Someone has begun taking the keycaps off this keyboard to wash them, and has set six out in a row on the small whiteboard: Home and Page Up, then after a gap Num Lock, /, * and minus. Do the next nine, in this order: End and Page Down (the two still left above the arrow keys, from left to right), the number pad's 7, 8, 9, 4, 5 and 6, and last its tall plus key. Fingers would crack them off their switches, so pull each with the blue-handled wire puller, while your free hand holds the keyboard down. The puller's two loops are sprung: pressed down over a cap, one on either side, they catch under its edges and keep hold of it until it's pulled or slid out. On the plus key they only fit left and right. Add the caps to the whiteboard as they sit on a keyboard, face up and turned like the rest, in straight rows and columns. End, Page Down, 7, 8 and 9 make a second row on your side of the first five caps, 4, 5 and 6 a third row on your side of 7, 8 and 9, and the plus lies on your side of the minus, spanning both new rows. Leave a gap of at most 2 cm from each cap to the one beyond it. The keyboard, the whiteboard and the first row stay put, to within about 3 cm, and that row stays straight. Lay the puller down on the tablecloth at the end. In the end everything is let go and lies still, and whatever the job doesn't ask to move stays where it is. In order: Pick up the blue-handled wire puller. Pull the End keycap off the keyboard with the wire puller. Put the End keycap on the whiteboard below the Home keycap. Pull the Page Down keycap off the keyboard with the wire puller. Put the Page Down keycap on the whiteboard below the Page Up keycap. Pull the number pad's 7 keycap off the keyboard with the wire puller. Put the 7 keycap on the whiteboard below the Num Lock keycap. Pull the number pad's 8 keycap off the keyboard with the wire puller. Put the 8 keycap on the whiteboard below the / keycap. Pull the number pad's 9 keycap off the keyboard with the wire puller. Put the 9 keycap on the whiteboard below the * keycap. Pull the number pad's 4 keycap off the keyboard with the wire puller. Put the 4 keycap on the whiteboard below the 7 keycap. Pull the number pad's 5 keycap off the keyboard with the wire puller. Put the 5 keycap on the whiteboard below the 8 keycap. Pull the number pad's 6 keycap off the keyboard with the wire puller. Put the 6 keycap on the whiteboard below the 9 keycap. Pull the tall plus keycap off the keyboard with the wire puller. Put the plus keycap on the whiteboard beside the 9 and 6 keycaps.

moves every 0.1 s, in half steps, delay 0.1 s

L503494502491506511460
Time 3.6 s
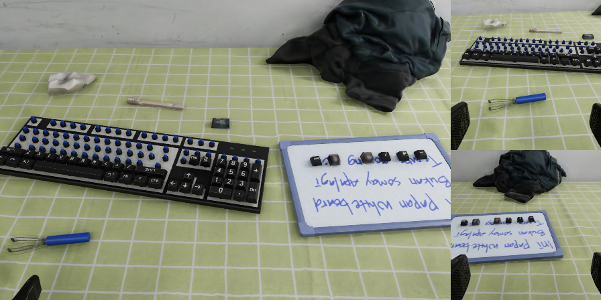C547 R582591294503525597600498497100 L437595292508534594600502490100

L507488504480512520460
L508480510472516527460
L507476512472518532478
L506478516470518531491
L505482518470520531500
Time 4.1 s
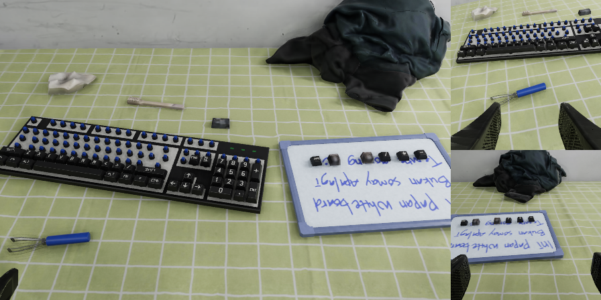C547 R582591294503525597600498497100 L438593293510550586597515480047

L506484523470522531500
L505488525470526531500
L509492525471526526500
L514494526472528524500
L514500529472524524500
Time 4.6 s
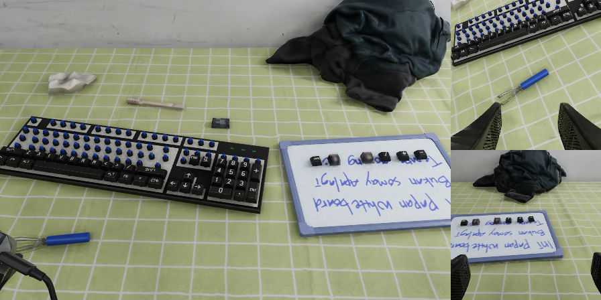C547 R582591294503525597600498497100 L439591298509569572587529461046

L512504529470524528500
L508508532470524528500
L508510532470524528500
L509514533470526528500
L509516533471528529500
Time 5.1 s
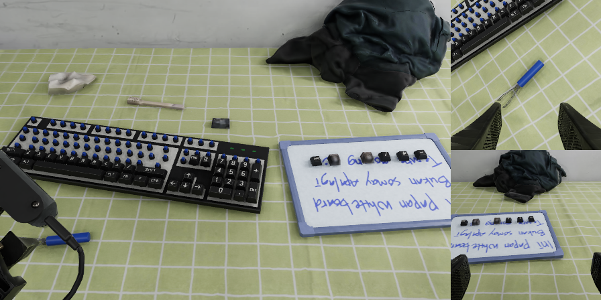C547 R582591294503525597600498497100 L441592304505584554573533440046

L508520534470528528500
L510522535471528526500
L511526534471528526500
L512530532469528525500
L511532531469528525500
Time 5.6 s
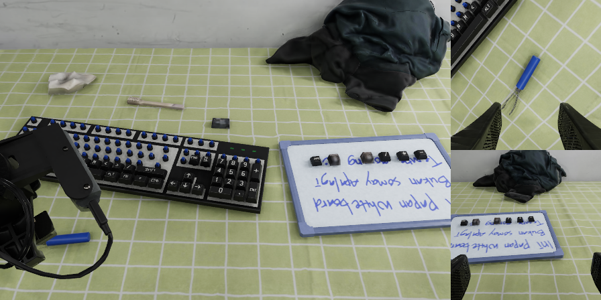C547 R582591294503525597600498497100 L444597312497594534554530421046

L511536531469530525500
L511540531469530525500
L512542529467530524500
L509542525468528522500
L507538519472524520500
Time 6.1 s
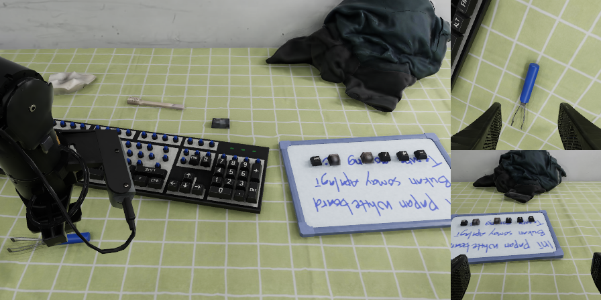C547 R582591294503525597600498497100 L446606319487598515533518407046

L506532516477520516500
L505526511482518512500
L504520508484514509500
L503516507487512508500
L501514506487510508500
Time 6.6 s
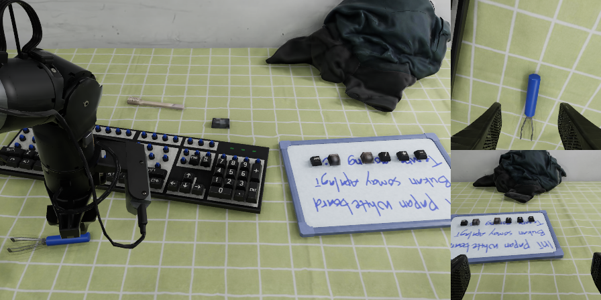C547 R582591294503525597600498497100 L448612322480598503520507402046

L502514504489510509500
L502514504489510509500
L501512503490510508500
L500506500492506504500
L498502499495504504500
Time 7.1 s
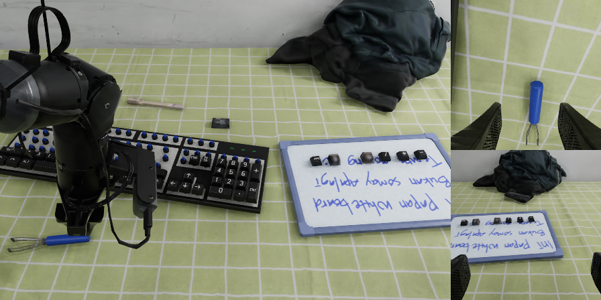C547 R582591294503525597600498497100 L449616324475597498514502401046

hold
hold
hold
L488518489
L478538483
L476554482
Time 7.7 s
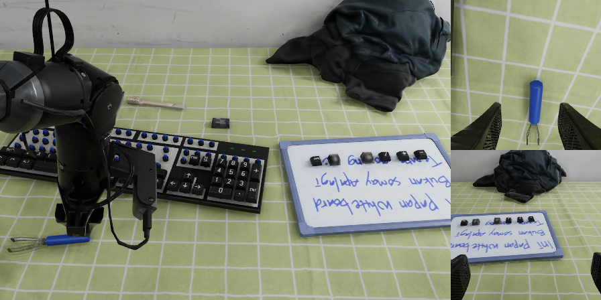C547 R582591294503525597600498497100 L448617323474597497513500401046

L477558487
L482550495
L484544499
L488528499500498500484
L491516499500498500484
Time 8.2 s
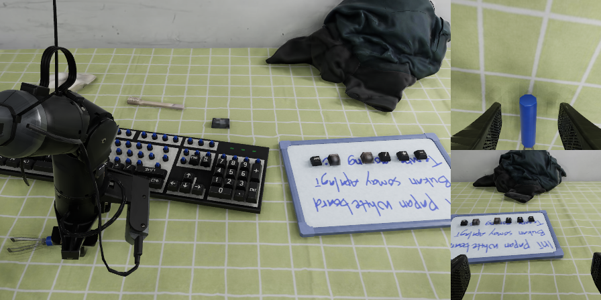C547 R582591294503525597600498497100 L445626321474596497510500401042

L494508498500498500491
L495506497
L495506497
L495506497
L497504498
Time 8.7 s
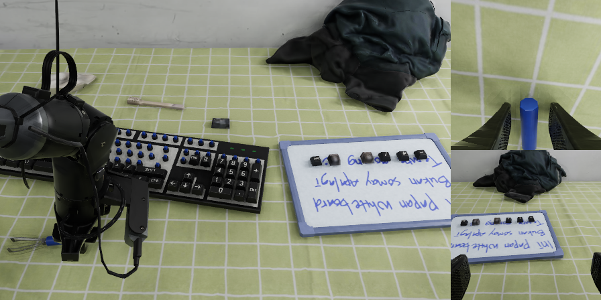C547 R582591294503525597600498497100 L444627321474596497510500401030

L495504497
L495504497
L495504497500498500470
L496504495500498500470
L498502499500500500484
L500502500500500500487
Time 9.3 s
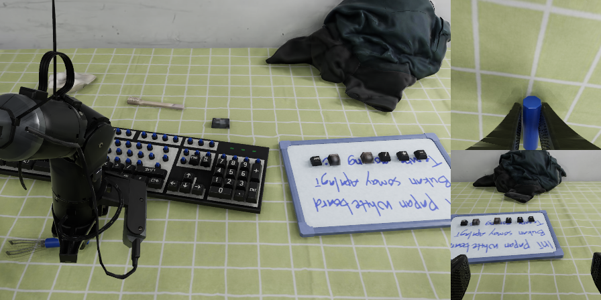C547 R582591294503525597600498497100 L444627320474596497511500401013

L500504500500500500488
L500502500500500500488
R484482509488494507500 L500490500
R469462518477486516500 L500478500
R453444527470480521500 L500452500
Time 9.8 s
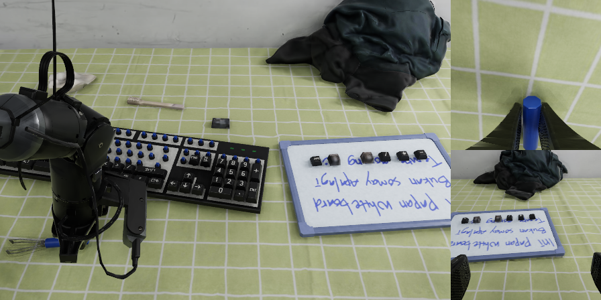C547 R581591294501529596600499499100 L444627320474596497512500401013

R446438531468478522500 L503426502
R441444535467476521500 L521430509508516496490
R437450537467476521500 L539446517517528492490
R455466525477482513500 L539468514514526493490
R449472526478478512500 L547474512518530491490
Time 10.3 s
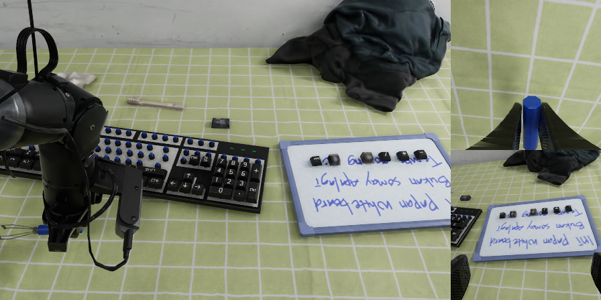C547 R570580300483548586598515511100 L444619321474597501506503400013

R440474532474476514500 L553474514523536491490
R453478527479482510500 L543476512519530493490
R449484526479480510500 L547474512520534492490
R436492527475476509500 L554472512523538491490
R420494533470472513500 L564468509525544491490
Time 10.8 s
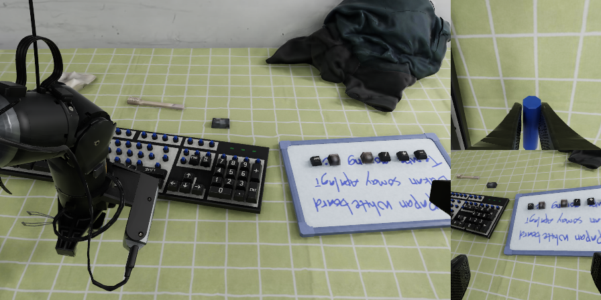C547 R560576306468559574594526520100 L452617322480597516487513402013

R413496533470472513500 L568464509528546490490
R438496524479480510500 L550468507520532492490
R438500521479480510460 L550468504520532492490
R430504523476478511460 L555466500521536490490
R437500518480480508460 L549470502520532492490
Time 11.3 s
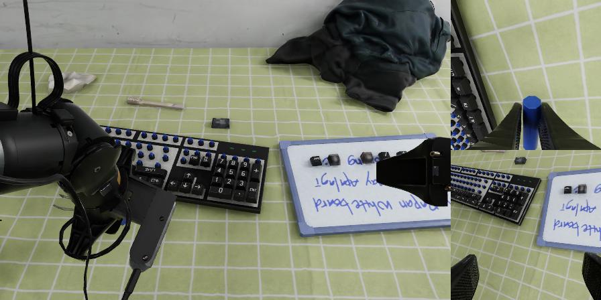C547 R546577312452569555588539528076 L461614322491595531466527410013

R433504518479478510477 L553468499520532492490
R425506520476476511489 L557464497523534491490
R431504517482478509500 L551466495520530492490
R428508515481478511500 L552464494521532490490
R422512513478476512500 L557462490521534490490
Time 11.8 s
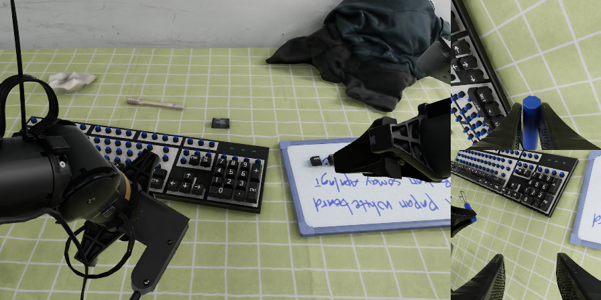C547 R532579316442573536581550531042 L470611321503591542450538422013

R430510511481478511500 L553464489520532492490
R427512509481476511500 L554462488521532490490
R420514509480474513500 L556460484522534488490
R425514505481476511500 L553462485519532489490
R422518501480476513500 L553460482519532489490
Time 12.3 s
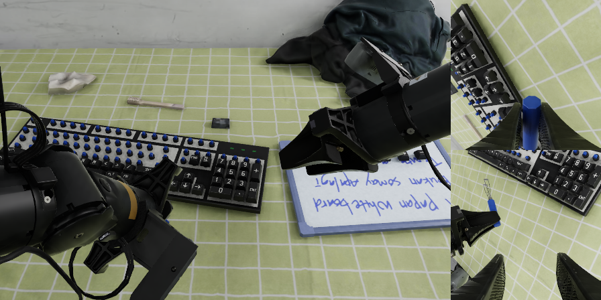C547 R518583320433572516573560533042 L478607318517585550438549438014

R423520500481478514500 L552458479519532489490
R426520499482478512500 L550460478519530489490
R449510497489484509500 L539466485516522491490
R457506496490486508500 L535468487513518492490
R460506495492486509500 L532468488513516492490
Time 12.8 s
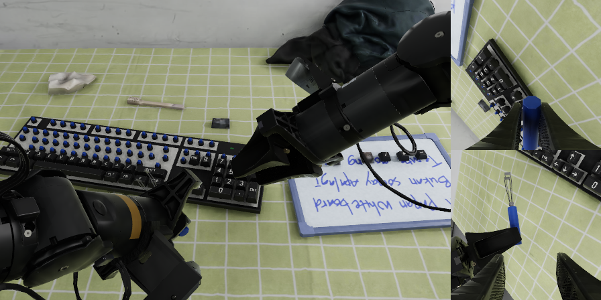C547 R505588320427568499565569532042 L485604314530580553431556454014

R460508495493486507500 L530468487513516492490
R464508493493488507500 L529470488513516492490
R469504492494488506500 L525472491510514492490
R473502494496490507500 L524472492510512492490
R476502493496490507500 L523472494509512494490
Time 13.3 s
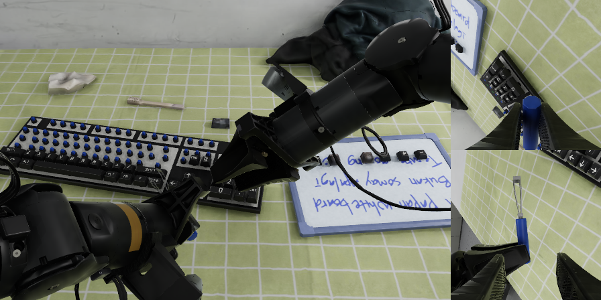C547 R499591320425566491561573531042 L488602312536576554429560463014

R477500494497490505500 L523472491507508493490
R477500494497490505500 L523472491507510493490
R480498494497492505500 L522474493506508492490
R486498493499494504500 L519476496507506493490
R490496493499494504500 L516478498504504493490
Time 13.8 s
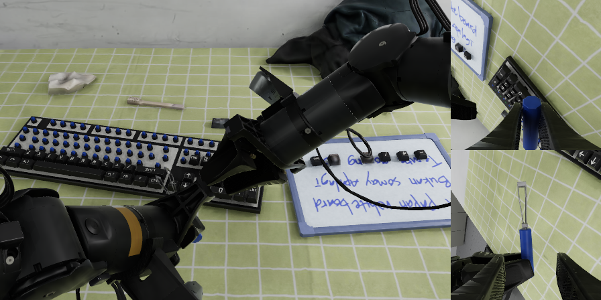C547 R496592320424564487558575530042 L490601310539575553428561468014

R492494494501494503500 L514478497504502493490
R493494496 L513478499504502493490
R493494496 L514478500504502493490
R496496495 L512480501503502495490
R498498496 L509486501
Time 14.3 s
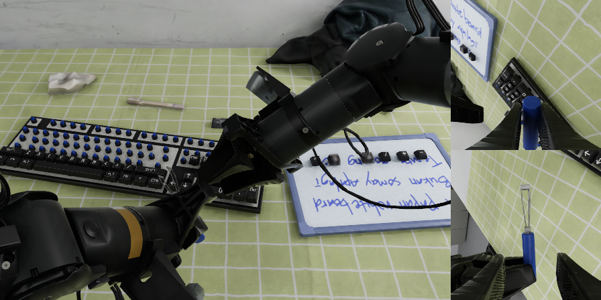C547 R495592320424563485557576531042 L491600310541574554428562469014

L508488503
L505492503
L503496502
hold
hold
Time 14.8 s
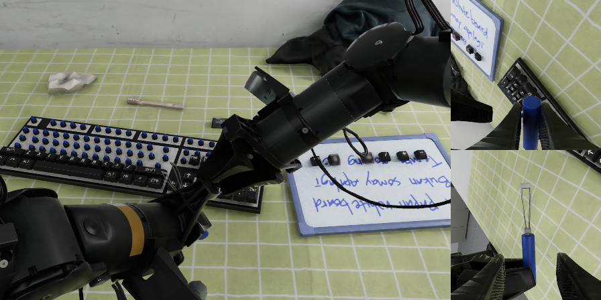C547 R495592319424563485557576532042 L492599310542573554429564470014

hold
R483514496501500506500
R466526490502498508500
R459534490502500508500
R461536493
R468534498
R471530500
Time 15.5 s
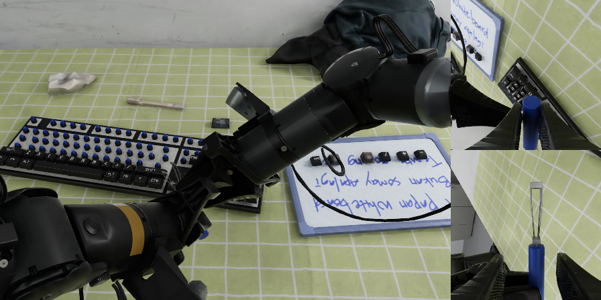C547 R488596317421559483552579533042 L492599310542573554429564470014

R483522501501502498488
R493514503501502498488
R500506507501504498494
R502504508
R502504508
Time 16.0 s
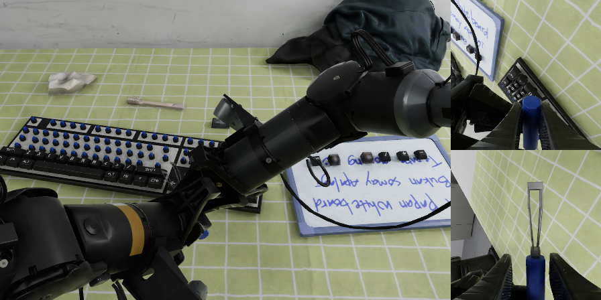C547 R485599316421559483552579533031 L492599310542573554429564470014

R503504507
R501502506
hold
R502502501500500500470
R501502498500500500470
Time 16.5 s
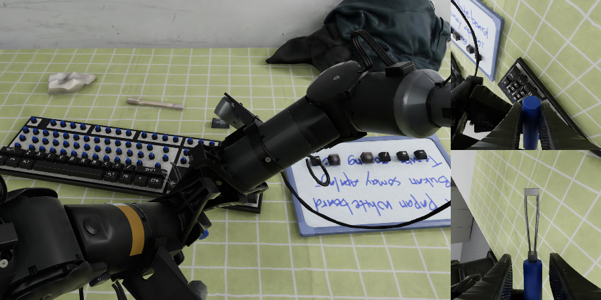C547 R485599317421559485553578533023 L492599310542573554429564470014

R501502498500500500485
R501500498500500500488
R501500498500500500488
R501500498500500500488
L500500500500500500529
L500500500500500500529
L500500500500500500522
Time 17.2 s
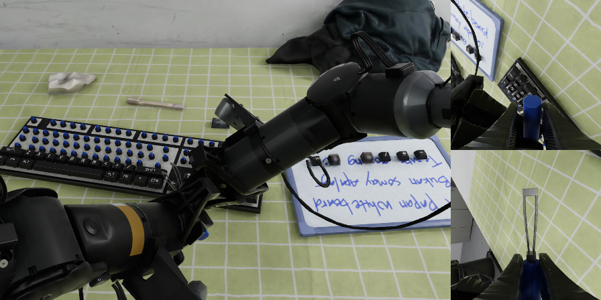C547 R485599317421560484553578533014 L492599310542573554429564470028

R499496502 L500500500500500500505
R499496502
R499496502
R499496502
R499496502 L487480484
L475460469
R509486511493512500490 L466448458
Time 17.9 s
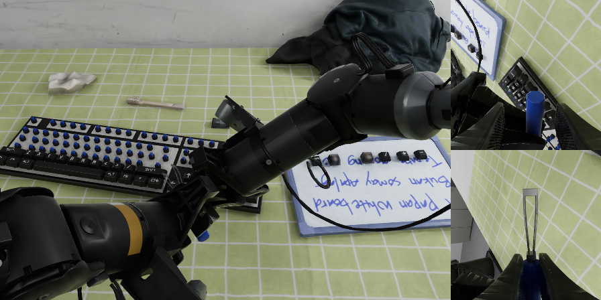C547 R486600317421560484553578533014 L491597309543572555430565470041

R520476520483524501490 L460448452
R527468525476534501490 L474460478499492490500
R534470528473538501490 L490472508504486476500
R536472529473540501490 L502480526503480466500
R537474527472540503490 L503482531503478459500
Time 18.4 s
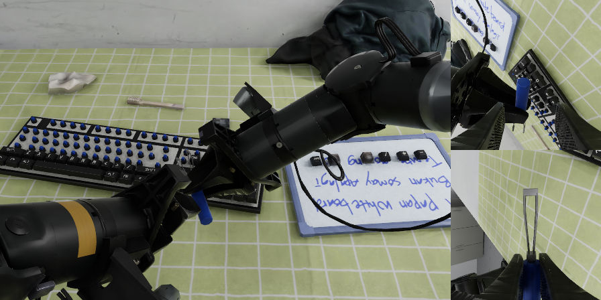C547 R489594320419558491557581514014 L487587305546567558436571468041

R537472527472540503490 L506480530501480455500
R538472525471540504490 L507480529501482455500
R538472525471540504490 L511480527501482455500
R527484518479528503490 L506492516500488471500
R515494510487516501490 L502502508499494487500
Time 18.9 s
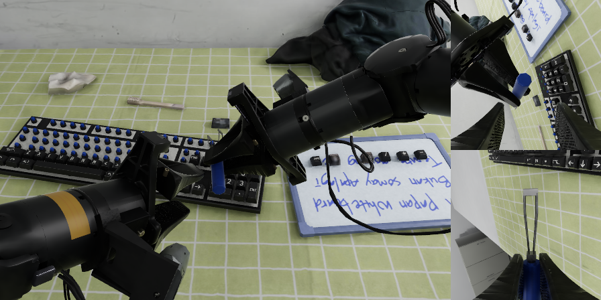C547 R496587325417556503555582485014 L490581311556550566466586463041

R508502503494506501490 L496510502
R506504502 L494512501
R506504502 L494512501
R505504503 L494512501
R503502502 L494510501
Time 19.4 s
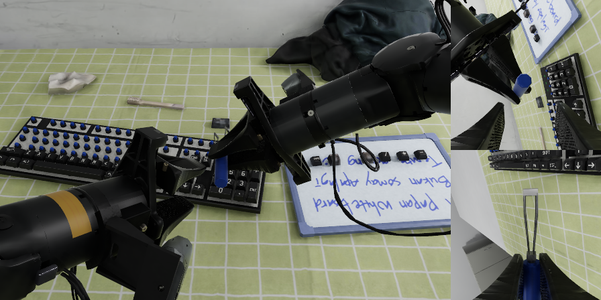C547 R496587326417555504553582480014 L490581311557548567470588462041

L496508499
L497504501
hold
hold
hold
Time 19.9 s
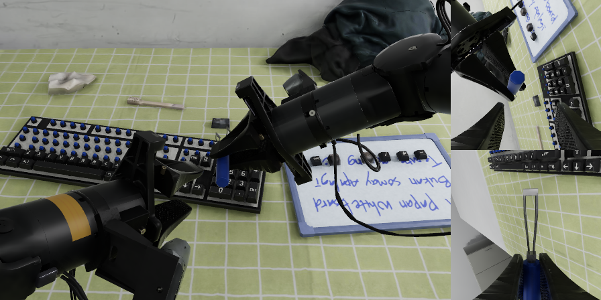C547 R497587326417555505553582479014 L490582311556549567470587461041

hold
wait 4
R511492505492510502490 L503486517503494485500
R521484512483522503490 L506470535504488472500
R529476514477530506490 L508460542503488459500
R529472517476534508490 L512456539502492453500
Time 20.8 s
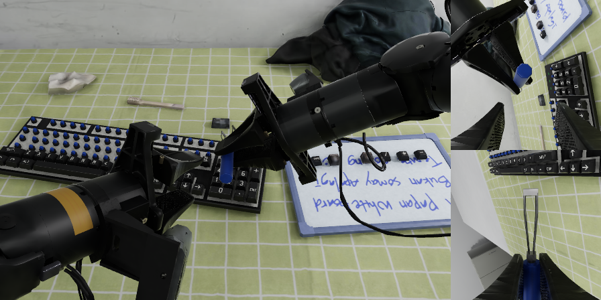C547 R499586327417555507551581472014 L490580315557543570480590462041

R531474515476532508490 L520462528499498451500
R531474515476532508490 L524468521496502452500
R531474515475532509490 L527476513490506453500
R529476514477530509490 L526482505489508459500
R522482510483524508490 L521488502489508469500
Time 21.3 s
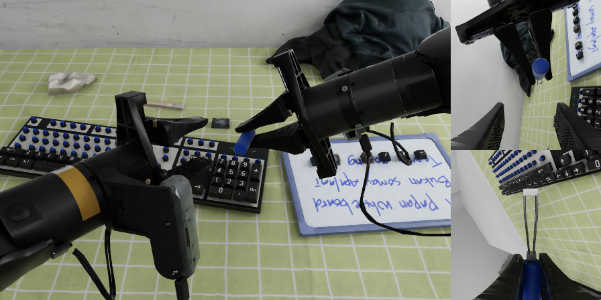C547 R505581330416552517538577449014 L494573321567524570510591459041

R513490506489514505490 L519492496490510472500
R505496503496508502490 L518492495487512472500
L517492492488512475500
L517494489487512477500
L516496487486512478500
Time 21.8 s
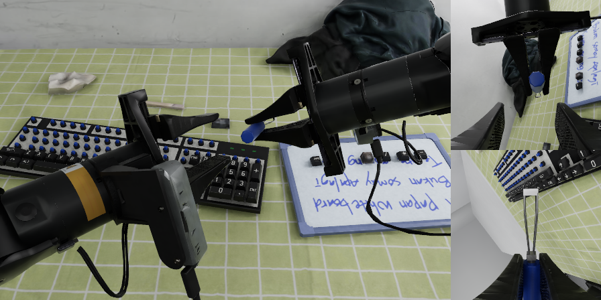C547 R507579331417551521532575443014 L498572321575516564524583451041

L516498487484514477500
L511498491488510482500
L506498494494506491500
L502500497
hold
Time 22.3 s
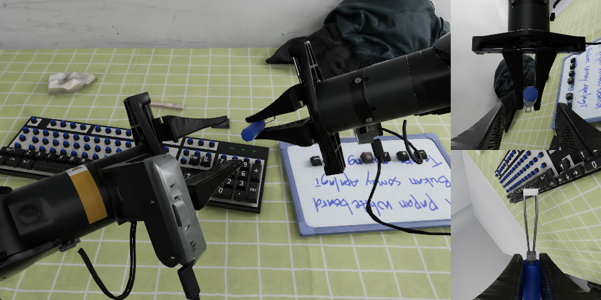C547 R507579331417551521532575442014 L500572319581512557530576442041

hold
hold
L511504512499500497500
L523508523499498494500
L531506530
L534494532503498495500
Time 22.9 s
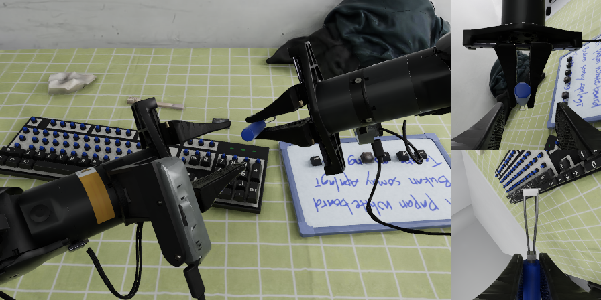C547 R507579331417551522531575442014 L502575320581513557530575440041

L533488529505498496500
L534486525505500496500
L522486517505500496488
L512488511504498498488
L506488506504498498494
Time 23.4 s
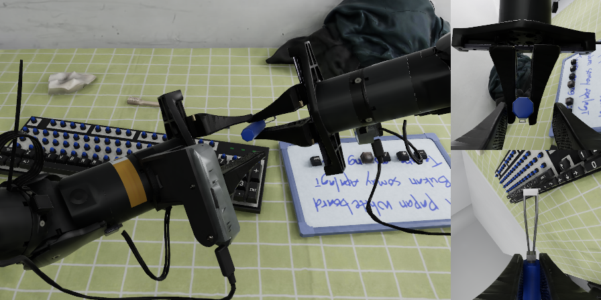C547 R507579331417551522531575442014 L507576325581512557531574441034

L507486504
L504488505
L505488503
L502490504
L503492502
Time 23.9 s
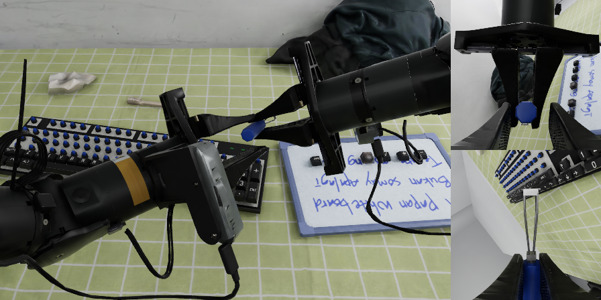C547 R507579331417551522531575442014 L508575325581510558532575442031

L502496501500500500469
L500500500500500500469
L500502500500500500484
L500502500499500502487
L500502500499500502487
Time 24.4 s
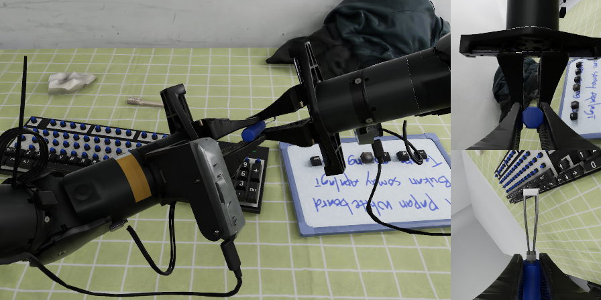C547 R507579331417551521532575442014 L508574326581509558533575442013

L500502500500500500487
R500498500499500502523
R500498500500500500524
R498498499500500500517
hold
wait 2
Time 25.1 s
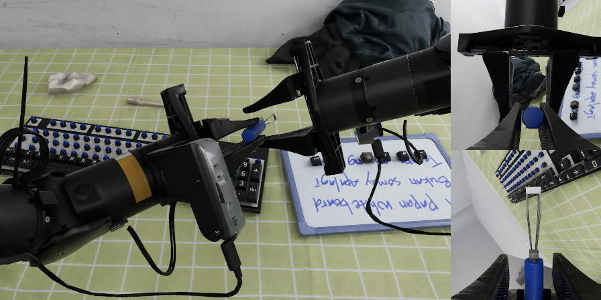C547 R507579331417551522531575442036 L508574326581510558532575442013

hold
R514494497
R526486493
R534480489
R539482485
R552478477496496499500
R564472473496496499500
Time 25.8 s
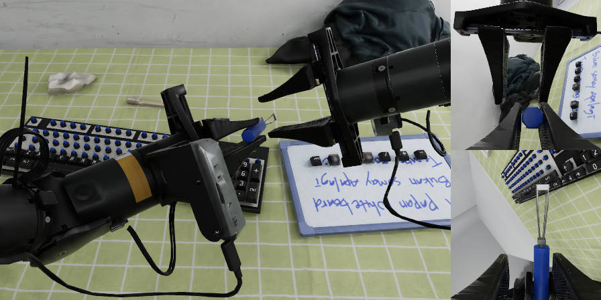C547 R513574331417550524530576443036 L508574326581510558532575442013

R572466471496496499500
R545506489501498488464 L498506513492496502490
R518548509506502480464 L497512527484492502490
R499574526509506475480 L497516537477488502490
R496590536515506469500 L496516543473484501490
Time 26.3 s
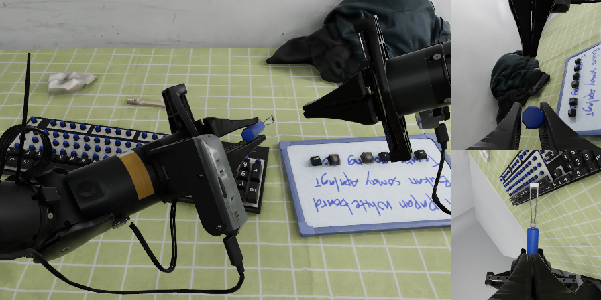C547 R522572329419554525533576444000 L508575328580513559533573440013

R496598538518506466500 L493518546471482500490
R497586529515504469500 L491514542476484501490
R498588528518502466500 L490516544474482499490
R500590529520502463500 L488516547472478498490
R501572520516500472500 L491512535478482500490
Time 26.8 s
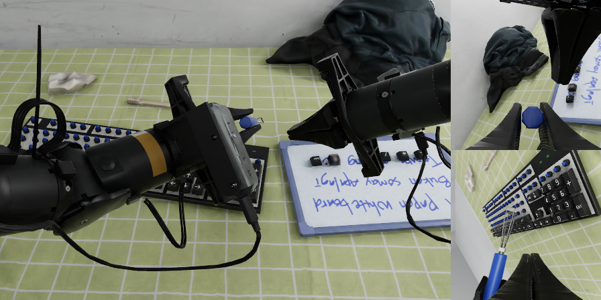C547 R521587336433565536545574451000 L507579336573524564539562432014

R504572519518498469500 L487512537477480499490
R502574518520498466500 L485514541473478497490
R501580520527496460500 L485516545469474496490
R504580519529494457500 L481518547467472495490
R505572518530492458500 L477516545467470495490
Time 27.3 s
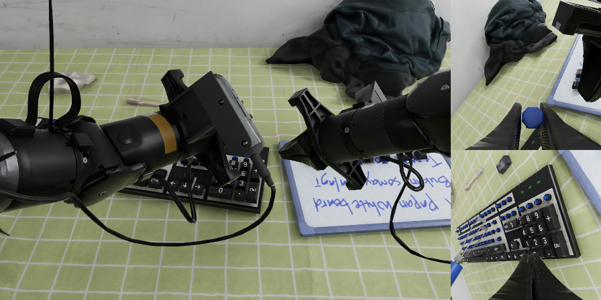C547 R520601340447571546561570462000 L504583343562536569550549429014

R505564518530492458500 L477516542467470495490
R503556514530490458500 L476514537469470496490
R502552511532490459500 L474514536472470496490
R499546509533488457500 L472514534472468496490
R497540508535486458500 L471512533472466496490
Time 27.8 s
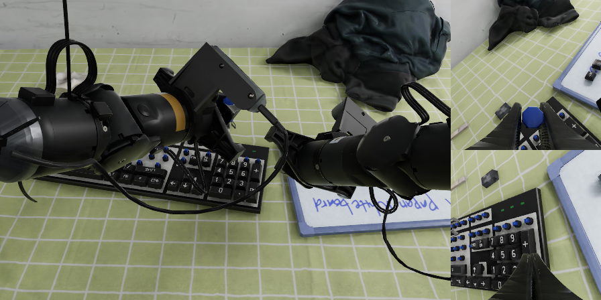C547 R520611344464572560579558479000 L500587351549549572567532433014

R497532505537484459500 L470512531472466496490
R493528503537482459500 L470510528470464495490
R488520499538480461500 L470510523470466495490
R485516497540480462500 L468508519473464494490
R482508495539480463500 L468508515473464494490
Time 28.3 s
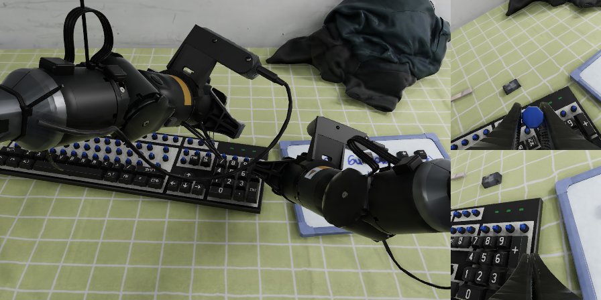C547 R519616344474563574592539500000 L495590356534562571582517446014

R478504493540480464500 L467508514474462492490
R474498488542478466500 L468506512476462493490
R471496483541478467500 L466504511476460493490
R470494480539478471500 L467502507479462496490
R473494480534480474500 L471500504483468496490
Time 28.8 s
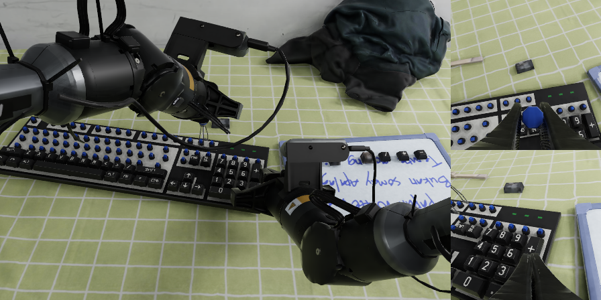C547 R514615343475546585597516519000 L490592358519573565594505467014

R479494481529484478500 L474498502485474497490
R484498485520488484500 L481496504489482498490
R489508491512492489500 L486494503496488499490
R494518494506494492500 L489494502498492499490
R498524496503496492500 L489494502
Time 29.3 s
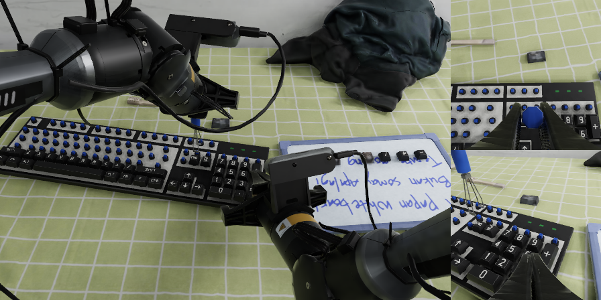C547 R510613341473535589596503528000 L487593358512578561598501479014

R499526494502496494500 L491494503
R499524494 L491494503
R496516495 L492494504
R498512496 L493494503
R498508496 L496496502
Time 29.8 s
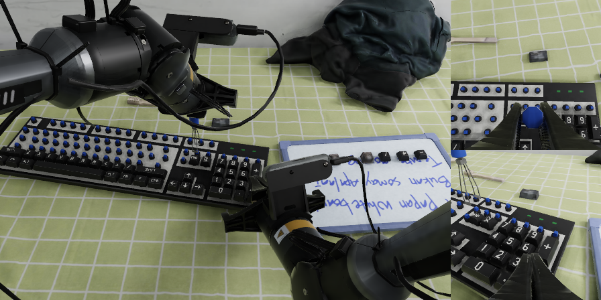C547 R511616341473536589596501529000 L487593358512579561598500481014

R498508496
R498508496
R498508496
R499506494
R498504496
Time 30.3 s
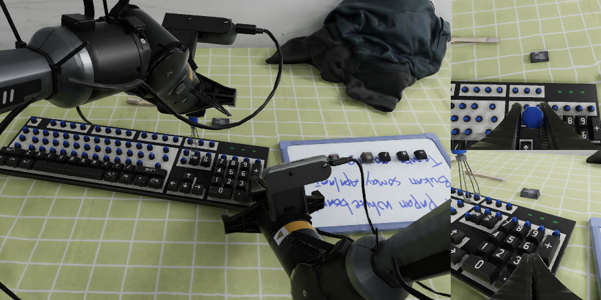C547 R510617340472535589596501529000 L486593358511578561598500481014

R499504497
hold
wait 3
R500502500 L498502499
R501506498 L495504497504500498490
R501508498 L494506494
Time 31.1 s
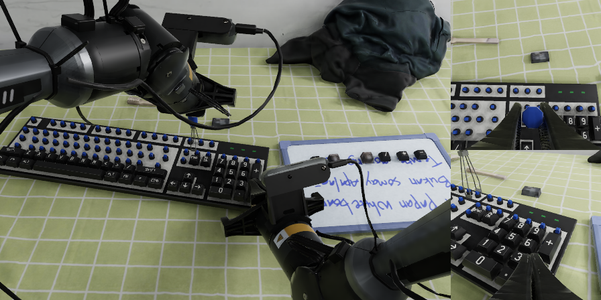C547 R510617340472535589595500530000 L486593358511578561598501482014

R503508499 L494508494507502497490
R502508501501498503500 L499510494
R502508501 L501510496
R502508501 L501510498
R503508502 L502510497
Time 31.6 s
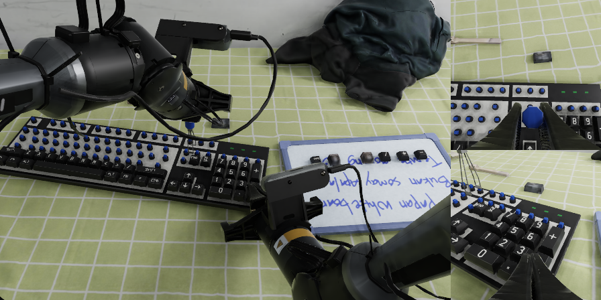C547 R510619339470535589595501531000 L485594358511577563598501482014

R503508502 L502510497
R505508503 L502512497
R504508501 L502512497
R504508501 L504514498
R504508501 L504514498
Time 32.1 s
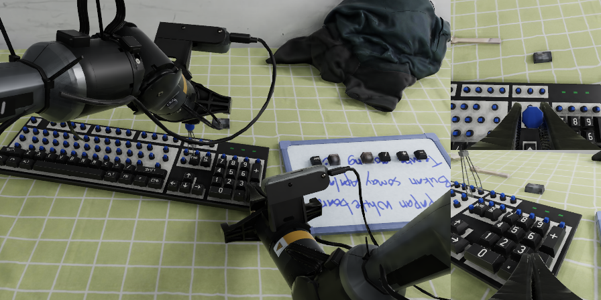C547 R510620339470534589595501532000 L485595358512576564598500482014

R506508502 L502516497
R506508502 L502518497
R504508501 L502520497
R504508501 L502520497
R504508501 L502522497
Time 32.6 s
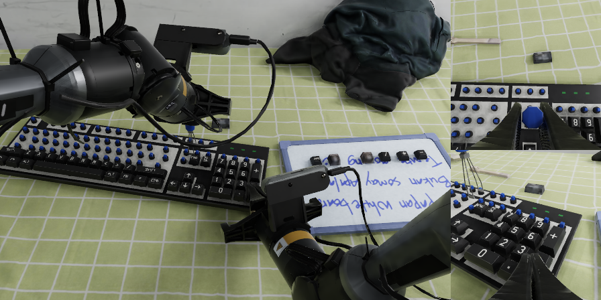C547 R510620339470534589595501532000 L485595358512576564598500482014

R504508501 L502524497
R504508501 L502524497
R503506499 L502524497
R503506499 L502524497
R503506499 L502524497
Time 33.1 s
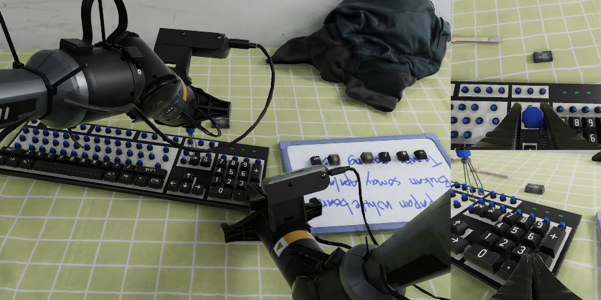C547 R510620340470533589595501532000 L485597358512575565598500482014

R503506499 L504524498
R503506499 L503526495
R503506499 L503528495
R503506499 L503532495
R503504499 L503534495
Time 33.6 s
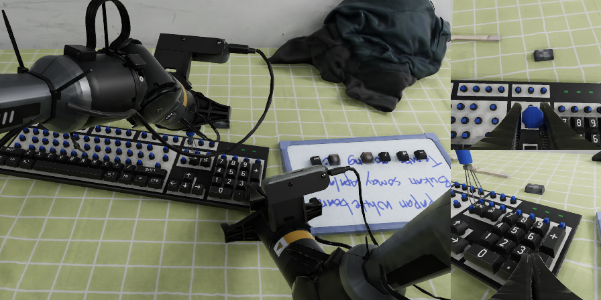C547 R510620340470533589595501532000 L485599358512575565598500482014

R503504499 L503532495
R503504499 L504530493
R503506499 L504524493
R503504499 L504522493
R500504500 L503522492
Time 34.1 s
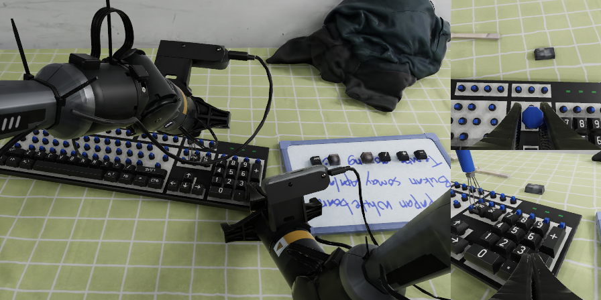C547 R510620340470533589595501532000 L485601358512575565598500482014

R503504499 L503522492
L503522492
L502518494
L501514496
L498508496
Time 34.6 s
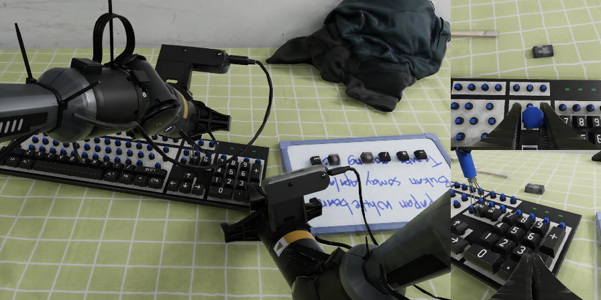C547 R510620340470533589595501532000 L485603358513575565598500481014

hold
hold
L500494500
L501490503
L501488503
L501486503
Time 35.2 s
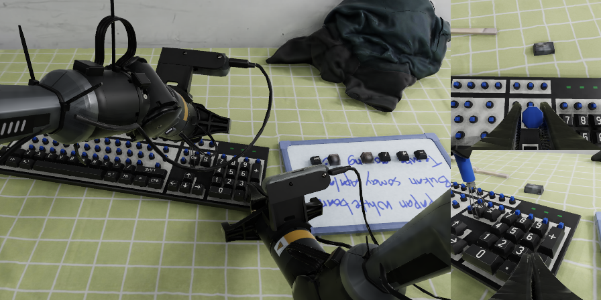C547 R510620340470533589595501531000 L485603358513576564598500481014

L501486506
L501486506
L501486506
L502486504
L502486504
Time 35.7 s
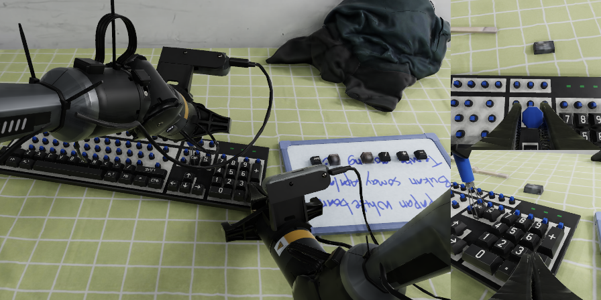C547 R510620340470533589595501531000 L485603358512576563598500481014

L502486504
L501488506
L502490504
L502492504
L503492502
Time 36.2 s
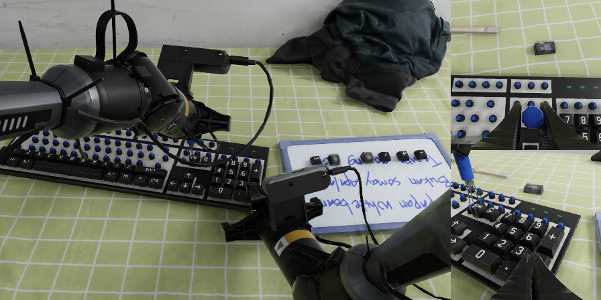C547 R510620340470533589595501531000 L485603358512577563598500481014

L502492501
L501494503
L502494501
L502494501
L502494501
L502496501
L502496501
L502496501
L502496501
L502496501
hold
L502496501
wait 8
L502498501
L504494505499498502490
L506490506
L504492505
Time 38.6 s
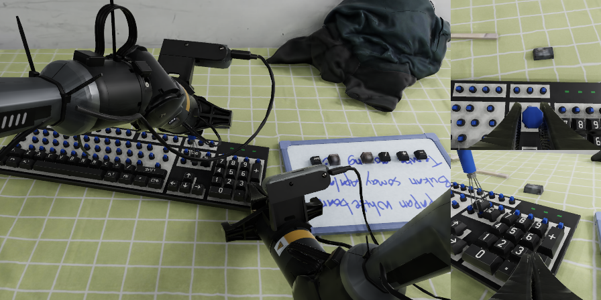C547 R510620340470533589595501531000 L486600359512575565598500481014

L500504500495500504490
L497508498492500504490
L495506497492500504490
L493502496494498506490
L506488487495498504490
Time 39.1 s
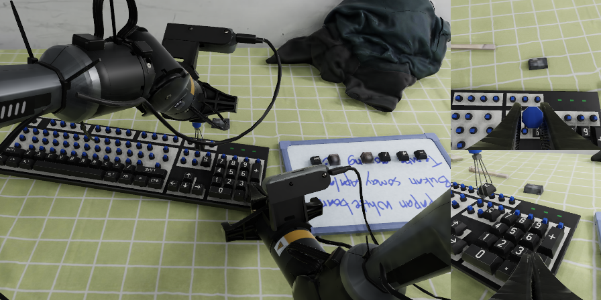C547 R510620340470533589595501531000 L487596361513575565598500481014

L519472479495498504490
R498484496 L543480471493496503490
R497466491 L564496465493494503490
R499462490 L556514470493494503490
R507450493501510503540 L557526473494494506490
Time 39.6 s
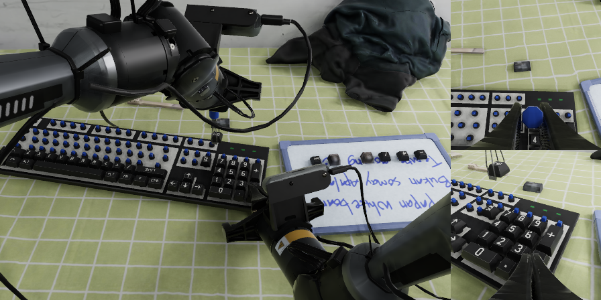C547 R511620339471536589595501531000 L496588357513574565598499481014

R512442496504518505540 L559532472494492506490
R510438499508518506530 L546530478494492506490
R514438507512524508510 L555528474494492506490
R520440513516528508500 L561528473494492508490
R515440517516526508500 L549528477494492508490
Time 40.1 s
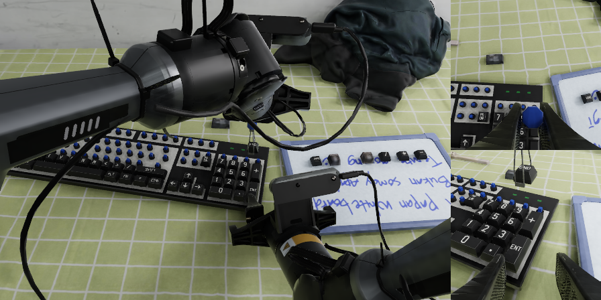C547 R516620336483543589598498520041 L510589351512575565599497484014

R517436521518530509500 L553528475496494509490
R517438521521530509500 L552528477497494508490
R517440521521530509500 L547526480497492508490
R520444528519530508500 L526526486497494508490
R523446534518528505500 L504526493496494509490
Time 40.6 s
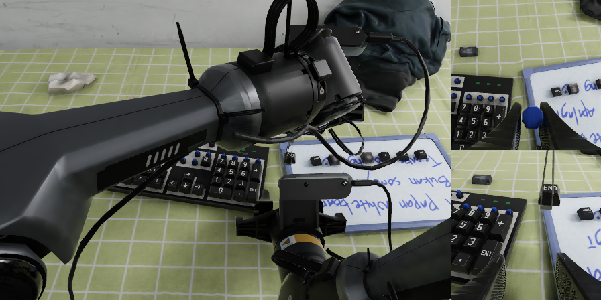C547 R521619336500542591600499500042 L523589346511575565599497486014

R515448532518522505500 L491526499496496509490
R507448536518514505500 L488526504496496509490
R503448538518508505500 L488526504497496508490
R502446540518506505500 L489526502497498508490
R499448538517504504500 L489522502497498508490
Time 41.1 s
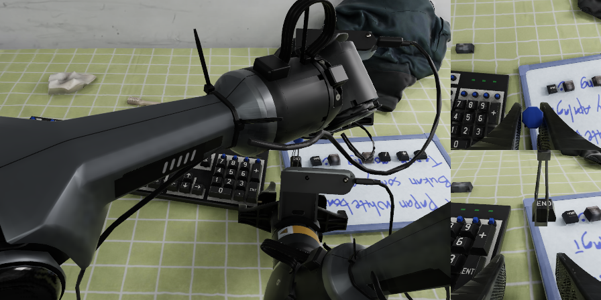C547 R524619339509541591600499491042 L525590346510576565599498487014

R494448534516502506500 L490516501498498506490
R491448535516500506500 L492512502
R491450535516500506500 L494506501
R491452535516500506500 L497504501
R491452528516500506500
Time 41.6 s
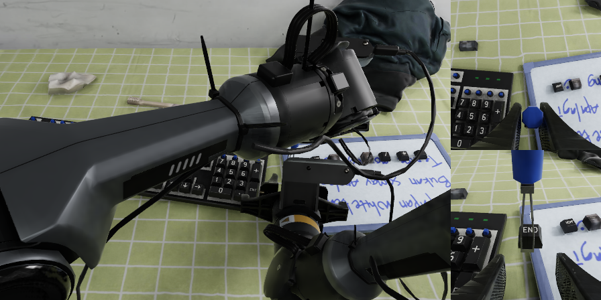C547 R525618343510541591599499490042 L524592346507576564599501488014

R490450522516500506500
R489450519516500506500
R489450519516500506500
R489450519516500506500
R493454517514500504500
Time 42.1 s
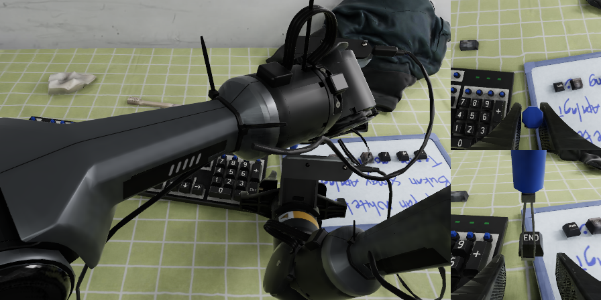C547 R525618344509540591600499490042 L523592346507576564599501488014

R498462513511502502500
R500476507507502500500
R501488503
R503496499
hold
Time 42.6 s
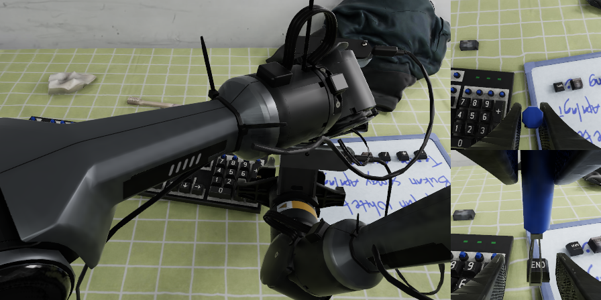C547 R524612346509535593600501490042 L523592346507576564599501488014

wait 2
R504502498
R506502499
R506502499500500500484
R506502499500500500484
R506502499499500502492
R504504501
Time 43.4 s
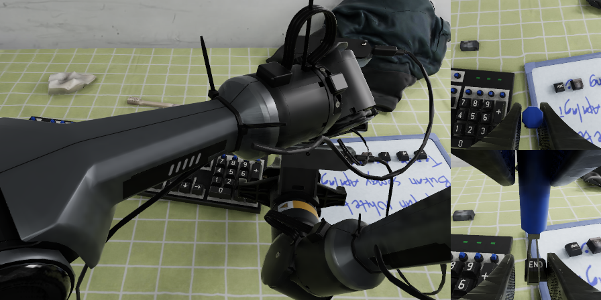C547 R524612346509535593600501490026 L523592346507576564599501488014

R504504501
R502504501
R502504501500500500486
R500504500500500500486
R500502500500500500493
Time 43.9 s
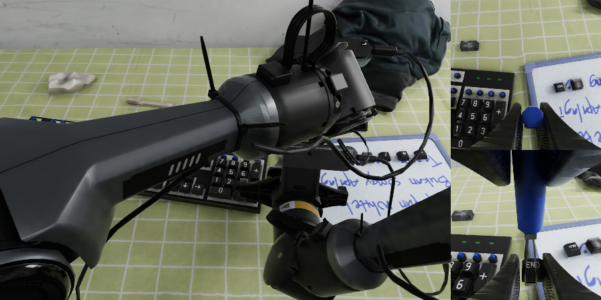C547 R525612346509535593600501490018 L523592346507576564599501488014

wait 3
R500502500500500500506 L500482500
L500464500
L500440500
R501504498 L502416501
R499508497 L500424500
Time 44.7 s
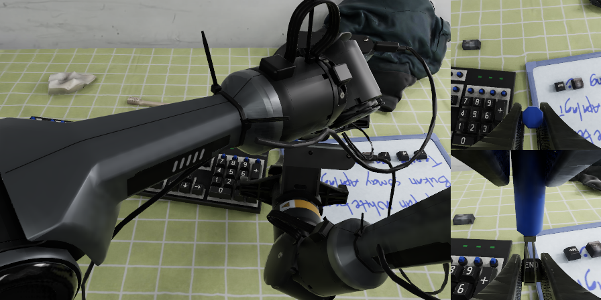C547 R525611347509533594600502490016 L523591346505578563599503489014

R501518496493500500500 L500438500505502496490
R529514496 L499460497
R560502497 L502480497
R558502503497492501500 L475496505
R538500508496482502500 L448508516501504498490
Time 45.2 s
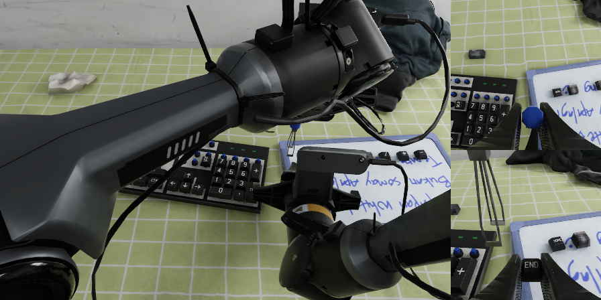C547 R531615346510538592599500489016 L523583346506577564599502489014

R513498509496478502500 L443514520
R503504509493474503500 L439520527502506497490
R502508511493472503500 L437522526502506497490
R502506511493474503500 L447518522502508497490
R512506511498482503500 L443520525502508497490
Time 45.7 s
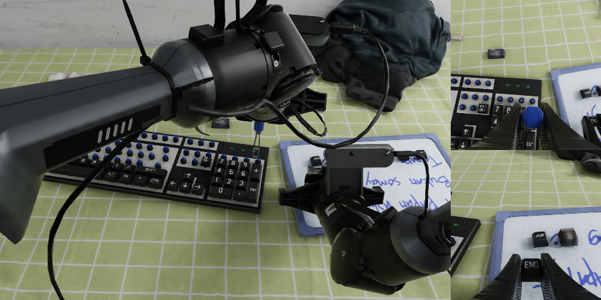C547 R537619347497544590600500503016 L510588350506577563599503487014

R518502509501490503500 L444518523503508495490
R521500509503494502500 L447518522503506495490
R513496506 L467508514502504497490
R504494505504496501500 L475504512502504497490
R497490505506498499500 L478504512502504497490
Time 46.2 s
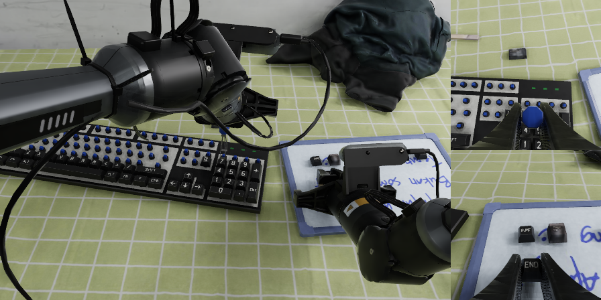C547 R541622348492547588600502508016 L498593354508577563599503484014

R495488504507498500500 L476504511503504495490
R495488504507498500500 L479504510502504497490
R495488504507498500500 L484502509502504497490
R493490503 L487498508
R494492501 L488498507
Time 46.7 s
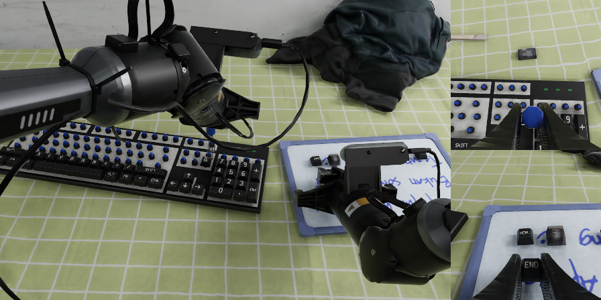C547 R541621349492546589600502508016 L493596356509577563598503483014

R497496501 L488498507
L488498507
L492496504
L498494503
L502494501
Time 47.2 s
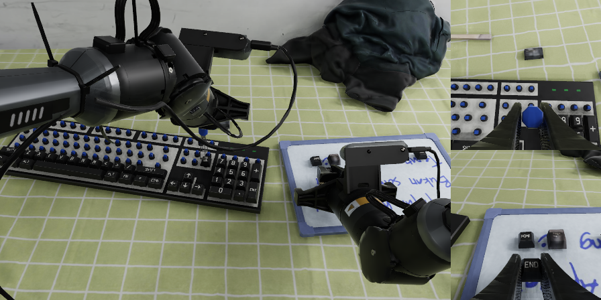C547 R541620349492545589600501509016 L490597357509577563598503482014

L503492502
L503492502
L502492501
L502494501
L502496501
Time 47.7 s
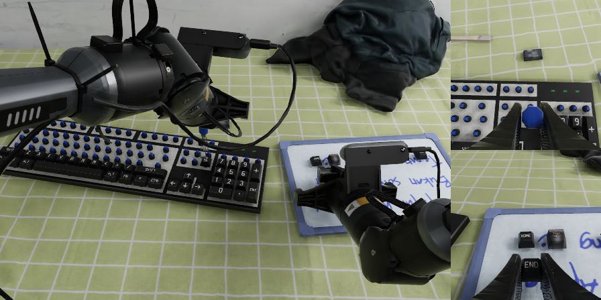C547 R541620349492545589600501509016 L490596357510577563598502482014

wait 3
R496504509
R494506516
R491508521
R491506521501500498500
R493510517
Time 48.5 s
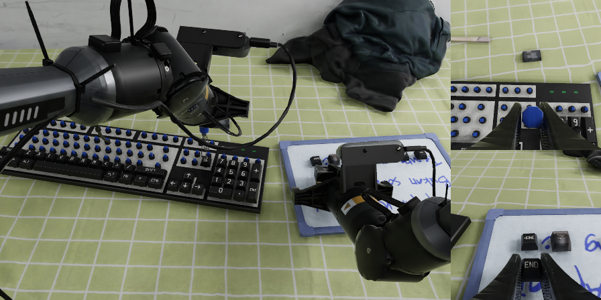C547 R540621351491544589600501509016 L491596357511577563598501482014

R496514514
R498516513
R498514513
R499506512
R501500510
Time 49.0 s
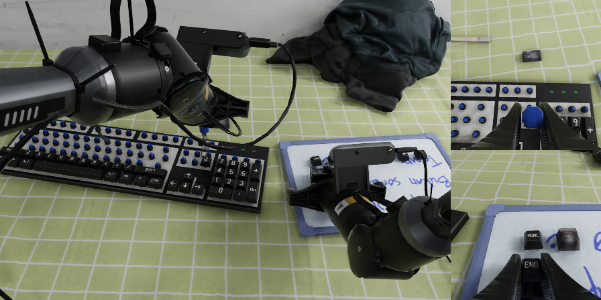C547 R539624352492545589600500509016 L491596357511577563598501482014

R502496508
R500496507
R500498507
R500498507
R502500504
R501500503
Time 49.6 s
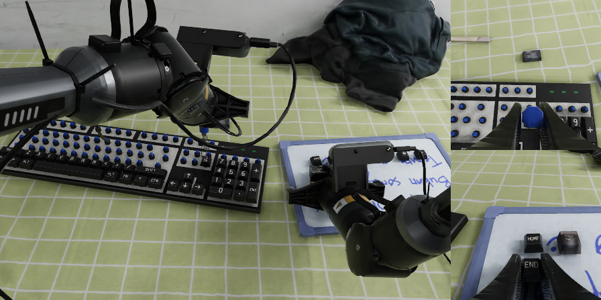C547 R539624353492544589600500509016 L491596357511577563598501482014

hold
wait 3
R501502498 L499504497501502498490
R503504499500498500500 L498510496
R503504499500498500514 L498512496
R504504498500498500507 L498512496
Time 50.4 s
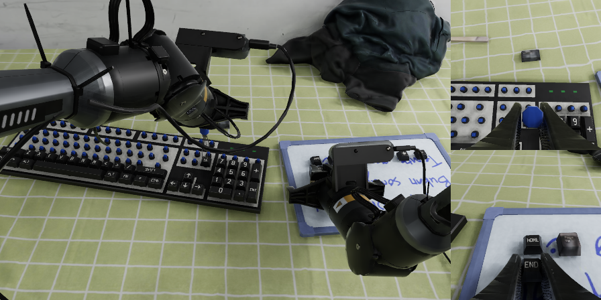C547 R539624353491544589600500510019 L491597357512576563598501481014

R504484491 L498508499
R503468481 L498508499
R505442470 L497508501
R505430463 L497510501
R504454469 L497508501
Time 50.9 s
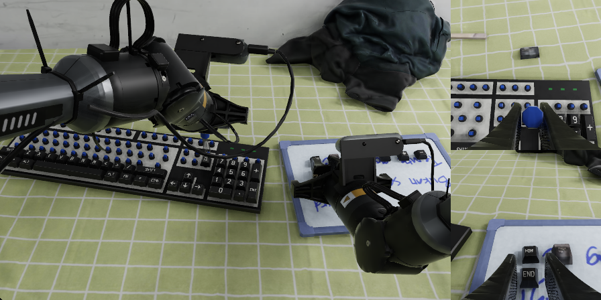C547 R540617352491542590600501510024 L491598356513576563598500481014

R487468472497496498500 L497510501
R471474476497494498500 L497512501
R445480471498488499477 L497512501
R426488467502484501477 L497512501
R423492471503484502491 L497514501
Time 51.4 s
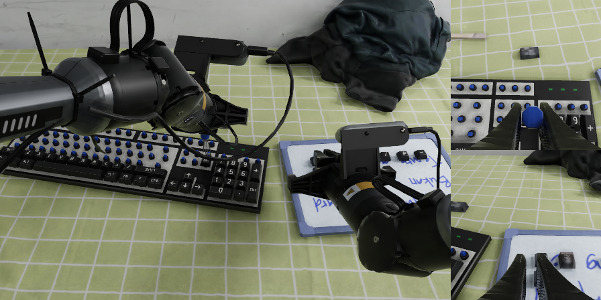C547 R535610348488542590599501513005 L491598356513576564598499481014

R420502473506482502500 L497516501
R421514474506484502500 L497520501
R431518478506486502500 L497520501
R435524478505488503500 L497524501
R440526482505488503500 L498524499
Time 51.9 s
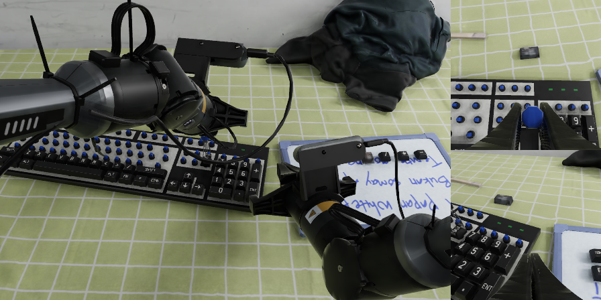C547 R520612343477538590597501524000 L491599357513576564598499481014

R443524481505488503500 L498522499
R453520483506490502500 L498520499
R469520489503494502500 L498522499
R483522493 L497524498
R491516496 L498524496
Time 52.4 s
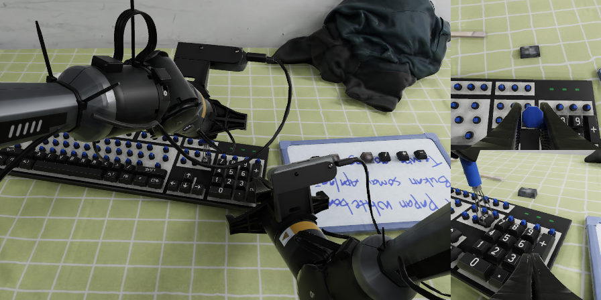C547 R512617340472535589596501529000 L491601357513575565598499481014

R493514496 L498522496
R493514496 L498522496
R493514496 L496522495
R493510496 L496522495
R494508494 L498522496
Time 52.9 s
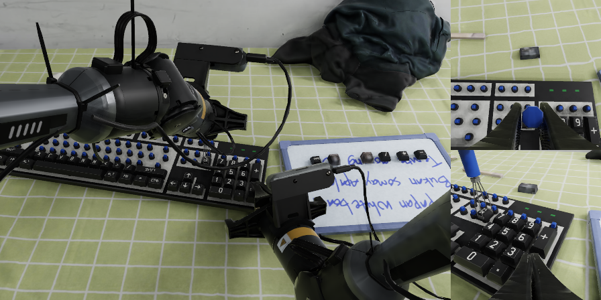C547 R512620341472534590596502529000 L491601357513575565598499481014

R494508494 L498522496
R494510494 L498518496
R494510494 L498510496
R494510494 L500498500
R496510492 L501488503
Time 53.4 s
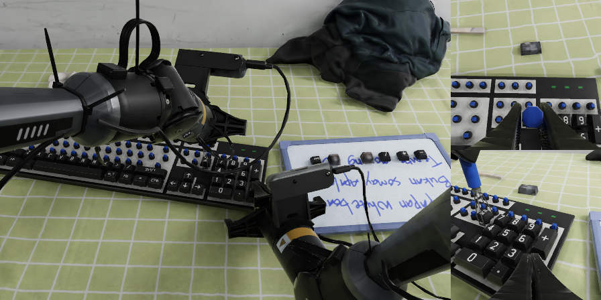C547 R511620341472534590596502529000 L490603357513576564598500481014

R496508492 L501488503
R497508493 L501486503
R499508494 L501486503
R499508494 L501486503
R499508494 L499486504
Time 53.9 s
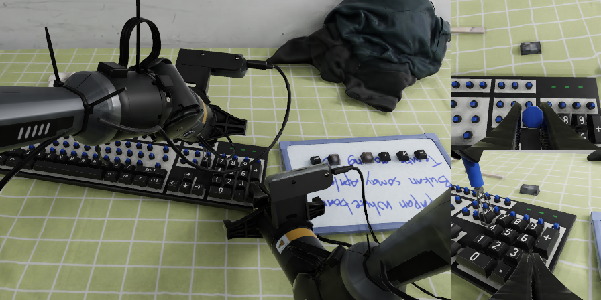C547 R511620340471533590595502530000 L491603357512576564598500481014

R499508497 L501486503
R499508497 L501486503
R501506498 L501488503
R501506498 L502488504
R501506498 L502490504
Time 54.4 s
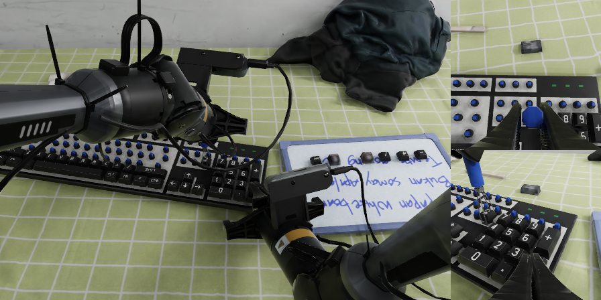C547 R511620340471533590595502530000 L490603357512577563598501481014

R501506498 L501492503
R501504498 L503492502
R501504498 L503494502
L502494501
L502494501
L502494501
L502494501
L502494501
L502496501
L502496501
L502496501
L502496501
L502496501
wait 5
L502494504
L504490505499500497490
L506488506
L504488505
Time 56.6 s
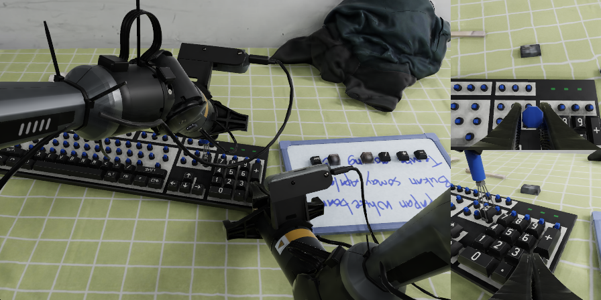C547 R511620340471533590595502530000 L491601358513576564598500480014

L498500503
L494508501493498503490
L492506497492496504490
L489504495492496504490
L504490486492496504490
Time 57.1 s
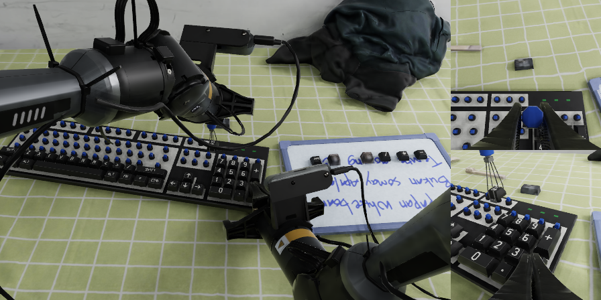C547 R511620340471533590595502530000 L493595359515574566598499480014

L523476477492496504490
R501486496 L547486466491494503490
R498470492 L567502460492494502490
R498462489 L564520461492492502490
R509452494504508501536 L564532465492490504490
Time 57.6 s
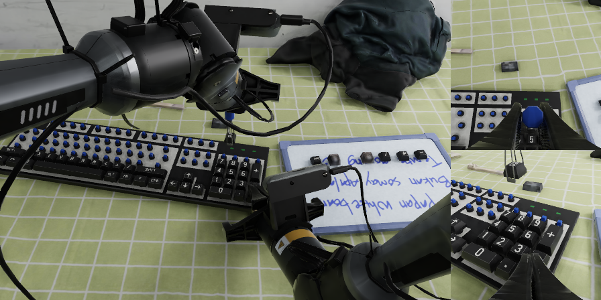C547 R510620339470536588595502531000 L502588355515574566598497481014

R521442502508518503536 L564536465491490506490
R526436508509524504525 L559534469493490507490
R534432518513532509505 L560532468493490507490
R537434524518536509500 L562532469493490507490
R534436528519536511500 L558532471493492507490
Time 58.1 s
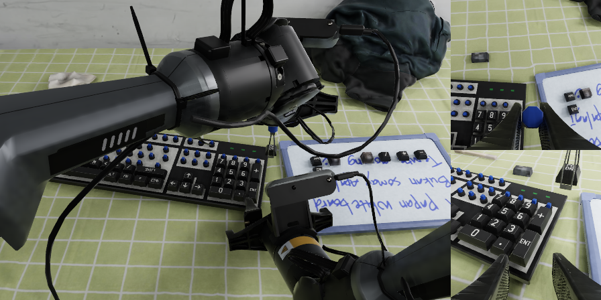C547 R514620334480544587597498523036 L517588349513575565599496485014

R539434531522542510500 L532532481494494508490
R547434534523546508500 L507532490494494508490
R550438540522546507500 L493532496494494508490
R548442544520544506500 L488532499496494509490
R536444540521532504500 L488530499496496509490
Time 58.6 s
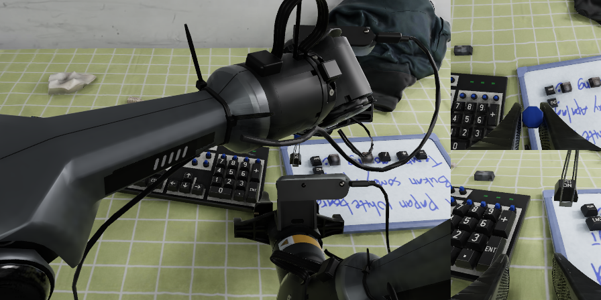C547 R521619336499544590600499501036 L525589346512575565599496486014

R527444542521522504500 L488530499496496509490
R523444544521516504500 L491526499496496507490
R521442548521514504500 L494518498497498505490
R518444545519512503500 L496510499
R513444542519510503500 L498504499
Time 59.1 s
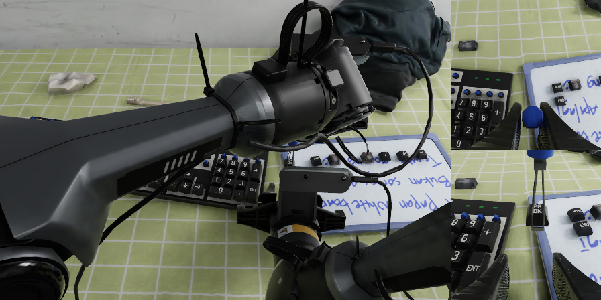C547 R523619339506543590600499494036 L523592346508576564599499488014

R511446541519508503500
R511448541518508505500
R512448539518508505500
R511448534518510505500
R511446531518510505500
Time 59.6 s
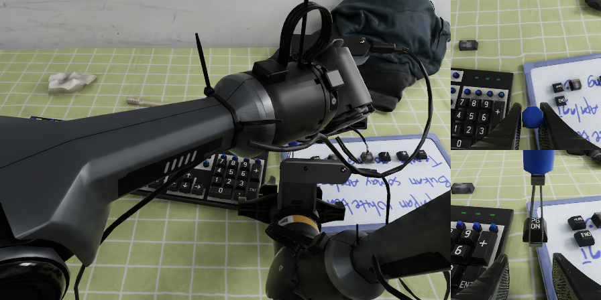C547 R524619343506543590600499493036 L523592346508577564599499488014

R510446528518508505500
R511446527518508505500
R512446525518510505500
R512446525518510505500
R510450521517508504500
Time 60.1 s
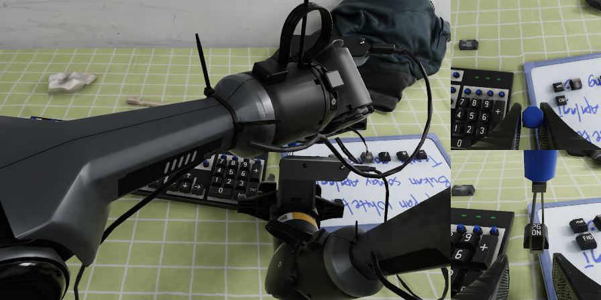C547 R523618344506542591600500493036 L523592346508577564599500488014

R511458517513508502500
R509474508509504501500
R505488503
hold
hold
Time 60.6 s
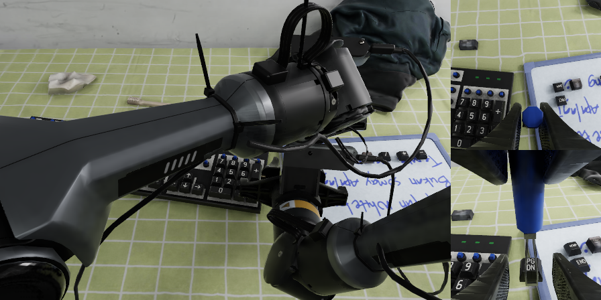C547 R525612346509536593600501490036 L523592346508577564599500488014

hold
R501502498500500500476
R499502497500500500476
R499502497500500500488
hold
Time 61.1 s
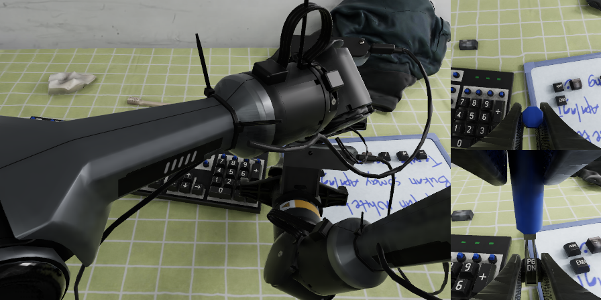C547 R525612346509536593599501490017 L523592346508577564599500488014

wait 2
R501502498498500499506 L500482500
L500464500
L500440500
R500504500 L500418500
R499512497 L500428500
R499520497494500498500 L502440501504500493490
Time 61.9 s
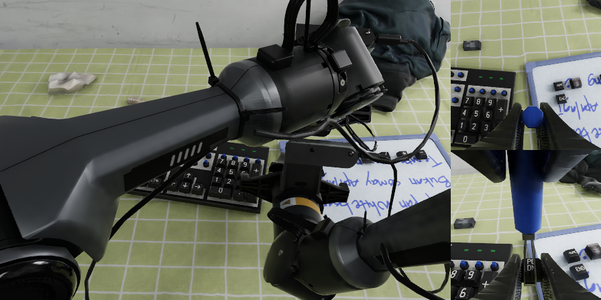C547 R525610347509533594599503490017 L523588346506578562599502488014

R529520503494498498500 L503456499504500493490
R558508510 L504472498502500494490
R554496512502496501500 L504480498
R548490522499484502500 L480496508502502494490
R546494528496472502500 L455514518502504494490
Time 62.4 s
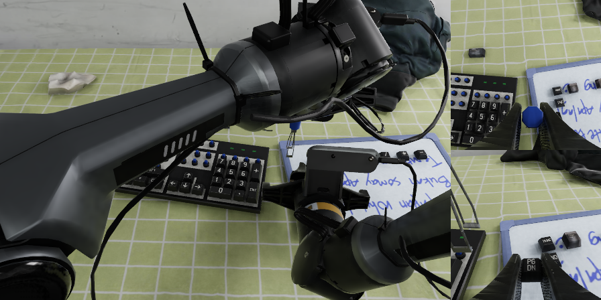C547 R534616347510539592599499490017 L523583346506577563599502488014

R534494525496474502500 L459518518
R532500524496476502500 L453526524501504498490
R536504529496474502500 L447532525501506498490
R528500523499480502500 L462524518502506497490
R521500519502488504500 L458524520502506497490
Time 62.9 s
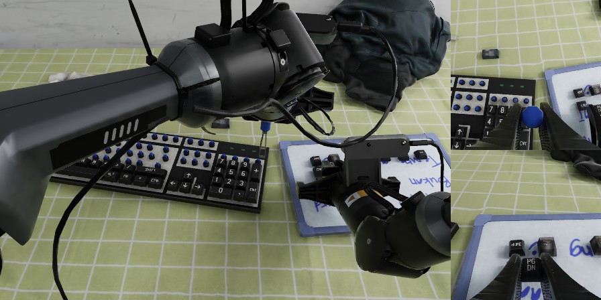C547 R544619351496545589600498506017 L512588350508577563599502486014

R512500515505492503500 L459522518502506497490
R512504515505494503500 L459522518502506497490
R508500513506498502500 L473516516
R502496511508498503500 L480512513
R497492508508498503500 L482510509501504496490
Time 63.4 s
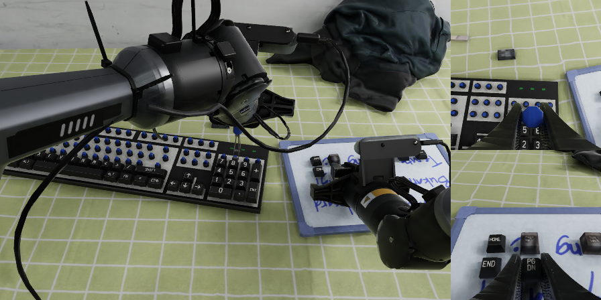C547 R548623353492547588600499509017 L503593353509577563599502484014

R496492509508498503500 L482510509
R496492509508498503500 L483510508
R496492509509500501500 L486508507
R496490509509500501500 L488506507
R494490508508498503500 L488506507502504497490
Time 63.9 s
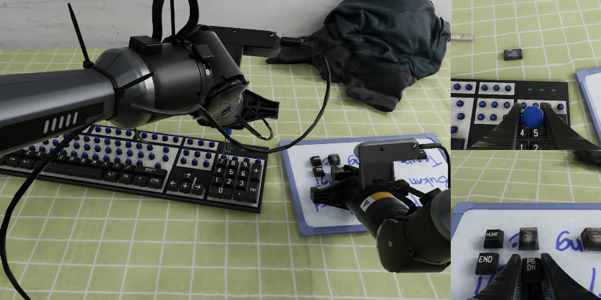C547 R548625353492547588600499510017 L499595355510577563599501483014

R494492508508500503500 L488508507
R494492508506498502500 L492506504
R496492507 L496502502
R494492506
R494492506
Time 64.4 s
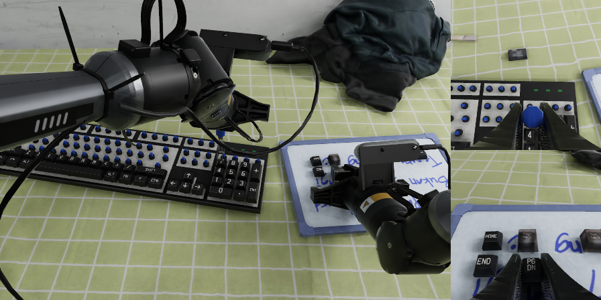C547 R549625353492546589600499509017 L497596356511577563598501481014

R494492506
R494494506
R497494505
R497494505
R498494503
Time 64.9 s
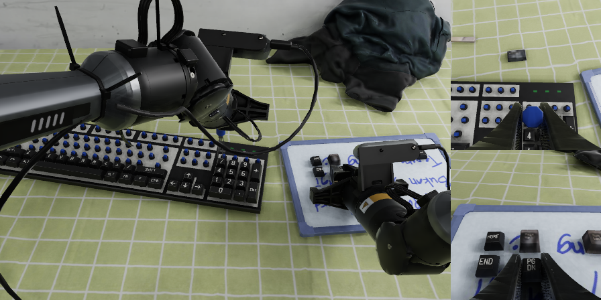C547 R548625353491545589599499510017 L497596356512576563598500481014

R499494504
R499494504
R499496504
R501496503
hold
hold
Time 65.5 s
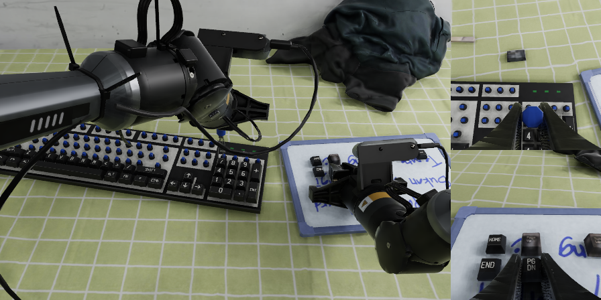C547 R548624354491545589599499510017 L497596356512576563598500481014

hold
R500502500502504501500 L501504498
R498504499503506502500 L499510497498500499490
R500504500501506503514 L499512497
R499504497501504503507 L501510498
R498484489 L500510500
R498468482 L500510500
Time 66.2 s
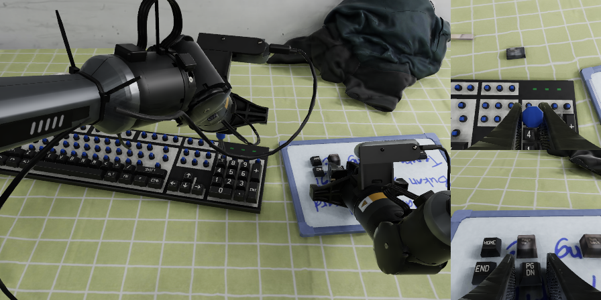C547 R549624354493543590600500508025 L497597355513577563598500480014

R500444471 L500510500
R502434461 L500510500
R500456467495500497500 L500508500
R484472473495498497500 L499510502
R472480477494494498500 L501512503
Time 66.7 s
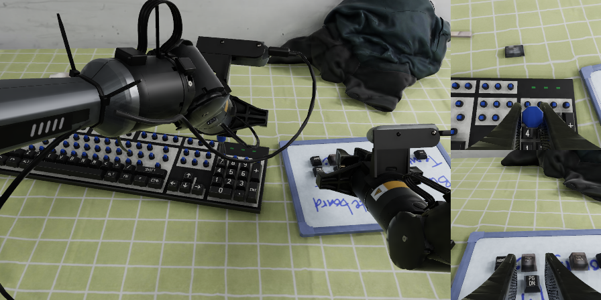C547 R548612351493540591600502507024 L497598355514577563598499481014

R446486473496488499477 L501512503
R425492472498486499477 L499512502
R426496475500486500491 L499514502
R423500475502486501500 L499518502
R420506476503486499500 L501518503
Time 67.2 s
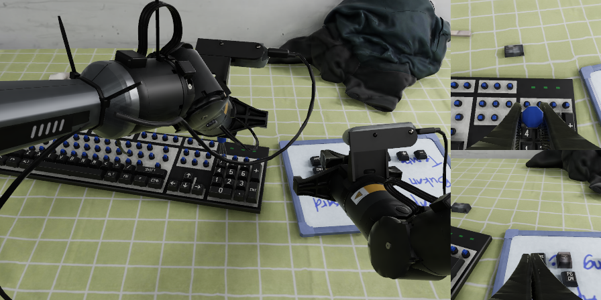C547 R537609347486540591599502515000 L497599355514576563598498481014

R430508480503488499500 L499520502
R430516480503488499500 L499522502
R428524479504488501500 L499524502
R438524481504490501500 L499524502
R440524482503490502500 L497524501
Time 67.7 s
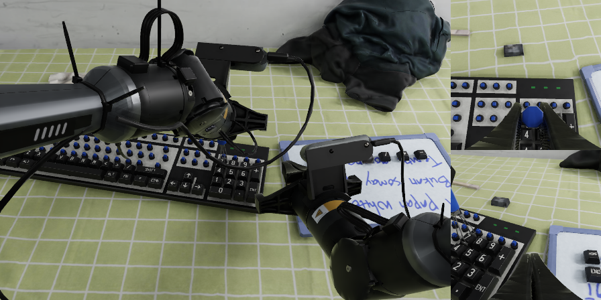C547 R522611343477537590597501525000 L497600355514576563598498481014

R446524483503492502500 L497522501
R448524485502492501500 L498522499
R458520487502494501500 L497524498
R475522491 L497524498
R490526493 L497522498
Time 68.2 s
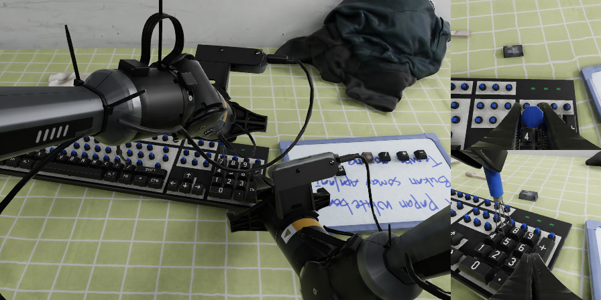C547 R511616340471535589595501531000 L497601355515575564598498480014

R496520495 L497522498495498504490
R496520495 L497522498495498504490
R493518496 L497522498
R493518496 L497518498
R493512496 L497512498
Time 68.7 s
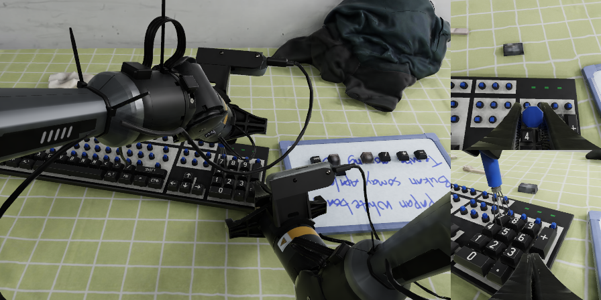C547 R512619341472535590596502529000 L497603355514576563598498481014

R493510493
R494510491 L498496499
R496510492 L502490501
R494510491 L501490503
R494510491 L502488504
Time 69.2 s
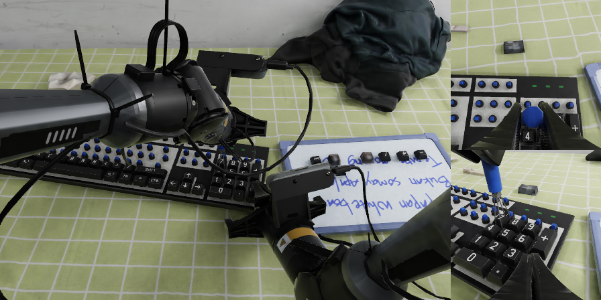C547 R511620341472534590596502529000 L497603355513576563598498481014

R496510492 L502486504
R497510493 L502486504
R498510496 L503486502
R498508496 L502486504
R499508497 L502486504
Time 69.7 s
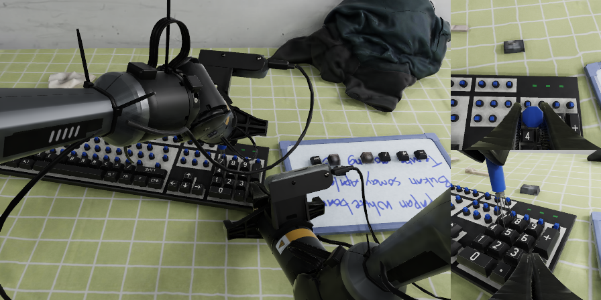C547 R511620340471533590595502530000 L497603356513577563598499481014

R499508497 L502486504
R499508497 L502486504
R499508497 L502488501
R499508497 L502490501
R499508497 L502492501
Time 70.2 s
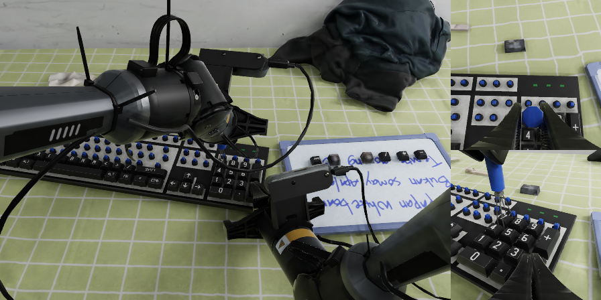C547 R511620340471533590595502530000 L497603355512577562598499482014

R499506497 L502492501
R499506497 L502492501
R499506497 L502492501
R499504497 L502494501
L502494501
R499504497 L502494501
R499504497 L502496501
L502496501
L502496501
L502496501
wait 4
L503494502
L504490505
L506486506
L506486506
L502494504
L502502501
L498502499
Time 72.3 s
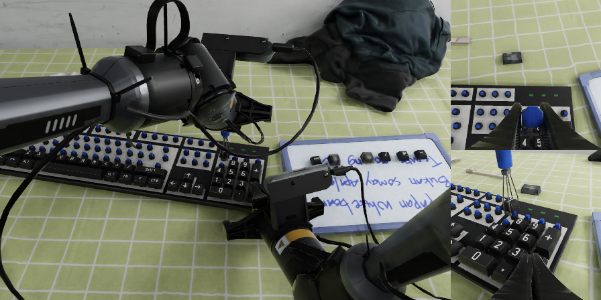C547 R511620340471533590595502530000 L499598357513576564598499481014

L497498498
L517484485
L535468476494496501490
R501488496 L559478465494494501490
R500474493 L574496458496494499490
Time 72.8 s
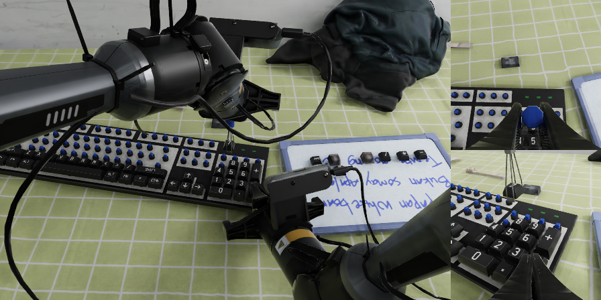C547 R511620340471533590595502530000 L502591356512576564598499482014

R501464488 L575516459494492501490
R512454493500508500536 L573530462495490504490
R522446500503518502536 L571532465494490506490
R532438507507524504525 L570528467495490504490
R544434517512536508505 L543526478497492505490
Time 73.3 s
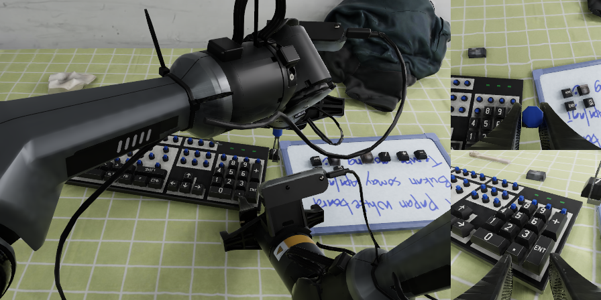C547 R510620335473542587595499530033 L519589348512576564599497486014

R551436524516544508500 L517524489497494505490
R556440528516550508500 L501524498498496506490
R560438533519552508500 L493524503498498506490
R557442540519548508500 L493524503498498506490
R552446544518542505500 L494526501498498506490
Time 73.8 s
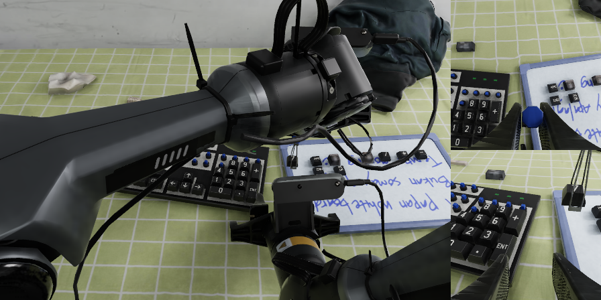C547 R519619335495544590600499506036 L524589345511576564599497487014

R541446539518532505500 L496524502
R530446542518522505500 L496518499
R525446545518516505500 L497512498
R524446547518514505500 L497506498
R522446546517512504500
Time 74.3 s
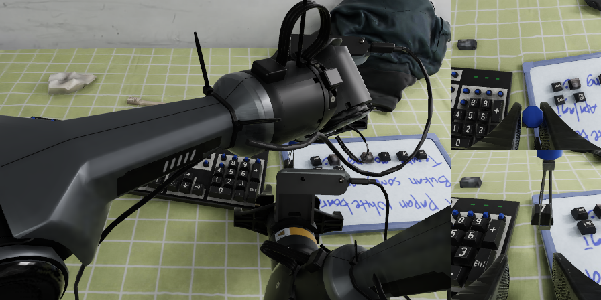C547 R522619339505543590600499494036 L523592346509577563599499488014

R518448541517510504500
R517450540517508504500
R514450540517508504500
R514450540517508504500
R514450536517508504500
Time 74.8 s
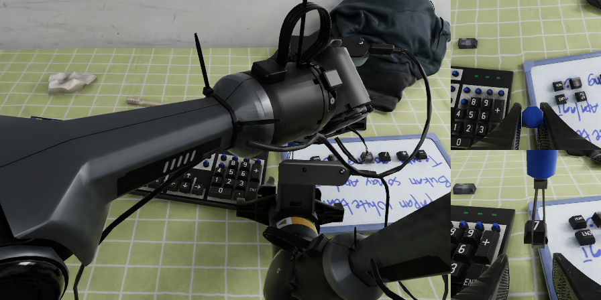C547 R523619342506542590600499493036 L523592346508577563599499488014

R514450529517508504500
R514450526517508504500
R514448526516508506500
R514448526516508506500
R514448526516510506500
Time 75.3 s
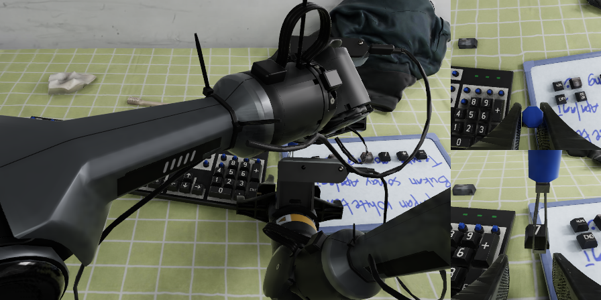C547 R523619343506542590600499493036 L523592346508577563599499488014

R513452520514508504500
R510462514512506503500
R507476507507504500500
R505490503
hold
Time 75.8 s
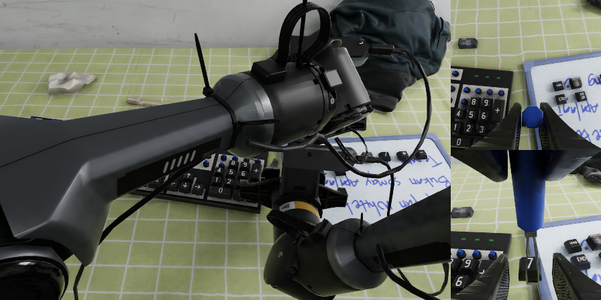C547 R524613346509536593600501490036 L523593346508577563599499488014

hold
hold
R500500500500502500476
R500500500500502500476
R500500500500500500488
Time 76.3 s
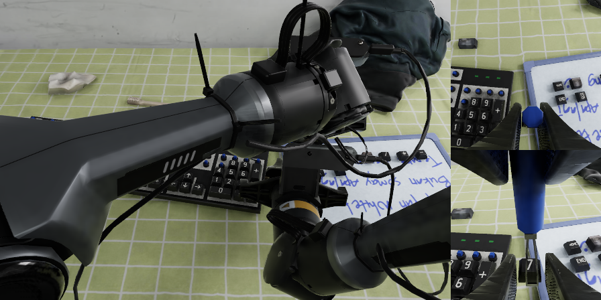C547 R525613346509536593600501490020 L523592346508577563599499488014

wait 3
R500500500500500500506 L500482500
L500464500
L502438501
R499506497 L503418499
R499516494 L503432499
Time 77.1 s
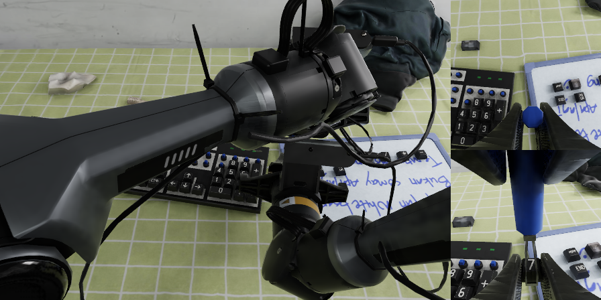C547 R525610347510533594599502489017 L523589346507578562599501489014

R500524493493498500500 L503448499
R531518497 L504474498
R561508502 L504490498
R556498506 L506492499
R556490513501492503500 L486506507498502496490
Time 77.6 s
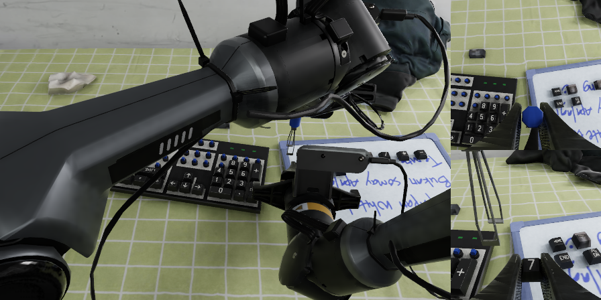C547 R531615346510538592599500489017 L523582346507577563599501489014

R559490520499486502500 L463522516499504497490
R561492521499484502500 L451532523501506498490
R561496524499482502500 L448538528502506497490
R563496525499480502500 L450538529502508497490
R562498527497478501500 L452534528502508497490
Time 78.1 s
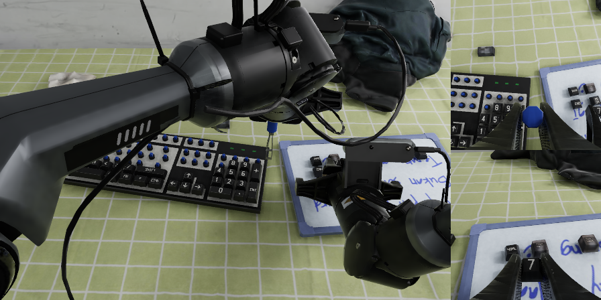C547 R546616350504541591600499496017 L514588349508578562599500487014

R557500523499480502500 L451534527502508497490
R547500519499484502500 L452532526502508497490
R539498517502488501500 L457530522502508497490
R527496513502490501500 L469522518502506497490
R519502511503494502500 L486510510
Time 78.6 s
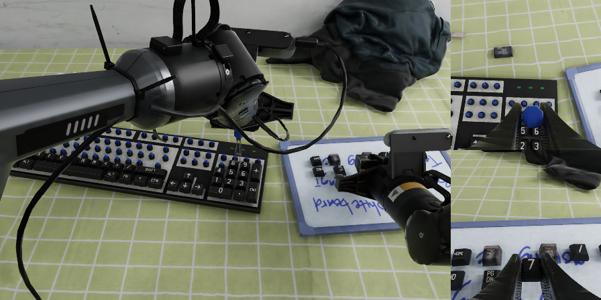C547 R558618354495544590600500505017 L503595354511578562599500483014

R516508508 L497502505
R514512507 L503498502
R512506508 L503498499
R506496506506498502500 L502498501
R501496506506498502500
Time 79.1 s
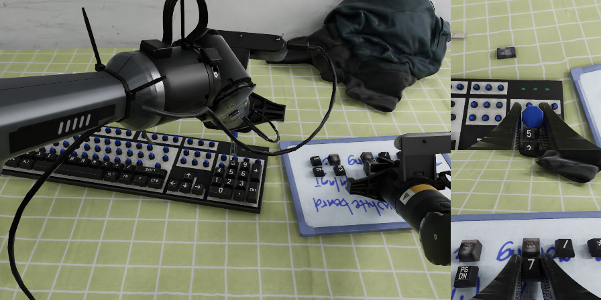C547 R562622355494546589600501506017 L502596355512578562598500482014

R498500506507498500500
R497506505506498499500
R497506505506498502500
R496498507506498502500
R496492507506498502500
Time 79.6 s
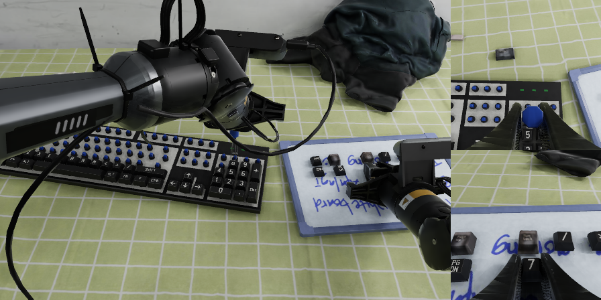C547 R563625355494545589600500507017 L502596355513577562598499481014

R497494505
R497494505
R497492505
R497492505
R497494505
R497494505
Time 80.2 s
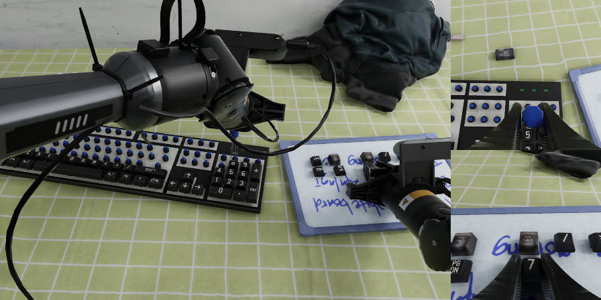C547 R563625355493545589600500507017 L502596355513577562598499481014

R498494503
R498494503
R498494503
R498496503
R499496502
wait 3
R498500499 L501504498
R497504498 L501510496
R499504497501500498514 L501512496
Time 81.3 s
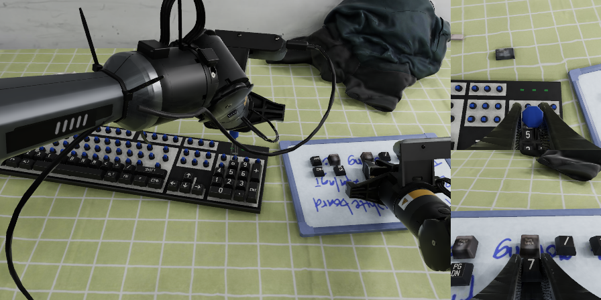C547 R563624355493543590600500508017 L502596355513577562598499481014

R499506497498500499507 L501510498
R502488489 L502506501
R503470481 L502506501
R504448469 L502508501
R505438460 L500508500
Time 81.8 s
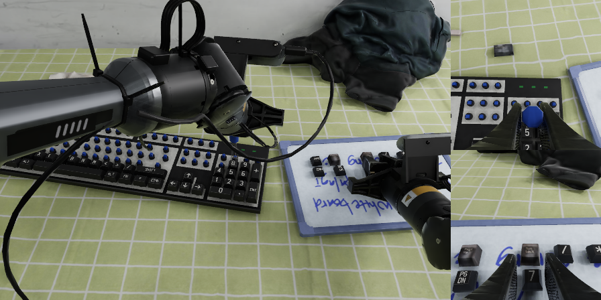C547 R563619355493541591600501508024 L502598354513578562598498481014

R503460466 L502506501
R488476475494498498500 L502508501
R473484480494496498500 L502510501
R448488477497494498477 L502510501
R430496475498492499477 L502512501
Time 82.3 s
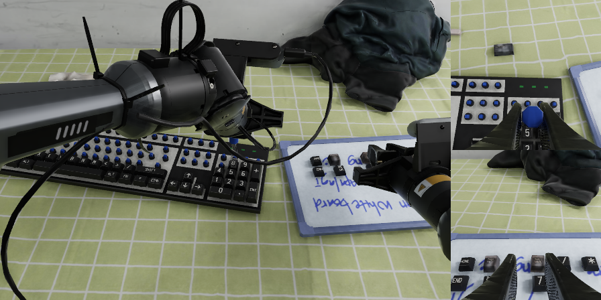C547 R559609351491541591600501510017 L502599354514577562598498481014

R425502476498492499491 L502510501
R423502478500490500500 L502514501
R421500481503490499500 L502516501
R425500484504492501500 L502518501
R422508484503492499500 L502520501
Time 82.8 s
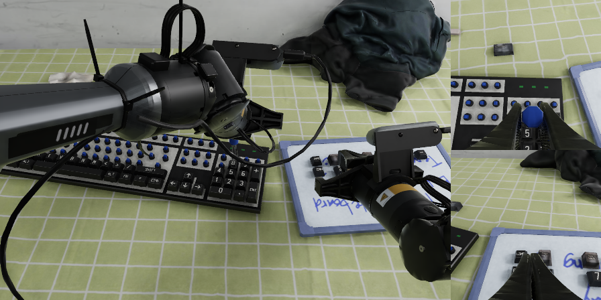C547 R543608346483540590598502517000 L502599354514577562598498481014

R420512483503492499500 L500524500
R427514483503492499500 L500526500
R427520483503492499500 L500524500
R425524484503492499500 L499524497
R433524485501492498500 L499524497
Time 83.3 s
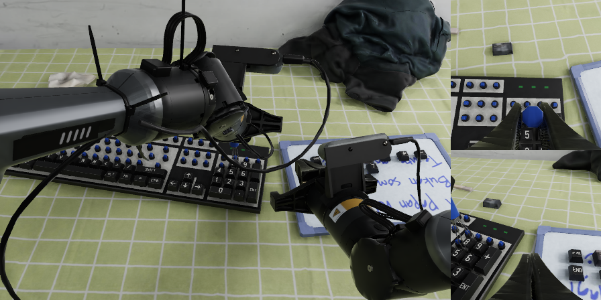C547 R526610343477537590597502524000 L502601354514576563598497481014

R436526484501492498500 L499522497
R442524486501494498500 L498522496
R446524488503494499500 L498522496
R456520490 L498522496
R476524493 L498522496
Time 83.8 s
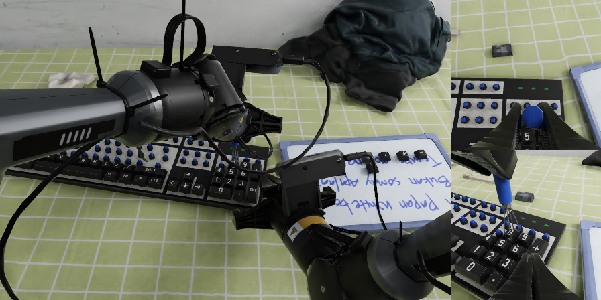C547 R513615340471535589595502530000 L502601355515576564598497481014

R491528496 L498520496
R499524497 L498518496
R501522498 L498514496
R499520497 L498506499
R498520499
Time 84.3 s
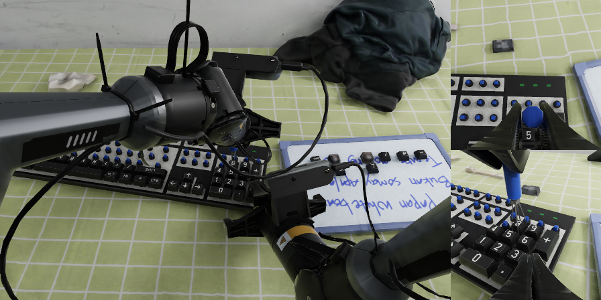C547 R511619340471535589595501530000 L502603354514577563598498481014

R497516498 L500496500
R495510497 L501490503
R496510495 L501488503
R496510495 L502488504
R496510495 L504484505
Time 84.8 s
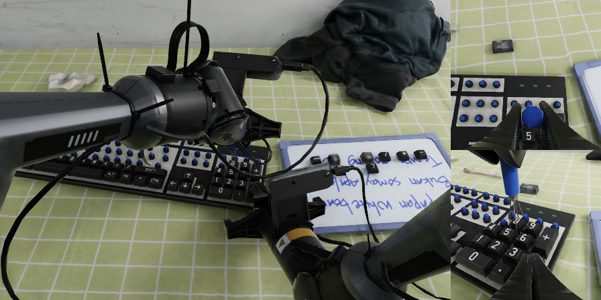C547 R511620340472534590596502529000 L502603355513577563598498481014

R496510495 L502484504
R499510494 L502484504
R499510494 L502486504
R499510494 L502486504
R499508494 L502484504
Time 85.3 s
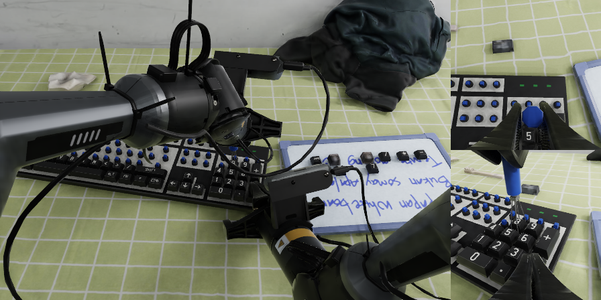C547 R511620340472534590596502529000 L502603355513577562598499481014

R501508496 L502486504
R501508496 L502486504
R501508498 L503488502
R501508498 L502490501
R499508497 L502490501
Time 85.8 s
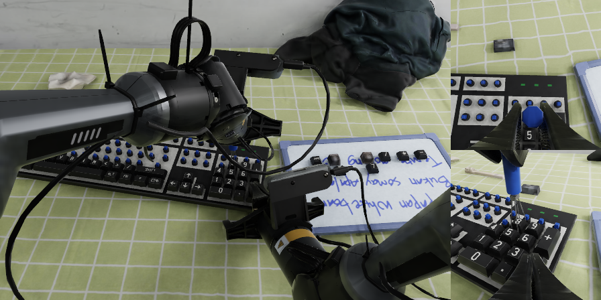C547 R511620340471533590595502530000 L502603355512578562598499482014

R499508497 L502492501
R501506498 L502492501
R499506497 L502492501
R501506498 L502494501
R501504498 L502494501
L502494501
R501504498 L502494501
R501504498 L502496501
L502496501
L502496501
L502496501
L502496501
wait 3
L503494502
L505490503
L506486506
L506488506
L502496504
L500504500
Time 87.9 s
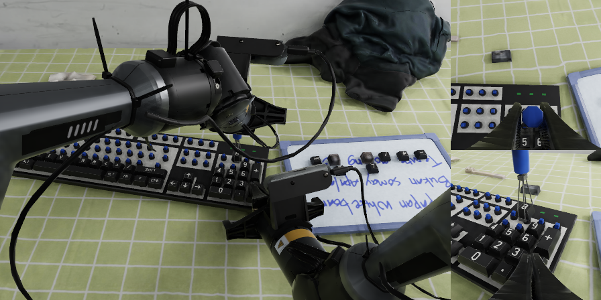C547 R511620340471533590595502530000 L503598356514576564598498481014

L498504499495498504490
L497500498495498504490
L508486488495498504490
L522474478495500504490
R499484494 L545482465495498504490
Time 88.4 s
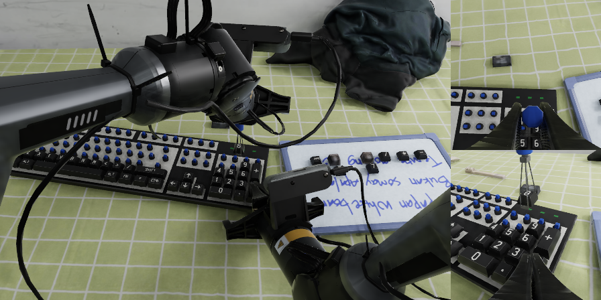C547 R511620340471533590595502530000 L504594357513576564598498482014

R499466490 L564498458495498504490
R498460489 L559514462495496504490
R509450494503510502536 L559528465494494506490
R521442502507522504536 L559534465496494507490
R526438508509526504525 L550532471496494507490
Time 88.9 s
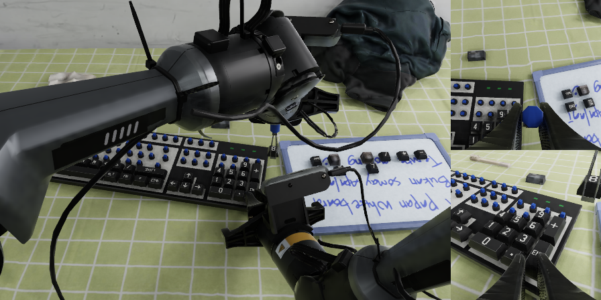C547 R511620336472541587595500531021 L518589349514576563598496483014

R536434519514536507506 L529528481497496508490
R541436525516544508500 L507526493497496508490
R546438528518550509500 L494526501498496506490
R551438529519554508500 L492526504498498506490
R551442536518550505500 L492526504498498506490
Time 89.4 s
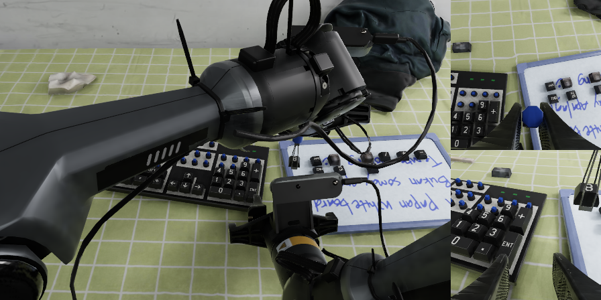C547 R517619335492544589600500509036 L524589345513577563599496484014

R548446539519546503500 L493526503497498508490
R536448536518534502500 L493524503498498506490
R528448538518522502500 L494518501
R521446540518514502500 L496510499
R520448542518512502500 L498506499
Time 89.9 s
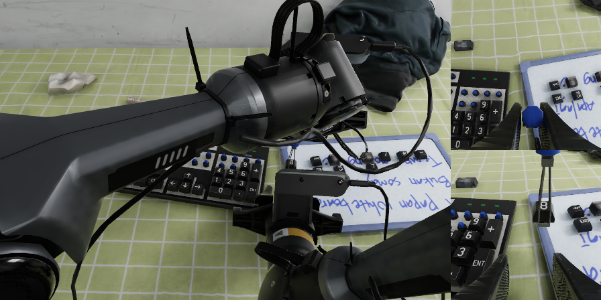C547 R522619338508543590600499491036 L524592346511577562599498485014

R516448542517512504500
R511450538517510504500
R511450538517508504500
R511452538517508504500
R512452537517508504500
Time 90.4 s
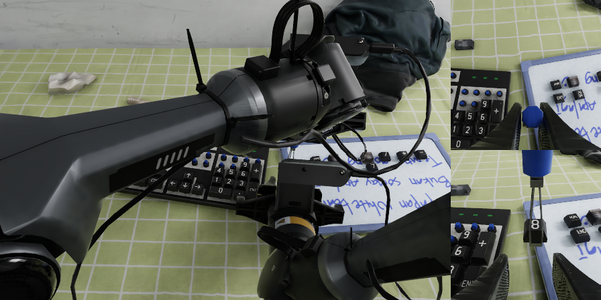C547 R524619342510543590599499489036 L523592346511577562599498485014

R509452530517508504500
R508450527515508503500
R508450524517508504500
R509450523517508504500
R509450523517508504500
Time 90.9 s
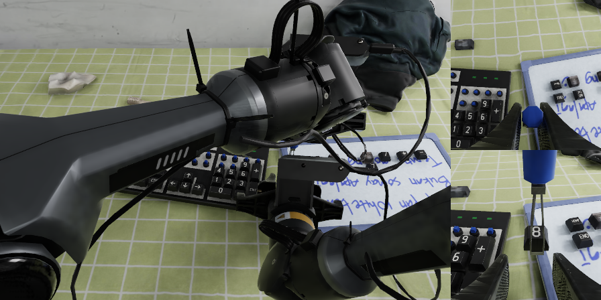C547 R524619343510543590599499490036 L523592346511577562599498485014

R510450521517508504500
R509454518515508503500
R507462514512506503500
R504476508507504500500
R503488502
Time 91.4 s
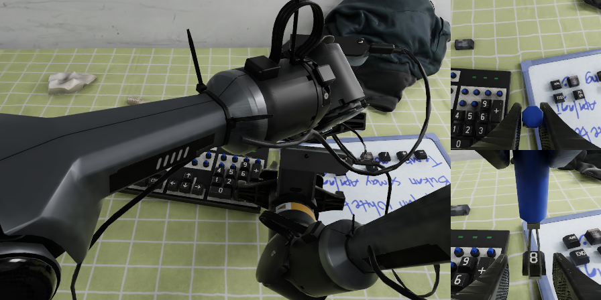C547 R524614346512537592599501487036 L523592346511577562599498485014

R503496499
hold
hold
hold
hold
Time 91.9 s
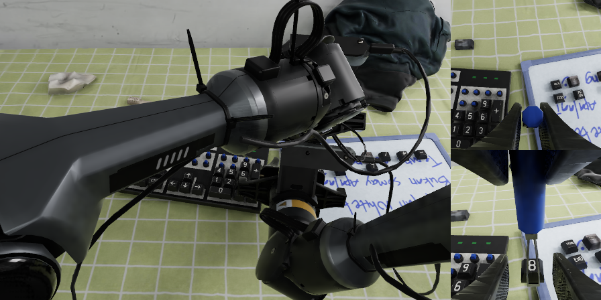C547 R525613346513536592599501486036 L523592346511577562599498485014

hold
hold
R498502499499498502476
R498500499499500502476
R498502499500500500487
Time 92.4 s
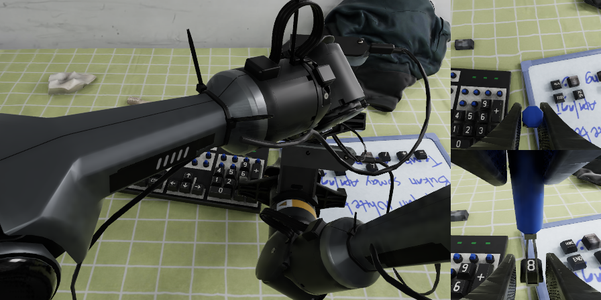C547 R525612346513536592599501486021 L523592346511577562599498485014

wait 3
R500502500500500500506 L500482500
L500464500
L499438502
L502414501
R501508498 L503424499
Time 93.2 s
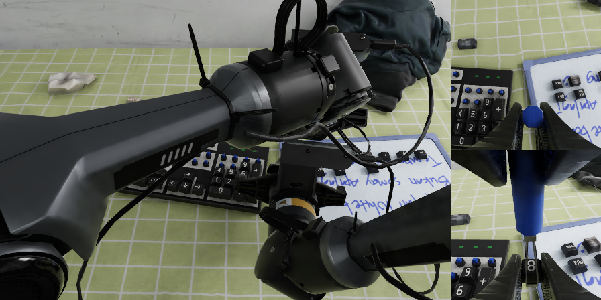C547 R525611347513535593599502486017 L523590346508579561599500486014

R502518497494498498500 L503438499503504495490
R533514500 L504464498503502495490
R563506503 L504482498
R566496505 L504486498
R564488512502492504500 L489498505
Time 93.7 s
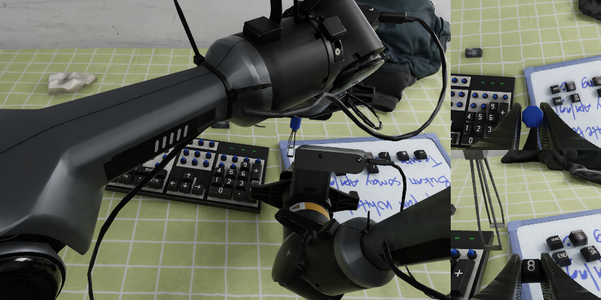C547 R531615346514538591599499485017 L523583346509578562599501486014

R564488519501486503500 L477512513501504496490
R571492523499482502500 L465526520
R546490518502486501500 L473522518
R546490518502484501500 L476524518
R553490521502482501500 L475524517502504497490
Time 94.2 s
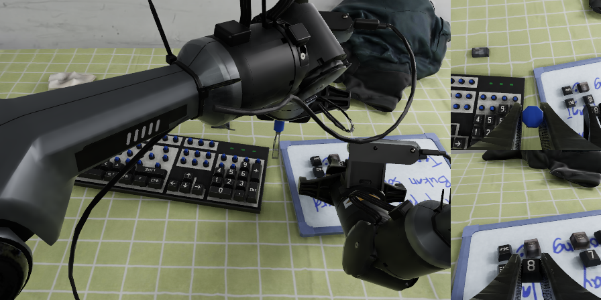C547 R546616349508541591600500491016 L517587348509578562599500485014

R568494524500480500500 L468530519502506497490
R548492518502484501500 L475522517
R546494518500484500500 L473524518
R549494520500484500500 L471524519
R556494520500484500500 L470526521502504497490
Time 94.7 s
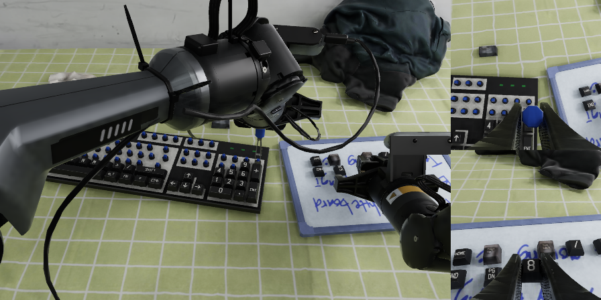C547 R559618352499544590600499501016 L511593351511578561599500483014

R541492515502488501500 L476520518
R528498512504490501500 L489508509
R522502510504494501500 L498500503
R521506509504496501500 L502496501
R518504509506496499500 L503496502
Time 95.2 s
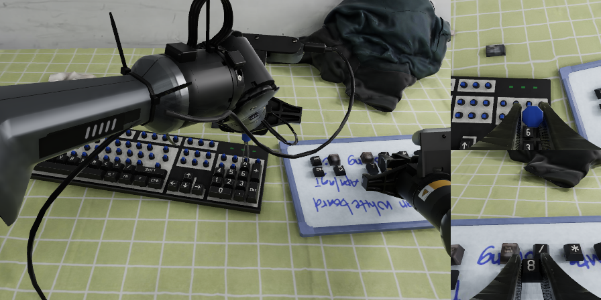C547 R568620355494546589600500506016 L507597354511578561598499483014

R511498509507496500500 L502496501
R503498509507498500500 L502496501
R499498509507498500500
R497502508507498500500
R499502509507498500500
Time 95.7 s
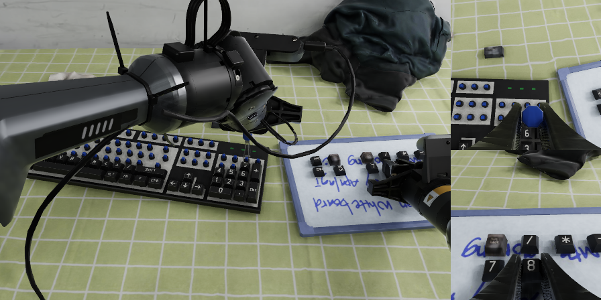C547 R571623355494546588600500507016 L507596354513578562598499482014

R498498511507498500500
R496492509507498500500
R496492509507498500500
R497492508504498501500
R497492508
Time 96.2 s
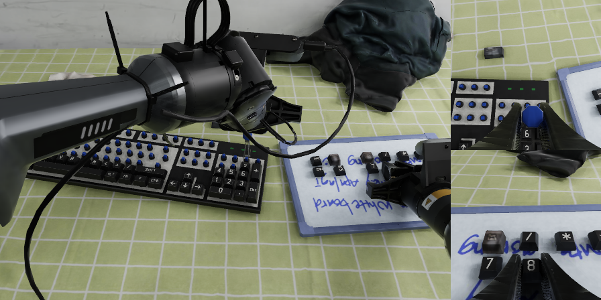C547 R571625355494545589600500507016 L507596354513578562598498482014

R497492508
R497492508
R496492507
R497494505
R498494503
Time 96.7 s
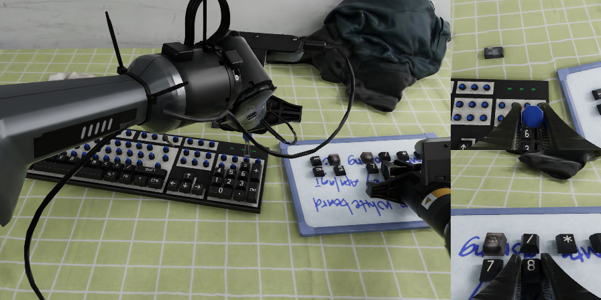C547 R571624355493545589600500508016 L507596354513578562598498482014

R498496503
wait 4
R500502500 L500504500
R499504497503500499500 L499510497
R499504497503500499514 L499512497
R499502497502500501507 L500510500
R502484489 L502506501
R501468481 L501506503
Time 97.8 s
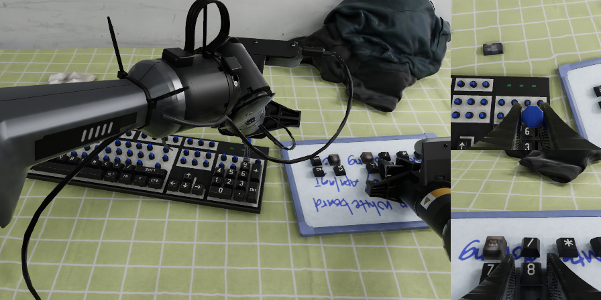C547 R570624356493543590600500508025 L507598353513578561598498481014

R501444469 L501508503
R504432462 L499510502
R504454469 L499508502
R487470477496498499500 L501510503
R473476482497496501500 L501510503
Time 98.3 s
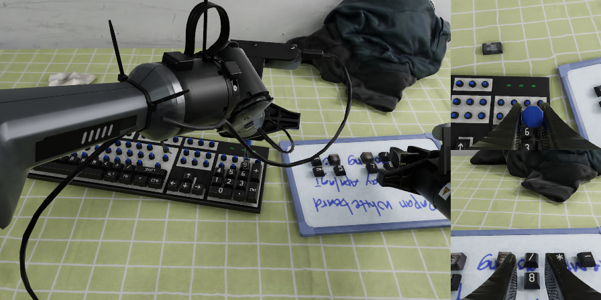C547 R570612352493541591600501508024 L507599353513578561598498481014

R448484480498494499477 L501510503
R429492477498492499477 L501512503
R427498476498494499491 L499512502
R426500475500494500500 L499516502
R425500476500494500500 L499518502
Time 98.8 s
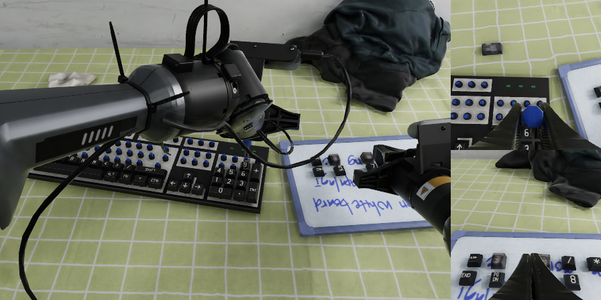C547 R558609350487541590599502514000 L507599353514577562598498481014

R430498480503494499500 L501518503
R427500483503494499500 L501520503
R423500485504492501500 L499526502
R430502487503494499500 L500528500
R428508486503494499500 L498526499
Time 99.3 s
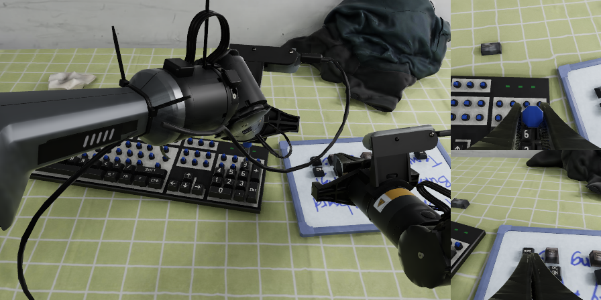C547 R541609345481540590598502520000 L507600353514577562598497481014

R425512486504494498500 L498524499
R434512487506494499500 L499524497
R432514486506494499500 L498524496
R428518486504494501500 L498524496
R436516488503494499500 L498522496
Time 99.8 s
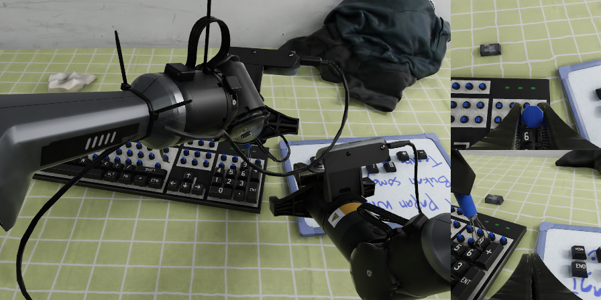C547 R526612343475537589597502526000 L507601354514576563598497481014

R441516487503494499500 L498522496
R447514489 L498522496
R452514490503496499500 L498522496
R459512492 L498520496
R473508494503498499500 L497514498
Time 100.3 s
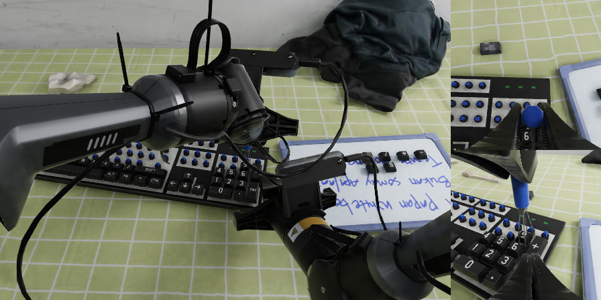C547 R513615340471536589595503530000 L507602354514577563598497482014

R486512496 L498504499
R497518498
R500518500
R498518499 L499498502
R497516498 L499494502
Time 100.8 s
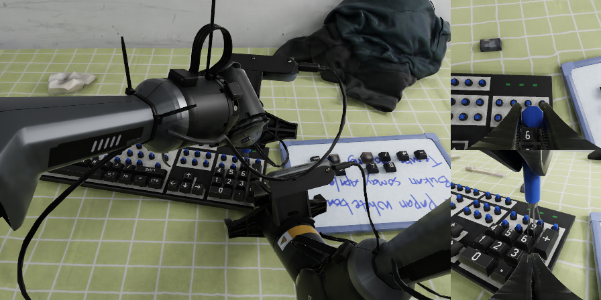C547 R511619340471536589595502530000 L507603354513577562598498482014

R497516498 L501490503
R497510498 L501490503
R497508498 L502488504
R496510495 L502486504
R498510496 L502486504
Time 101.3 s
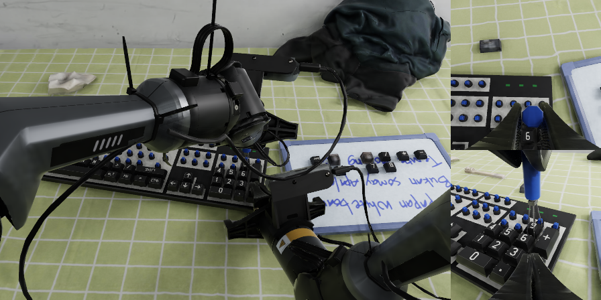C547 R511620340471534590595503530000 L507603354513577562598498481014

R499510494 L503486502
R499510494 L503486502
R499510494 L503486502
R499510494 L503486502
R499510494 L503486502
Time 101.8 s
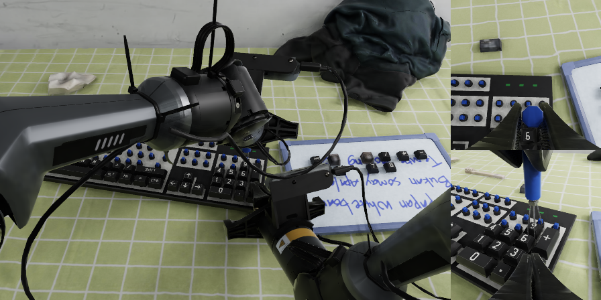C547 R511620340471533590595503530000 L507603354513578562598498482014

R499508494 L503488502
R498508496 L501490503
R498508496 L501490503
R498508496 L502492501
R499508497 L502492501
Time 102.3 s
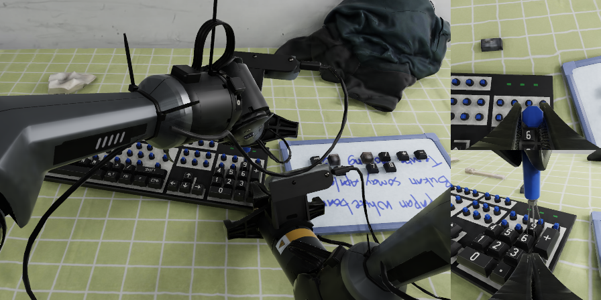C547 R511620340471533590595502530000 L507603354512578561598499482014

R499508497 L502494501
R499508497 L502494501
R499506497 L502494501
R499506497 L502494501
R499506497 L502494501
R499504497 L502496501
R499504497 L502496501
R499504497 L502496501
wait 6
L503494502
L505490503
L506486506
L507488507
L506490506
L501498503
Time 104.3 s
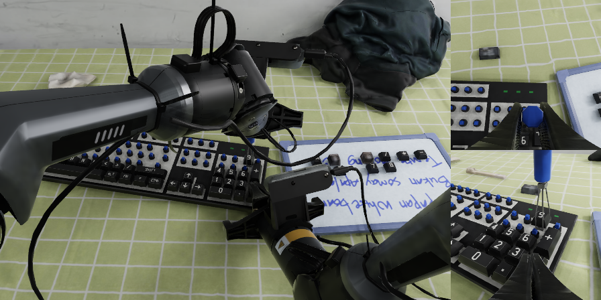C547 R511620340471533590595502530000 L509599355514577563598497482014

L498500499497500505490
L497498498497500505490
L504484491497500505490
L510470485
R502480494 L533476469496498502490
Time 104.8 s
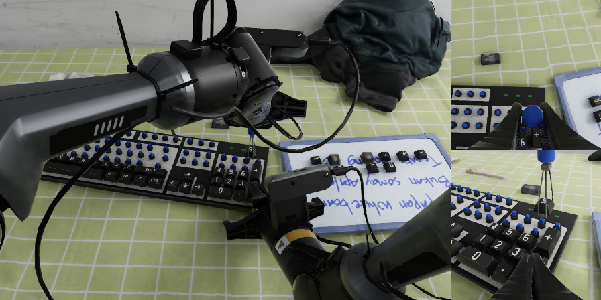C547 R511620340471533590595502530000 L509595356513577563598498482014

R499460487 L555492457496496502490
R499462490 L543508464496496502490
R516448498503514502536 L547520466495494504490
R531438504507528504536 L552526465496494507490
R532438509509528508525 L534526477497494508490
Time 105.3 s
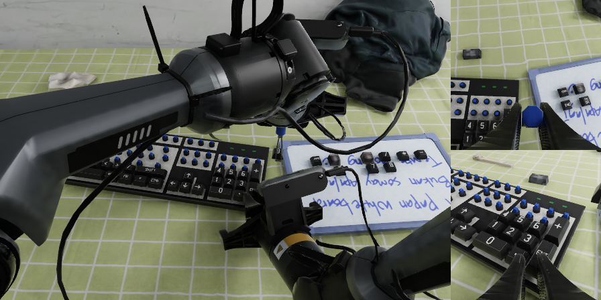C547 R510620336471540587595499532021 L520589349514577562598496483014

R542438520512538511506 L517524485498496506490
R546438528515544510500 L501522496498498506490
R552436530518552509500 L492522504498496506490
R557436533519556511500 L492522504498498506490
R557438540521552509500 L492522504498498506490
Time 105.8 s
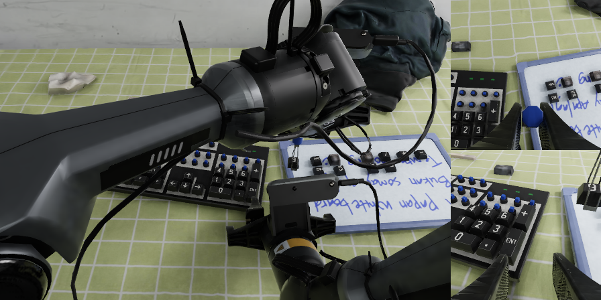C547 R517620334492545589599498510036 L524590345513577562599496484014

R555442544519546508500 L493518503
R543442540518534505500 L493514503
R533442544518524505500 L494508501
R529442546518518505500 L496506499
R528444548520516506500 L497504501
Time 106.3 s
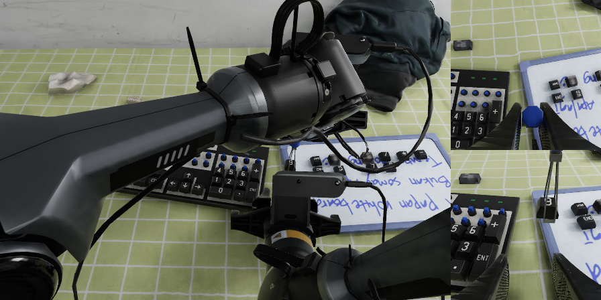C547 R521619337507544589600498493036 L524592346511578562599498484014

R523444544520514506500 L498504499
R518446541518512505500
R517444543518512505500
R517444543518510505500
R518446541517510507500
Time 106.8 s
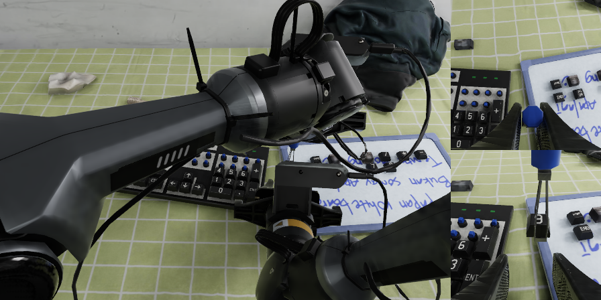C547 R523619341509543590600498490036 L523592346511578562599499484014

R517446535517510507500
R515446532517510507500
R514446529518510505500
R516446527518510505500
R516446527518510505500
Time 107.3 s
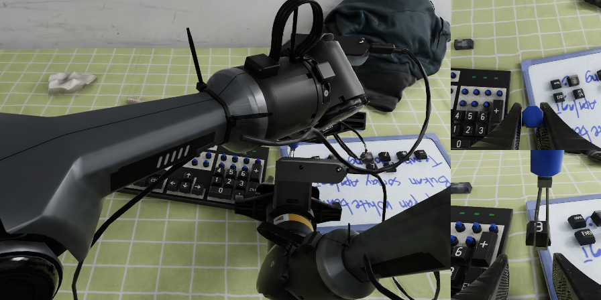C547 R523619343509544590600498491036 L523592346511578562599499484014

R516444527518510505500
R514448522517510504500
R512458515512508503500
R507474507508504503500
R505490503
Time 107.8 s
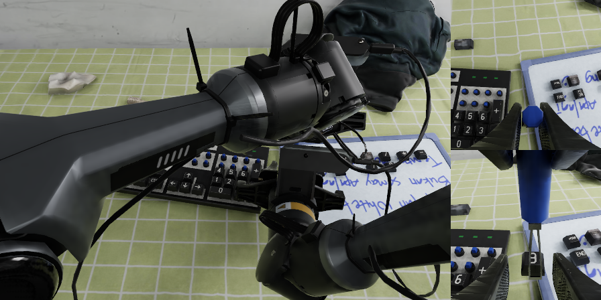C547 R524614346512538592599501487036 L523592346511578562599499484014

hold
hold
hold
hold
R500502500500500500476
R500502500500500500476
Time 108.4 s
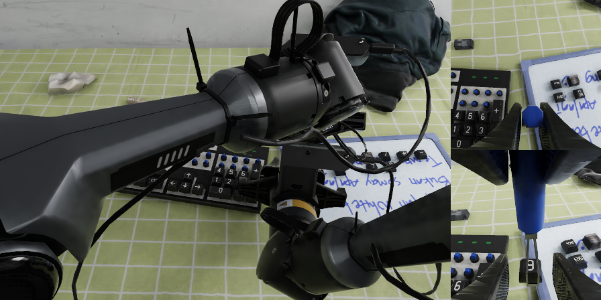C547 R525613346512537592599501487031 L523592346511578562599499484014

R501502498500500500487
R501502498500500500495
hold
hold
R500502500498500499506 L500482500
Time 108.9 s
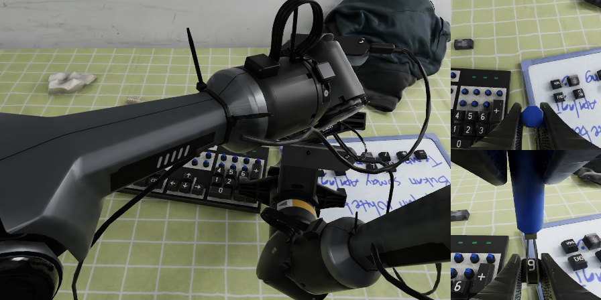C547 R525613346512537592599502486017 L523592346511578562599499484014

R500500500 L500464500
L500440500
L502416501
R499510497 L502428501
R501518496 L502442501505502496490
R531514497 L501470498
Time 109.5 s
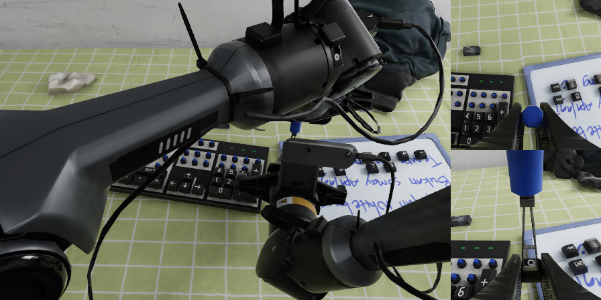C547 R525611346512536593599502486017 L523584346509578562599501485014

R560506499 L504484498
R561498502 L504486498
R561490509504494505500 L486496500
R564488516502488504500 L468508505
R569490519502486504500 L456518509
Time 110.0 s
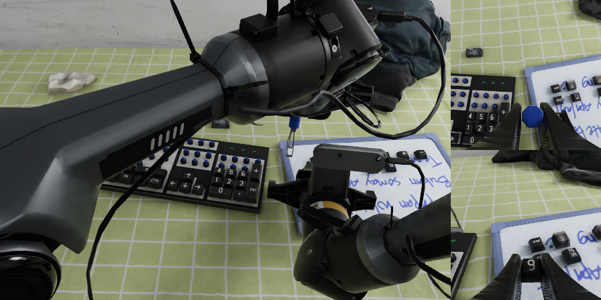C547 R537615346513539591599499486017 L522583346509578562599501485014

R570492520501484503500 L451526513501504498490
R569492522501482503500 L451526513
R571494523501482503500 L452526514502504497490
R571494523501482503500 L452524514502504497490
R569494522501482503500 L452524514502504497490
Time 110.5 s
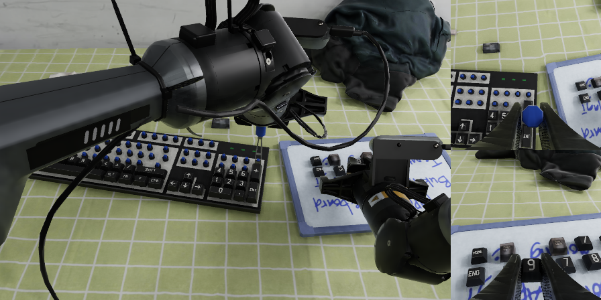C547 R555616350505542591600498495017 L510589348509579561599500485014

R569494522501482503500 L452524514502506497490
R568496521501482503500 L451526513502506497490
R562496519501484503500 L452526511502504497490
R552498515501486503500 L457524510
R533498512501490503500 L473516508
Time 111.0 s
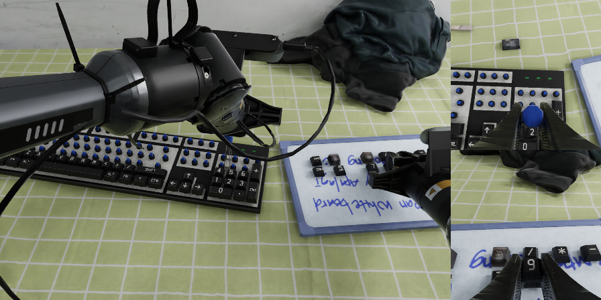C547 R571617354496544590600499504017 L499594350510579561599500483014

R524504511503494502500 L489506505502504497490
R518508512 L499500502502504497490
R517508514506498502500 L503498499
R515500517508498503500 L502498501
R509490516508498503500
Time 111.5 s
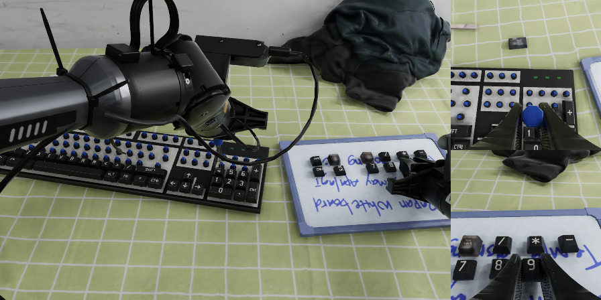C547 R578622354494546589600500507017 L496596351511578561598500482014

R502492516508498503500
R497496512508498503500
R497500512509498501500
R497500512509498501500
R497496512508498503500
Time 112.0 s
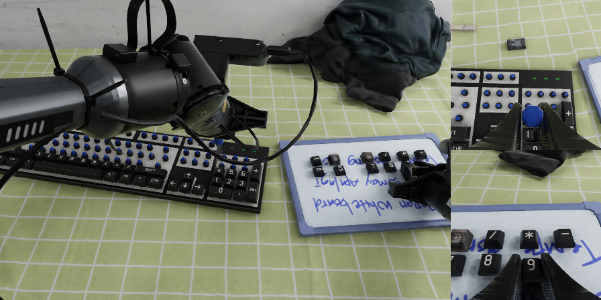C547 R579624355494546589600500507017 L496596351512578561598499481014

R497492512506498502500
R496492509
R496492509
R497492508
R497494508
R496494507
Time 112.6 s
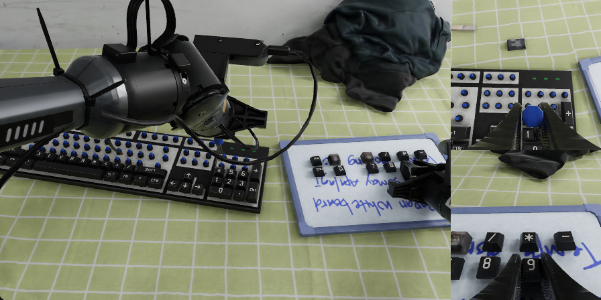C547 R579625356493545589600500507017 L496596351513578561598499481014

R497494505
R498494503
R498494503
R498494503
R499496502
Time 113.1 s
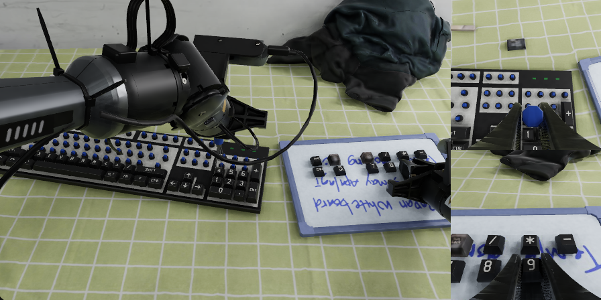C547 R579624356493544590600500508017 L496596351513578561598499481014

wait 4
R498502499 L499504497
R498506499 L501510496
R498506499498500499514 L501510496
R499506497498500499507 L502510497
R502488489 L503508499
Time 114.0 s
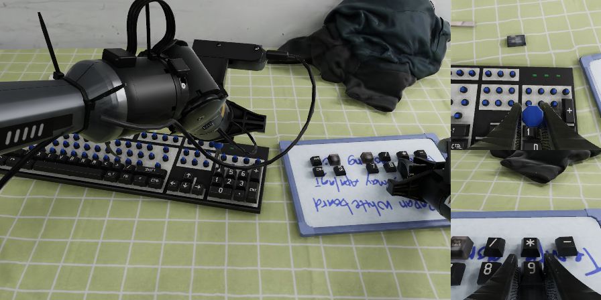C547 R579624356493543590600500508024 L496597350513578561598499481014

R502470482 L502506501
R503446471 L503506502
R501434462 L503508502
R502458468493500500500 L502506501
R489474476493500500500 L502510501
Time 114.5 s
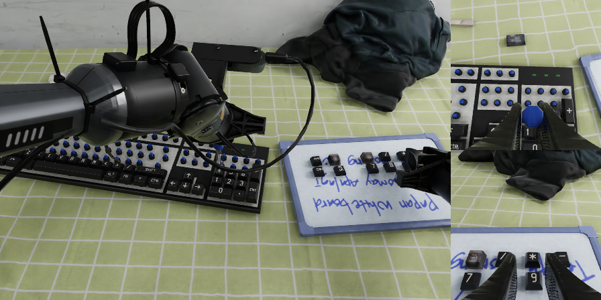C547 R578614354492541591600500509024 L496598350513578561598498482014

R476482482494498501500 L502512501
R451488480496496502477 L502512501
R431496478497496501477 L502512501
R420502476497496501491 L502512501
R446504481 L502512501
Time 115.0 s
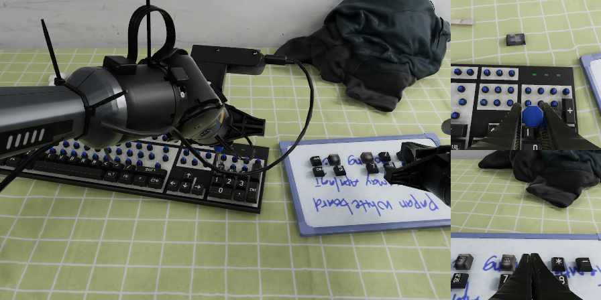C547 R569609351488541590599501512000 L496599350513578561598498481014

R447502482498496499500 L502514501
R437500482500496500500 L502516501
R422500480500494500500 L502518501
R446498483 L502518501
R447500486503496499500 L502518501
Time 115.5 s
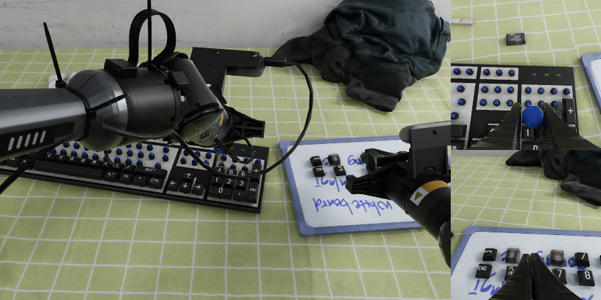C547 R554609347484541590599502517000 L496599350514577562598498481014

R436502488503494499500 L503522499
R420502487504494501500 L503526499
R418510486503494499500 L501528498
R419514485503494499500 L501524498
R423516485503494499500 L499522497
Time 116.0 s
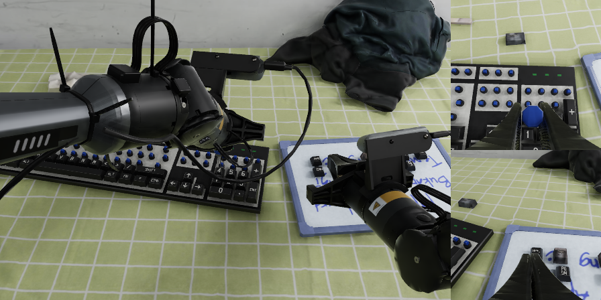C547 R539609345479539590597502522000 L496601350514577562598498481014

R422518487503494499500 L501522496
R421520486503494499500 L501522496
R425520486503494499500 L499522494
R430520487 L499522494
R438520488501496498500 L499522494
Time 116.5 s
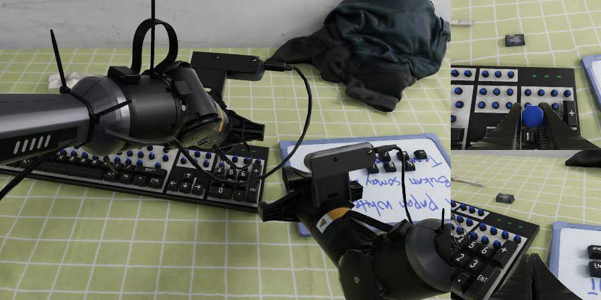C547 R521613342473536589596503528000 L496601351514576563598497481014

R447518489501496498500 L498520496
R458516491 L498518496
R466512494501498498500 L498514496
R481518497 L499504497
R492522497
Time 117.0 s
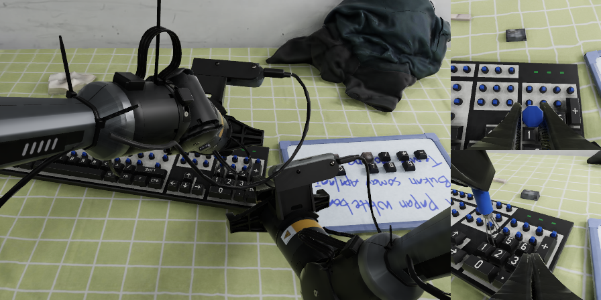C547 R511615340470535589595503531000 L496603350513577562598498482014

R499524497
R501522498 L500496500
R498520499 L501492503
R498520499 L502488504
R497514498 L502488504
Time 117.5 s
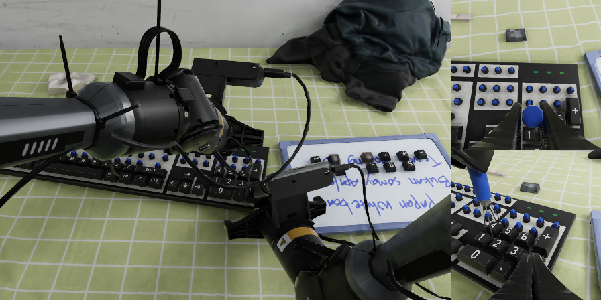C547 R511619340471535589595502530000 L496603350513577562598498481014

R497510498 L504486505
R498510496 L504484505
R498510496 L504484505
R498510496 L504486505
R498510496 L502486504
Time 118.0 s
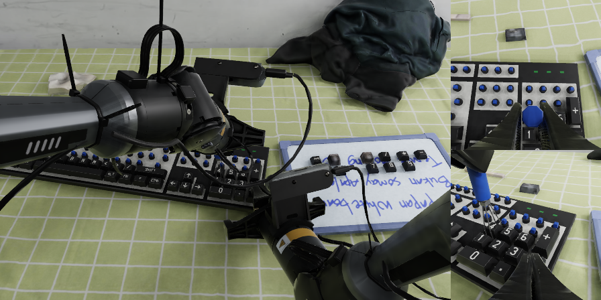C547 R511620340471534589595502530000 L496603350512578561598499481014

R498510496 L502484504
R498510496 L502486504
R498508496 L502488504
R498508496 L501490503
R501508496 L501490503
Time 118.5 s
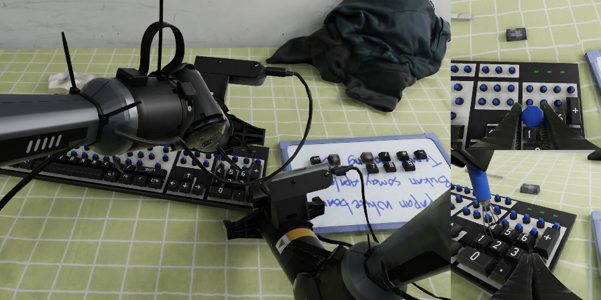C547 R511620340471534590595502530000 L496603350512578561598499482014

R501508496 L502492504
R501508496 L501492503
R499508497 L501492503
R499508497 L501494503
R499508497 L502494501
R499506497 L502494501
R499506497 L502494501
R499506497 L502494501
R499506497 L502496501
R499504497 L502496501
R499504497 L502496501
L502496501
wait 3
L503494502
L504490505
L506486506
L506488506
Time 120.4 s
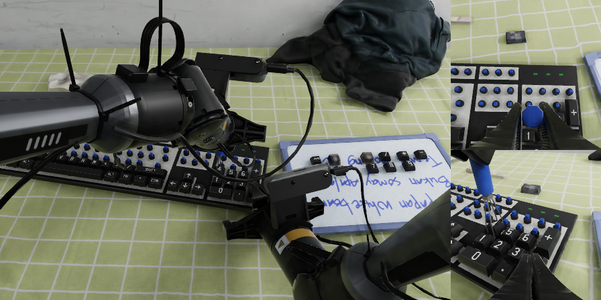C547 R511620340471534590595502530000 L497601351513578562598499481014

L503498502
L497508501
L496506499495500504490
L495502497495500504490
L515488488495498504490
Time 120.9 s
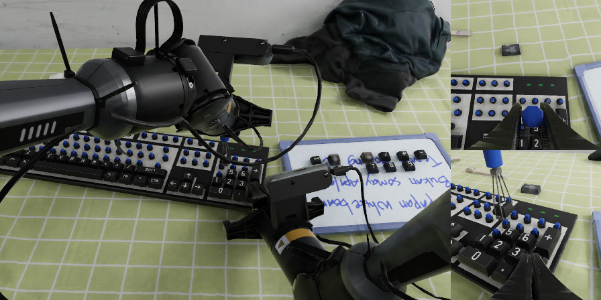C547 R511620340471534590595502530000 L498596353515576563598497481014

L532472481495498504490
R501486496 L556482477495496504490
R501472491 L573502474495496504490
R501462488 L574524475493494503490
R512452493502510501536 L573536477493494507490
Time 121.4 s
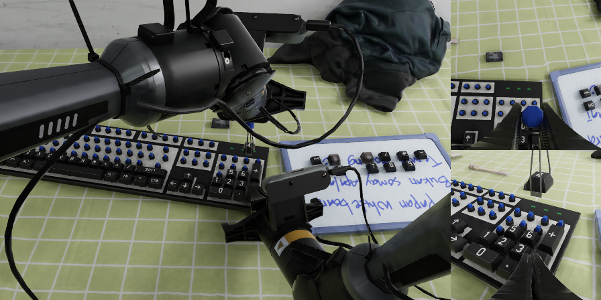C547 R510620339470536588595501532000 L509588350515576564598495482014

R523444501505520503536 L574534479494494508490
R533438508508528506525 L570532482494494508490
R546436518512538508505 L542530487496496507490
R551436524514548507500 L513530494497496508490
R555438529516552508500 L496530499497496508490
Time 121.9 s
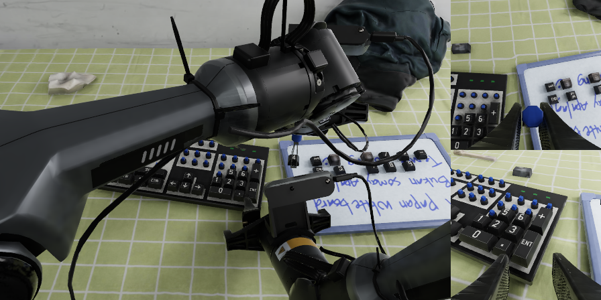C547 R513620334481544588598499521036 L524589345515577562598495483014

R557438530518556509500 L491528503497496508490
R558442539517552507500 L492528504497498508490
R554446541517546504500 L493528503497498508490
R542446538517534504500 L493524503497498508490
R533446541517522504500 L494516501
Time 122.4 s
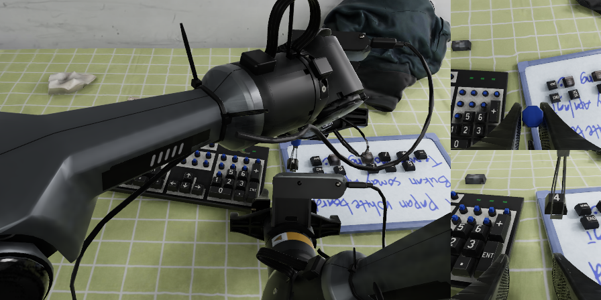C547 R521619336505544590600499494036 L524591345512578562599497484014

R528448545518516502500 L497506501
R527448547519514503500
R523448544517512504500
R519448539517510504500
R517448540517510504500
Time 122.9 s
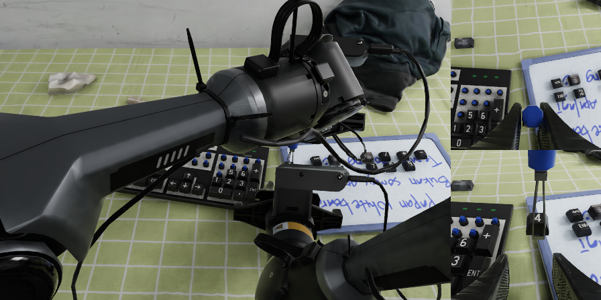C547 R523619340510543590599499490036 L523593346511578561599499485014

R517450540517508504500
R517450540517508504500
R516450534517508504500
R516450530516508506500
R514450526516508506500
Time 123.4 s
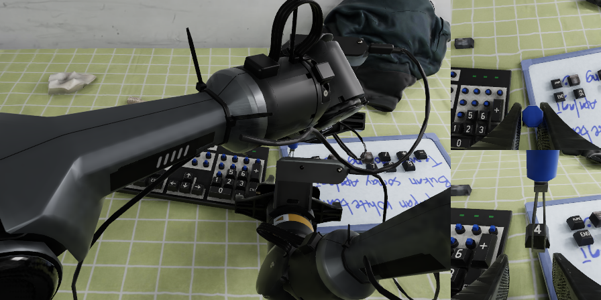C547 R523619343510543590599499490036 L523592346511578561599499485014

R514450526516510506500
R515448524516510506500
R515448524516510506500
R517454521515508503500
R512462515511506502500
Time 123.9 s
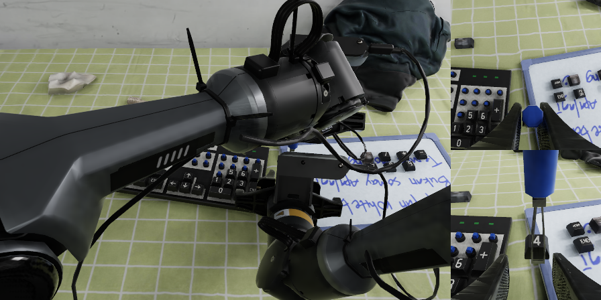C547 R524617344510541591599500488036 L523592346511578561599499485014

R506476509507504500500
R501488503
hold
hold
hold
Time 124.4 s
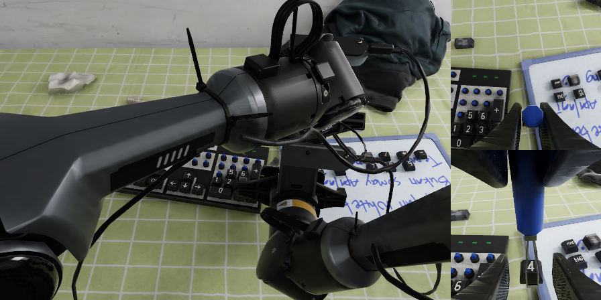C547 R525612346512537592599501486036 L523592346511578561599499485014

hold
R501502498499500502476
R500502500499500502476
R498502499500500500488
hold
hold
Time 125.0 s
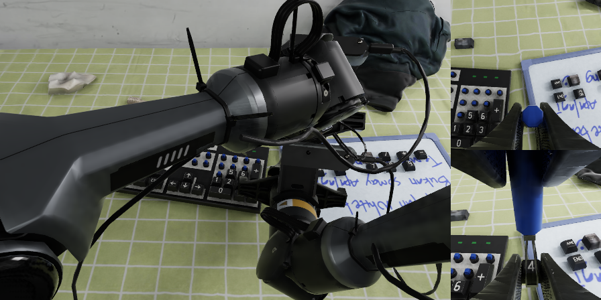C547 R525612346512537592599501486017 L523592346511578562599499485014

hold
R502502501500500500506 L500482500
L500466500
L500440500
R499506497 L499420497
R498512496 L499430497
R499520494493498500500 L501444498505502496490
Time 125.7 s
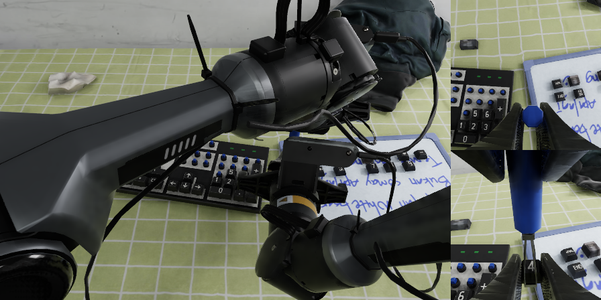C547 R525610347513534593599502486017 L523587346508579560599501486014

R532514492 L499470497
R562504493 L501490496
R555494496 L499494497
R557488504502492501500 L478510500
R563488510502484501500 L455524506499502497490
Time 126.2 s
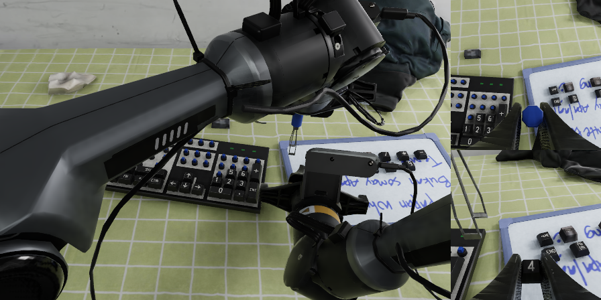C547 R533615344513539591599500486017 L523582346509578562599500485014

R564492512500482500500 L448532509
R565494514499480502500 L445536514502504497490
R565496517499476502500 L445538514502504497490
R565496517499474502500 L450536515502504497490
R559500513499478502500 L447536515
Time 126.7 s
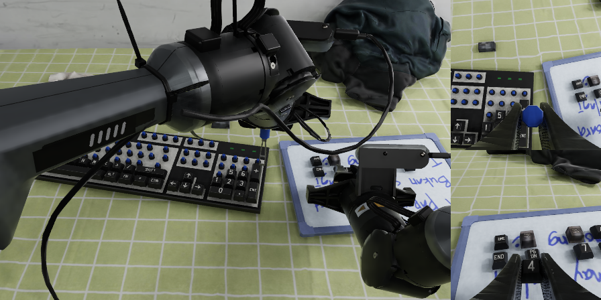C547 R549617346503543590600499497017 L512590347510579561599500484014

R548498510502482501500 L448532513504504498490
R539498509502486501500 L452528514504506498490
R528494509503490502500 L463520512504506498490
R521496509504492501500 L483510508504504498490
R518500509504496501500 L495502504
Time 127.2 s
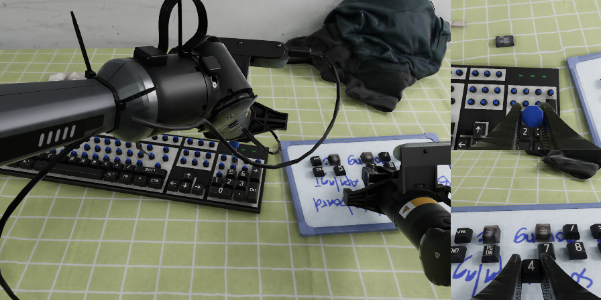C547 R559619348494546589600500506017 L502596349512579561599499483014

R517504507507498500500
R514504507507498500500
R507496507507498500500
R503496507507498500500
R500500507507498500500
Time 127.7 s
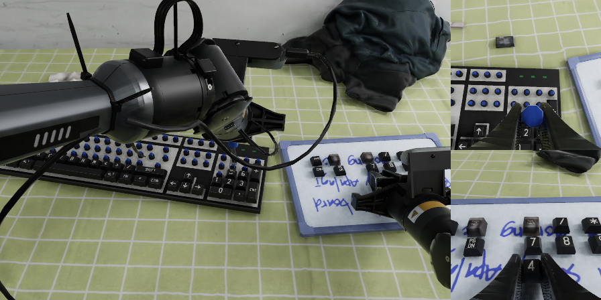C547 R563622348494546588600500507017 L502596350513578561598498482014

R500502507506498502500
R500504507506498502500
R498498506506500502500
R497492508507500500500
R498492506
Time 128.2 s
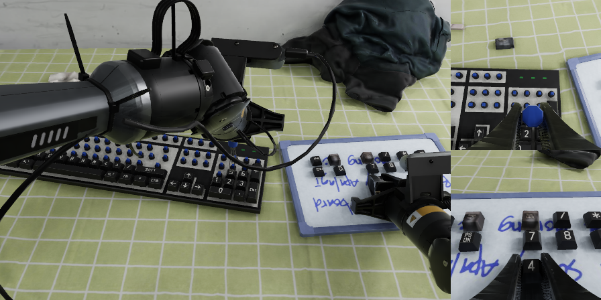C547 R563625348493546589600500508017 L501596350513578561598498481014

R498492506
R498492506
R498492506
R498492506
R499492504
R499494504
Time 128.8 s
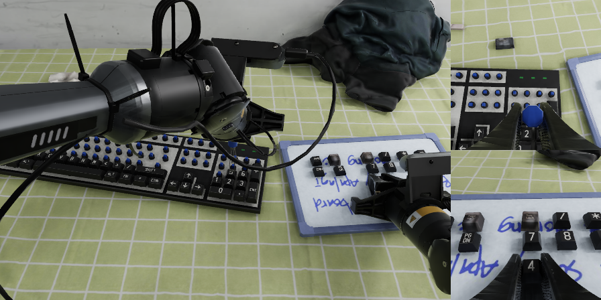C547 R563625348493545589600500508017 L501596350513578561598498481014

R499494504
R499496504
R499496502
hold
hold
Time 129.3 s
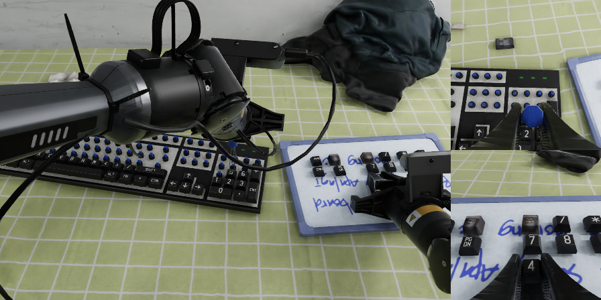C547 R563624349493544589600500508017 L501596350513578561598498482014

hold
R502502501 L499504497
R502506501 L498510496
R502506501500498500514 L499512497
R500506500499498502507 L501510498
R500484493 L503508499
R501466484 L503508499
R502444472 L503510499
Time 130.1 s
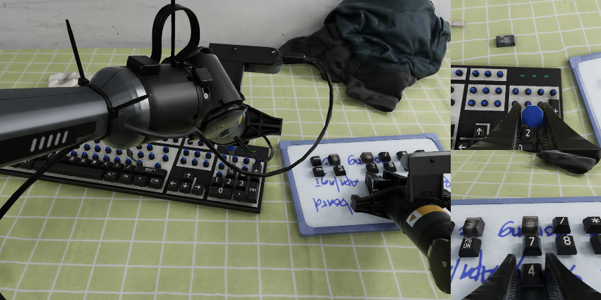C547 R563623349493543590600501508024 L501598349513578562598498482014

R503436463 L501512498
R502458468495500497500 L501510498
R488474478495498497500 L503510499
R472480484495496497500 L503512499
R445486485497492498477 L503512499
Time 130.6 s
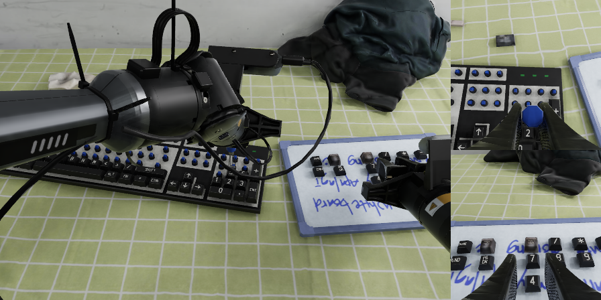C547 R562611345492542591600502508024 L501598349513577562598498482014

R425492486498488499477 L503514499
R418496489501488498491 L503514499
R416498490503488499500 L503518499
R416502490503490499500 L503520499
R422502491503490499500 L501522498
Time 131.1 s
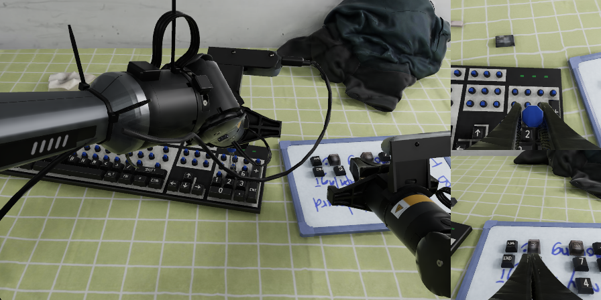C547 R547609343485541590599502515000 L501599349514577562598497482014

R421506493503490499500 L501524498
R418510494504490498500 L501526498
R423510492504490498500 L503524499
R423516492504490498500 L501524498
R421520493504490498500 L502524497
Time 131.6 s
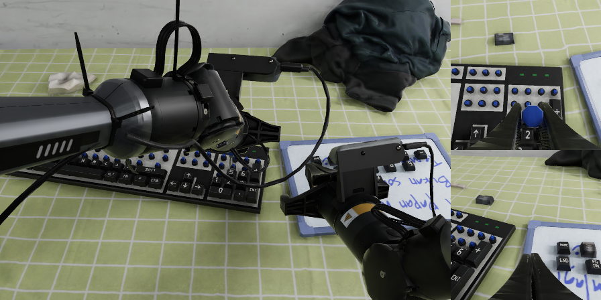C547 R530610341479538590598503522000 L501601349514577563598497482014

R428520493503490499500 L501524496
R431520492503490499500 L501524496
R437520494503490499500 L501522496
R441520495504492498500 L499522494495500504490
R451516494504494498500 L499522494495500504490
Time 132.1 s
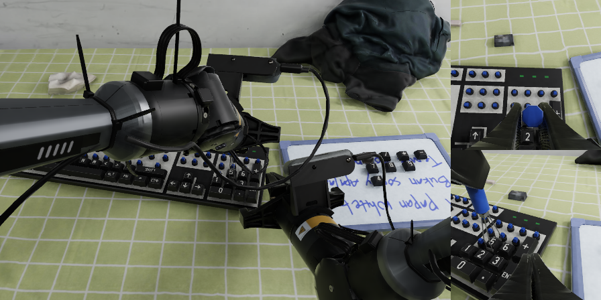C547 R515614340473536589596503528000 L501601350514576563598497481014

R470520495 L499522494495500504490
R487524498 L499522494
R496520499 L499518494
R496518499 L498514496
R494516498 L499506497
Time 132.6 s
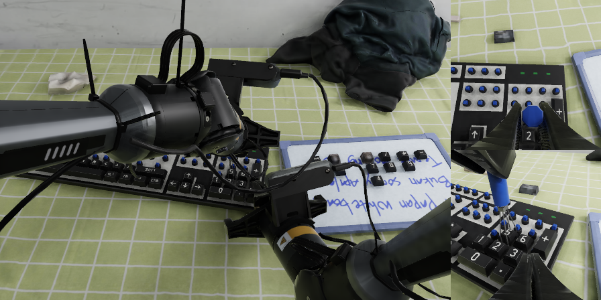C547 R511619340472535589596501530000 L501603350513577562598498481014

R494516498
R494510498 L500494500
R493508496 L501488503
R493510496 L501488503
R493510496 L504486505
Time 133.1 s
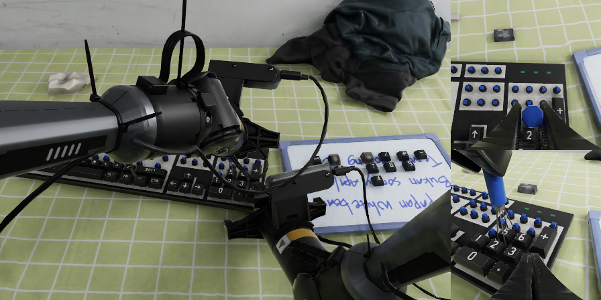C547 R511620340472534590596502529000 L501603350513577562598498481014

R493510496 L504484505
R494510494 L504486505
R494508494 L502486504
R496508495 L502486504
R498508496 L502486504
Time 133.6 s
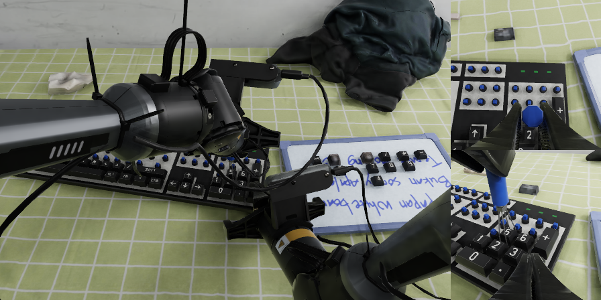C547 R511620340472534590596502529000 L501603350513578561598499481014

R498508496 L502486504
R498508496 L502486504
R499508497 L502488504
R499508497 L502488504
R499508497 L501490503
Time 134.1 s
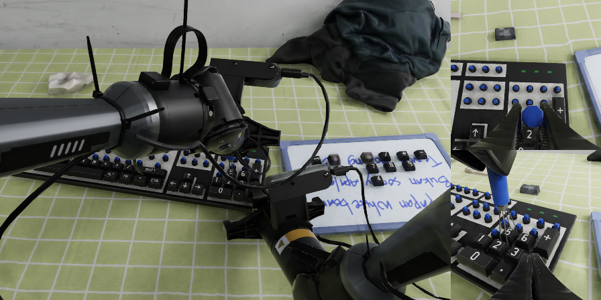C547 R511620340471533590595502530000 L501603350512578561598499482014

R499508497 L502492501
R499506497 L502492501
R499506497 L502494501
R499506497 L502494501
R499506497 L502494501
R499504497 L502494501
L502494501
R501504498 L502496501
L502496501
L502496501
L502496501
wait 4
L503494502
L504490505
L506486506
L506486506
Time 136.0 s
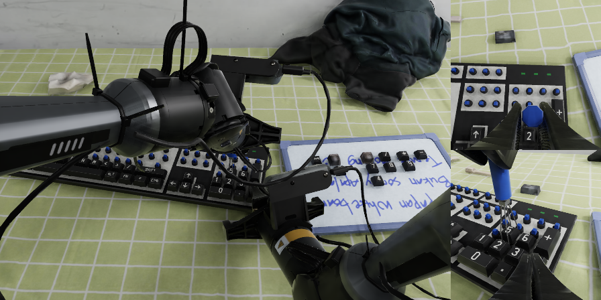C547 R511620340471533590595502530000 L501601350513577562598499482014

L503494502
L500506500493500503490
L497506498493498503490
L496502495493498503490
L508488488493498503490
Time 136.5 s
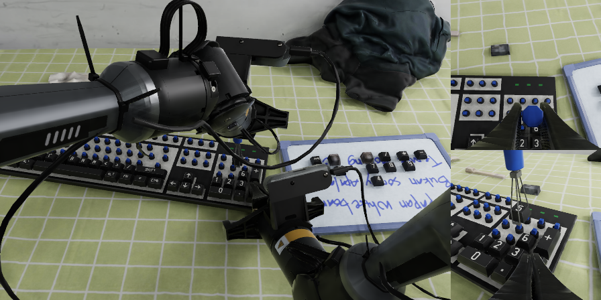C547 R511620340471533590595502530000 L503596352514576563598497481014

L520472484495498504490
R500484493 L546480478495496504490
R501466488 L568498473493496503490
R499462487 L560518475493496503490
R513452494501512503536 L560534478492494504490
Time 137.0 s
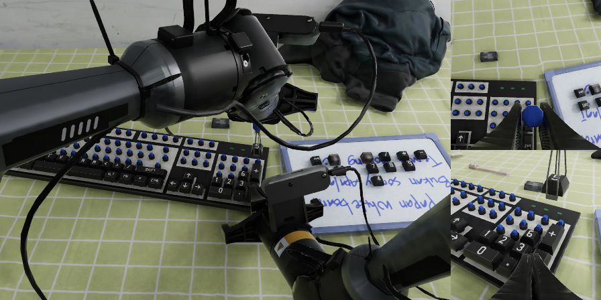C547 R510620338470536588595501532000 L512588349515576563598496481014

R528442502504524505536 L565536478494492506490
R531438508508528506525 L556532484494494506490
R542438516512538508506 L531530489496496507490
R548442522513544509500 L508528496496496507490
R552442527513550509500 L494528498496496507490
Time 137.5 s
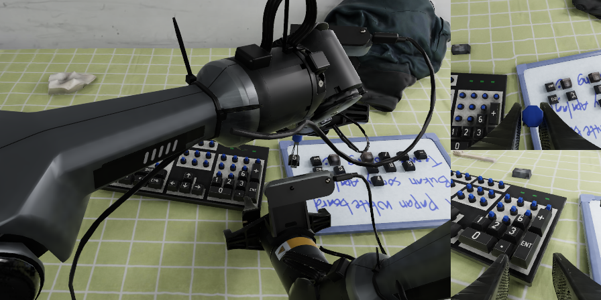C547 R514620334481543588598499521036 L524589346514577563598496483014

R558440529516554508500 L493528500496496507490
R556442535516552506500 L492528502496496507490
R552448537517546504500 L492528502496496507490
R540450534515534503500 L494524501497498505490
R531452537515524503500 L497514501
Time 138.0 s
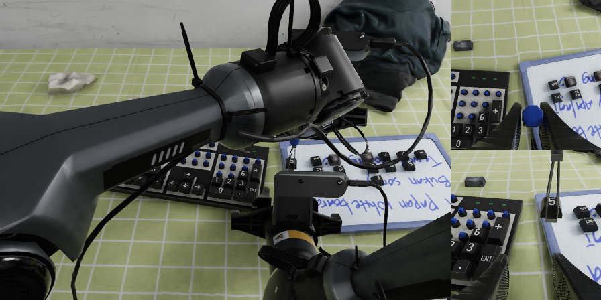C547 R521618337505543590600499494036 L524591346512578562599497484014

R524452540515516503500 L498506499
R524452543517514504500 L498504499
R524452540516512506500
R519452537514510504500
R514452536514508504500
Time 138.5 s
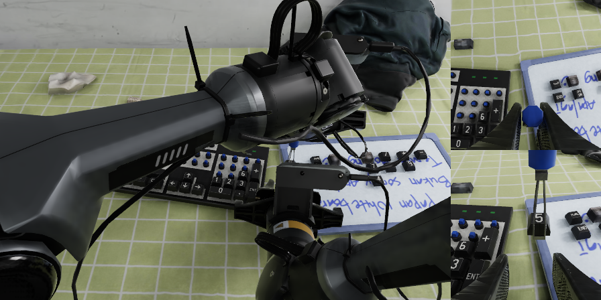C547 R523618340510543590599499490036 L523592346511578562599498485014

R514454536514508504500
R514454536514508504500
R513454530514508504500
R512454525514508504500
R512454522515508503500
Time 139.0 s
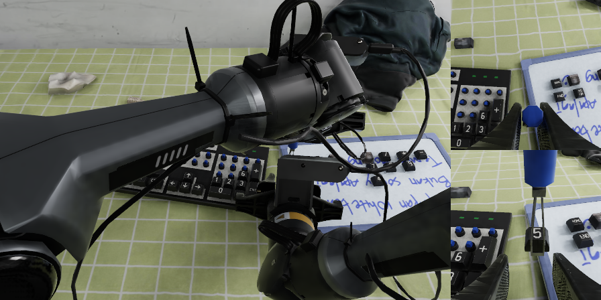C547 R523618343510543590599499490036 L523592346511578561599498485014

R512454522515508503500
R512454522514508504500
R513452523514510504500
R514456519512508503500
R511464512511506502500
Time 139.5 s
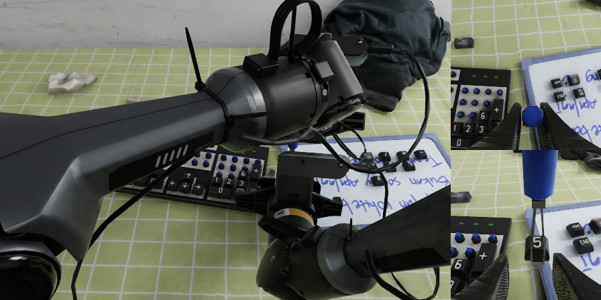C547 R524616345510541591599500489036 L523592346511578561599498485014

R508478506506504502500
R503490502
hold
hold
hold
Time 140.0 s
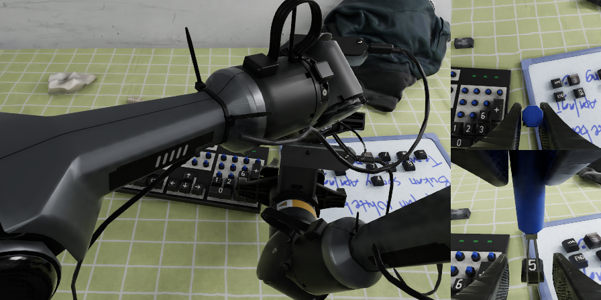C547 R525613346512537592599501487036 L523592346511578561599498485014

hold
R501502498500502500476
R500502500500500500476
R500502500500500500488
hold
hold
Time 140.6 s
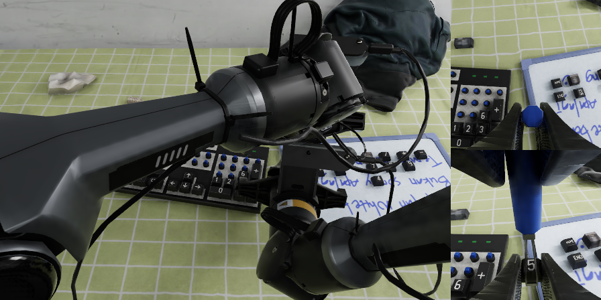C547 R525613346512537592599501486017 L523592346511578561599498485014

hold
R500500500500500500506 L500482500
L500464500
L500438500
R499504497 L500418500
R501512496 L500428500
R499518494494498498500 L501446498
R530514494 L501474496
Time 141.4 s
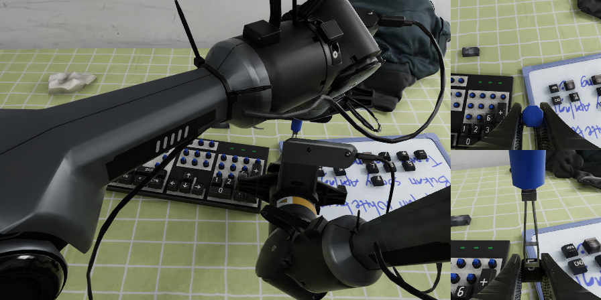C547 R525611346512536592599502486017 L523583346510578562599500485014

R560506492 L501490496
R564498494 L502490497
R565492503502492504500 L488502499
R568492509501486503500 L472518503
R576494512501482503500 L460530507501504498490
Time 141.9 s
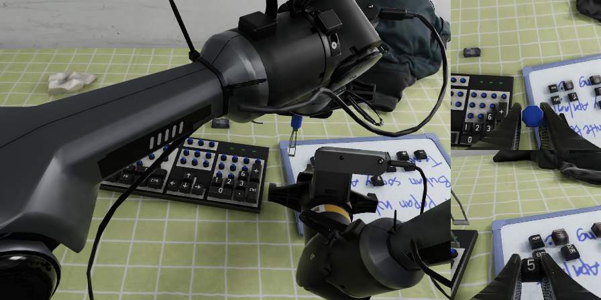C547 R537615345512539591599499487017 L522583346510578561599499485014

R547492509501486503500 L470524509
R546492511501486503500 L472524510
R554494512499482502500 L469524511
R572498514499480502500 L462530513
R551496510501484503500 L471520512
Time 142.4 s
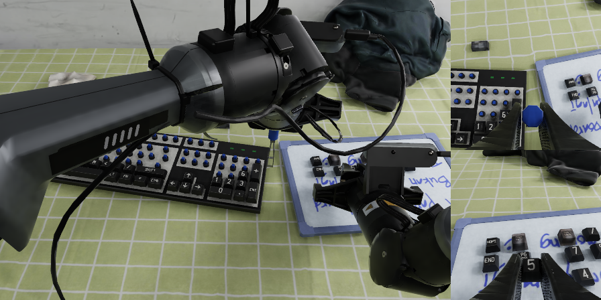C547 R552616347504542590600499496017 L515589346511579560599499483014

R547496509501484503500 L468522512504502498490
R550496512502484501500 L466524511
R555498510500486500500 L463526512504504498490
R541496508502488501500 L471520512
R529500507502492501500 L484508509
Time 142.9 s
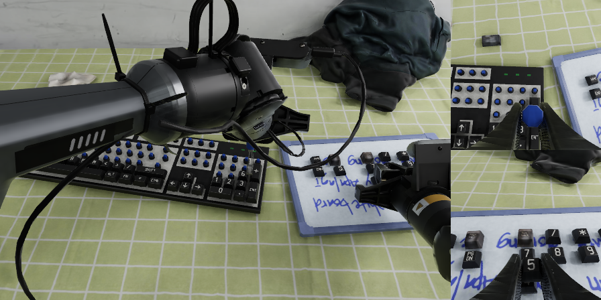C547 R565618348496545589600500505017 L508596348512579560598499482014

R523506506503494502500 L494500506
R523508506 L498496503
R518508505 L498496503
R511500505 L498496503
R504500505 L498498503
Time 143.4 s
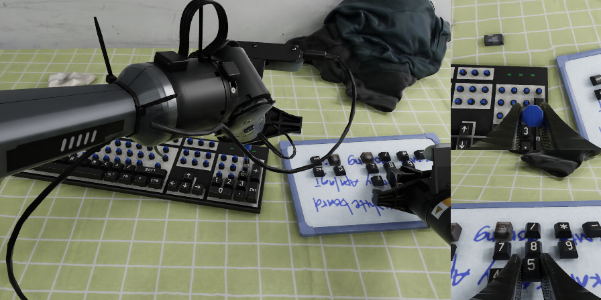C547 R570621349493546589600500507017 L506596348513579560598498482014

R499502504
R499506504
R499508504
R499504504
R498498506
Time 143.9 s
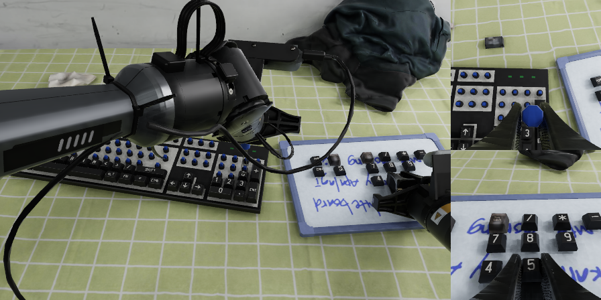C547 R571624349493546589600500508017 L506596349513578561598498481014

R498494506
R497494505
R498494503
R498494503
R498494503
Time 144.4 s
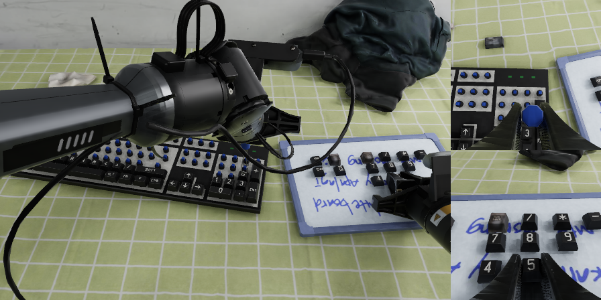C547 R571625349493545589600500508017 L506596349513578561598498481014

R498494503
R498494503
R501494503
R501496503
hold
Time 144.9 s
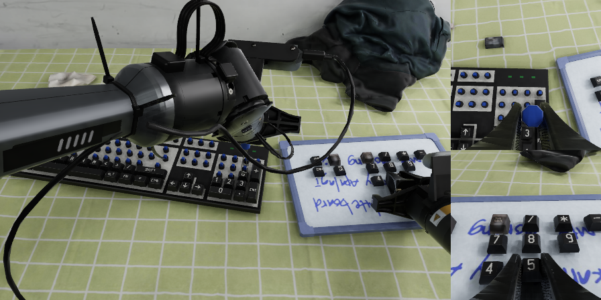C547 R571624349492544589600501508017 L506596349513578561598498481014

hold
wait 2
R500502500 L499504497
R500504500498500499500 L499510497
R500504500498500499514 L499510497
R500504500498500499507 L501510498
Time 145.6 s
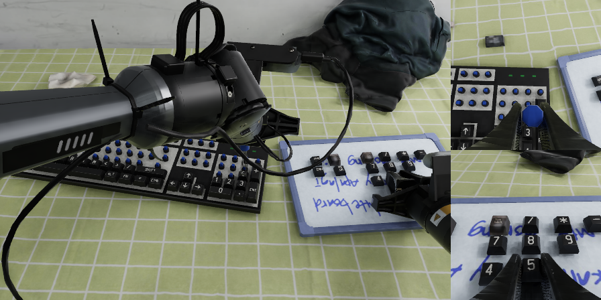C547 R571624349492544590600501508019 L506597348513578561598498482014

R501486491 L503508499
R501468484 L503508499
R503444473 L503510499
R504434464 L503512499
R504456469 L503510499
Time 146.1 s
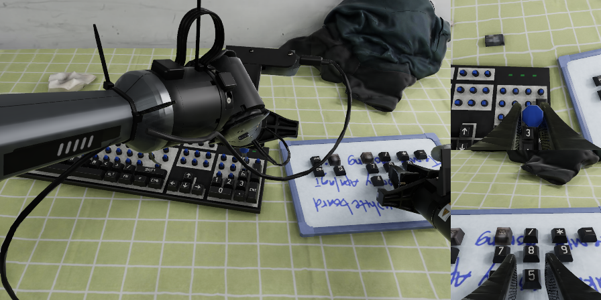C547 R571617348492542590600501508024 L506598348513578562598498482014

R487472480 L503510499
R471478486496496499500 L503512499
R446484488497494501477 L503514499
R427490487500492500477 L501516498
R423496490500492500491 L501516498
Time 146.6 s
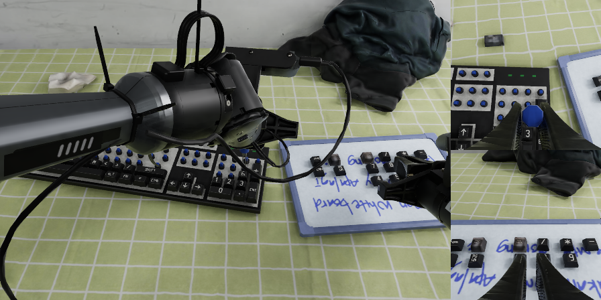C547 R565610344490543590599501511005 L506598349514577562598497482014

R422494491503492499500 L503518499
R418494494503492499500 L503518499
R422496494503492499500 L503520499
R421500496503494499500 L503524499
R417502495504494501500 L503526499
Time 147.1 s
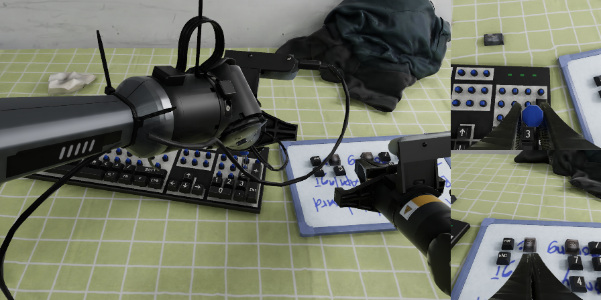C547 R549609343483541590598502517000 L506599349514577562598497482014

R424504495504494501500 L501524498
R424506495504492501500 L502524497
R421510493504492501500 L501524496
R427510495503492499500 L501524496
R425514493503494499500 L501524496
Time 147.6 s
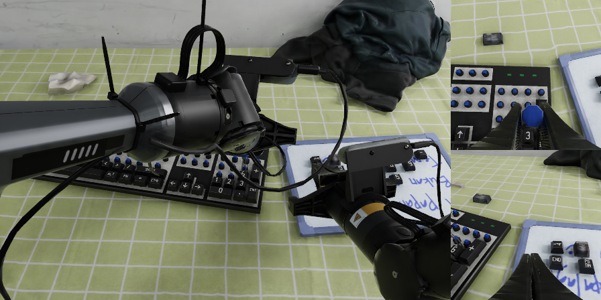C547 R532610341478538590597502523000 L506601349514577563598497481014

R423518492503494499500 L501522496
R432518493503494499500 L500522493495500504490
R437516494503494499500 L500522493495500504490
R441516495503494499500 L499522494
R446514495503494499500 L498520496
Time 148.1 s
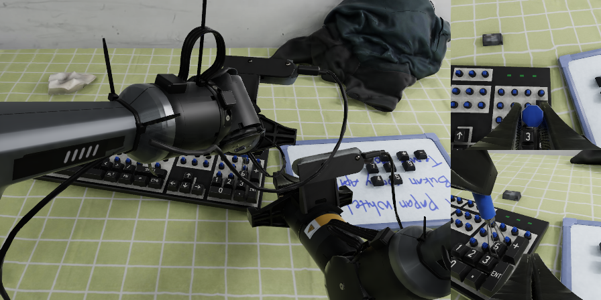C547 R518614341473537589596502528000 L506601349514576563598497481014

R454512493 L498514496
R466508494503496499500 L499506497
R481514497
R489518498
R492518497
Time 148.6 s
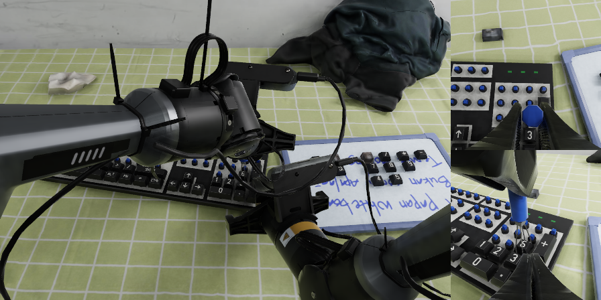C547 R512617340471535589595501530000 L506603349513577562598498481014

R492516497 L500496500
R491514496 L502492501
R491516496 L502488504
R491510496 L502488504
R491508496 L504486505
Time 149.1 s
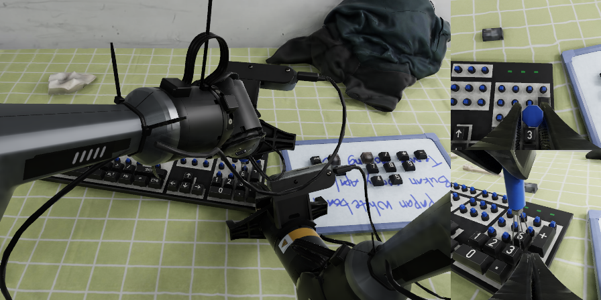C547 R512620340472534590595502530000 L506603349513578562598498481014

R492508494 L504486505
R490508493 L502486504
R490508493 L502486504
R490508493 L502486504
R492508494 L502486504
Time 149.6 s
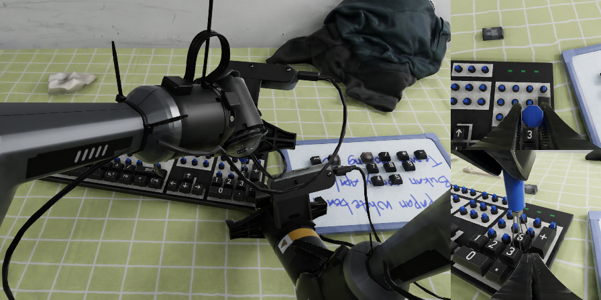C547 R512620340472534590596502530000 L506603349513578561598499482014

R494508494 L502486504
R496508495 L502486504
R498508496 L502488504
R499508497 L502488504
R499508497 L503490502
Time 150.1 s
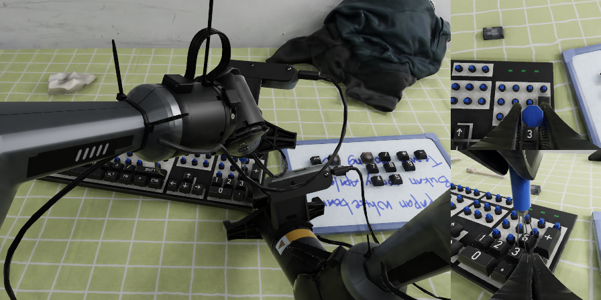C547 R511620340471533590595502530000 L506603349512579561598499482014

R501508498 L502492501
R501508498 L502492501
R501506498 L502492501
R501506498 L502494501
R501506498 L502494501
R501504498 L502494501
R501504498 L502496501
R501504498 L502496501
R501504498 L502496501
R501504498 L502496501
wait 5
L503494502
L504490505
L506486506
L507488504
L503496502
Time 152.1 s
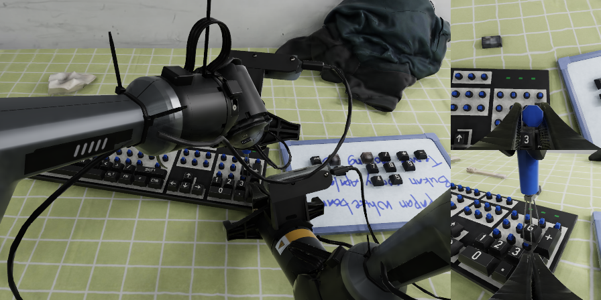C547 R511620340471533590595502531000 L507599350514577562598498481014

L498504499493498503490
L497504498493498503490
L495502497495498504490
L515488488495498504490
L534472482495496504490
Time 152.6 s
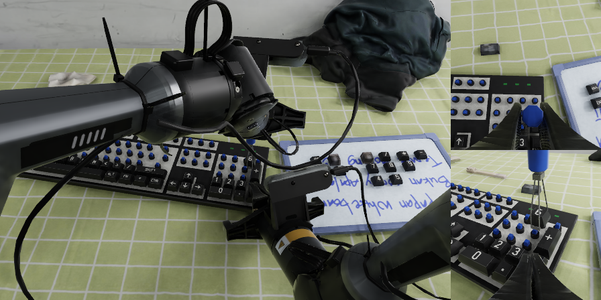C547 R511620340471533590595502531000 L508595351514577563598497481014

R501488496 L558482474493496503490
R499472490 L573508469492494504490
R499462487 L575530470491492506490
R514448490501514503536 L548538479491492506490
R528438497504528505536 L517534489494494506490
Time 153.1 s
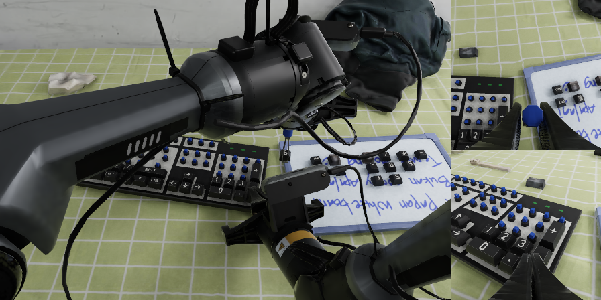C547 R510620337470538587595500533006 L522589347514577563598496483014

R543438507507542507525 L497528498496496507490
R551438517512550508505 L491526503497496505490
R554442524513554509500 L491526503496496507490
R553442525515554510500 L491526503496498507490
R552442534516552508500 L492522502498498506490
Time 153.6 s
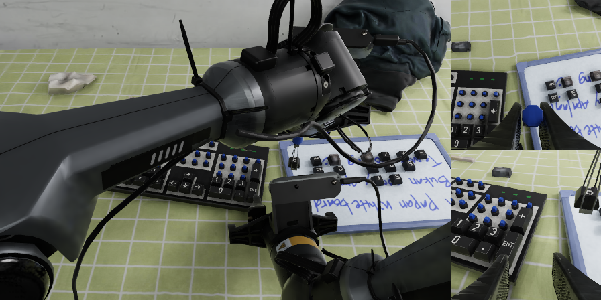C547 R517619335492544589600498509036 L524590345513578562599497484014

R549448538517546507500 L493514503
R537450534517534504500 L494508501
R531450537517522504500 L496508499
R524450540517516504500 L498508499
R523450542518514505500 L498506499
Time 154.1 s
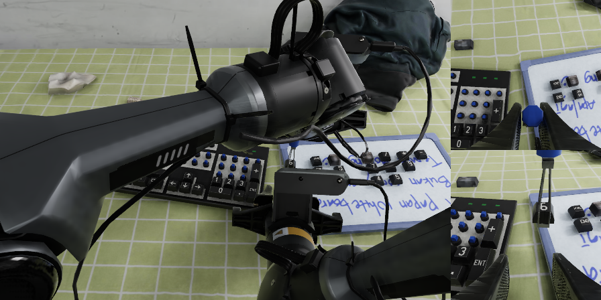C547 R522619338508544589600498492036 L523592346511578562599499484014

R518452541517512504500
R514452536516510506500
R512452537516508506500
R512452537516508506500
R510452535516508506500
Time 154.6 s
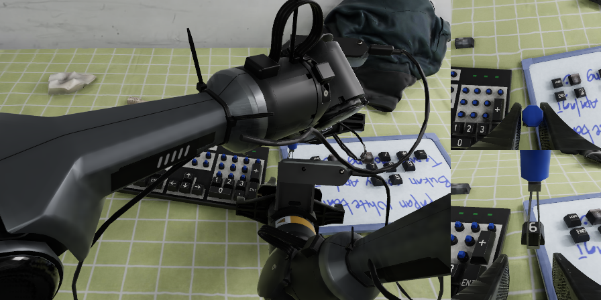C547 R524618342510543589599499490036 L523593345510578561599499485014

R511452531516508506500
R509452525516508506500
R512454522517508504500
R510454521517508504500
R510452521516508506500
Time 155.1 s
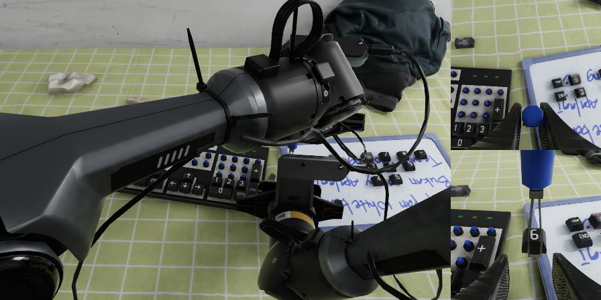C547 R524619343510543590599498490036 L523593346510578561599499485014

R512450522516510506500
R511454519514508504500
R508464513512506503500
R506478506506504502500
R503490502
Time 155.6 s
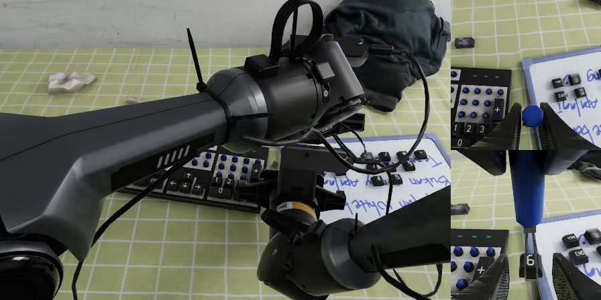C547 R525614346512538592599501487036 L523593346510578561599499485014

hold
hold
hold
R501500498500502500476
R500500500500500500476
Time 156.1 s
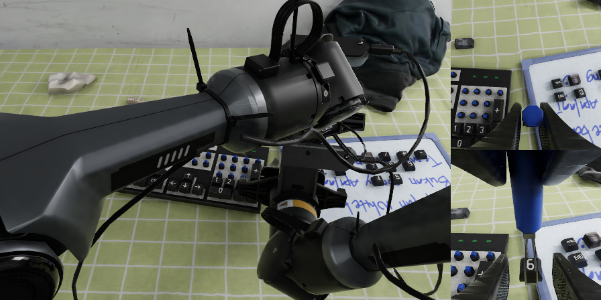C547 R525613346512538592599501487030 L523593346510578561599499484014

R500500500500500500488
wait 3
R500500500500500500506 L500480500
L500462500
L500438500
R499508497 L500420500
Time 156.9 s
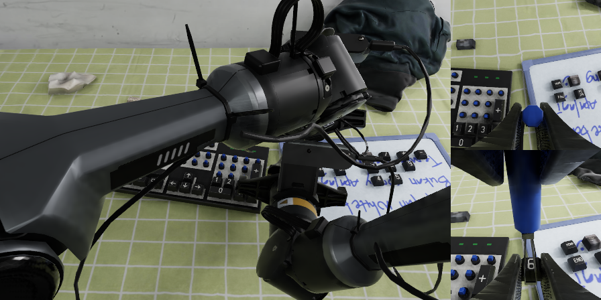C547 R525611346512536592599502486017 L523591346510579561599499485014

R501516496 L501434498
R500524493494498498500 L501448498
R530516491 L501474496
R560506492 L501492496
R560498497 L501494496
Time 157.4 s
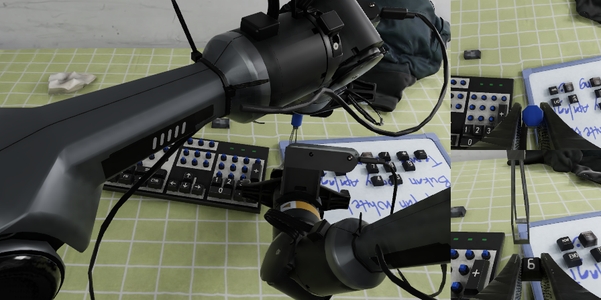C547 R528614345513538591599500486017 L523582346510578562599500485014

R563488503502494504500 L499496497498510499490
R565488507501488503500 L497500498500522500490
R571490509501486503500 L494504501502528501490
R572492512501486503500 L496508502503532499490
R573492513501484503500 L498510503503532499490
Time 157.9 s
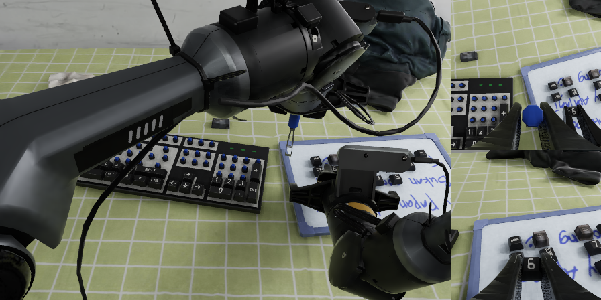C547 R544615345510541591599499490017 L522583346515579560597500475014

R575494514501482503500 L498508503503534499490
R575494514501482503500 L498508503503534499490
R572494514501482503500 L497508501506534499490
R570494513499482502500 L497508501506532499490
R572496512499482502500 L497508501506534499490
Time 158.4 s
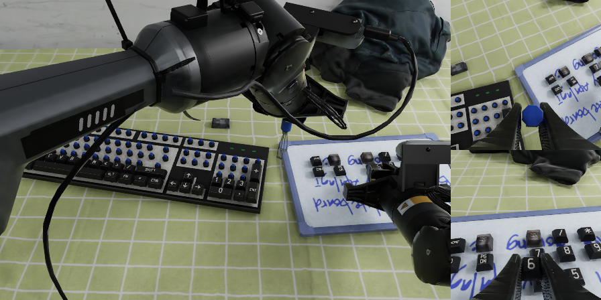C547 R562617348502544590600499499017 L520585346528578555589502454014

R572500512500482500500 L496508502503536499490
R558498510502484501500 L498506503503532499490
R548508508503490502500 L496506502504536498490
R540522505503494502500 L494508501506540499490
R524526507503496502500 L493510503506546499490
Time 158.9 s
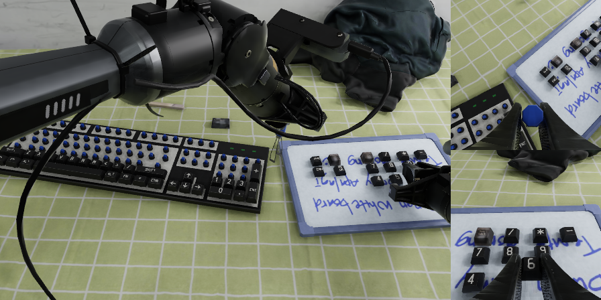C547 R577620349494546588600500507017 L519587347540579547575502433014

R509524508506496502500 L493512503506546499490
R498510511508496503500 L492512502506548499490
R497494512509498501500 L490518501504548501490
R496492509 L489526498502548504490
R497492508 L489528498501548503490
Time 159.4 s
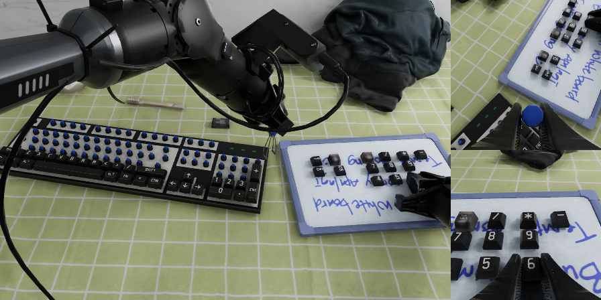C547 R580625349493546588600500508017 L517588348554577534548505413014

R497492508 L491524499501548503490
R497492508 L491518499502548501490
R497494508 L491516499502544501490
R497494505 L491516499502542501490
R498494503 L494514498500532500490
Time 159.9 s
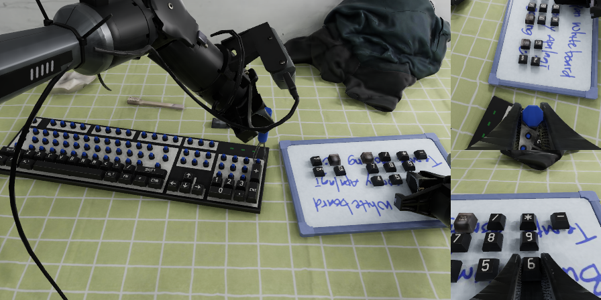C547 R580624349493546589600500508017 L514593348561578517518507402014

R498494503 L494514498500532500490
R499496502 L494514498500534500490
R497496501 L496512499498530499490
L498510496497520498490
L501506496497510498490
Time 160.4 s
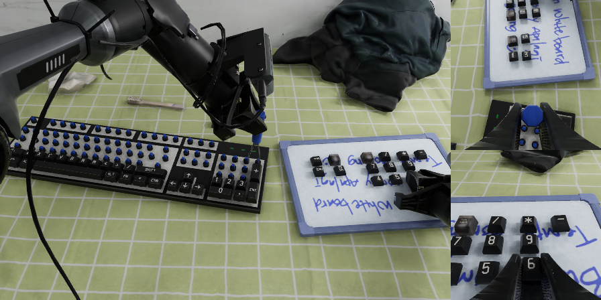C547 R579624350493545589600500508017 L512595349562578505496509401014

L503504495
L504502498
L504502498
L504502498
L502502497
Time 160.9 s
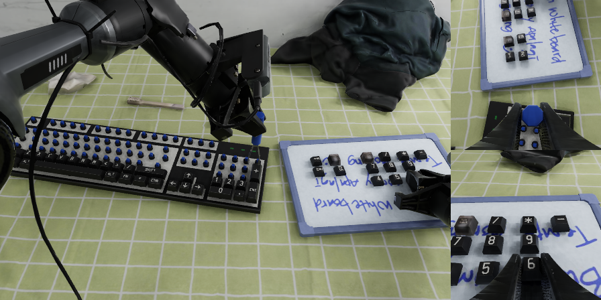C547 R579624350493545589600500508017 L512595348563578503493509401014

hold
hold
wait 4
R498506499
R498510496
R498510496501500498514
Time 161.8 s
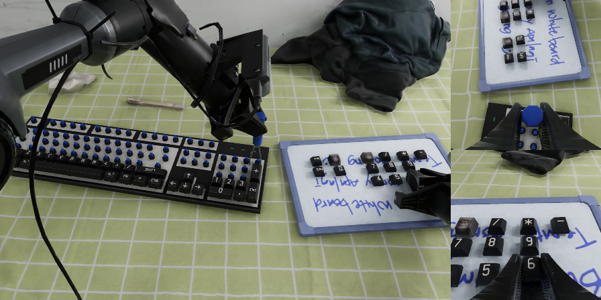C547 R579623350493544590600500508017 L512595348563577502493508401014

R499512494498500499507
R499514494
R499514494
R501514496
R501514496
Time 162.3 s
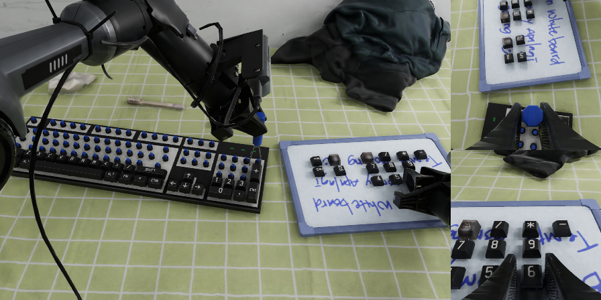C547 R579623350492543590600500509024 L512595348563577502493508401014

R501510496
R501490488
R502468482
R503442473
R504426469
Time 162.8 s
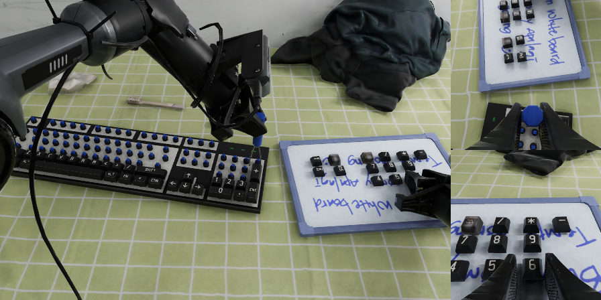C547 R579621348493544590600500508024 L512595348563577502493508401014

R488436475
R472452484499498502500
R446474491499494502477
R429486491501494503477
R419492492501494503491
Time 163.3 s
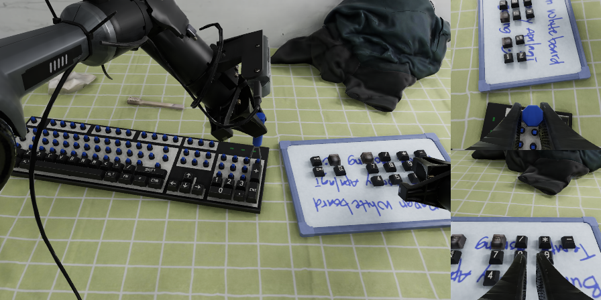C547 R573610345490543590599500511005 L512595348563577502493508401014

R444494494
R444492494502496501500
R435490497504494501500
R418490496506492502500
R443488503506496502500
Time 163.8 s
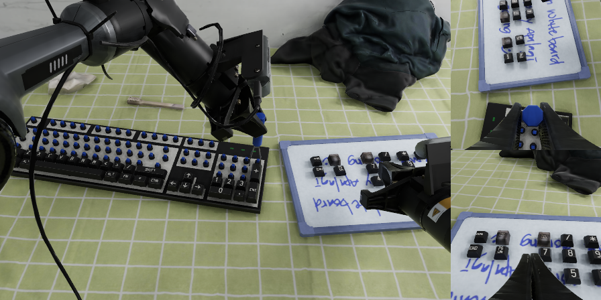C547 R558611342485543589599500516000 L512595348563577502493508401014

R442490505505496503500
R431494502505496503500
R415496501505492503500
R412498502508494503500
R414502503508494503500
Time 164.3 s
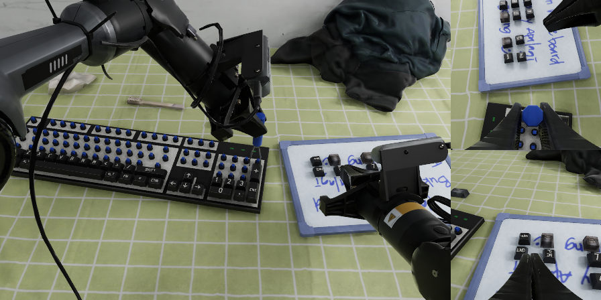C547 R543611341481541589598501521000 L512595348563577502493508401014

R418502501508494503500
R418506501505494503500
R418508501505494503500
R422508501505494503500
R447504503505496503500
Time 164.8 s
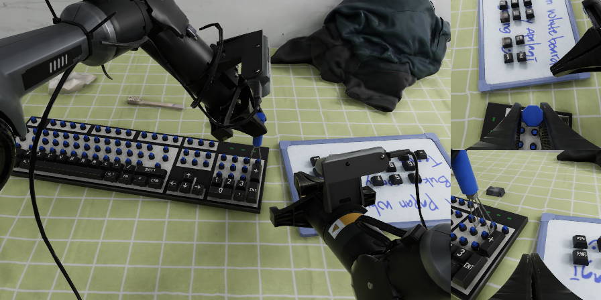C547 R526614340476539589597501526000 L512595348563577502493508401014

R457502503505496503500
R460500502505496503500
R459500504505496503500
R463498505
R471498504
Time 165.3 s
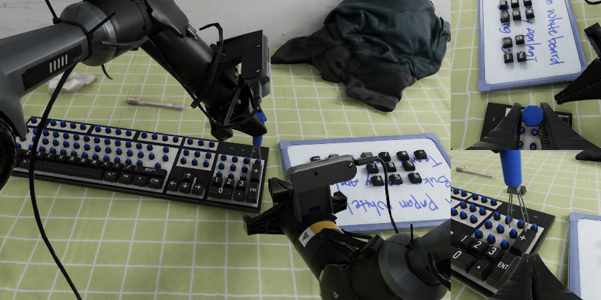C547 R517616339472537589596501529000 L512595348563577502493508401014

R473496504
R476496503
R478496504503498502500
R478496504
R481496504
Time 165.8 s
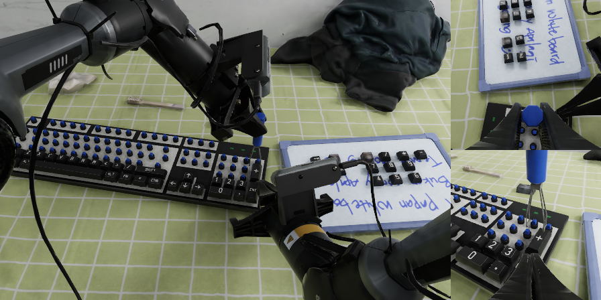C547 R513617339472537589595501530000 L512595348563577502493508401014

R485494504
R489492505
R494492506
R494492506
R494492506
R494492506
R495494504
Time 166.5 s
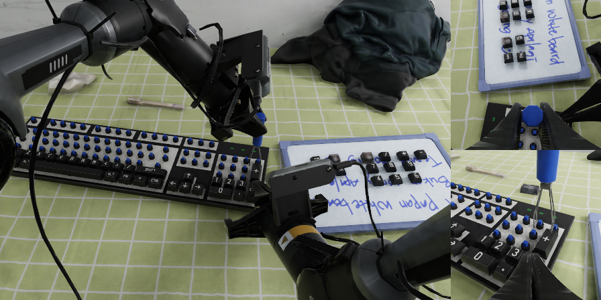C547 R511617339471536589595501530000 L512595348563577502493508401014

R496496502
hold
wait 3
R500504500 L502502501
R500506500 L503506502
R500510500 L503506502
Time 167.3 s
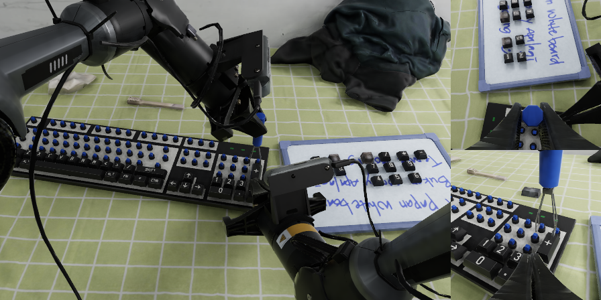C547 R511617340471535589595501530000 L512595348563578502493508401014

R500510500 L506508502500498500490
R497510501 L506510502
R497508501 L504512501
R496508499502498501500 L505512503
R496508499 L505512503
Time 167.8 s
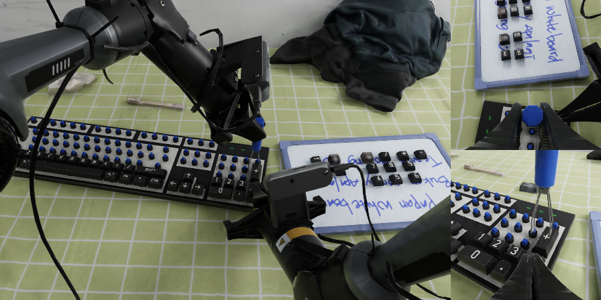C547 R511619340472536589595500530000 L512597348563578501493506400014

R496510499 L505514503
R496510499 L505514503
R497510498 L507514504
R498510496 L507514504
R498510496 L505518503
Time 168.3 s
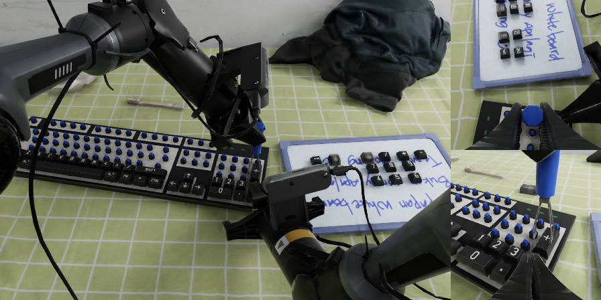C547 R511620340472533590595500530000 L512600348563578501493507400014

R498510496 L505518503
R498510496 L505518503
R499510497 L503518502
R499510497 L503522502
R501510498 L502526504
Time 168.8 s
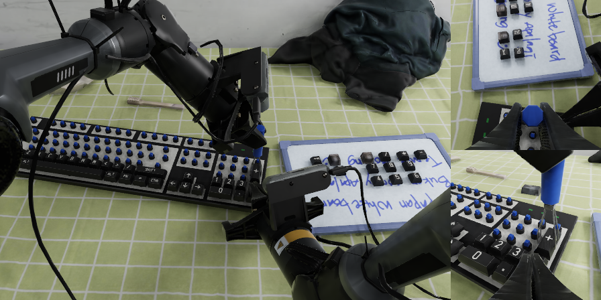C547 R510620340471533590595501530000 L513601348564577501494507400014

R502510497 L501522503
R502508497 L501520503
R502508497 L502520501
R501508498 L502516501
R501508498 L502510501
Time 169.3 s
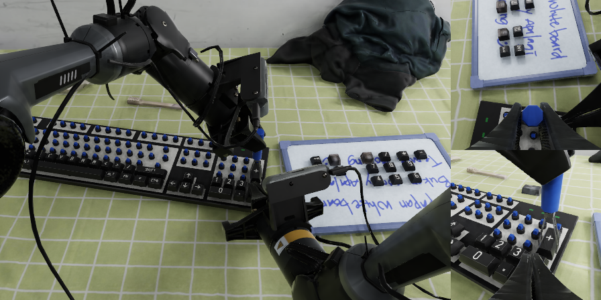C547 R510620340471533590595501531000 L512603348564577501494507400014

R501508498 L502508501
R501508498 L502508501
R501506498 L499506502
R501506498 L499506502
R501504498 L499506502
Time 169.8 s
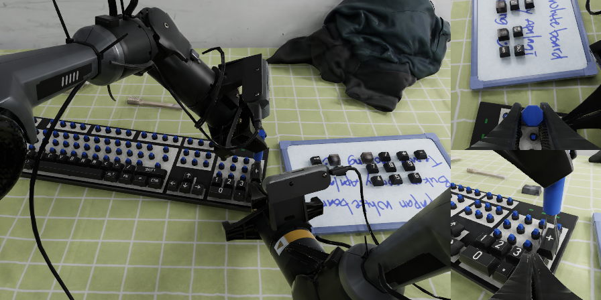C547 R510620340471533590595501531000 L513603348564577502494507400014

R501504498 L499504502
R501504498 L497504501
R501504498 L499504502
R501504498 L499504502
R501504498 L499504502
L499504502
L499504502
hold
L499498502
L501492503
L502490501
L503486502
L503488502
L502488501
L502488501
L502488501
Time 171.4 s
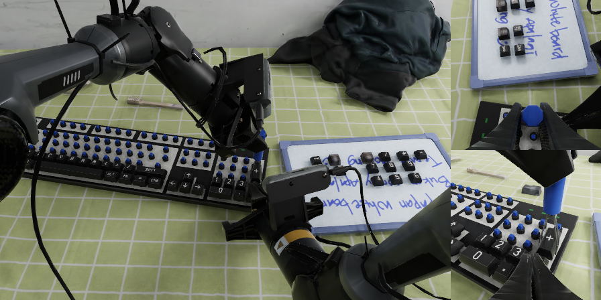C547 R510620340471533590595501531000 L513603348563578502494507400014

L504488501
L504488501
L503488499
L502488501
L503490499
L503490499
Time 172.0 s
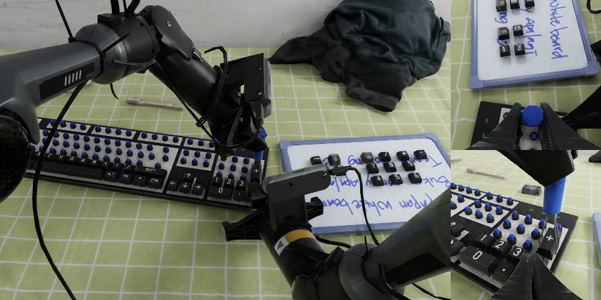C547 R510620340471533590595501531000 L513603348563578501494507400014

L503490499
L502492501
L500492500
L501492498
L500494500
L500494500
L500494500
L502494501
L502496501
L500496500
L500496500
hold
R501504498
hold
L500496500
L502496501
L503494499
L502492501
L503492502
L503490502
L504490501
L504490501
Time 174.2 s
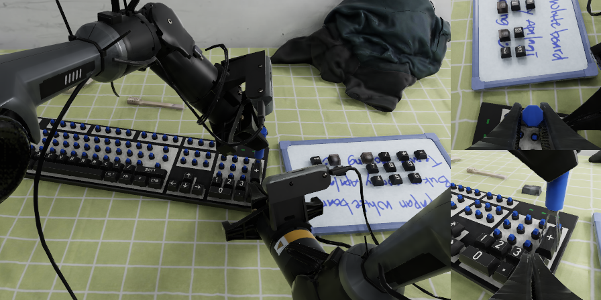C547 R510620340471533590595501531000 L513602348563578502494507400014

L503492499
L503492499
L503496499
hold
L501506496
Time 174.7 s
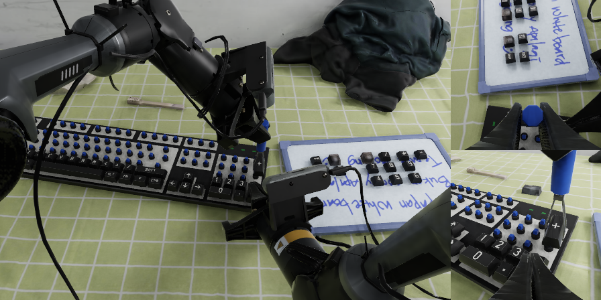C547 R510620340471533590595501531000 L514599349564577503494509401014

L499508494
L499502494
L497496493
L496488492
L493482493
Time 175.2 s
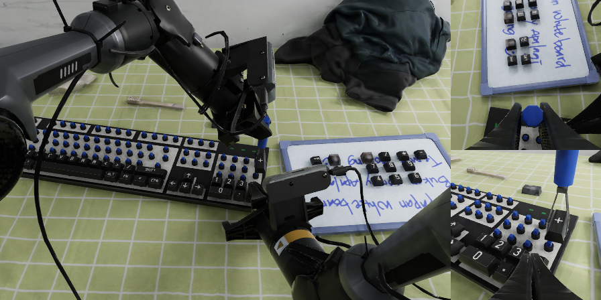C547 R510620340471533590595501531000 L514597349564576504495509401014

L493490493
L492500494
L492510494
L492514497
L492514497
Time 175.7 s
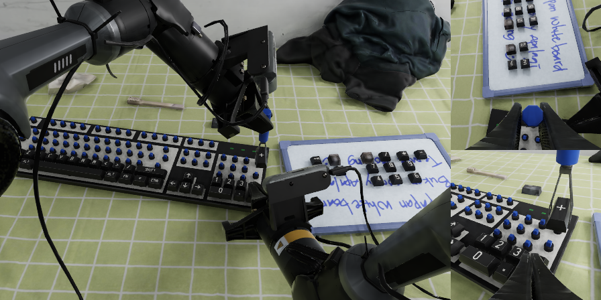C547 R510620340471533590595501531000 L514594349565576503494509401014

L492514497
L494512498
L497510498
L498508499
L498508499
L500506500
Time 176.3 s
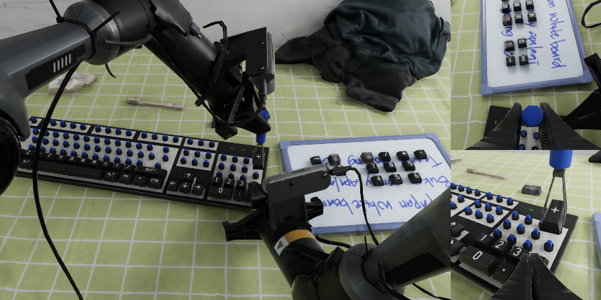C547 R510620340471533590595501531000 L513594349563577503494509401014

L500506500
L500506500
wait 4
R501492498
R503482499
R504466493 L513498494498486499490
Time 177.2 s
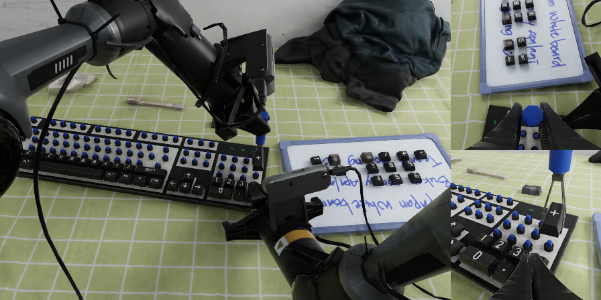C547 R510620340471533590595501531000 L513595349563577502494508401014

R509452487 L528496490496474499490
R533446483500496500540 L538490489494464498490
R552440484502492501540 L549482487498460496490
R567440489503486502531 L549478487498458496490
R574442497506484506511 L547478490498458496490
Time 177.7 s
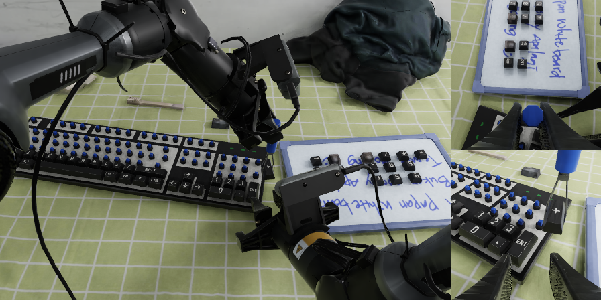C547 R516620334469544584593499536036 L518596346561578510513502401014

R548444503509488508500 L532482495501472496490
R545446504509486508500 L531482497501472496490
R547446505510486507500 L530482494502472497490
R545448504510486507500 L527480499501472496490
R537450510510488507500 L535478494501470496490
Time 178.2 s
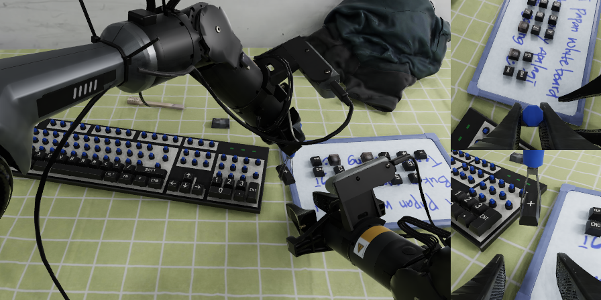C547 R530619332461550577589500545042 L525596344558579520534499406014

R528450519512488508500 L536478493501468496490
R517450521513492509500 L530478494502474497490
R499448526515496510500 L520478499505486496490
R489448531516498508500 L512478503505494496490
R485446538518500509500 L507478507506498494490
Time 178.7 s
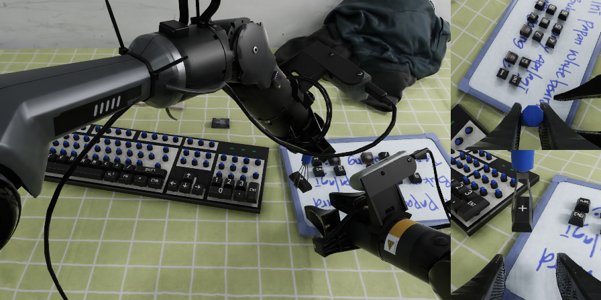C547 R535619332457554573586502550042 L529596341553581526548497412014

R484446542519500511500 L507476507508498496490
R486448536518502509500 L507476507508498496490
R486452536518502509500 L507476507508498496490
R486452536516502508500 L506478506508500496490
R486450536518502509500 L505484503505500496490
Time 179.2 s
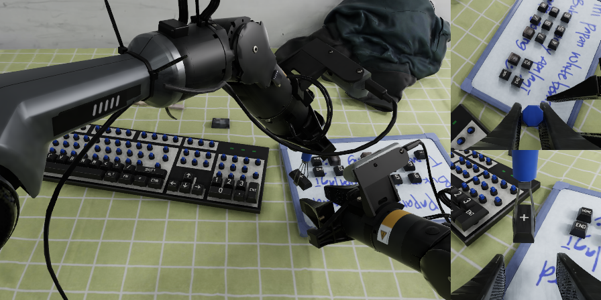C547 R534619335456553573586501551042 L529595342553580528549498413014

R489450531518502509500 L504490501
R490450527517502511500 L503496499
R491450525517502511500
R492450523517502511500
R492450523518502509500
R492450523518502509500
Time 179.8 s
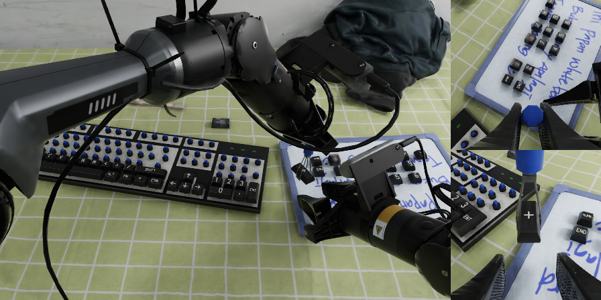C547 R533619336456553573586502551042 L530593343554579530550499413014

R491454521516502508500
R494462516513502506500
R498476511508500506500
R499488504
R500496500
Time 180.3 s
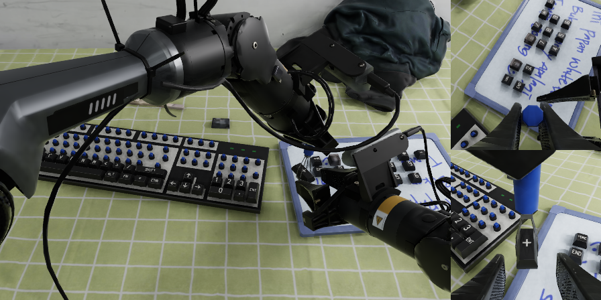C547 R532613339455546576587502550042 L530593343554579530549499413014

hold
hold
hold
hold
R498504499
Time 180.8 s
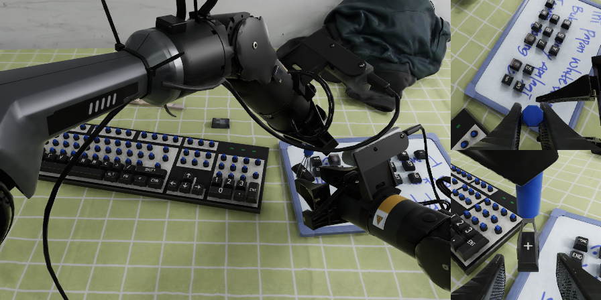C547 R532613339454545576586501551042 L530593343554579530549499413014

R494506498
R496506499498500499483
R497506501498502499483
R497508501498502499492
R497508501
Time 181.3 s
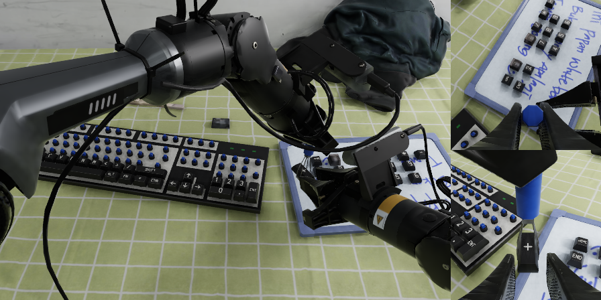C547 R532612339454545577586502550026 L530593343554579530549499413014

R498508499
R497508498
R498508499498500499484
R498506499498500499484
R500504500498500499492
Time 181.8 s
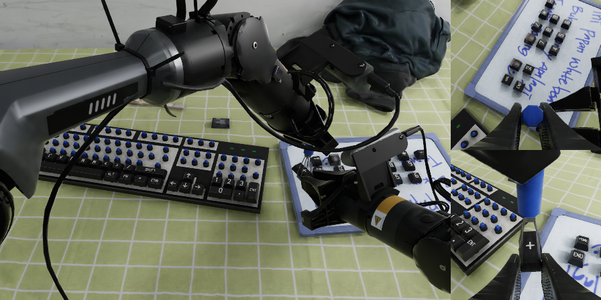C547 R531613339455545577587502550017 L530593343554579530549499413014

R500502500498500499494
R500502500500500500494
R500502500498500499494
R500502500500500500504 L495500511
L488500521
L481502533
R499504497 L475504546
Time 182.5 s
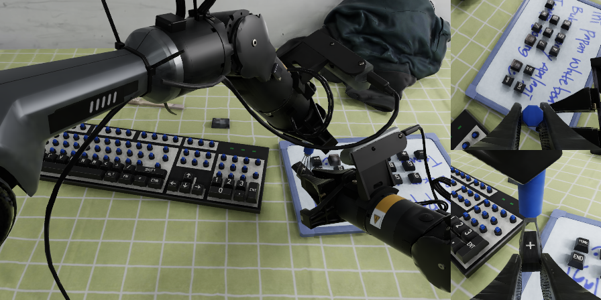C547 R531613340455545577587502550016 L530593343555579529549499413014

R501504496 L469504554
R502504497 L464504558
R501504496 L467498550
R501504496 L471490543
R502502497 L481476526
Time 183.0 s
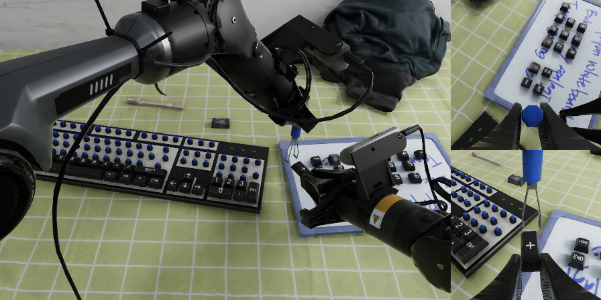C547 R531613339455545577587502550016 L526591352555578530549498413014

L490470508
R531498501 L493484503
R561498502 L492500502497500505490
R563496503 L489514502497498505490
R564488509503508502500 L488520504496498507490
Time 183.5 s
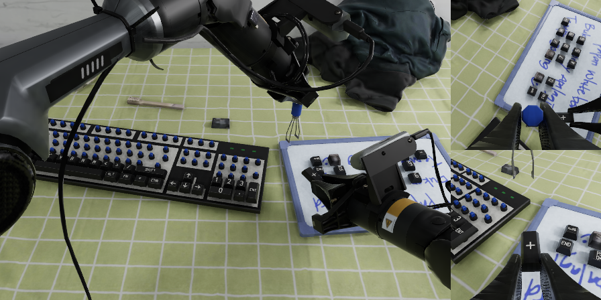C547 R537615339456548576587501550016 L525584354557576530548499412014

R569484515507514504500 L488520504496498507490
R579486519508518503500 L491520503497498505490
R582486521508522503500 L474522488496506509490
R584488522508526503500 L461522472496512514490
R587492524507528500500 L449522457495518518490
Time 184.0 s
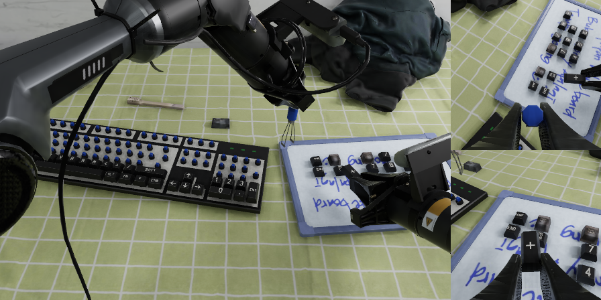C547 R552616341465548580592501539016 L523587353554579528548499412014

R562492519507520500500 L466510465498514513490
R564496519506522502500 L467506463499516512490
R573498520506524502500 L460510459500516514490
R588498523506528502500 L451514451498520518490
R564496519504520501500 L464510464498516513490
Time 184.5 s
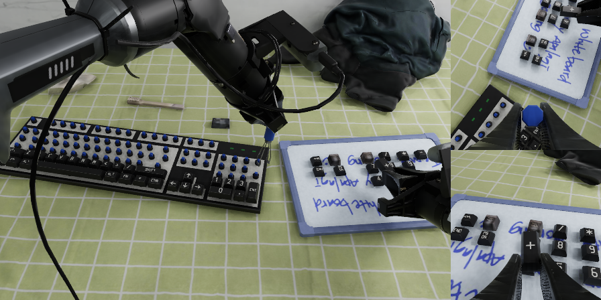C547 R567617344478547586597500525016 L515590345549585521539500408014

R566496520506520499500 L460512459497518515490
R573498524507520500500 L454514450496520517490
R576500526507520500500 L451516448498520518490
R567504525507514500500 L447520443497522519490
R556510520507508500500 L442524440497524519490
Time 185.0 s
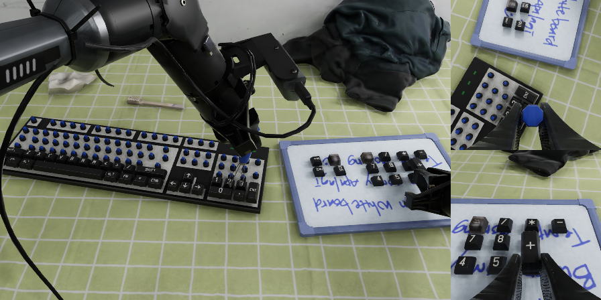C547 R581619346491547588599500511016 L507592337542590514527502404014

R539508517507502500500 L451520448496520517490
R522508514507500500500 L453522452496520517490
R508508513508498498500 L456522454497518515490
R504508512508498498500 L458524455497518515490
R505500511508500498500 L469516467498512511490
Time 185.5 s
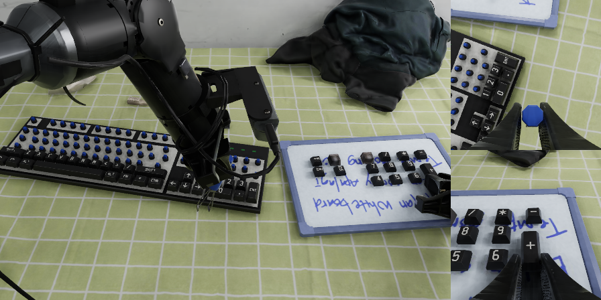C547 R586624348493547588600500508016 L498596327534594507515502401014

R506496509507500500500 L474514473499510509490
R507496507 L476512475499510509490
R507496507 L477514473497510508490
R506496506 L479512477497510508490
R506496506 L483512479498508506490
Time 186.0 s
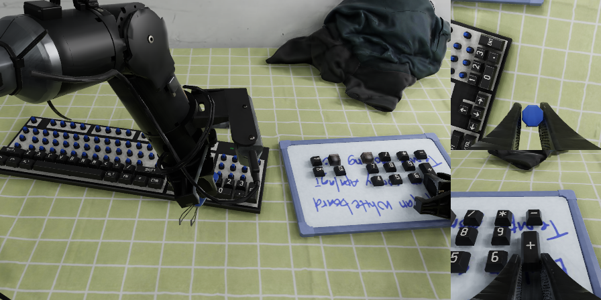C547 R586624348492545589600500509016 L493598323529596505509502400014

R504496505 L483510479498508506490
R502496504 L484510480498508506490
R501496503 L484510480498508506490
R501496503 L488508482499506504490
R499496502 L493504486498506503490
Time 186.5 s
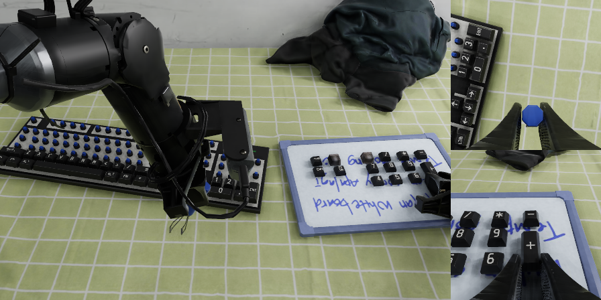C547 R587624349493545589600500508016 L491600320526596503506501400014

R499496502 L495502489
L496502492
L498502492
L498502492
L497502493
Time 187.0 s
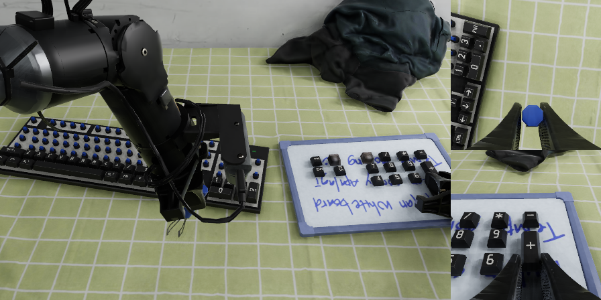C547 R587624349493544589600500508016 L490600320526597502505501400014

L496502495
L498500496
hold
hold
hold
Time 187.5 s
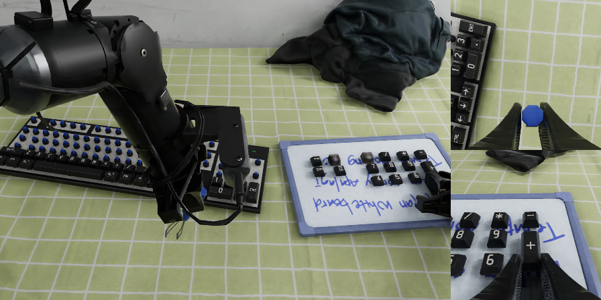C547 R587624349493544589600500508016 L490600319525597501504501400014

hold
R500502500498502499500 L506518499
L512536501
R503502499498502499514 L527544503
R503504499498502499507 L541548508
R503484492 L552546508
R503466485 L559542508
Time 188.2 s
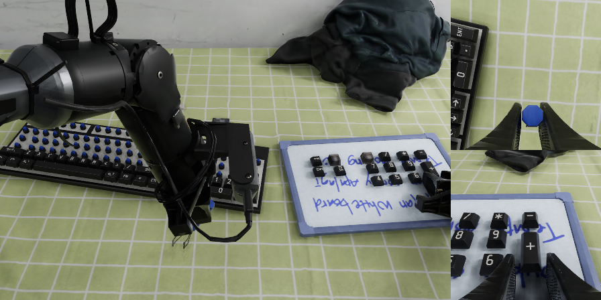C547 R587624349493544590600499508025 L493607318524597500502500400014

R503446471 L563536510
R502440461493502503500 L564538512
R502464465492500502500 L545540508
R504468457492500502500 L540550505
R504462447492500502500 L539560502496496502490
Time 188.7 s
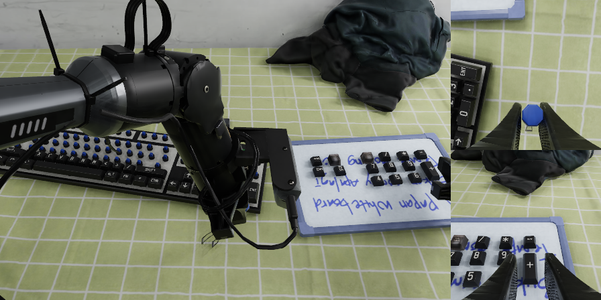C547 R587611346493542591600498508023 L504608320527596504502503400014

R504470455493502503500 L533560500495496504490
R503468452493502503540 L533568500495496504490
R505462446492502502540 L529574500493496503490
R505472453492502502540 L521570497492496504490
R504494469492502502540 L518574498492496504490
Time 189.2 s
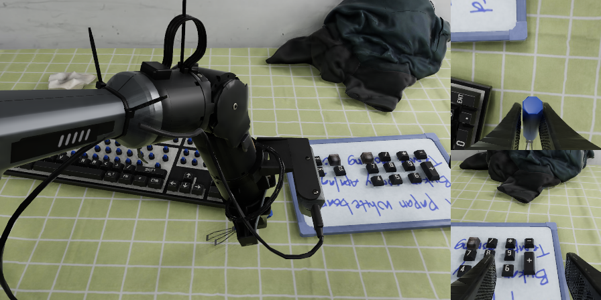C547 R588600338493541591600498508064 L511613320528596505502505400014

R502510482492502502530 L518580495491496506490
R503512488493502500513 L512574496492496504490
R505512489494502501500 L508566496492496504490
R504514491494502501500 L502552494492496504490
R504512491 L499544494493496503490
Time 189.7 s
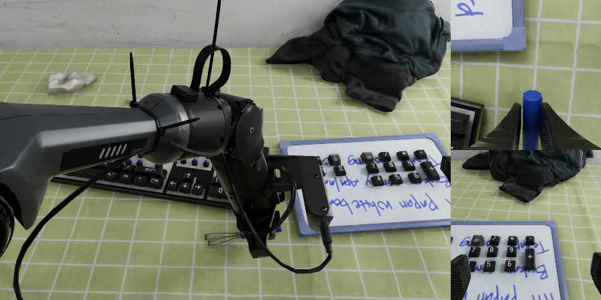C547 R588599335493543590600499509100 L514620321527596504502504400014

R503510492 L496542495493496503523
R502508497 L497540493493496503523
R501504498 L497534493493496503517
L504516501
L507504504
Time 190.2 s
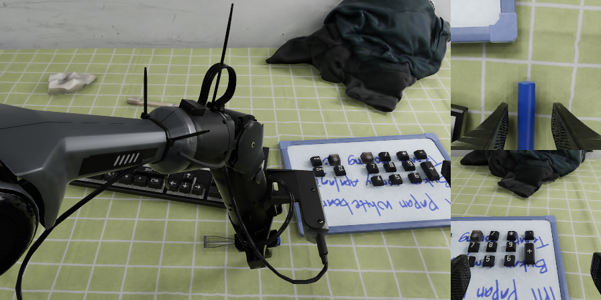C547 R588600334493544589600499508100 L513626319524597501502501400035

L505500503
L503498502
L502468501
L502438501
L502444501
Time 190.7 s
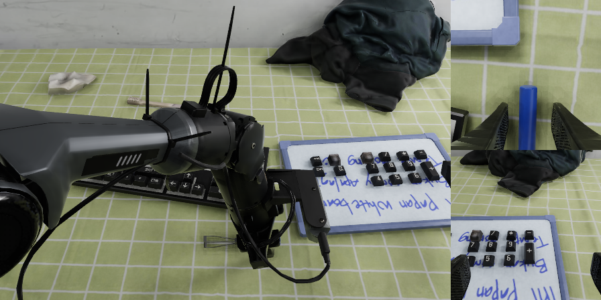C547 R588600334493544589600499508100 L514625319525597501504500400035

L500434500
L496436499
L493436500
L494452501
L494458501502502504540
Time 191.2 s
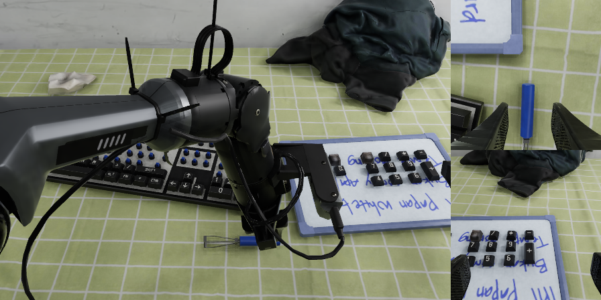C547 R588600334493544589600499508100 L515614320526596501504500400035

L493462500502502504540
L492460502502502504540
L493462503503502502532
L493466503502502501519
L494468501502502501507
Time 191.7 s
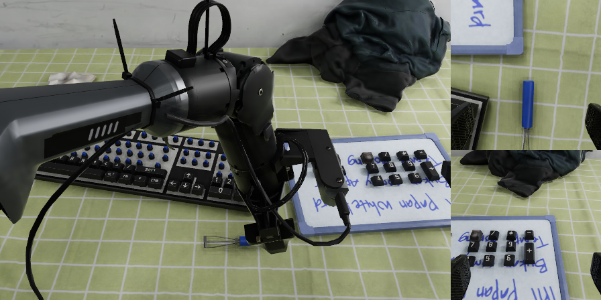C547 R588600334493544589600499508100 L515609320526597501504500400096

L494468501
L494468501
L493474503
L493480503
L493484503
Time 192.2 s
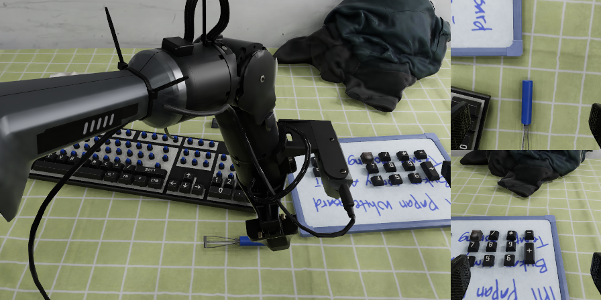C547 R588600334493544589600499508100 L515606320526597500504499400099

L493484503
L493484503
L493488503
L496494502
L496498502
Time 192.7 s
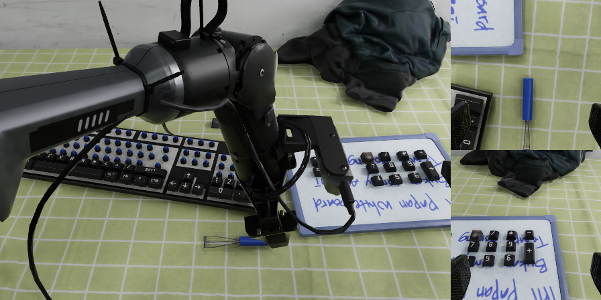C547 R588600334493544589600499508100 L515604320525597501503500400099

hold
hold
hold
hold
hold
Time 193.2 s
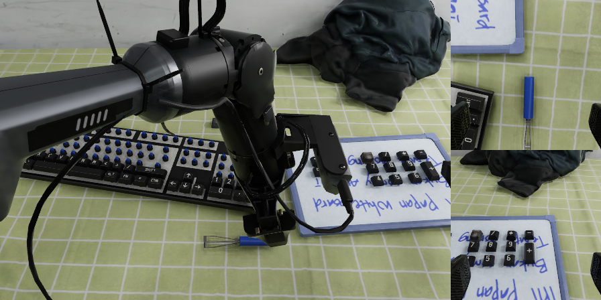C547 R588600334493544589600499508100 L514604320525597501503500400099

hold
hold
hold
hold
hold
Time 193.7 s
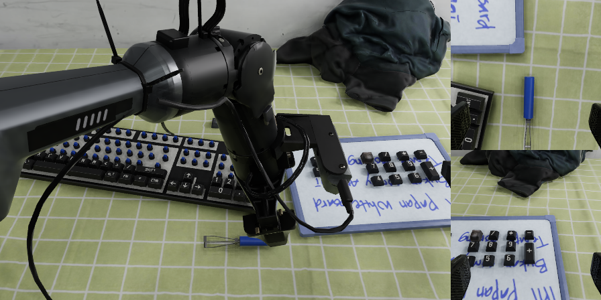C547 R588600334493544589600499508100 L514604320525597501503500400099

hold
hold
hold
hold
hold
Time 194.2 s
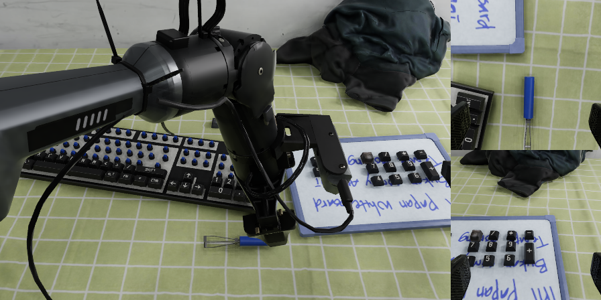C547 R588600334493544589600499508100 L514604320525597501503500400099

done
